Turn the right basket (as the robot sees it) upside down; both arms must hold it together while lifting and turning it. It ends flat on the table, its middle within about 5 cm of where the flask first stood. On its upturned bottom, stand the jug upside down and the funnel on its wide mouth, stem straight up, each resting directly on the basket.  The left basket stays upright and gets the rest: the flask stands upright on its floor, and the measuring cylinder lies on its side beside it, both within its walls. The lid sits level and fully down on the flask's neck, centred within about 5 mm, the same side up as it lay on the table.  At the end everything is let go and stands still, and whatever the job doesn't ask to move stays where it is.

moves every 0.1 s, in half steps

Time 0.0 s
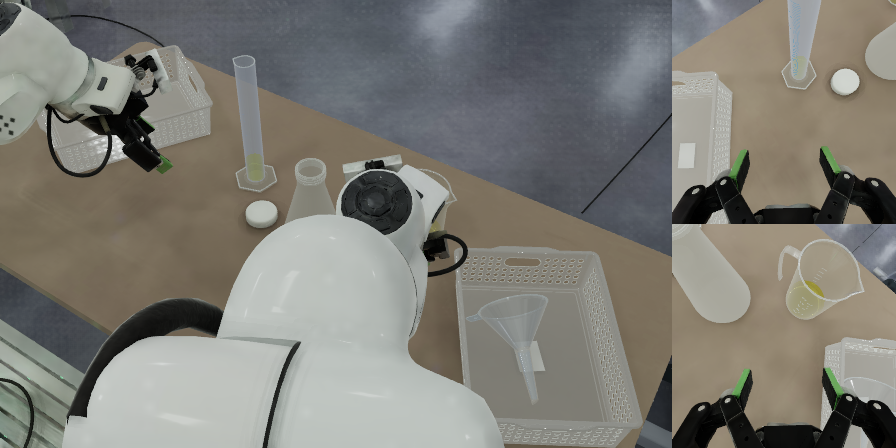C546 R521704424512585552598481508083e493593297 L429705486541586529545509411083e323594409

R499498508499514508500 L521488502501498494500
R500494517496526518500 L541476506502496489500
R498488536491544529490 L576458510502496482487
R499486547489560537490 L595450513503494476487
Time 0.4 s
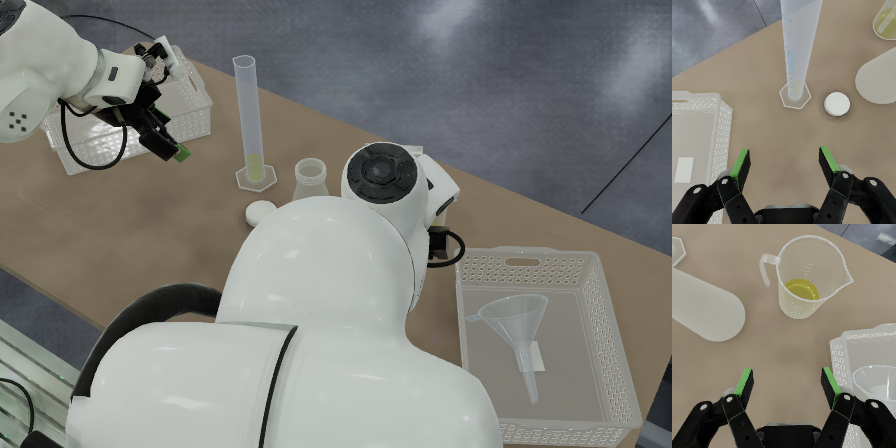C546 R521703429510588545598497483077e493593301 L440698487549581532548505412077e326594411

R496484557488566538478 L595450513503494476482
R496484560487568536486 L580460512503494480492
R497482558487570534476 L554470511502494486491
R497482558486570532485 L537478508501496492500
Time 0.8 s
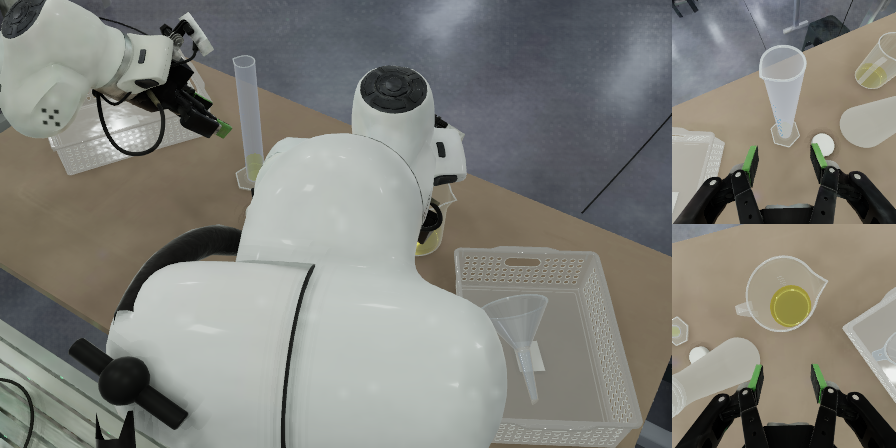C546 R520699440506594533574518435056e496594312 L455691489557574535552500414062e333594415

R498484556485570530482 L515492504
R499482557484570529488 L506496501
R499482557481572526494
R498482556480574524500
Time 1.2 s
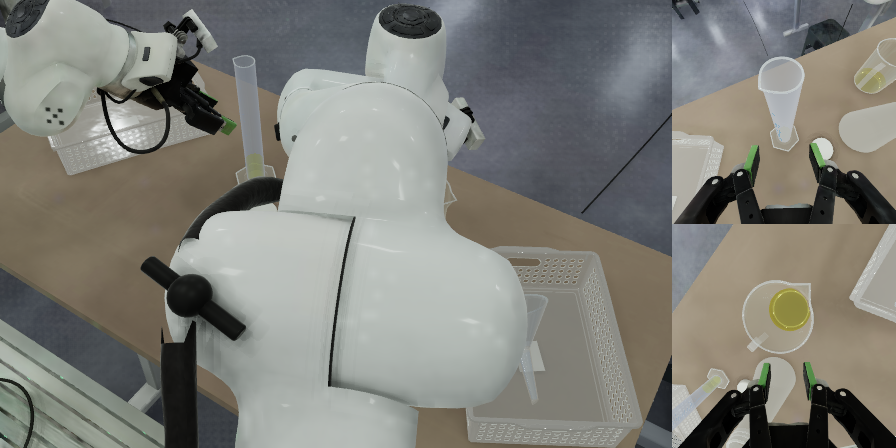C546 R520697450500598522532521408041e501597324 L456690490558573535552500415061e334595415

R498482556481572521500
R498480556479572519500
R497484548480564517500
R498484546482556513500
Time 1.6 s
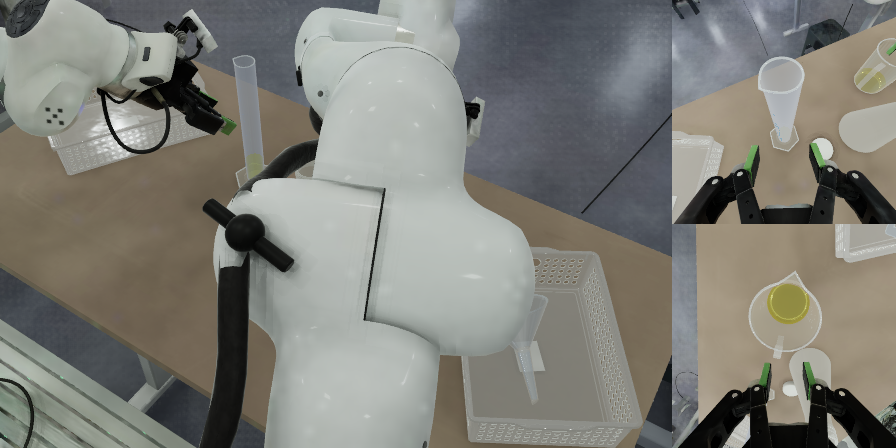C546 R519693462493599508473506404039e507604339 L456690490558573536552500415061e334595415

R499490530489538508500
R499490520492524506500
R499496506495512503500
hold
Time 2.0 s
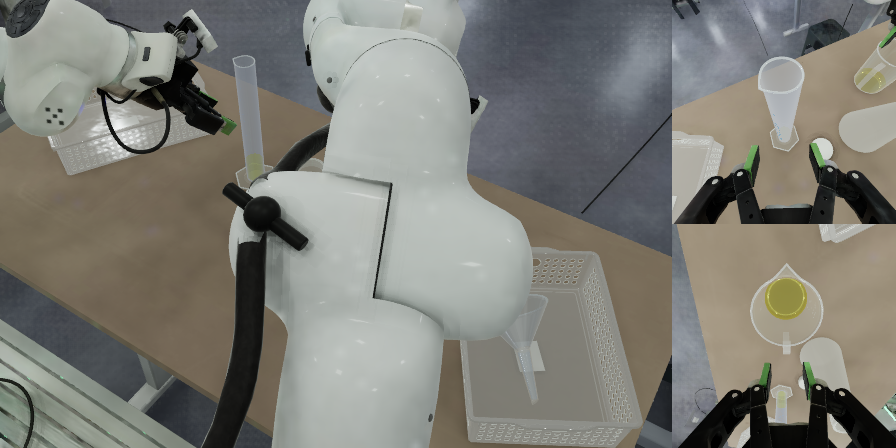C546 R519692465490599504459500409039e508608344 L456690490558573536552500415061e334595415

hold
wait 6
R498520501 L514508510
R495540503 L529514516
R495560506502502499494 L547524528500500500491
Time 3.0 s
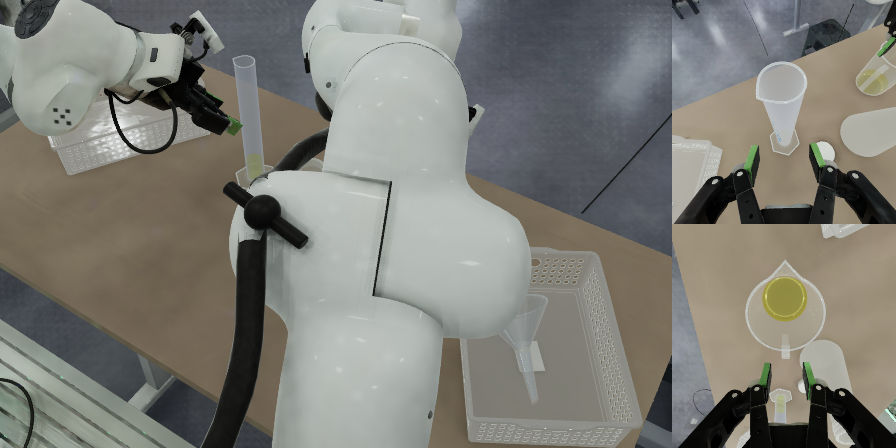C546 R518697465490599504458499409038e508609345 L459692492558573536552500415060e338595417

R493566507502504499494 L551526530500500500491
R495550503500502500494 L540518526500500500490
R498534504 L527510518
R502512503500500500467 L510504507500500500460
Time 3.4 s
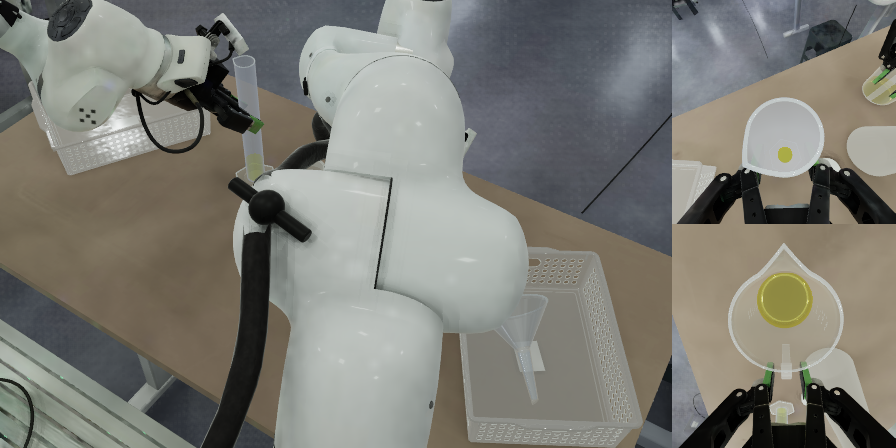C546 R517707466490599504457499410031e508610348 L466695496558573535552500415049e345598424

R501504502502500499468 L504504502500500500460
R498500501502500499470 L501502502500500500460
R500500500499500498479 L503500500500500500461
R500500500499500498487 L501502502500500500467
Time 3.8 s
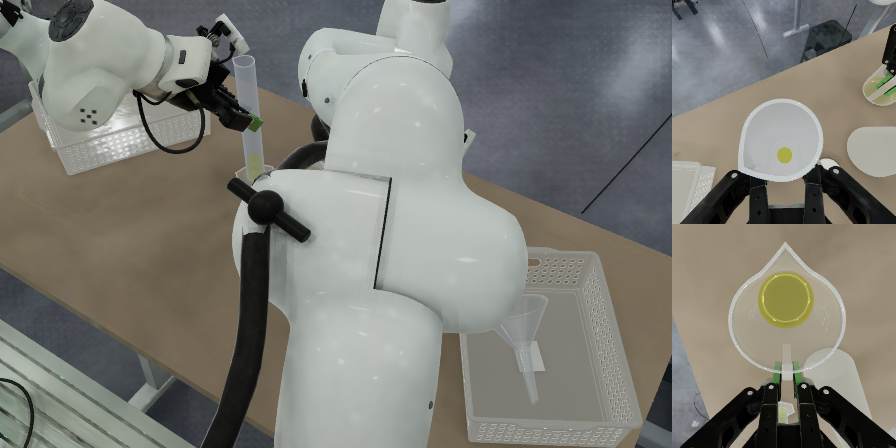C546 R517707466490599504457500410013e508610348 L466695496558573535552500415033e345598424

R501500502499502498487 L501502502500500500467
R501500502500502500487 L501502502500500500467
hold
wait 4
R503486508500498500490 L495480503494504509490
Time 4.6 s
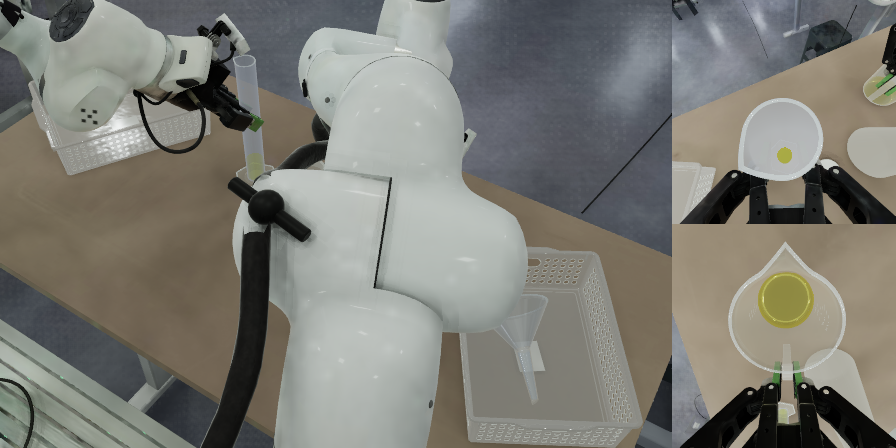C546 R517707466491599504457500410013e508611348 L466695496558573535552500415033e345598424

R506472515 L489460505491506519490
R521478544500492500490 L474434508482510533490
R533494567500486500490 L459424519478512542490
R536508575498488501490 L443440533476514549490
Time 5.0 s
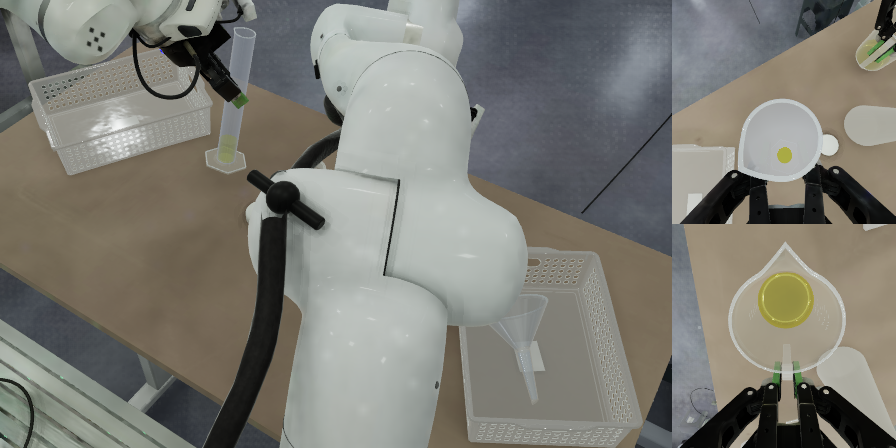C546 R522704476490599504463500407013e510617355 L459684499539590521545501411033e341596421

R531502564497490500490 L441454534475516547490
R519490541499492498490 L435472536474516550490
R512492528 L431472541474514550490
R508500511 L425476543476514549490
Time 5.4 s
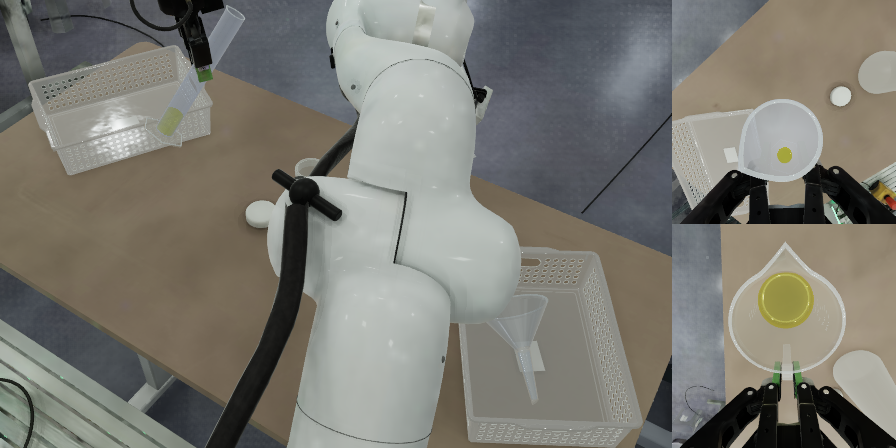C546 R525703484490599504467500406013e513627363 L446680506509600503536499407033e347599429

R505500504 L422480543475516547490
L411490548475514547490
L406496554476514549490
L403514557478514545490
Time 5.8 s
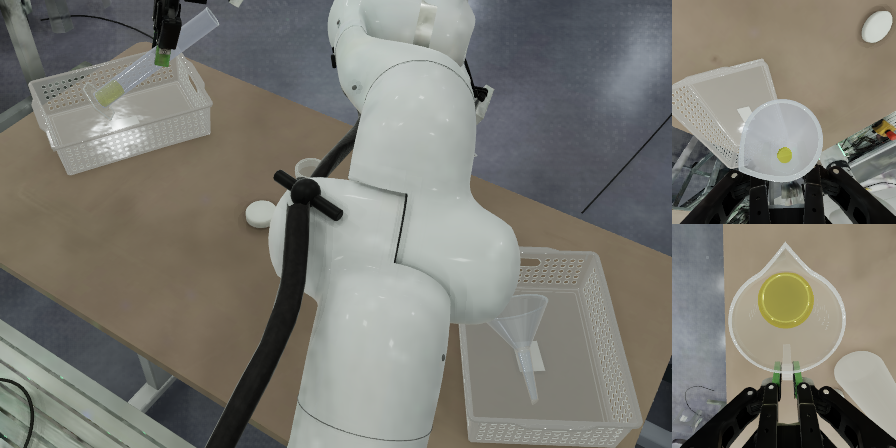C546 R526704485490599503467500406013e513628364 L425680517469594484526492404033e360611445

L401526558479512539490
L413534550485508528490
L427532542489506520490
L454520525495504511490
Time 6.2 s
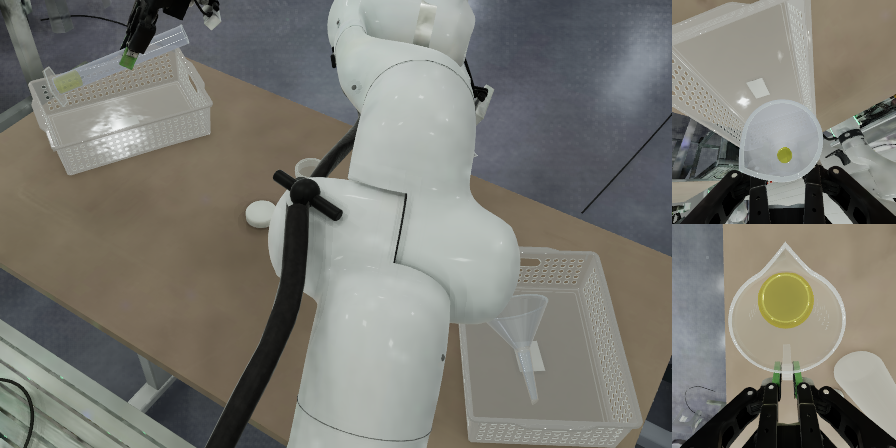C546 R526703484490599503467500406013e513628364 L408689526451584477523486404033e365620455

L469514515497502507490
L487504506
L494496502
L500492500
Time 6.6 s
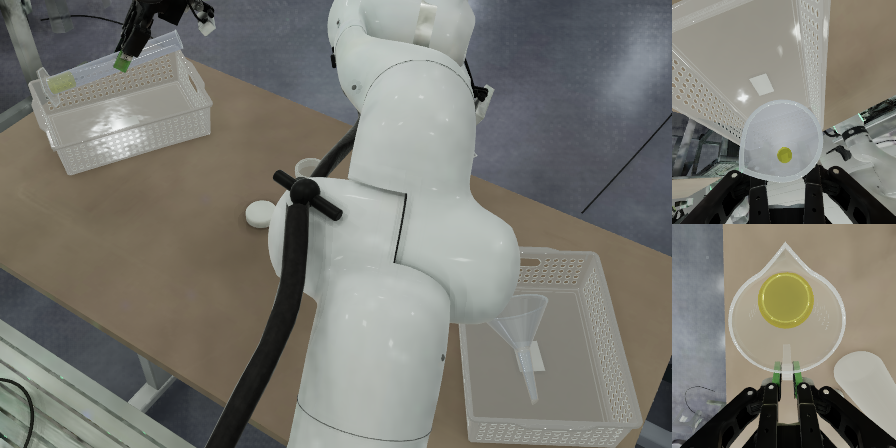C546 R526703484490599503467500406013e513628364 L406690528449583476522486404033e365621456

L499492498
L497492500
L497492500
L497494500
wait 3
R500508500 L500526500
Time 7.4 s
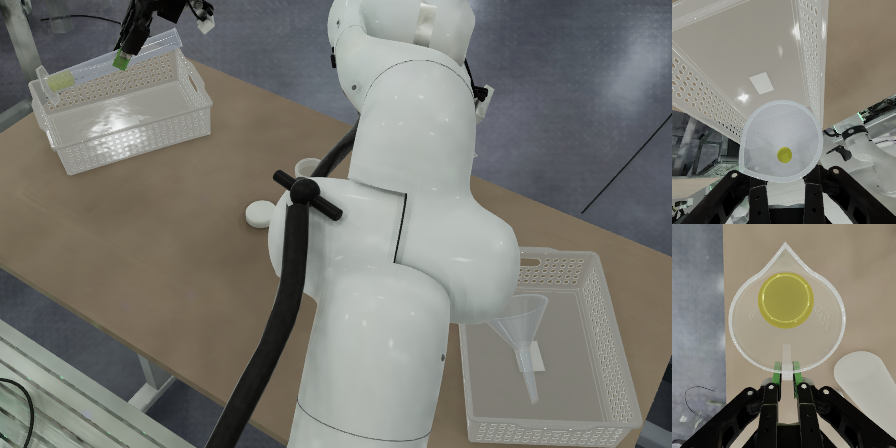C546 R526703484490599503467500406013e513628364 L405690528449583476522486404033e365621456

R500516500 L500552500
R500520500 L500584500
R500516503 L502594499
R500508503500498500521 L502584499501500494490
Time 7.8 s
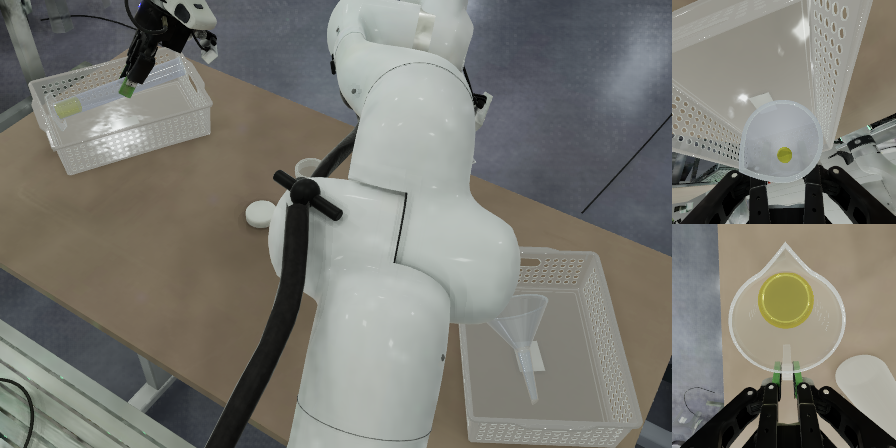C546 R526707484490599503467500406013e513628364 L405706527449583476522486403033e365622456

R500504503500498500521 L503572500501498492490
R501502502500500500520 L503556500504496482490
R500502500500500500513 L504554499505496477490
R500502500500500500505 L503548498505496477490
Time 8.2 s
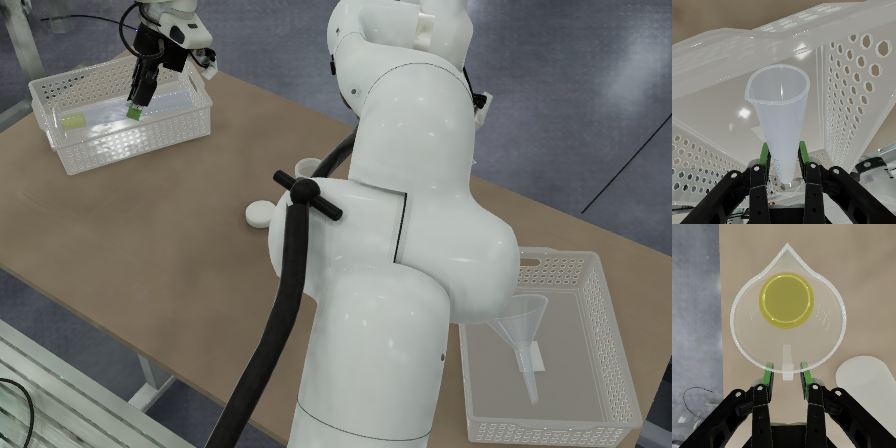C546 R526707484491600503467500405034e513629364 L406717528458588478522486403033e362619456

L504540499503496480490
L508524501502498489514
L504508499502500496510
L503498500500500500510
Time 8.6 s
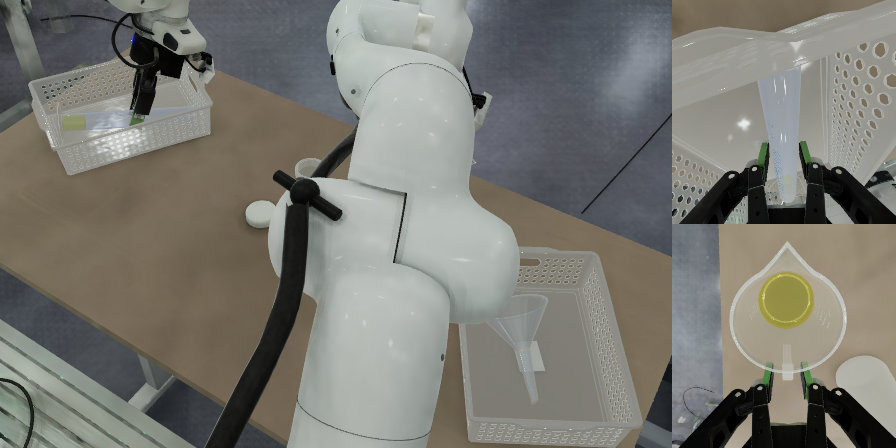C546 R526707484491600503468500405034e513629364 L407722528466592479522486403040e360617455

L500500500500500500506
hold
hold
hold
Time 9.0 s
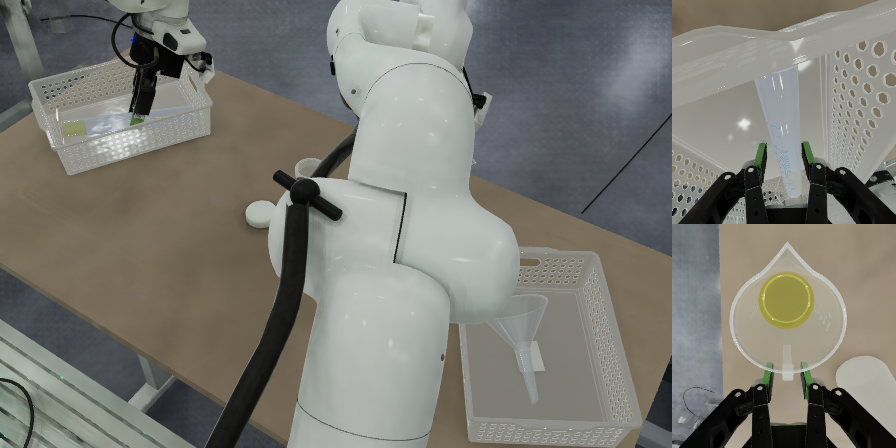C546 R526707484491600503467500405034e513628364 L407722528466592479522486403043e359617455

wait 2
R500474500 L501476502
R500448500 L501452502
R505424465500480500500 L500410497
R509420430499462498500 L503388493
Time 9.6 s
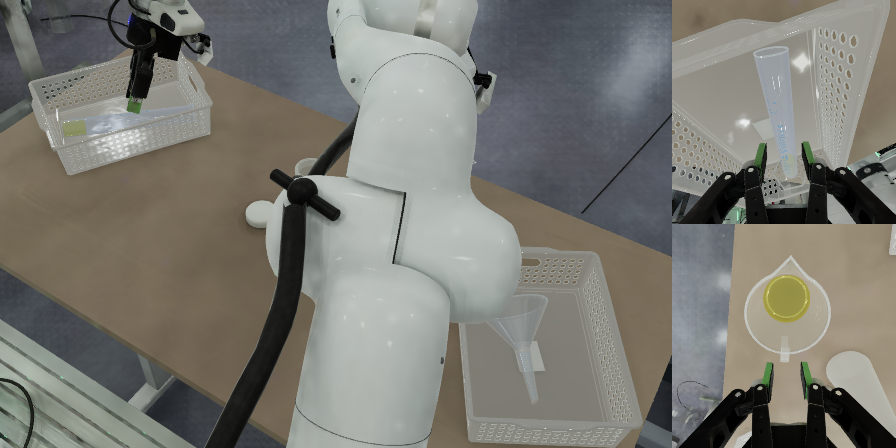C546 R527696481491600503477501403034e512624360 L407710528466592479522486403043e358614452

R518444394499448498500 L526388472504494495500
R519464381500440497500 L550402453509490491500
R519480378499436496500 L574434428511486487507
R518476380502436496500 L584454421512482486507
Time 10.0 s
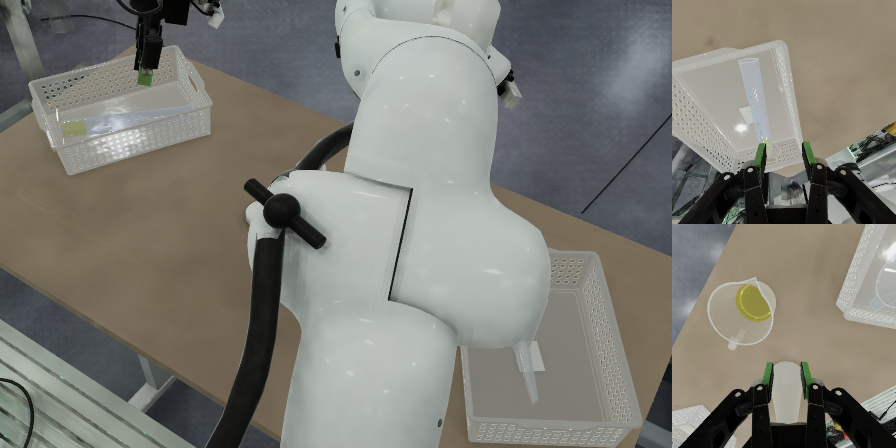C546 R531688457493600499523500403034e510607342 L419691518475595483529490405048e355608444

R519476381502438496500 L588466420513482484509
R520486380502438496500 L587464422516482484500
R519504381502436496500 L587460419516482484507
R517514382502436496500 L585462420513482484500
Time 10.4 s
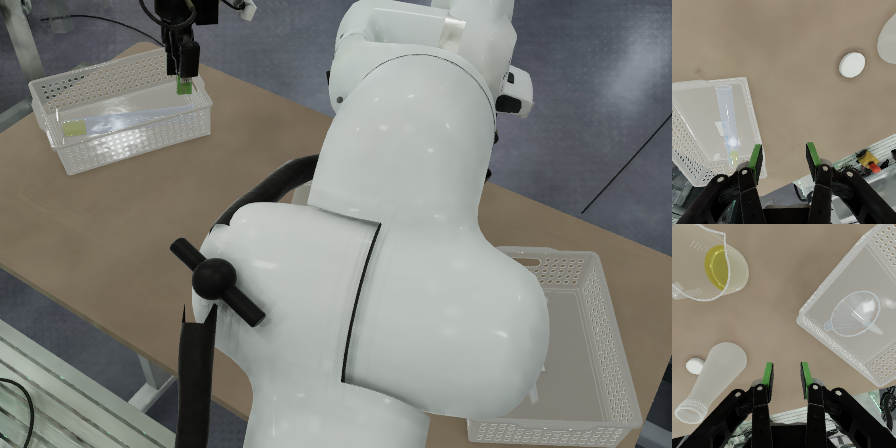C546 R536685433498600497565499424034e503597322 L439683501489599491541496409056e353603434

R519528381502438496500 L585468420513482484508
R520536380502438496500 L587468422514484485500
R520542383502438496507 L589472418511486487506
R520542383502438496507 L590478419510486490500
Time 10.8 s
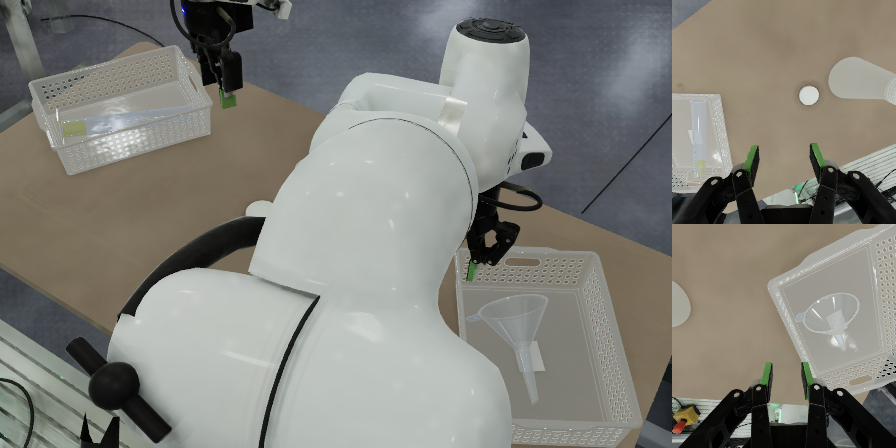C546 R540693408502600498593497463039e494593304 L458676484500600498551498414063e353601427

R518534397502444496507 L591486424509488491500
R517530410502452496500 L594490421509490491500
R510520439500466497500 L593494420507492493500
R506516459502478499500 L591500424507494495500
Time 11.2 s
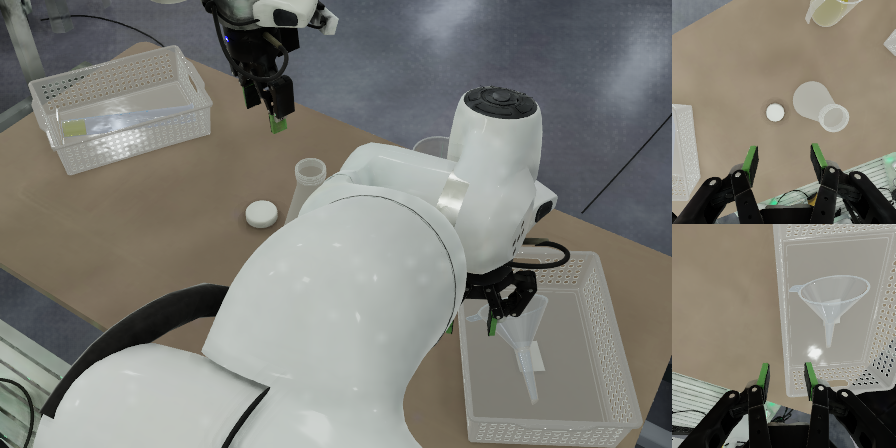C546 R543698392505600499600495493043e488593292 L477675467506600504557499418064e359603425

R502504486500490500500 L580504433
R501500494 L569506446
L545504466
L529502475
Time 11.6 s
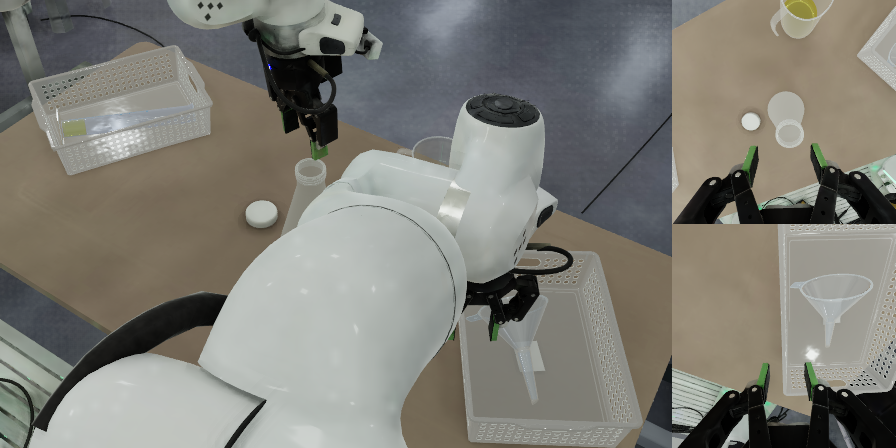C546 R543699391505600500600495496043e488594290 L490676456507600505557500418064e368608426

L511500487
hold
L498498504
hold
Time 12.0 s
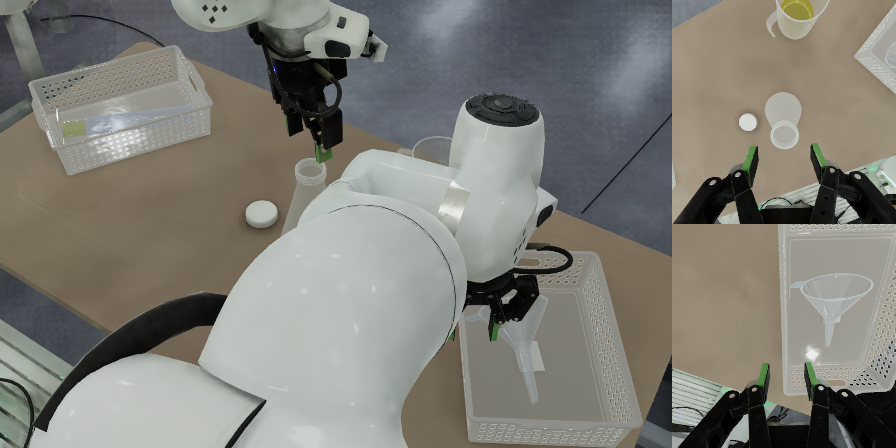C546 R543698391505600500600495496043e488594290 L491676455507600505557500418064e369609426

hold
hold
hold
R500520500 L500518500
R500538500 L499538498
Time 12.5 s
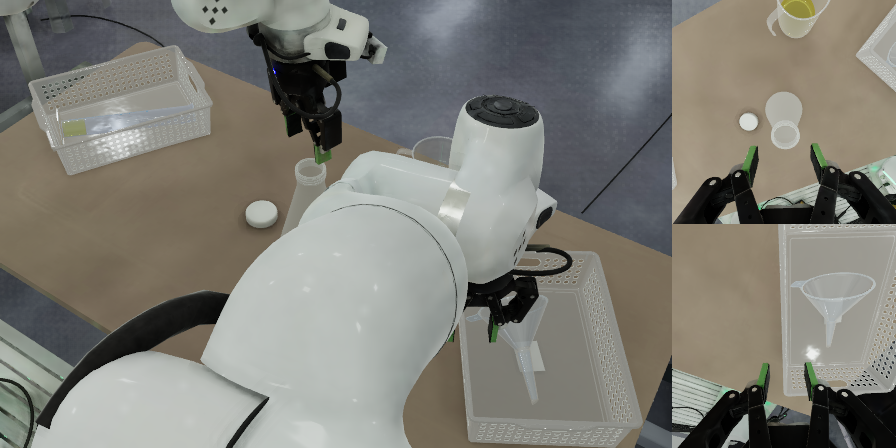C546 R543701390505600499600495496043e489593291 L491678455506600505557501418064e369609426

R501558502502500499489 L502558499
R501560502502500499489 L502560499
R498546501502500499489 L502544499500498497494
R500532503 L500530500500498497494
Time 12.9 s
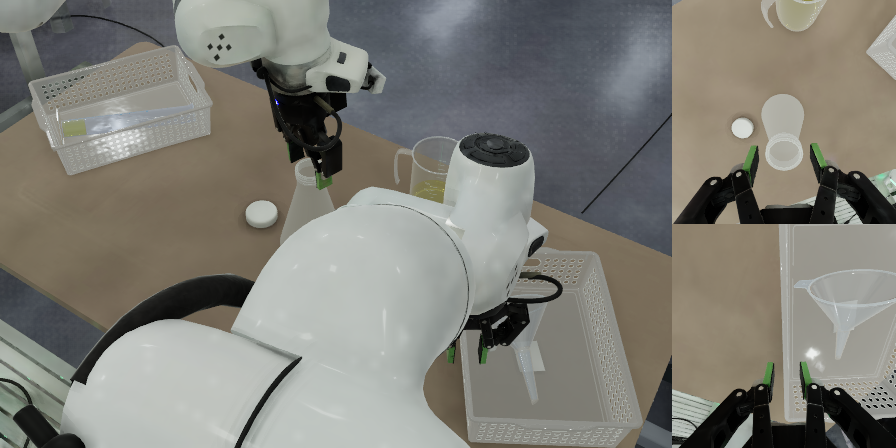C546 R543711390505600499600495496032e491593295 L491688454506600505557500418063e370609426

R500510503502502499468 L498512501502500499460
R500502500500502500470 L498504501500500500460
R500498500500500500473 L500498500500500500460
R500500500500498500482 L500500500500500500460
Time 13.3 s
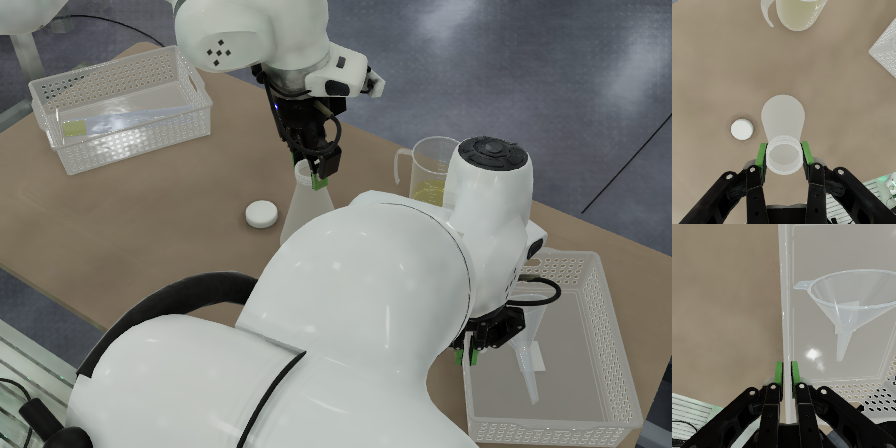C546 R543712391505600500600495495009e492593296 L491690455507600505558500418041e369609426

R500500500500498500490 L500500500500500500460
R500500500500500500492 L500500500500500500460
R500500500500500500492 L500500500500500500460
R500496503501506504492 L489482513500498500490
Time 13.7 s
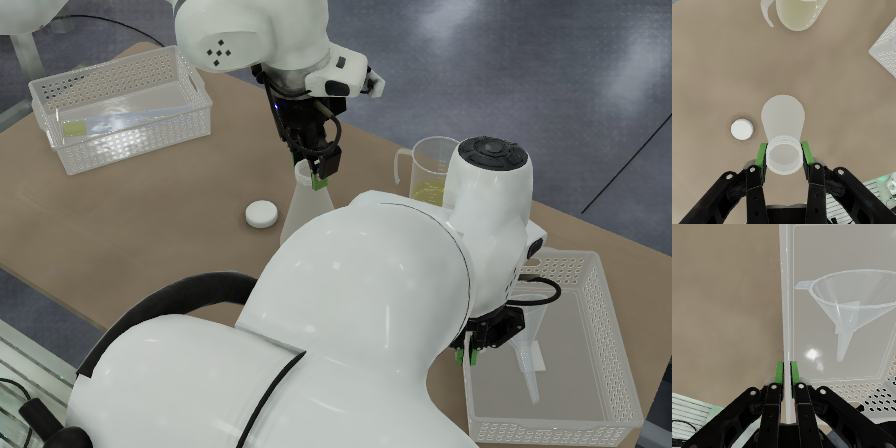C546 R543712391505600500600495494008e492593296 L491690455507600505558500418041e369609426

R499492506501514509492 L480464524500494500490
R502492513501524509492 L461432542500490500490
R503494518501530504492 L453416551500488500490
R499500520500536503492 L447408560500486500490
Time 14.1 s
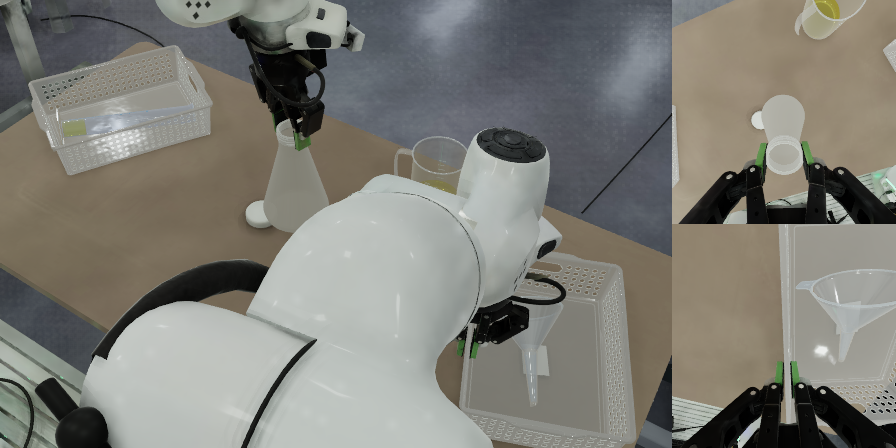C546 R544711394500600500597500476008e493593299 L483676464507600506564501423041e363605426

R497500520498538501492 L446408563498488501490
R499500520498538501492 L441420569498486501490
R501502522500538500492 L436428575500484500490
R501500522500538500492 L429452582500482500490
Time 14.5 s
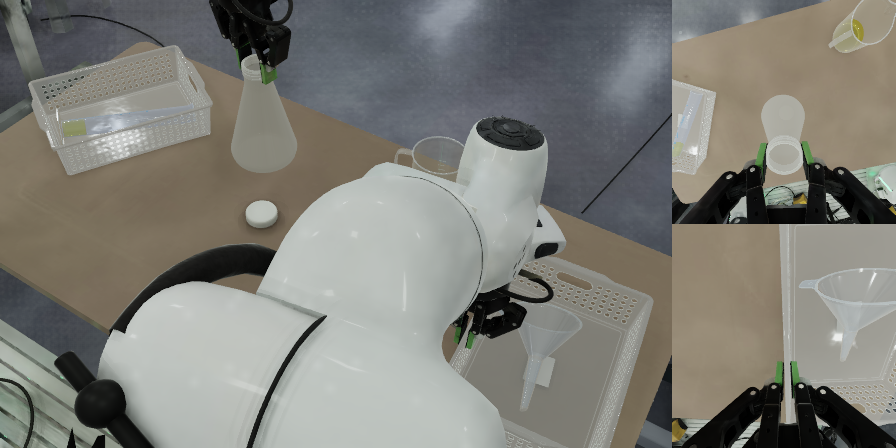C546 R544711397500600500588500452008e494593302 L472661478506600507571501430041e358603427

R499500520500538500492 L424468586499480498490
R501500522500540500492 L423494592497480500490
R501500522500540500492 L421506593500480500490
R501500522500538500492 L423512592500480500490
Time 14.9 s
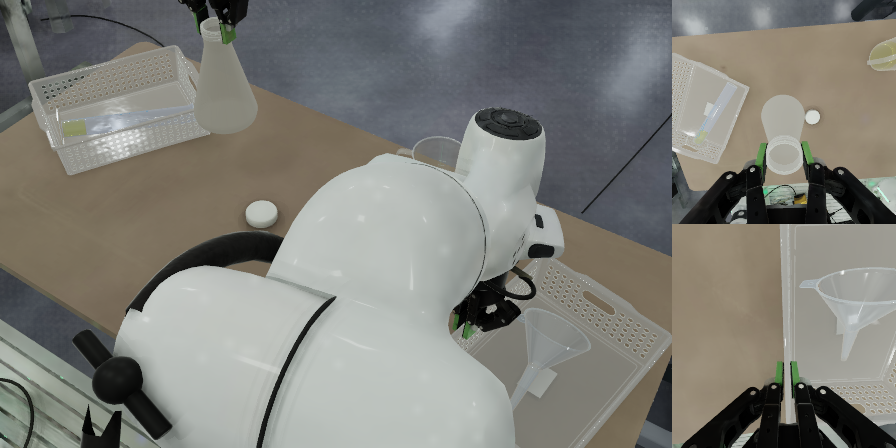C546 R544711402500600500568500426008e496593305 L454658500504600507583501444041e351600429

R501500522500538500492 L423512592502480499490
R501500522500538500492 L420512591499480498490
R501500522500538500492 L423514592499480498490
R501500522500538500492 L424514590500480500490
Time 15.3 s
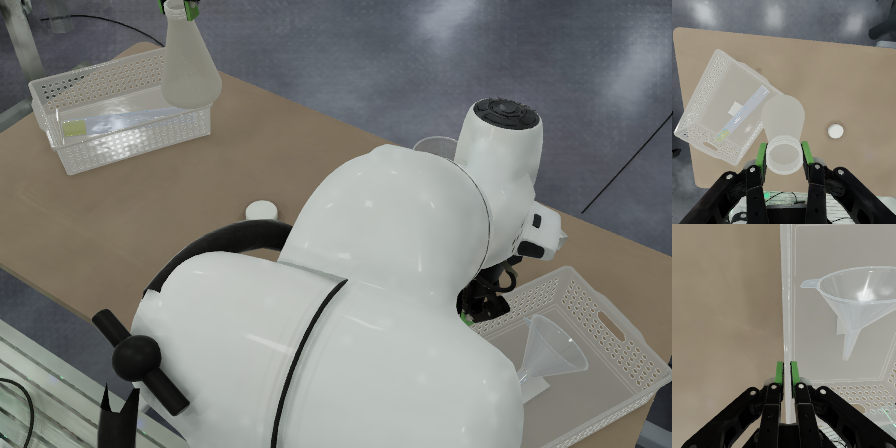C546 R544711406500600500544500410008e498593309 L436660519503600507590500457041e347600432

R502500520500538500492 L427514594502480499490
R501500522500538500492 L425514592500480500490
R501500522500538500492 L425512595500480500490
R501502522498538501492 L436510579500484500490
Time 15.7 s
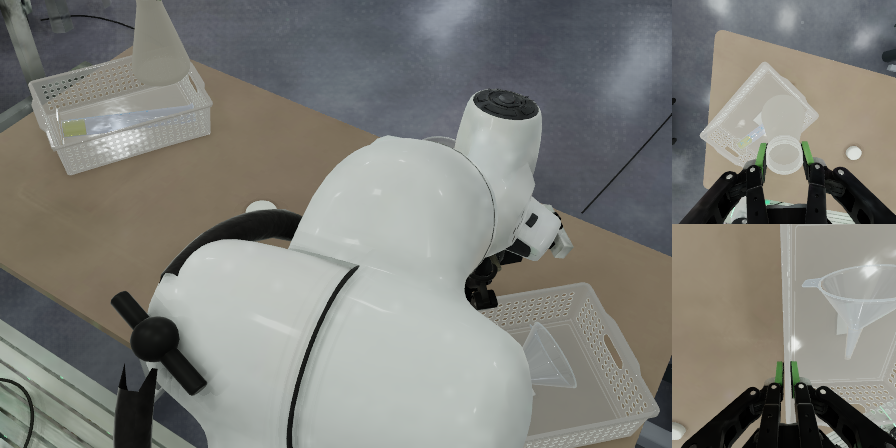C546 R544711410500600500517500401008e499594312 L420663539502600508596501472041e347602437

R502502520498538501492 L449508566500486500490
R501502522500540500492 L467504543500490500490
R501500522500540500492 L477502533500492500490
R501500522500538500492 L492500513
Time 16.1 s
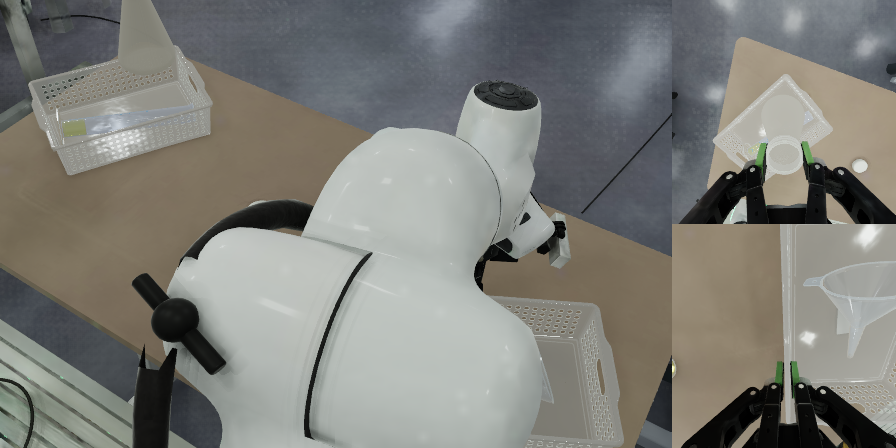C546 R544711415499600500487500401008e501595315 L413664548501600509598501478041e347603441

R502500523500538500492 L498500504
R502500520499538498492
R501500522499538498492
R501500522500536500492
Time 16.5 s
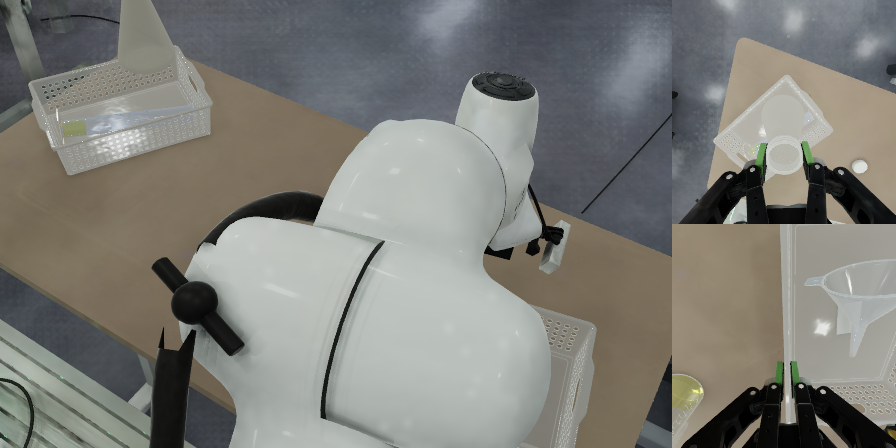C546 R545711418500600500463500407008e503595317 L413664548501600509598501479041e347603441

R502500520500534500492
R500500514500528500492
R499500513499522498492
R500500510499516498492
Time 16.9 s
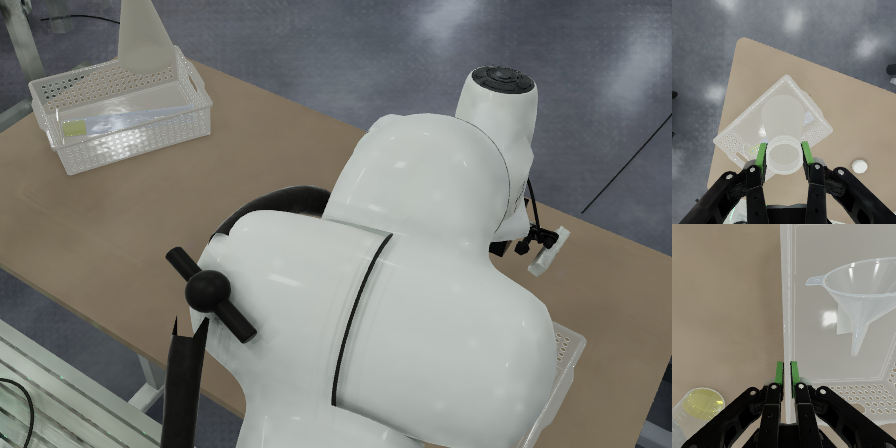C546 R545711421500600500444500417008e505596320 L413664548501600508598501479041e347603441

R500500507500512500492
R501500504500506500492
hold
hold
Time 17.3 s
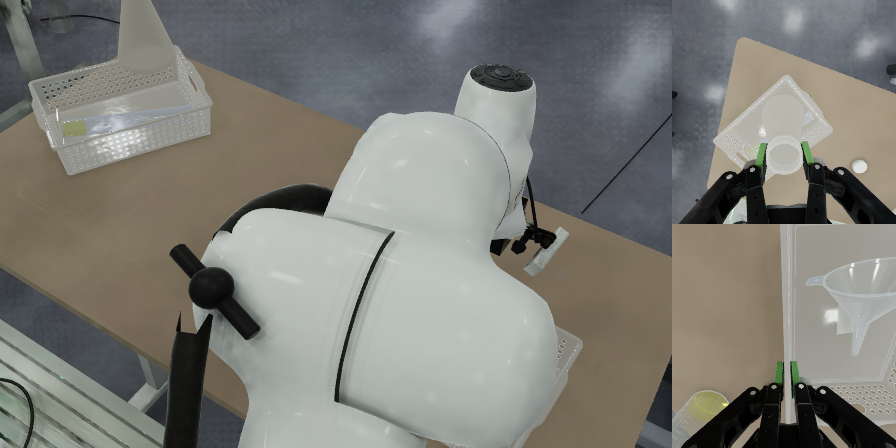C546 R545711422500600500440500420008e505596320 L413664548501600508598501479041e347603441

hold
R501504502 L500524500
R501508502 L500550500
R501508502500500500526 L500580503
R500506500500500500526 L500590503
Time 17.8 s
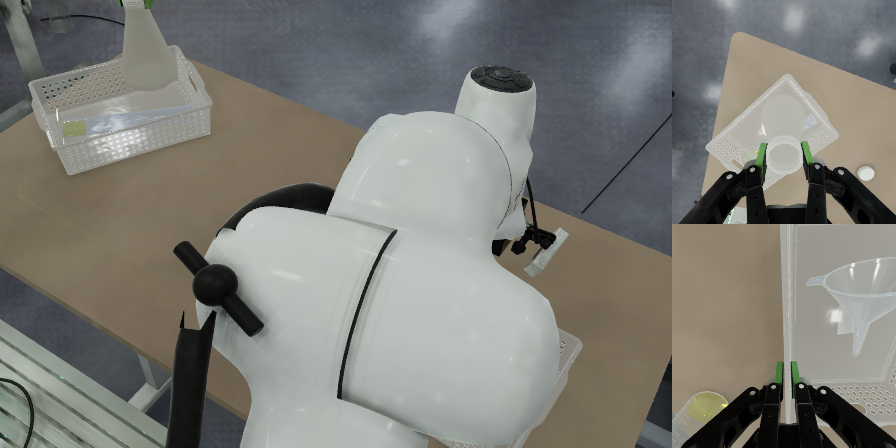C546 R545712422500600500440500420013e505596321 L413676548501600508598501479041e347603441

R500504500500500500525 L500580503
R500500500500500500517 L501566502
R500500500500500500509 L501540502
L500526500
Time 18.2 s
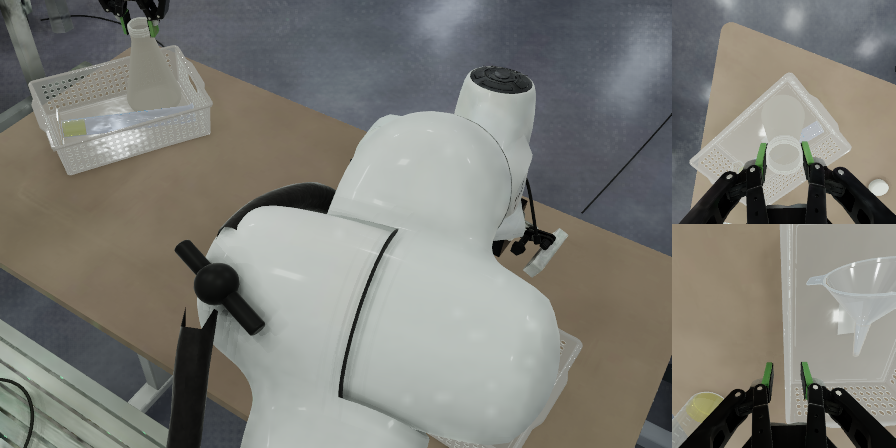C546 R545712423500600500440500420034e506597321 L413688548501600508598501479041e348604442

L501512502502500499521
L501504502502500499521
L501500502500500500521
L500498500500500500516
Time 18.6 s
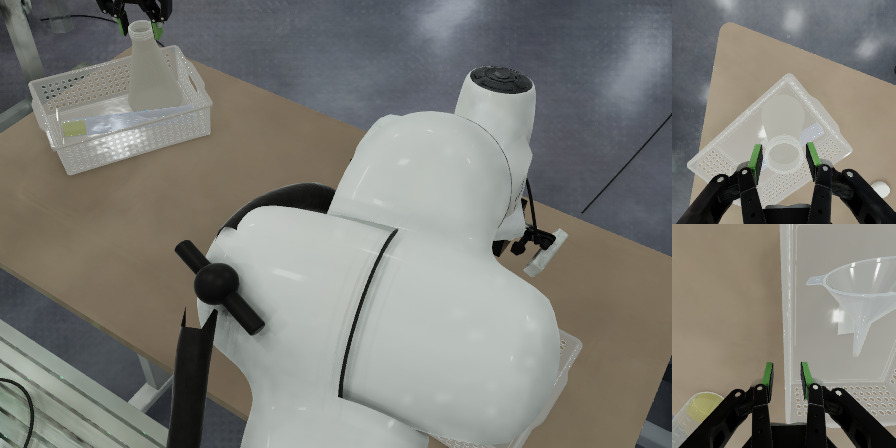C546 R545712423500600500440500420034e505596321 L413689548501600509598500479058e348604442

L500500500500500500508
hold
hold
R500476500 L500476500
R500452500 L500452500
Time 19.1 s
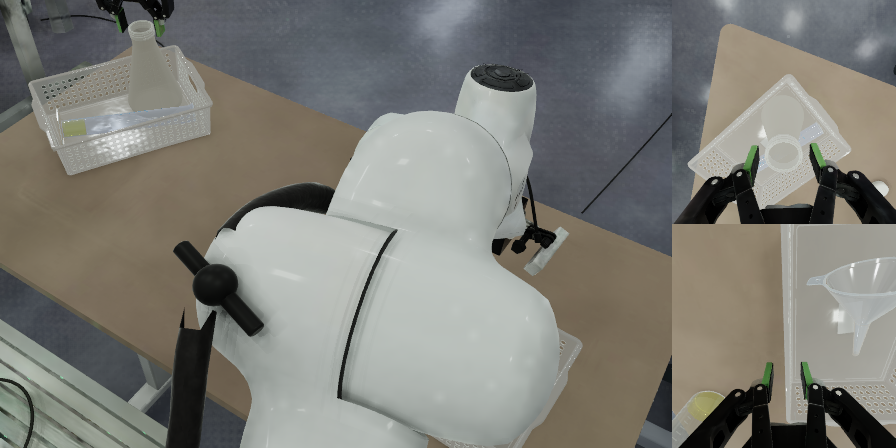C546 R545710423500600500440500420034e504596319 L413686548502600509598500479062e348604441

R485426472495494489500 L521442468496496501500
R470422443489486481500 L542452438494492502500
R450454408481478467505 L568486410492488503507
R444484393478472462505 L570508401492486503507
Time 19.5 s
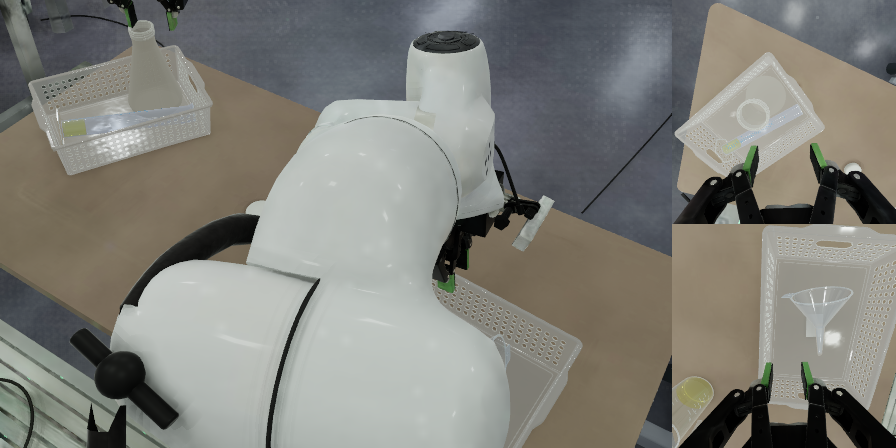C546 R538697410517598491451501413037e494593307 L423679534501600504599500485066e348602437

R452520404482476464506 L567528401494488502509
R462528426486482473500 L568532403496490501500
R486534463492490486500 L568536405496492501500
R497536490498498494500 L568542405496494501500
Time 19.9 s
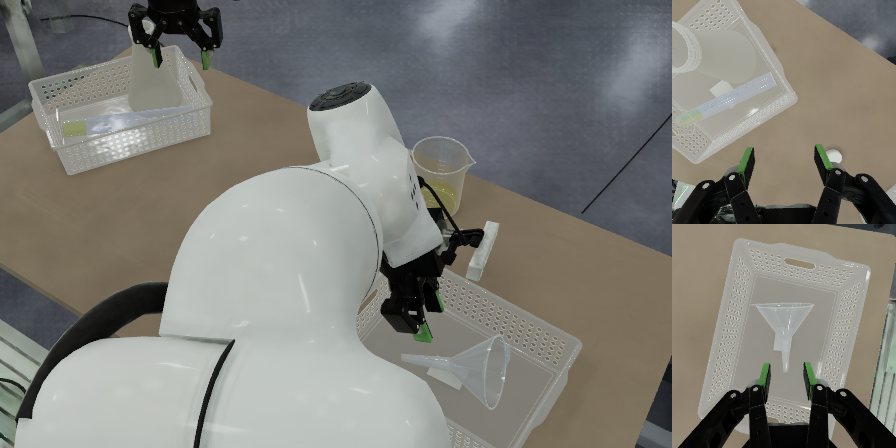C546 R531703397534593485462500408041e486593298 L438686513500600500600500492072e350601433

R504520502 L568550410
R503506500 L567556411
R498496501 L565560412
L565560415
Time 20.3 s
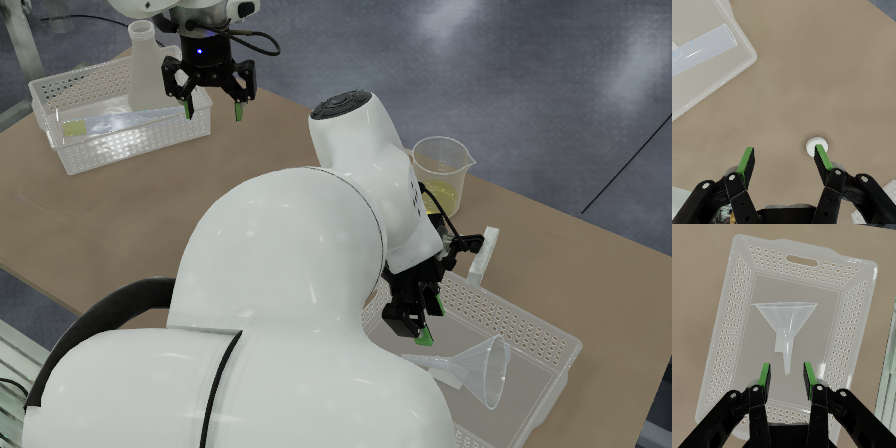C546 R532704397535593486461500408041e487593299 L452698494500600499600500493072e355602430

L565558415
L565558415
L556550426
L548542439
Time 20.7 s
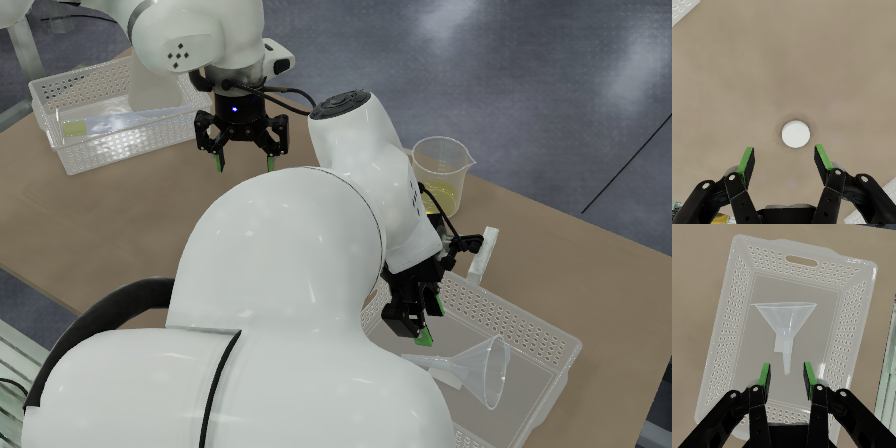C546 R532704397535593486461500408041e487593299 L465709476500600499600500493072e361605429

L531526464
L523518477
L510508493
L504502499
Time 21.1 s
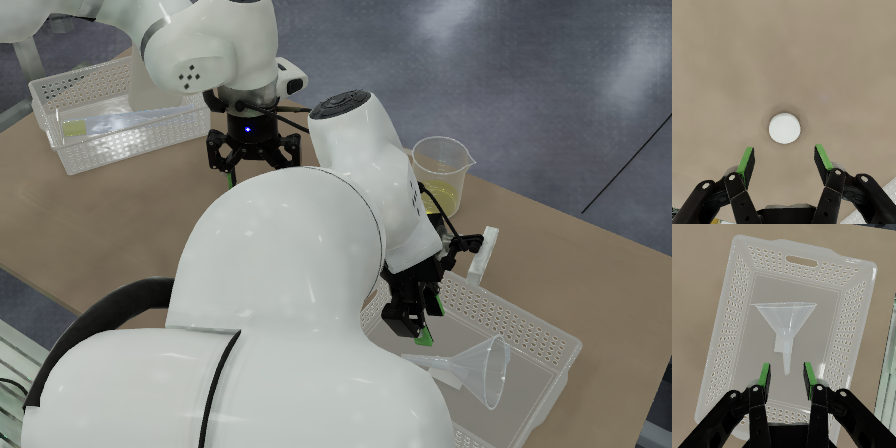C546 R532704397535593486461500408041e487593299 L469713471500600499600500493072e364606429

hold
hold
hold
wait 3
R503526498 L500520500
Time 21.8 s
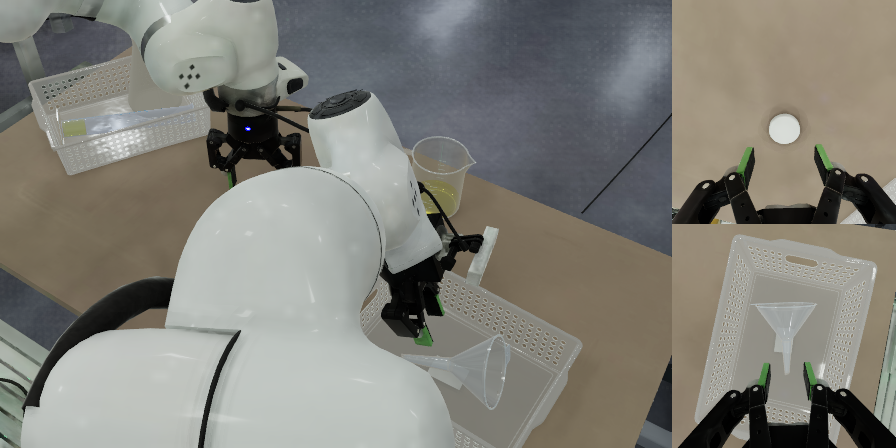C546 R532705397535593485461500408041e487593300 L469713472500600500600500493072e365607429

R506552498 L500540500
R510580500500500500493 L502560499
R513586501500500500493 L503564500
R510566500502500499492 L503548500502500499495
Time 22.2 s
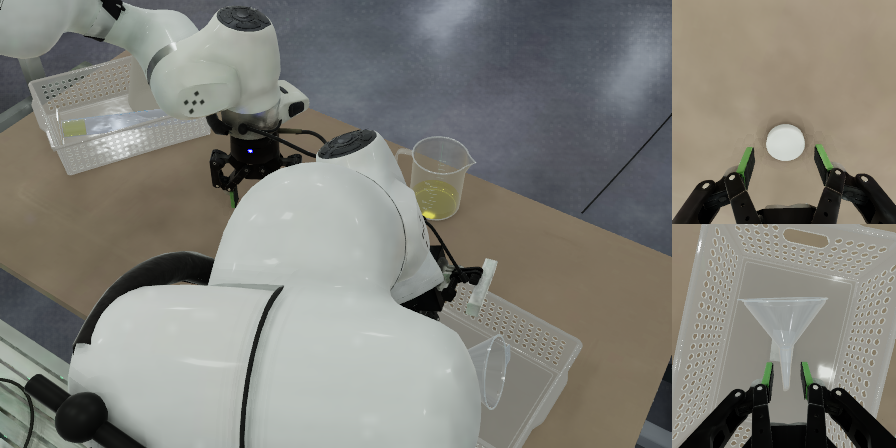C546 R533720396534593485461499408034e491593307 L469724471499600500600501493072e368609430

R506548501 L503532500502500499495
R501520502502500499466 L500512500502500499460
R501508502500500500468 L500504500500500500460
R504502502500500500471 L500500500500500500460
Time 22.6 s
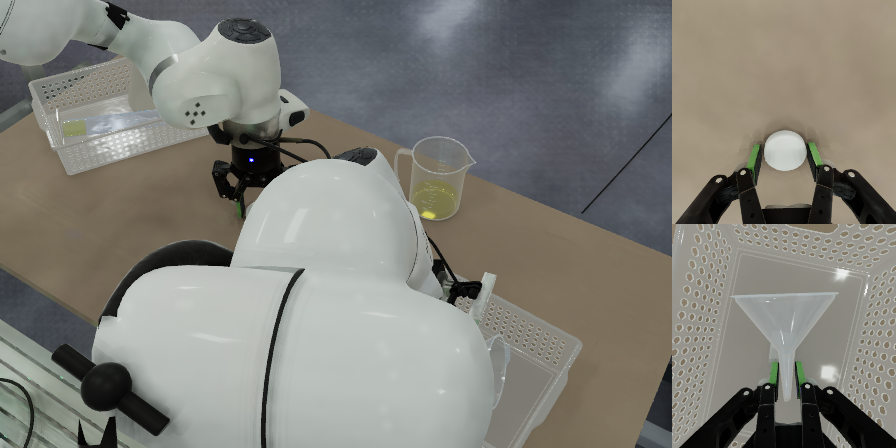C546 R534724396534593485461500408020e493594310 L469727471500600500600500493056e369610431

R501502502500500500480 L500500500500500500460
R501502502500500500484 L500502500500500500460
R501502502500500500484 L500502500500500500460
R500502500500500500484 L500500500500500500460
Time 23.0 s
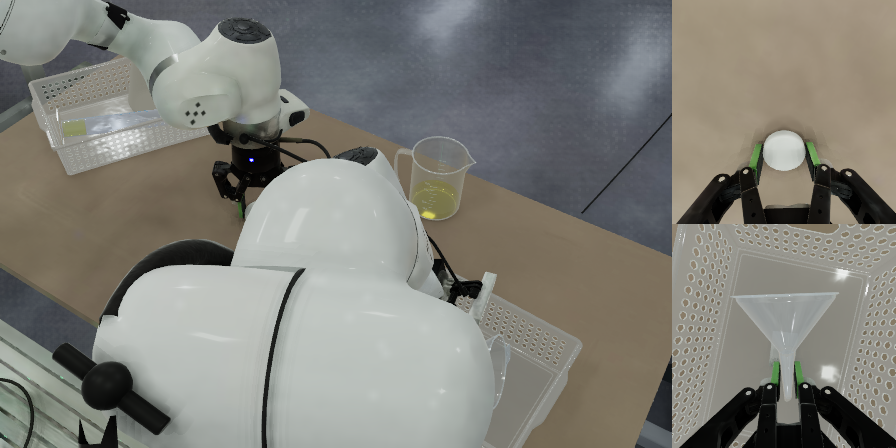C546 R534724396534593485461500408016e493594309 L469727471499600500600501493052e368610431

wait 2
R500478500502500503490 L492482513
R500454500506502508490 L481464526
R498406501510502515490 L462430547
R496380498513504518490 L453412558
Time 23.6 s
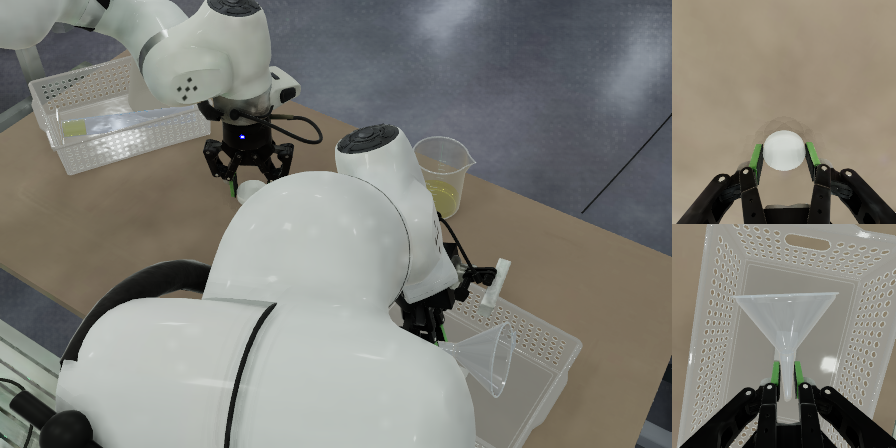C546 R534715397530595489459502409016e490593303 L466720477500600500600500493052e365608431

R513380515523506533490 L445406568500498500490
R534396530528508544490 L444410569500496500490
R560428546534508552490 L442418573498492501490
R559446556534508552490 L439422577498488501490
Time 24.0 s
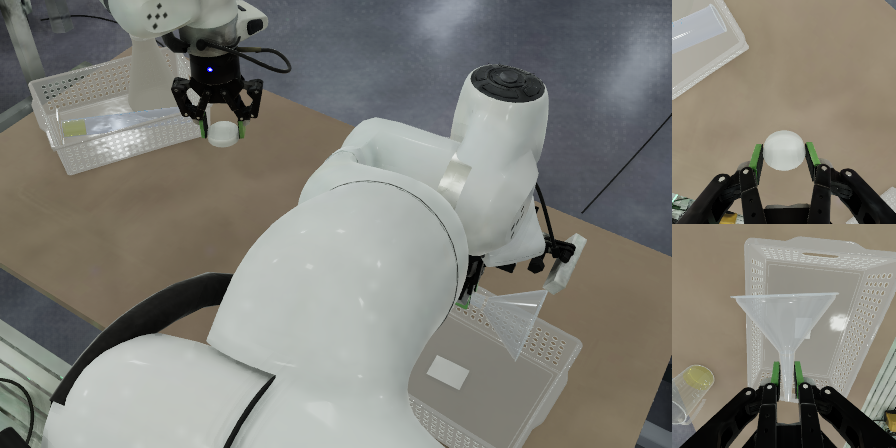C546 R543692403498599511450508414016e491593295 L452699494500600500600500499052e355602430

R557456560537508552490 L437430584498484501490
R560452560536508551490 L435434585500480500490
R560446560537508549490 L434438586500478500490
R561448562539510551490 L432438587500478500490
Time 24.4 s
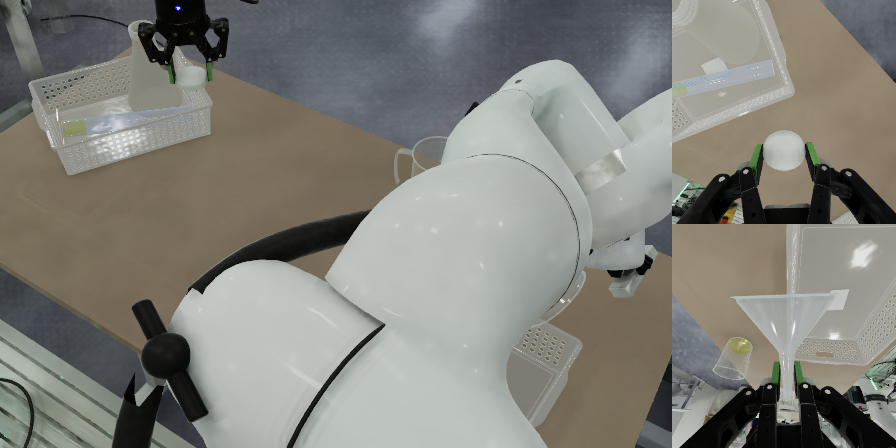C546 R556683415465586537440510421016e503594304 L439685513500600501599500514052e351601432

R563452561539510551490 L433444589498480501490
R567454560540508550490 L433450592498480501490
R567468563539508548490 L432468597498486501490
R569482564539508548490 L428484600499492498490
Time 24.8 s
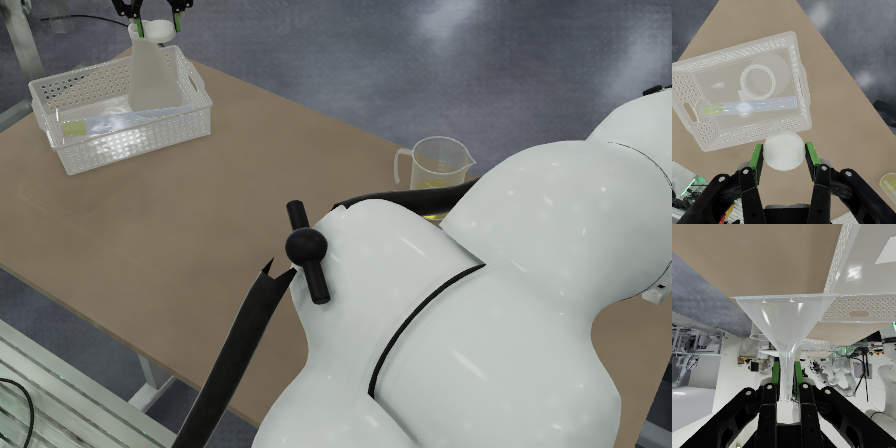C546 R571677427443556560430506429016e518599319 L424677533500600501596500526052e350603438

R568524562538508547490 L436498587
R568550562536508543490 L446506573
R550570546526506530490 L467506548
R534566535517504517490 L478504535
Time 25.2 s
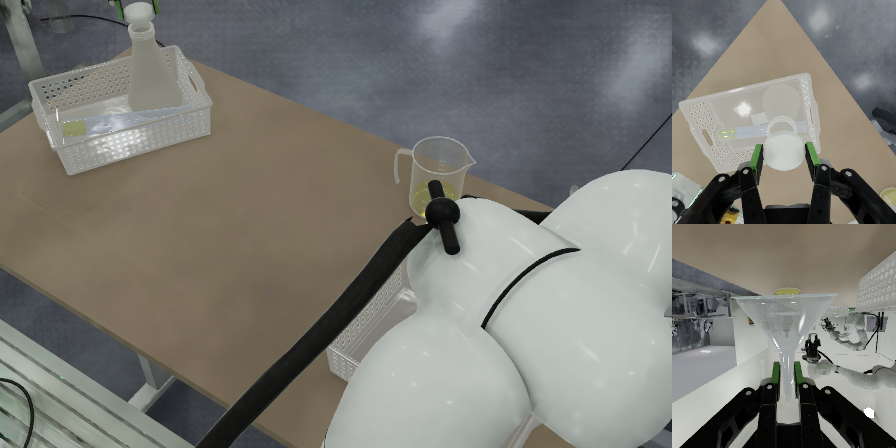C546 R583691437436525572425500434016e537614335 L413678547500600500596500527052e350606444

R517538520510502507490 L490500514
R510520515508502504490 L497498502
R506504508
R503492505
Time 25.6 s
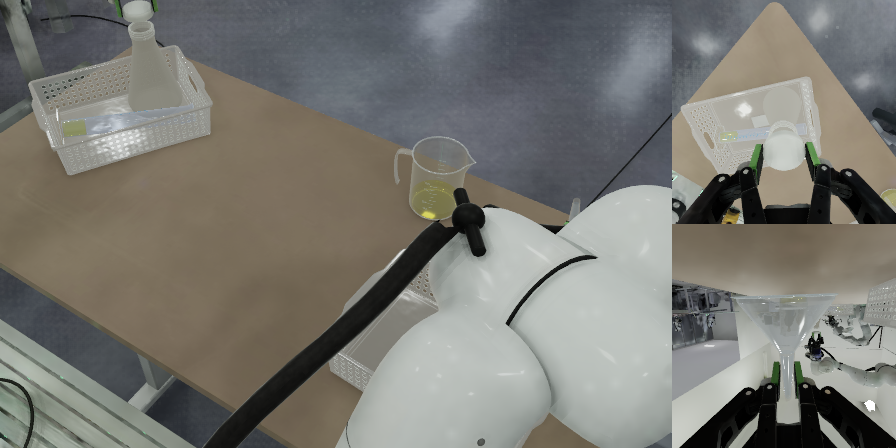C546 R585697439436521574424499435016e541619338 L413678548500600500596500527052e351606445

R500486503
R500488503
R498490501
R498490501
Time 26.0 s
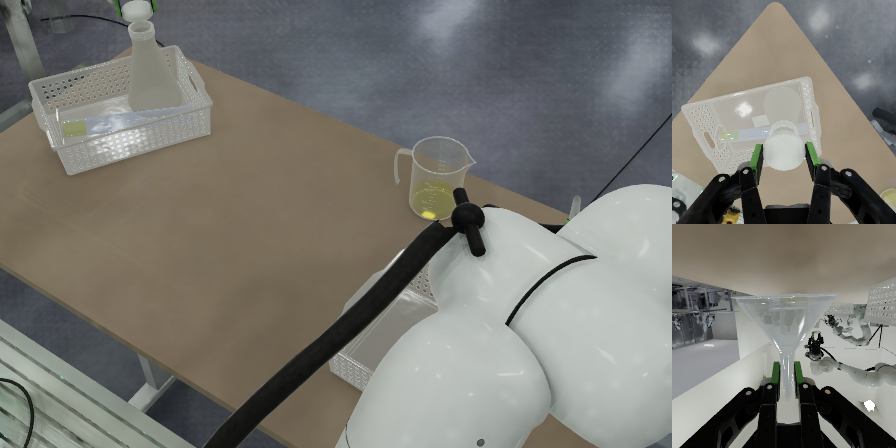C546 R585696439436521574424500434016e541619337 L413678548500600500596500527052e350606445

R498492501
hold
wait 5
R500520500 L500516500
R500540500 L500532500
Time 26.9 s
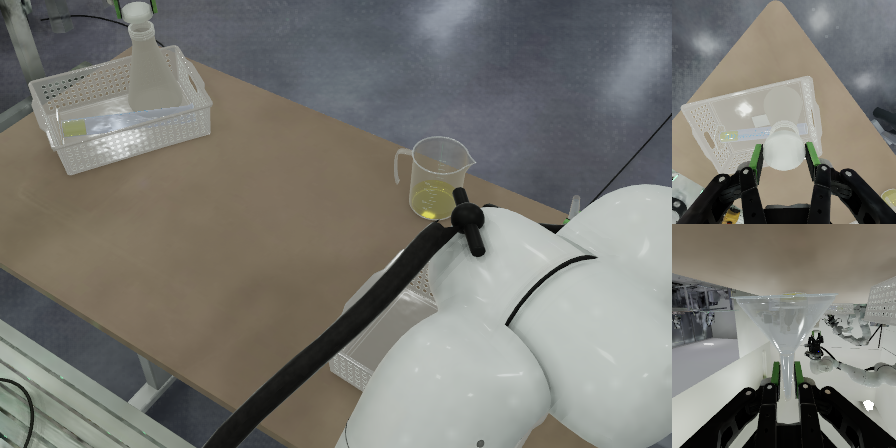C546 R584698439436521574424500434016e541619337 L413680548500600500596500527052e350606445

R501544502 L501540502
R502532503 L501534502
R504508502500500500520 L501522502
R503504500500500500520 L501518502
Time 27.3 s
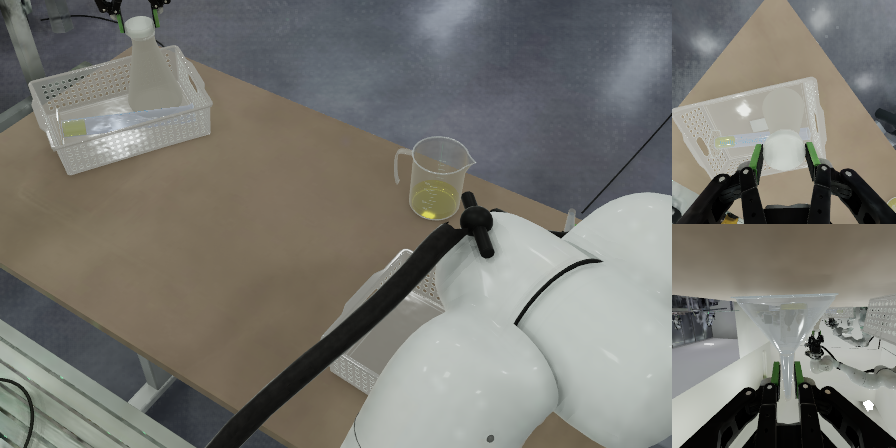C546 R585703439436520574424500435020e543621339 L412686548500600500596500527052e351606445

R503502500500498500520 L502510503500498500516
R501502502500498500512 L502506503500498500516
L502502503500500500516
L501500502500500500512
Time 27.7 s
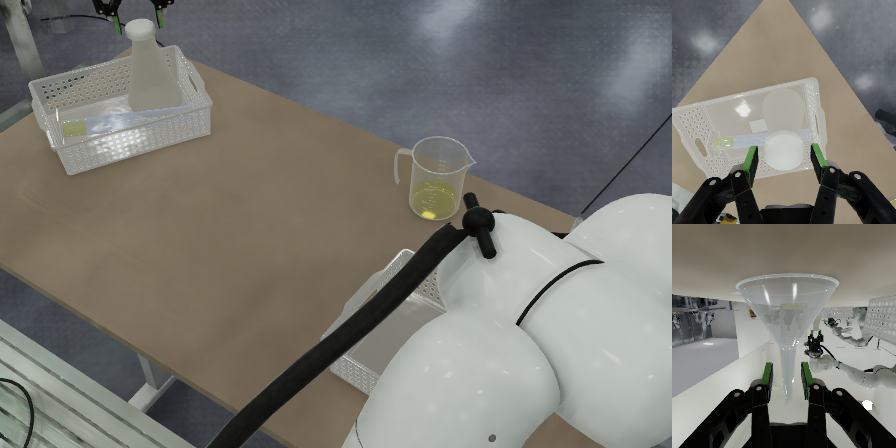C546 R585703439436520574425500434035e544622339 L412687548500600500596500528066e351607445

hold
hold
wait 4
R514488482 L500476500
R529476465498500501500 L502450499
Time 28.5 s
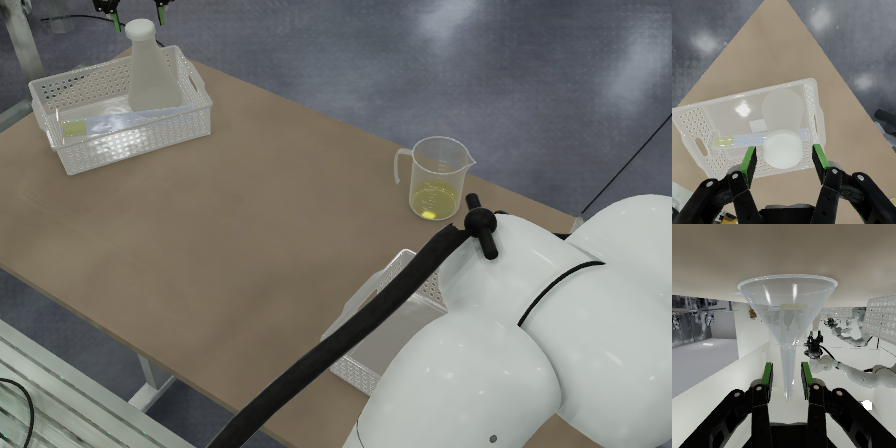C546 R586702437435520574425500434035e544621338 L413684548500600500596500528068e351606445

R535468421480504517500 L523436467494496495494
R525470394462508532500 L544440434489494488494
R501482384448510541500 L566468407484492482488
R485494393442512546500 L570486399482488478493
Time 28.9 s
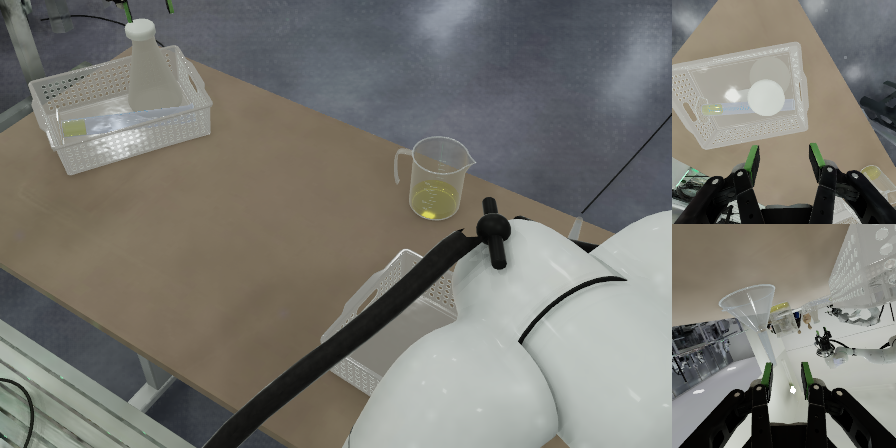C546 R591697416434526571426461445035e543616330 L423674534510599491594493533058e349604440

R477504399439512548495 L573498392479486478487
R480502396440512550495 L574494394481486479493
R484500394441512549494 L573494392476484483488
R484500394441512549500 L571500393472480485494
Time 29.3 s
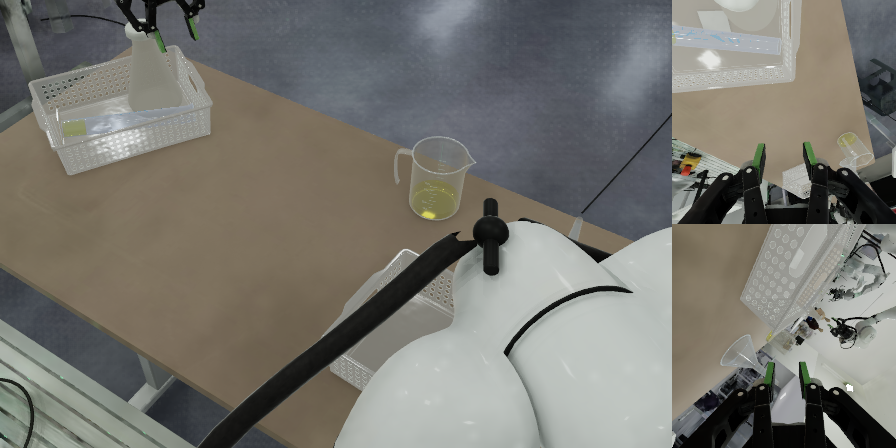C546 R587698394429531564446419480029e541611325 L439672511526594476588488546044e346600434

R472508395441510549500 L571506396469474490490
R464514391441510549500 L573508392467472494495
R451528410458508534500 L573510392462468498491
R443536433475506520500 L571514393458464500500
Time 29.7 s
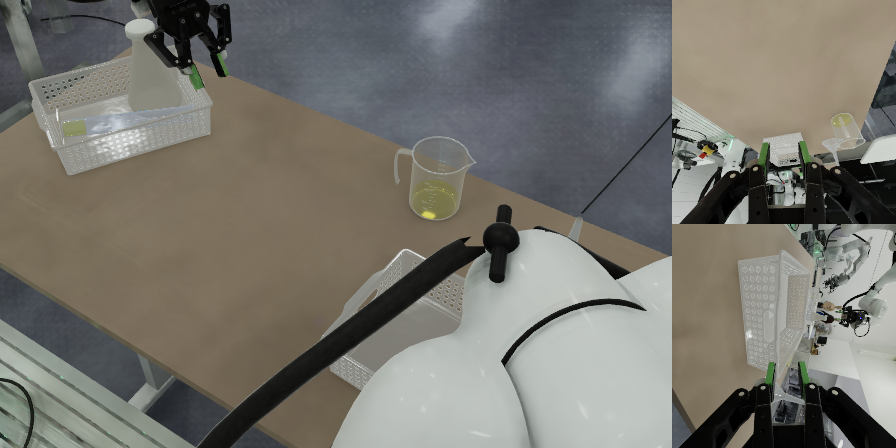C546 R579703373424531557473405515028e540609321 L454674488536584458575501566034e347600431

R447534464489504508500 L568520395453458504493
R465526481496502501500 L570522394451456507500
R485510493 L569526397448454513500
R494502499 L567528401446452517500
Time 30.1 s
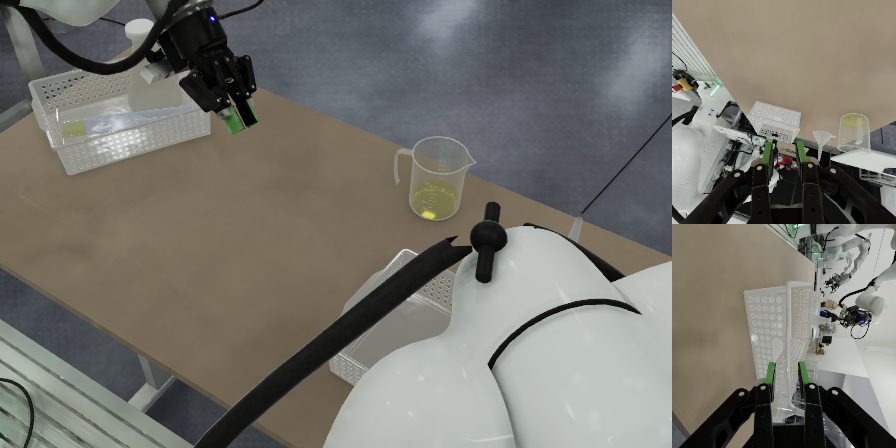C546 R573707369424531557475405519028e538607320 L469679466546568443548535581028e349600430

L563530406444452518500
L557532411445452519500
L553532416445452519500
L551532420445454522500
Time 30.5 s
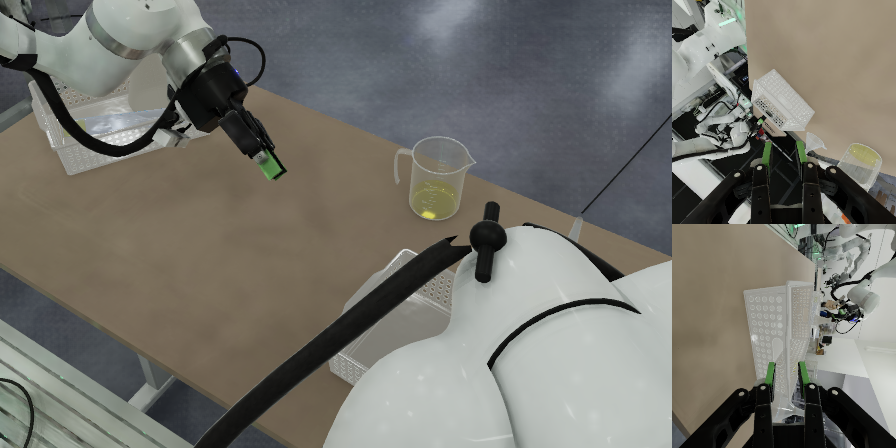C546 R573707369424531557475405519028e538607320 L481685447559550437512572568028e353601428

L552536421443454523500
L553538423445456522500
L559556421449458519500
L565568422454462518500
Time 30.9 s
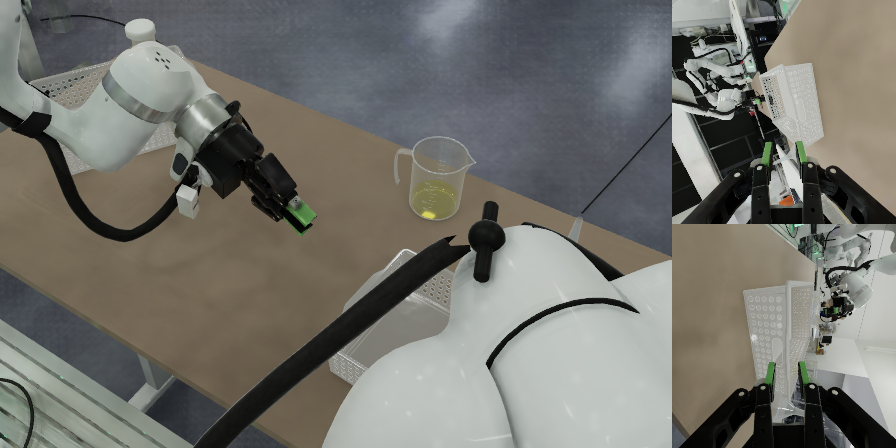C546 R573707370424531557475405519028e537607320 L491692433571536439485592537028e357602427

L562570439469474512500
L554564455482486506500
L537542479492494503500
L524534485
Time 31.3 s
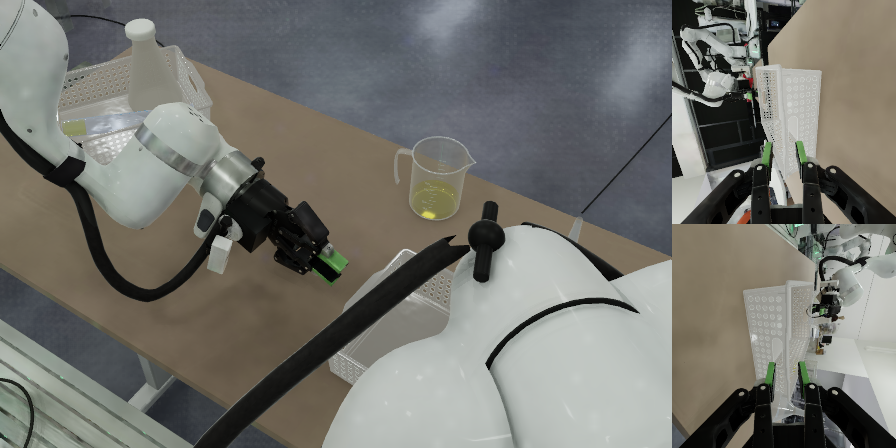C546 R573707370424531557475405519028e537607320 L502707422576531443475595518028e369609429

L511512495
L502504496
hold
hold
R487504509500500500492 L507504493500500500494
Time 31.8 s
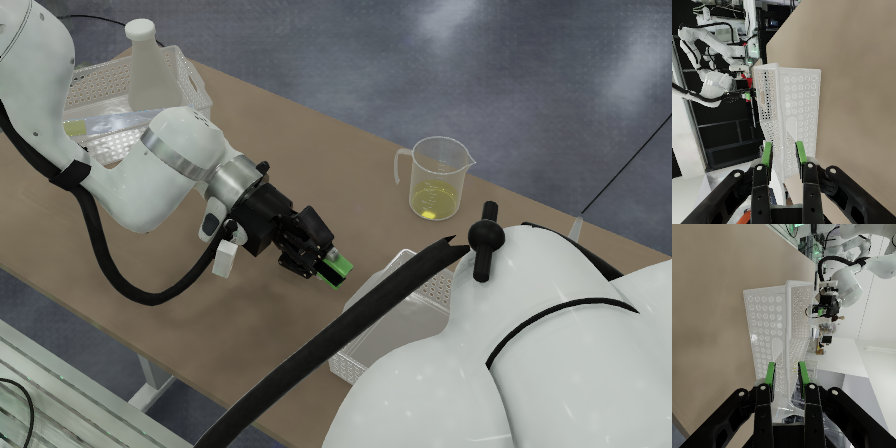C546 R573707370424531557475405519027e537607320 L504707421576531443475595518028e370610429

R472510520500500500492 L518506487500500500494
R466512524500500500490 L527508483502500499491
R472510522 L527510483
R488504511500500500480 L521508485500500500493
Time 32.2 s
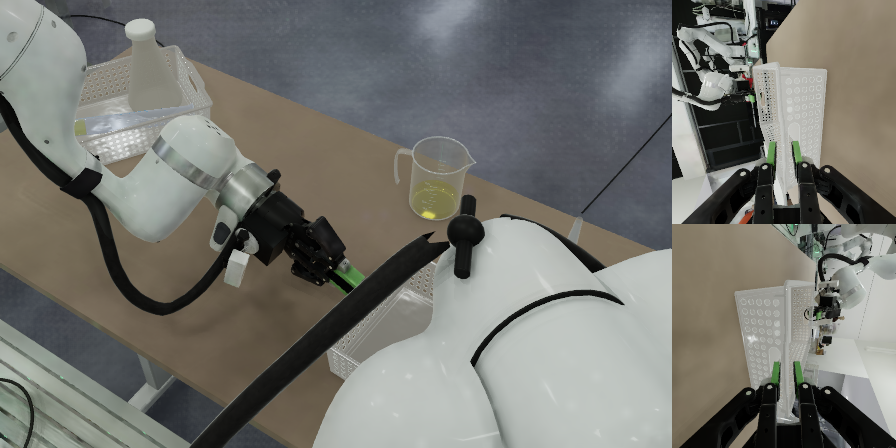C546 R567709374424531557475405519016e535606320 L508709418576531443475595519019e373612429

R498502504500500500484 L518506487
R503500500500500500485 L511504495500500500482
R502500499501500502494 L505502497501500502484
R502500499501500502494 L500502500501500502486
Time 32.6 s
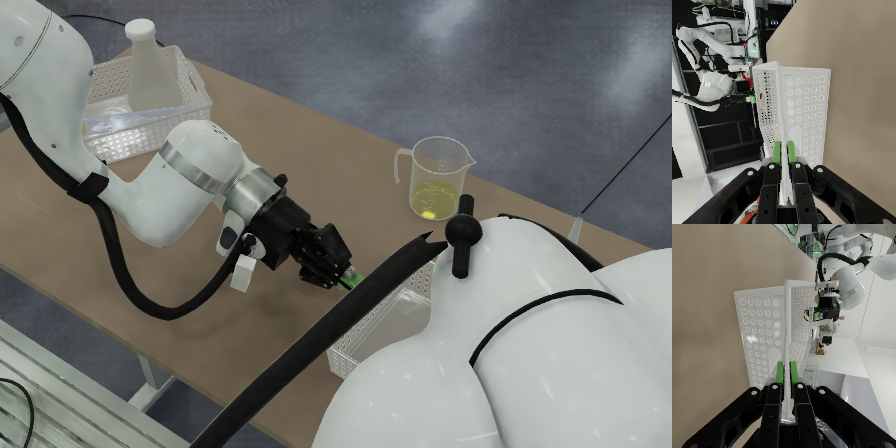C546 R567709374424531557475405519006e534606320 L510709417576531443475595519006e375614429

R502500499500500500494 L500500500500500500494
L500502500500500500494
L500502500500500500494
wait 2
R500478500505500504494 L500480500501500494494
R500458500511500505494 L500458500499500488494
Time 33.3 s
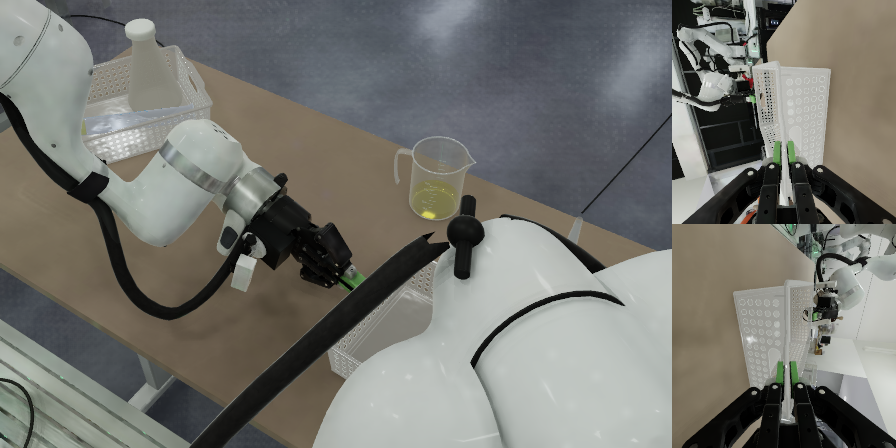C546 R567707374423529557476404516006e534605319 L511707417577529443478596519006e373613429

R493424507530498501494 L490424507506500471494
R484410516545498495494 L481408511517502458494
R472426530557496484494 L466424524531502451494
R465450537563496475494 L462444532545504449494
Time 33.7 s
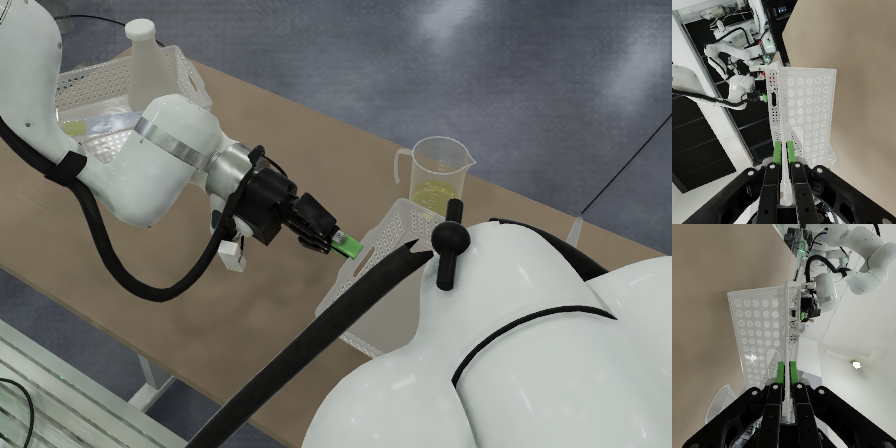C546 R564691378423515562467407482005e531602315 L507692420582515445507593537005e366607428

R460472543563496468495 L456468538549502451495
R460474543563496468495 L456470538550504453495
R460478543561494464495 L456476538551504451495
R461480545561492464495 L456476538551506451495
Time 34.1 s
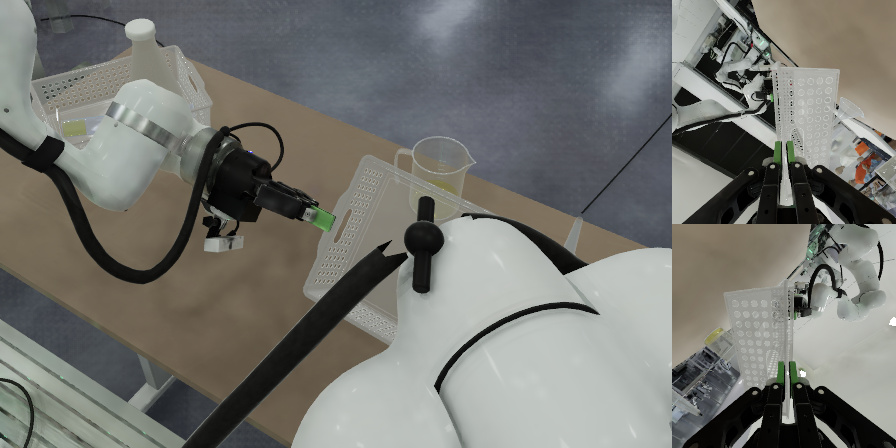C546 R555686387423506563448436443004e528601315 L498686429584506447538563567004e360604428

R459484546561492464495 L455480540551508454495
R460484543559492466496 L456480538552508456495
R460488543561490464496 L456484538555510456496
R460490543559488463496 L456488538555510456496
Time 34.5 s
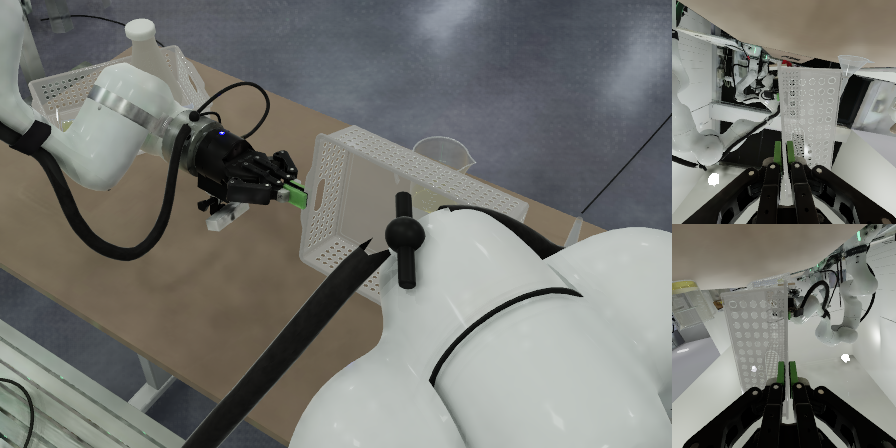C546 R547683396419501559442484420004e527601318 L489683438582501443556516581004e357603431

R459492546558488461496 L456492538554512459496
R461494545558488461496 L456492538555512461496
R460498543557488460496 L456496538557512462496
R460500543554488459496 L456496538559512463496
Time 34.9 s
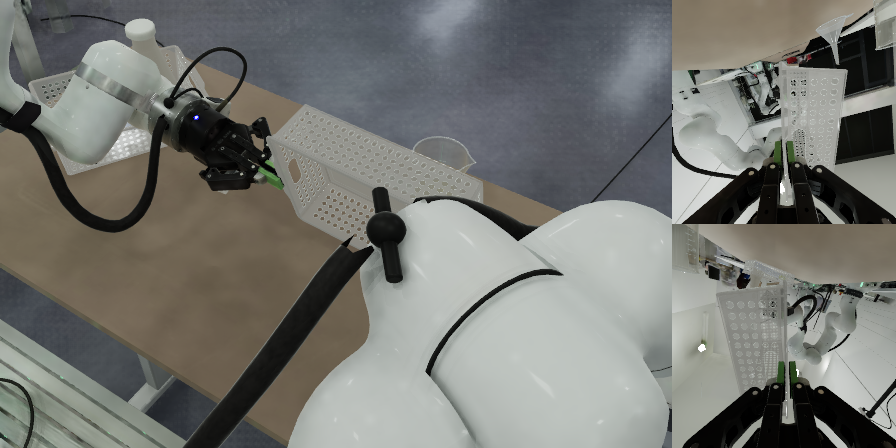C546 R539682405414502551453535419004e525601321 L481682446578504437560465572004e354603433

R460506543553488457496 L456502538561512464496
R458506544554488455496 L456502538560512467495
R457510543552488453496 L455506540561512469495
R456512541551490451495 L455508540561510469495
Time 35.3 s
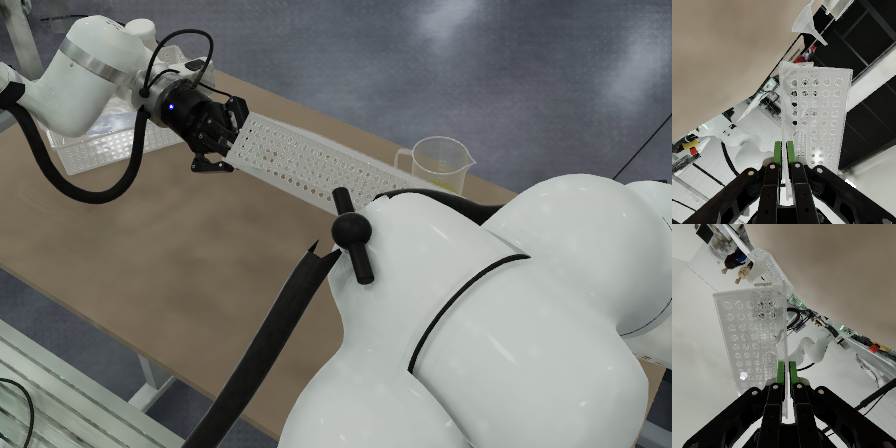C546 R531684415413513547479577439005e521600322 L472684455575515435550424540005e351602434

R456518541550490450495 L456514541562508470495
R456524541549492448495 L455522540564506472495
R457538540541494451495 L456536538561504479494
R459550536536496455494 L457544536556502482494
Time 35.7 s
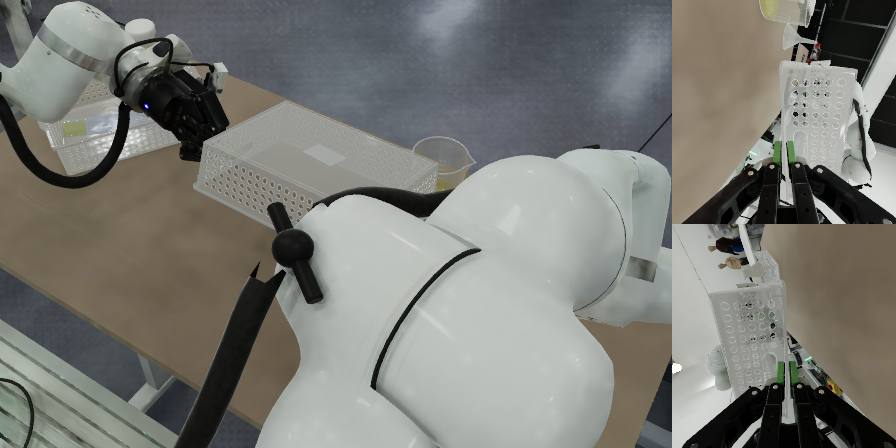C546 R522689424418529549515594469005e514598320 L463690464576529442535406498006e347600432

R468570528527498462494 L466566529546502492494
R473584524516498467494 L471580525536500499494
R484592516503500476494 L483588517522500507494
R492590513495500486494 L489586513513500511494
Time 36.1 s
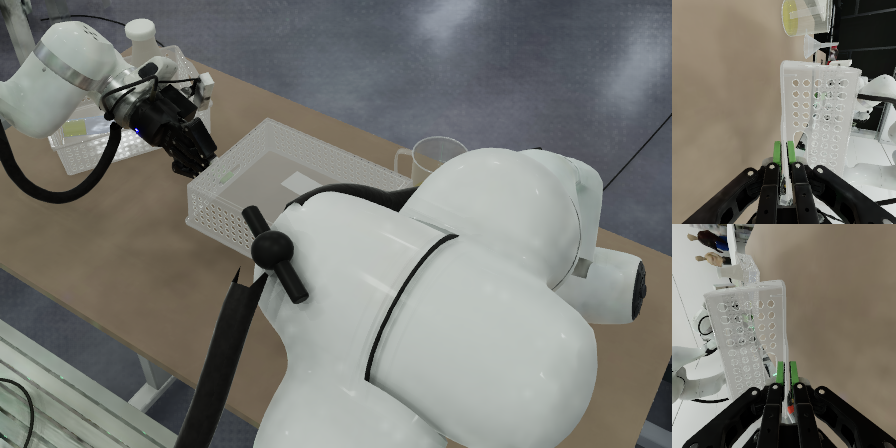C546 R517704428424541551534591477005e512598323 L458705468576541449534409478006e347600433

R497574507494500492494 L496572508507502510494
R497562507494500492494 L497558507506500508494
R498542504497500492494 L496542505505500507494
R498536504498500494494 L497536502503500505494
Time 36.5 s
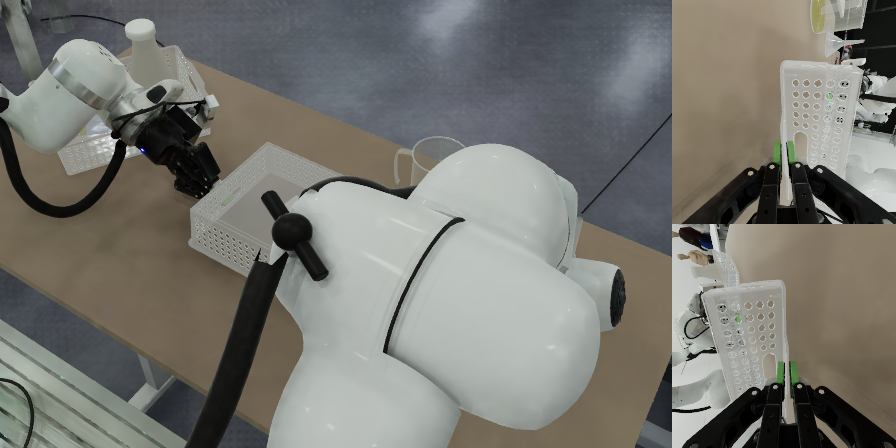C546 R517718429427548548540587473005e515601329 L457719469573548451540412473006e353604437

R500532500 L500530500502500503494
R501532502498502497494 L501528502502500503494
R503520500497502495514 L500516503505500507514
R503510500494500492500 L498506504506500508500
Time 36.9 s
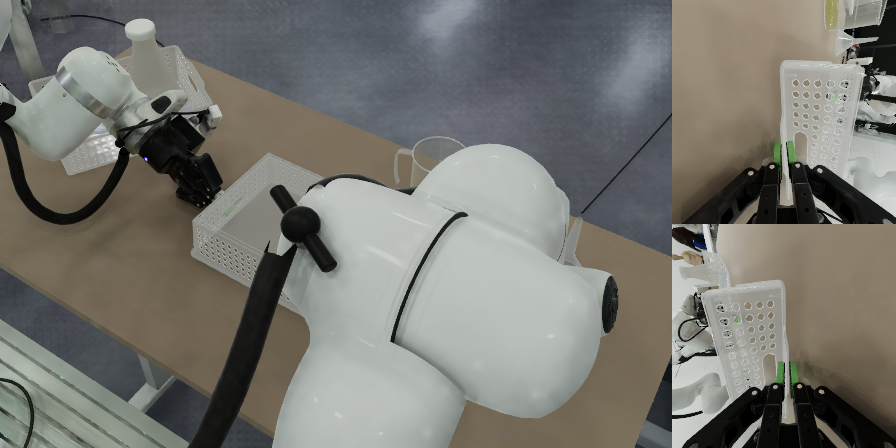C546 R517723429429552548543586471009e516602331 L457724469571552452543414471009e355605438

R503504498493500490508 L495500503507500510508
R502502496492500489500 L494498502507500510500
R506502491494500492500 L491498504506500508495
R509498489497498495500 L486496508503498508500
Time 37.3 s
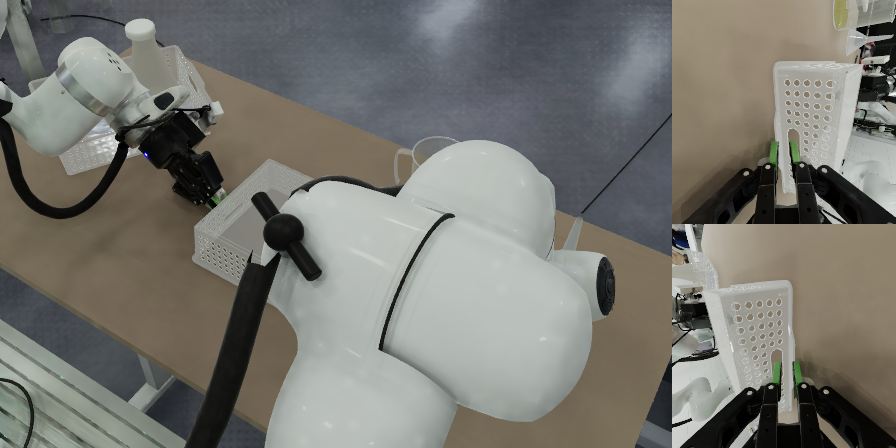C546 R519723428433559545549581467013e514601329 L455724470567558455548419467013e354604436

R514494488 L483492510
R514490488 L483488507
R504492492 L490488503
R499498496 L496494501
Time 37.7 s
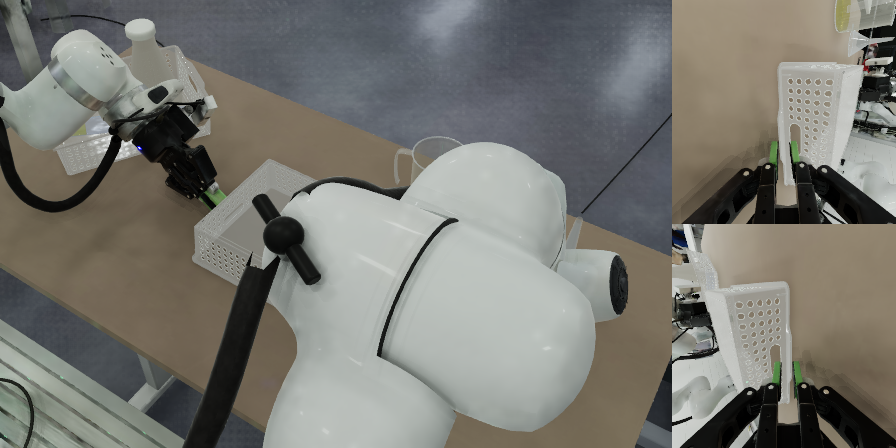C546 R521722427433559545549581467013e514600328 L453722472567559455549420467013e352603435

R496502498
R496502498
hold
hold
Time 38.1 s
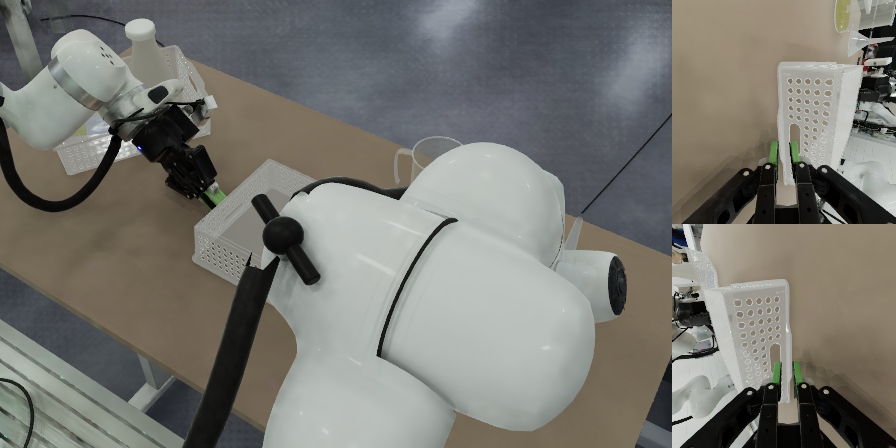C546 R521722426433559545549581467013e514600328 L453722472567559455549419467013e352603435

hold
hold
hold
R506476498500500497500 L499478498504502495500
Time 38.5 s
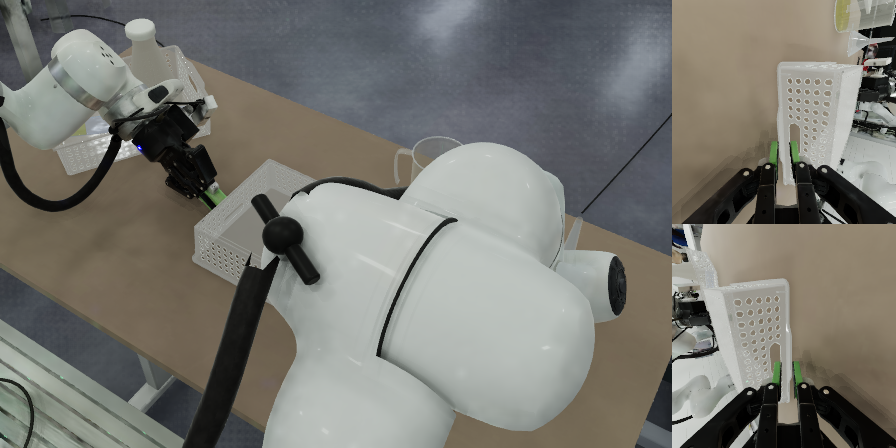C546 R521722426433559545549581467013e513600327 L453722472567559455549419467013e351602434

R513452494501500494500 L500456500510506490500
R527412486500498486500 L503418500518508484500
R536392482498496477500 L506398501526510482500
R565398491497492461507 L546412509538514473500
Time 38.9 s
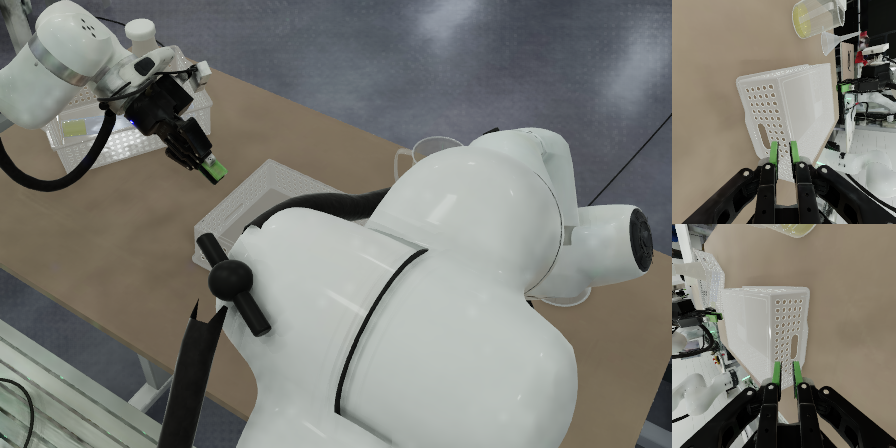C546 R528704425441567544561573470014e507595316 L455704473571557459535421450013e345599429

R585416499496488446507 L582438515544518469500
R597448512497488441512 L618480524543518467508
R595462516497488441507 L622494531542516466508
R602470516498488438511 L622496534542516466511
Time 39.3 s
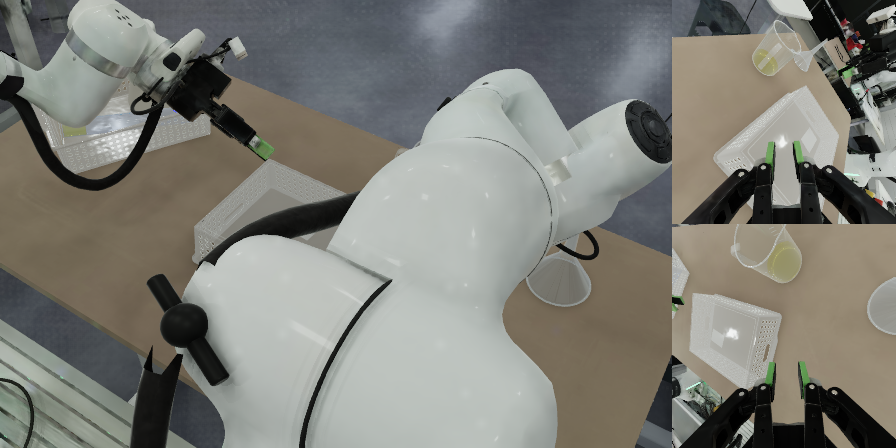C546 R548692427470587539589540477028e503594310 L477698477579551466508436424022e352602431

R610466517498488438506 L621492529542516466500
R620472518499490447511 L624490530542516466508
R626482516498492455506 L622494531542516466500
R618496514498496470506 L621500532545518466508
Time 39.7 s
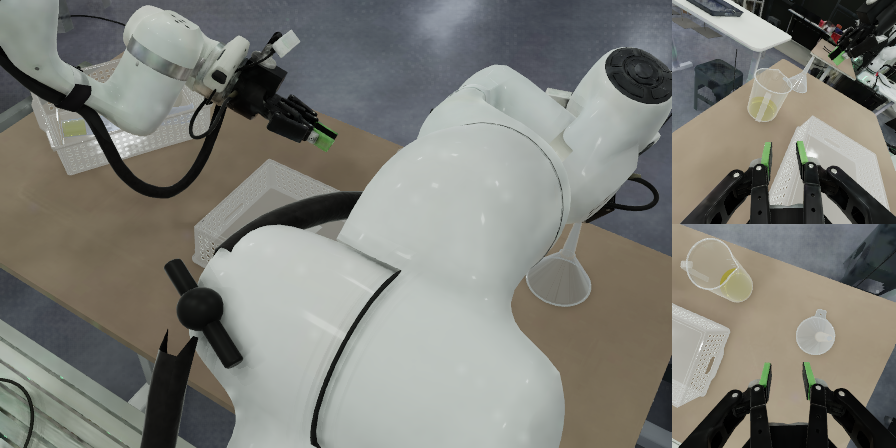C546 R573687430501593537598506483039e505595313 L502696483586540469484465408030e366611439

R598500514497498482500 L620502530545518466500
R566502510500498493500 L588530524538514468505
R549502507 L559554517534512471500
R517502503 L523554508521508481500
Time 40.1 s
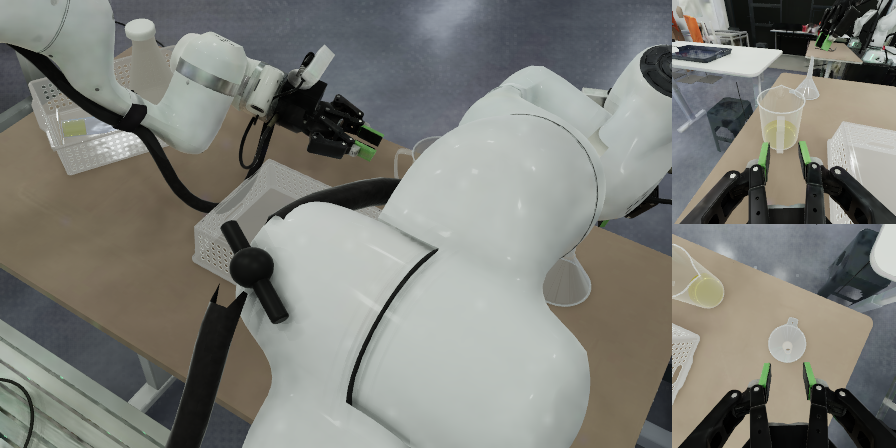C546 R585687432506593537599500484040e510596318 L517702486590531469470494405036e377624445

R504498502 L512532506511504487500
R498496501 L502508503505502494500
hold
hold
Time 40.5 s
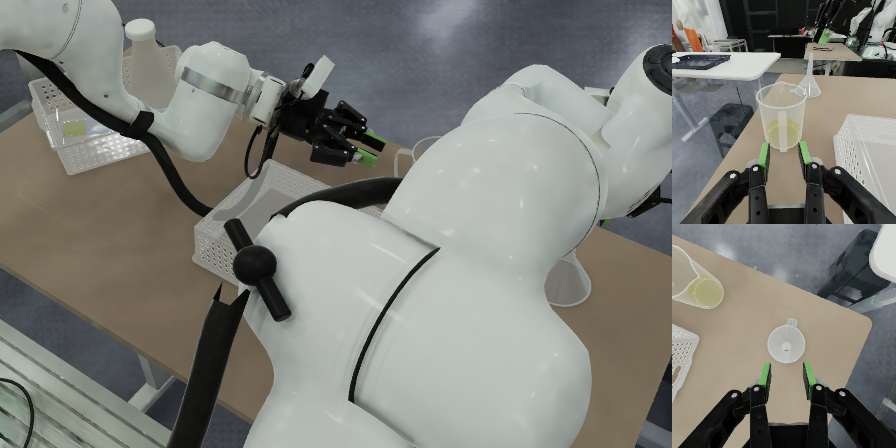C546 R586687432506593537599500484040e510597319 L519706487591528468467500406036e379627447

hold
hold
hold
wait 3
R500518507 L512508496
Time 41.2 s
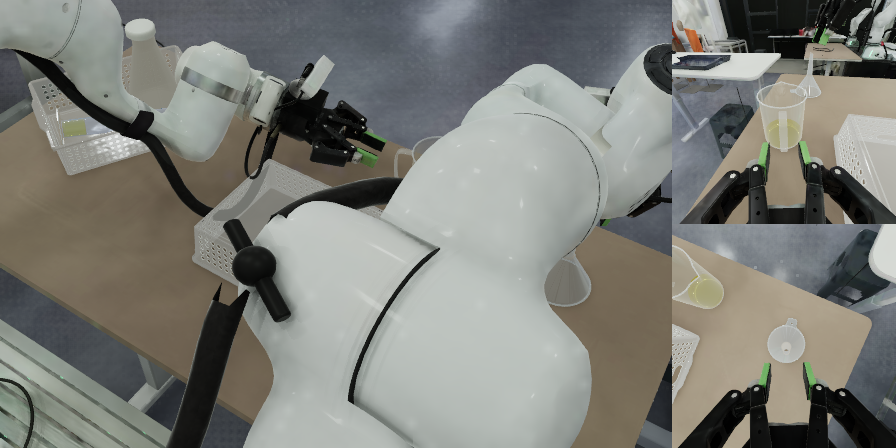C546 R586687432506593537599500484040e511597319 L519706487591527468467500406036e379628448

R500536514 L524516493
R505556524500500500490 L536524489500500500494
R507562527500500500490 L539524489501500502494
R505544521502500499490 L531516492500500500493
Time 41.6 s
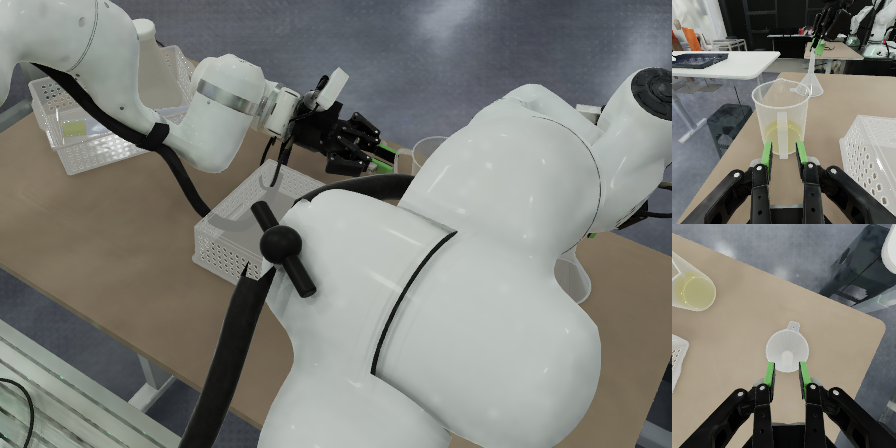C546 R587698436505593537599501484029e514599324 L525711484591528468467500406029e383632448

R503530515 L524512495
R500510507502500499470 L512506499500500500470
R500506503500500500472 L506502501501500502472
R501502502500500500475 L502498499501500502473
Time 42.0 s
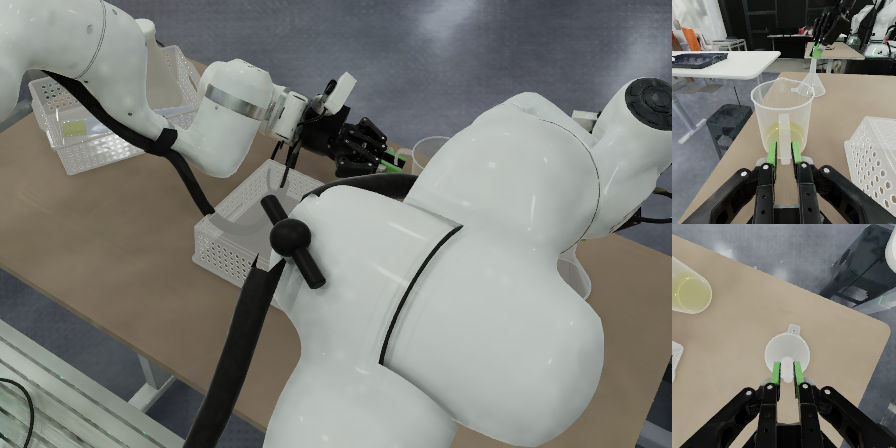C546 R587701437506593537599500484014e515600326 L528712484591528468467500406015e384635448

R501500502500500500484 L500500497498500501482
R501500502500500500487 L499500498500500500487
R501502502499500498487 L499500498500500500487
R501502502499500498487 L499500498500500500487
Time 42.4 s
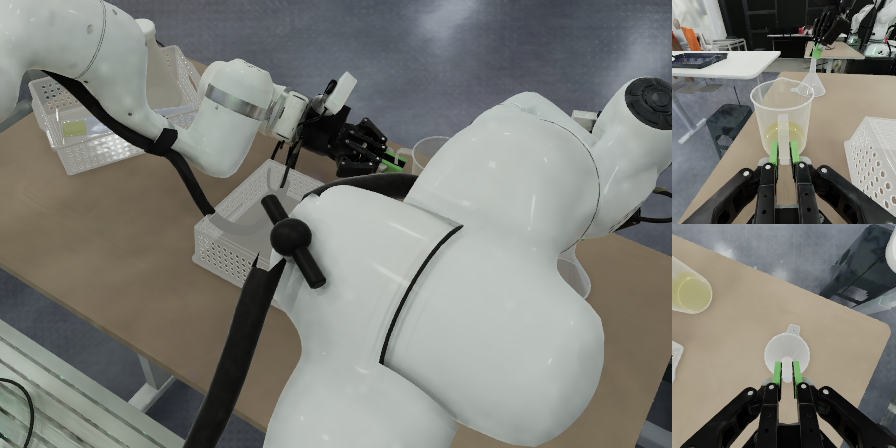C546 R587701437506593537599500484013e515600326 L528712484591528468467500406013e384635448

hold
hold
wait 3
R489478498 L500474500494498502490
R478456496 L500450500491498504490
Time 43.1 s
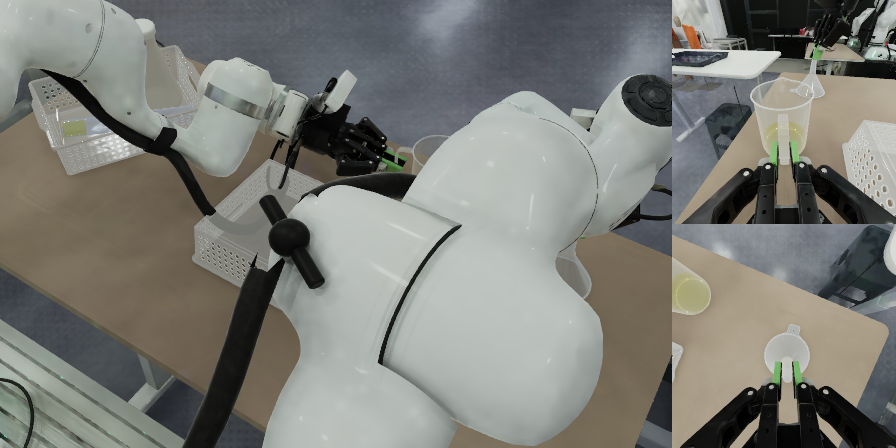C546 R586698438506593537599499484013e513599325 L528709484591527468468497405013e383633448

R458414493 L490412497473494510490
R446392489 L478396493456488517490
R430388488 L458412486442486522490
R420396488 L447436481432486526490
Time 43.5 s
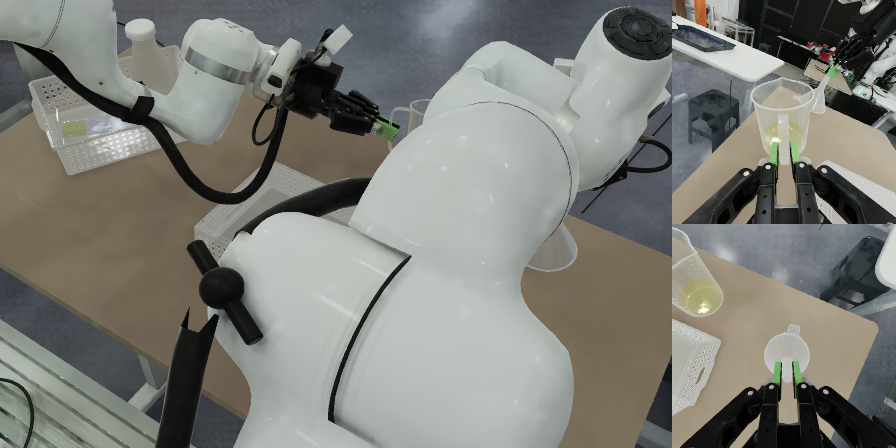C546 R574677436506593537599500484013e505595314 L522691482590527467480459411013e376622444

R400424487 L443462479430488525490
R385446483 L447462481430488525490
R371482484 L446462479430486525490
R371502484 L444466476431486527490
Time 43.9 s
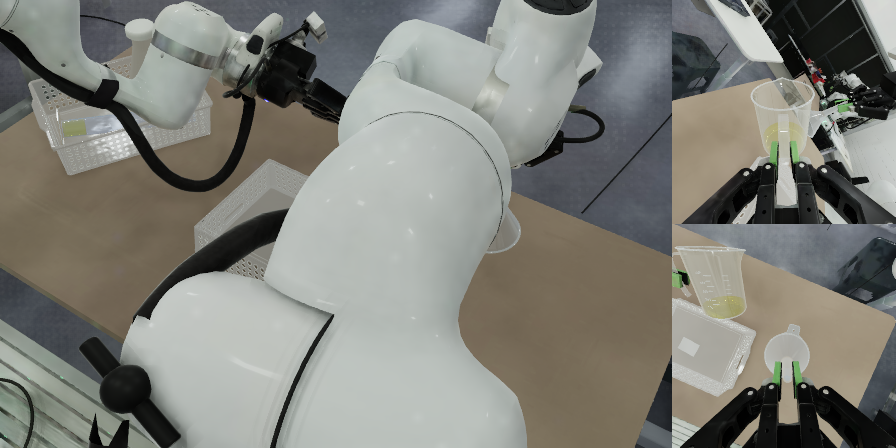C546 R550668434506593537599500484013e496593303 L511683478589526462500417444013e367613441

R372520483 L442470477431486527490
R375522483 L443472479431488527490
R391518484 L445474480431488527490
R406514488 L443478479431488527490
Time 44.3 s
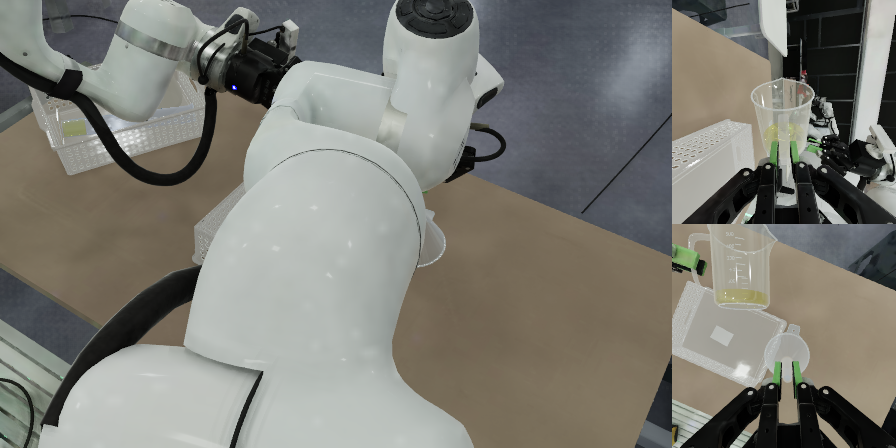C546 R525672431506593537599500484013e490593294 L499678474588523458523403495013e359607437

R437510491 L442480477432488529490
R458508493 L442482477432488529490
R485502496 L442484477433488530490
R496500498 L442488477432488531490
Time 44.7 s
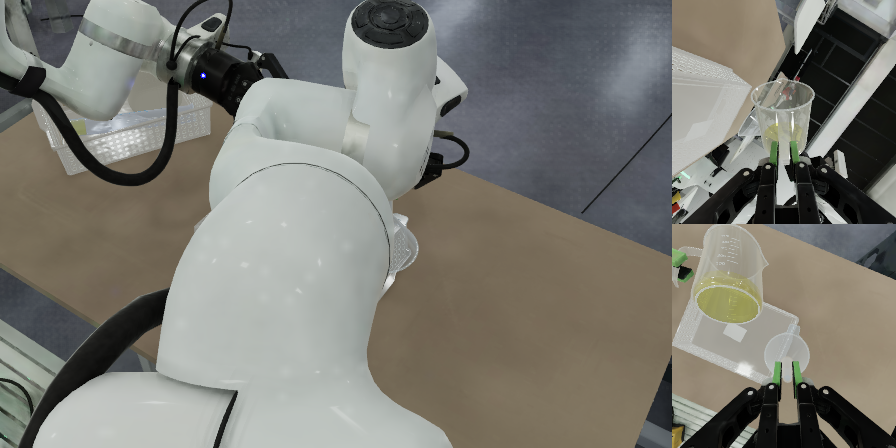C546 R517673430506593537599500484013e488594292 L487675469587520455542421546013e351602433

L442490477432488531490
L441492478433490530490
L441494478433490530490
L441496478432490531490
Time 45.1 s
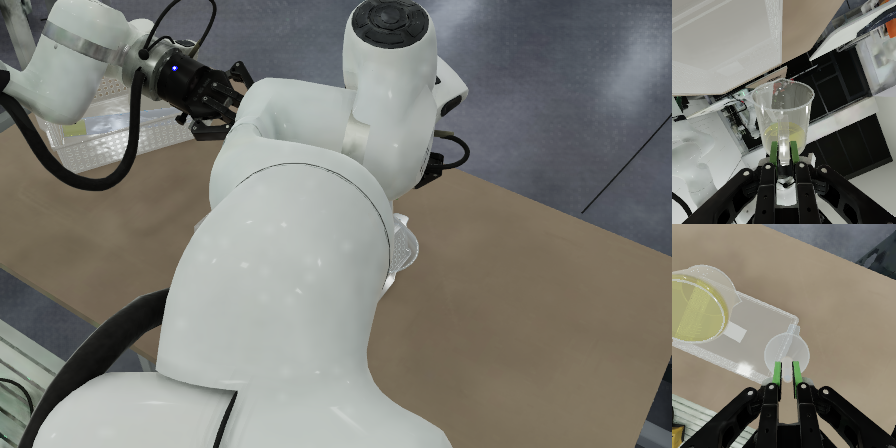C546 R517673430506593537599500484013e488594292 L475675465587517453550466580013e344598428

L449504480441492527490
L456512482451494520490
L474524491469496512490
L488530496486498505490
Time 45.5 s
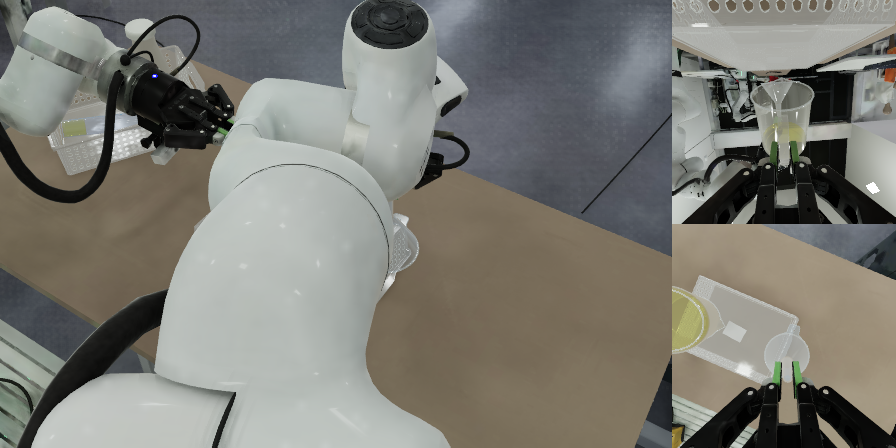C546 R517673430506593537599500484013e487594292 L467678462587514452549498587013e341597426

L501516502
L504504502
L504494502
hold
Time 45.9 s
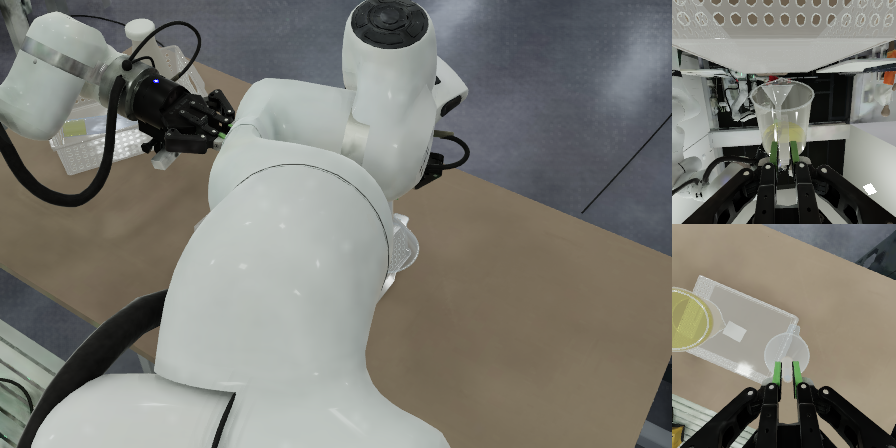C546 R517673430506593537599500484013e487594292 L467680462587514452548500587013e342598427

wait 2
R481502511 L502516499
R463506524 L500532497
R446508538 L492544503
R448510541 L485540510
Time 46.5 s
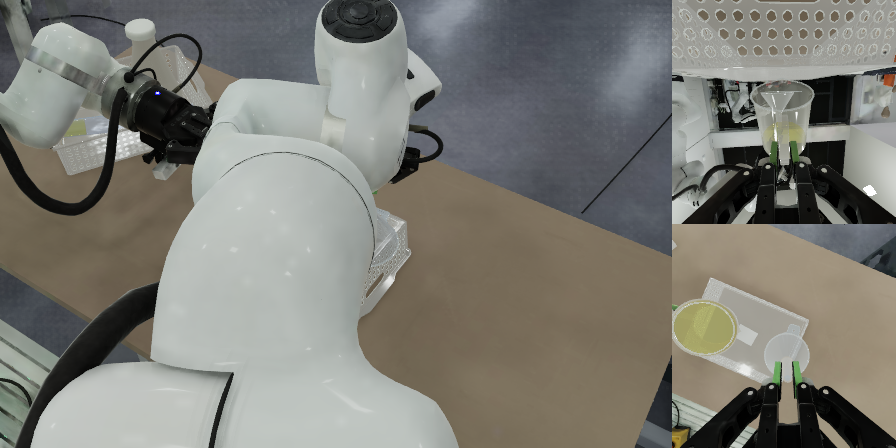C546 R509674435506593537599500485013e488593295 L466686462587514452548500588013e344599430

R451510537 L480534514
R451512535 L479538512
R469518525 L481542508
R484524516 L483540507
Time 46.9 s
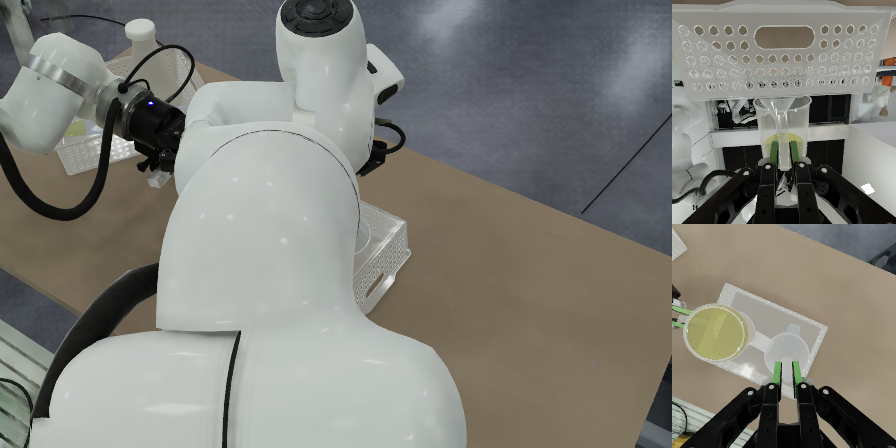C546 R501678440506593537599500485013e488593300 L462692464587513452548500588013e346600433

R497524507 L486534505
R496522505 L489530505
R498514504501500502523 L494520502501500502522
R501506504501500502523 L496510501501500502522
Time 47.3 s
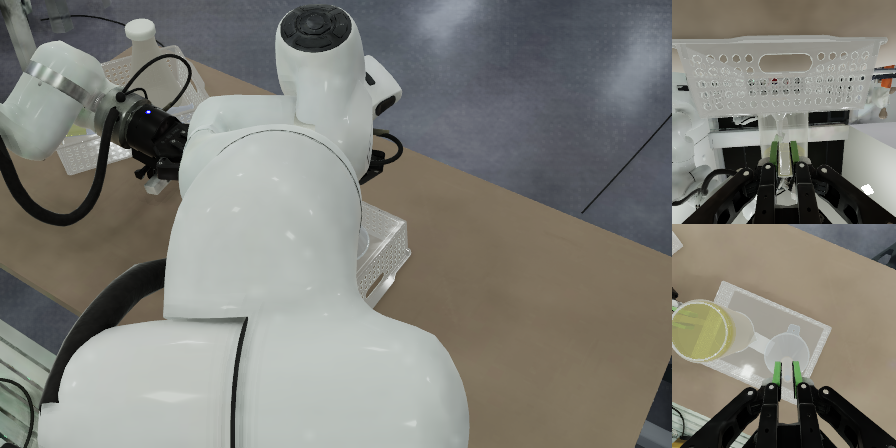C546 R500681441506593537599500484013e489593302 L461697465587513452548500588013e347601435

R500500503500500500523 L497504500501500502523
R498498501500500500515 L497504500501502502515
R497478492500500500507 L480494509500502500507
R497456482 L463482521
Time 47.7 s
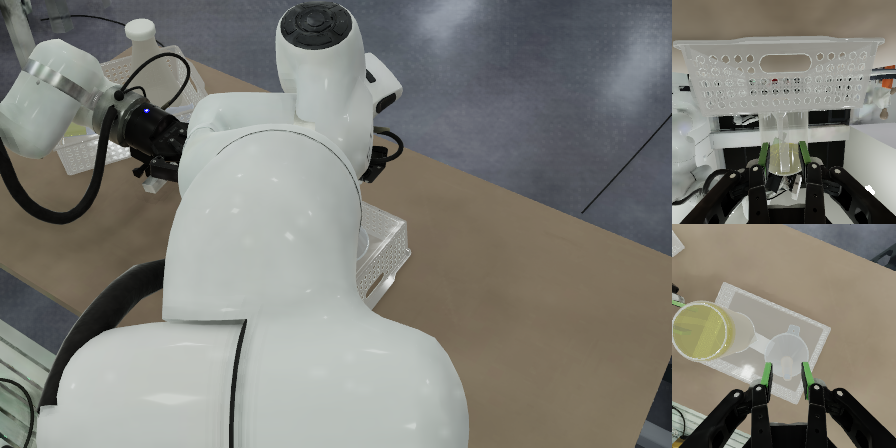C546 R500679440506593537599500484036e488593300 L459696467587514452548500587036e346601435

R509424461 L461450521
R523412447 L473428510
R544428444 L490436500
R552452449 L491462501
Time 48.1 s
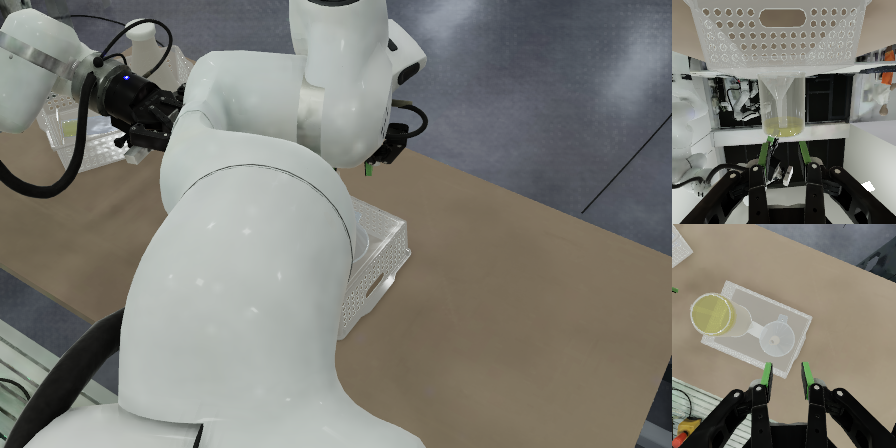C546 R507663430506593537599500484036e485594288 L454683469587513452549500587035e339597429

R543478467 L496492501
R528484478
R507492490
R502498496
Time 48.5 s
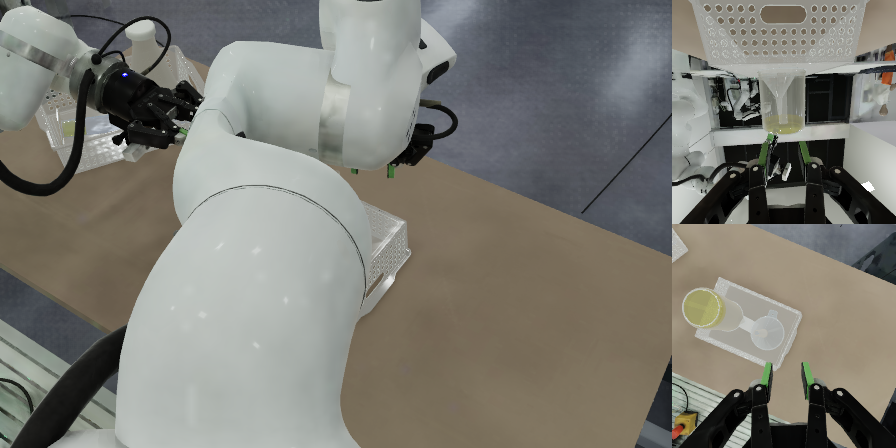C546 R512660426506593537599500484036e485595284 L454682469587513452549500587035e339597428

hold
hold
hold
hold
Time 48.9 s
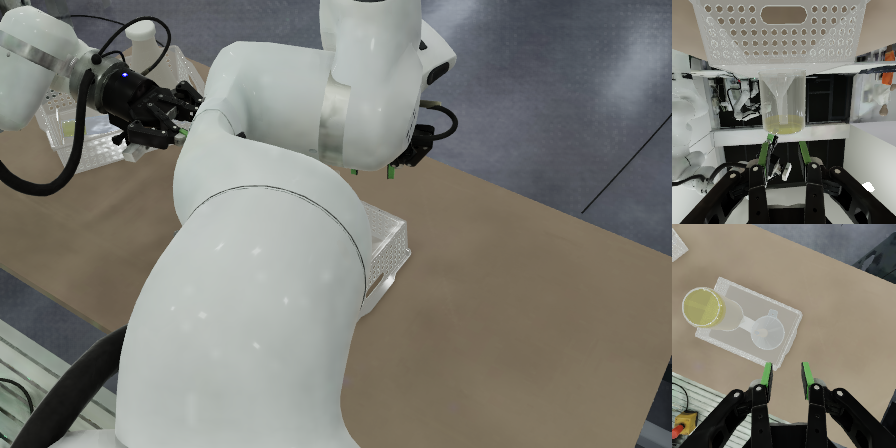C546 R512660426506593537599500484036e485595284 L454682469586514452549500587035e339597428

hold
hold
hold
hold
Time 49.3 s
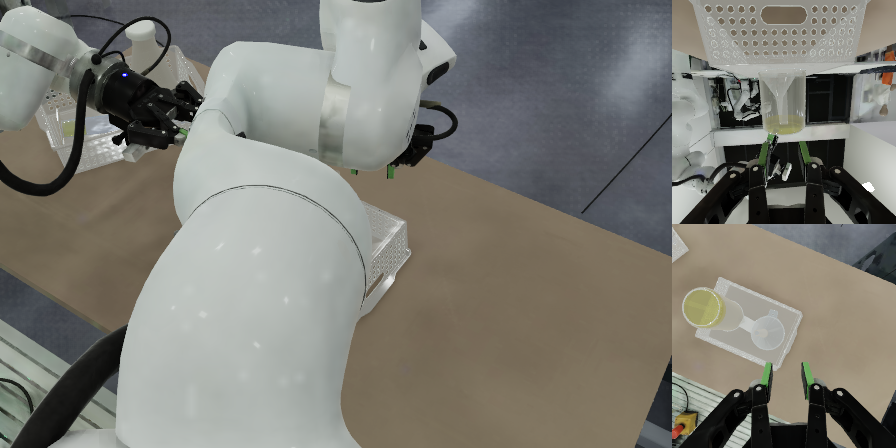C546 R512660426506593537599500484036e485595284 L454682469586514452549500587035e339597428

hold
hold
hold
hold
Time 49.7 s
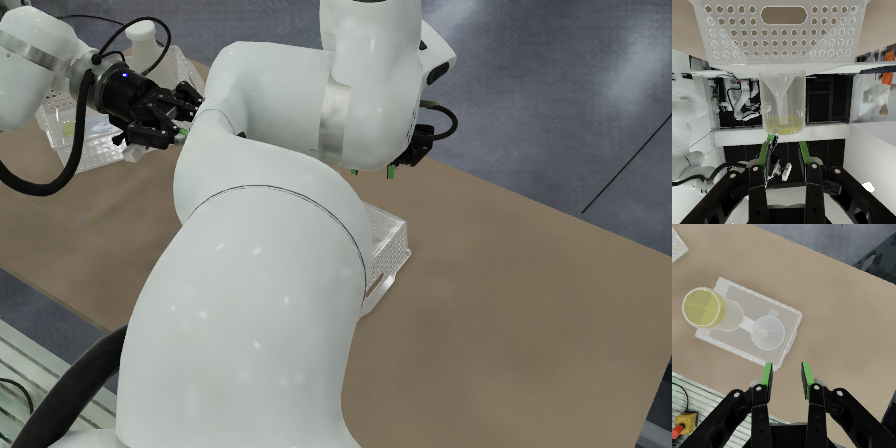C546 R512660426506593537599500484036e485595284 L454682469586514452549500587035e339597428

done
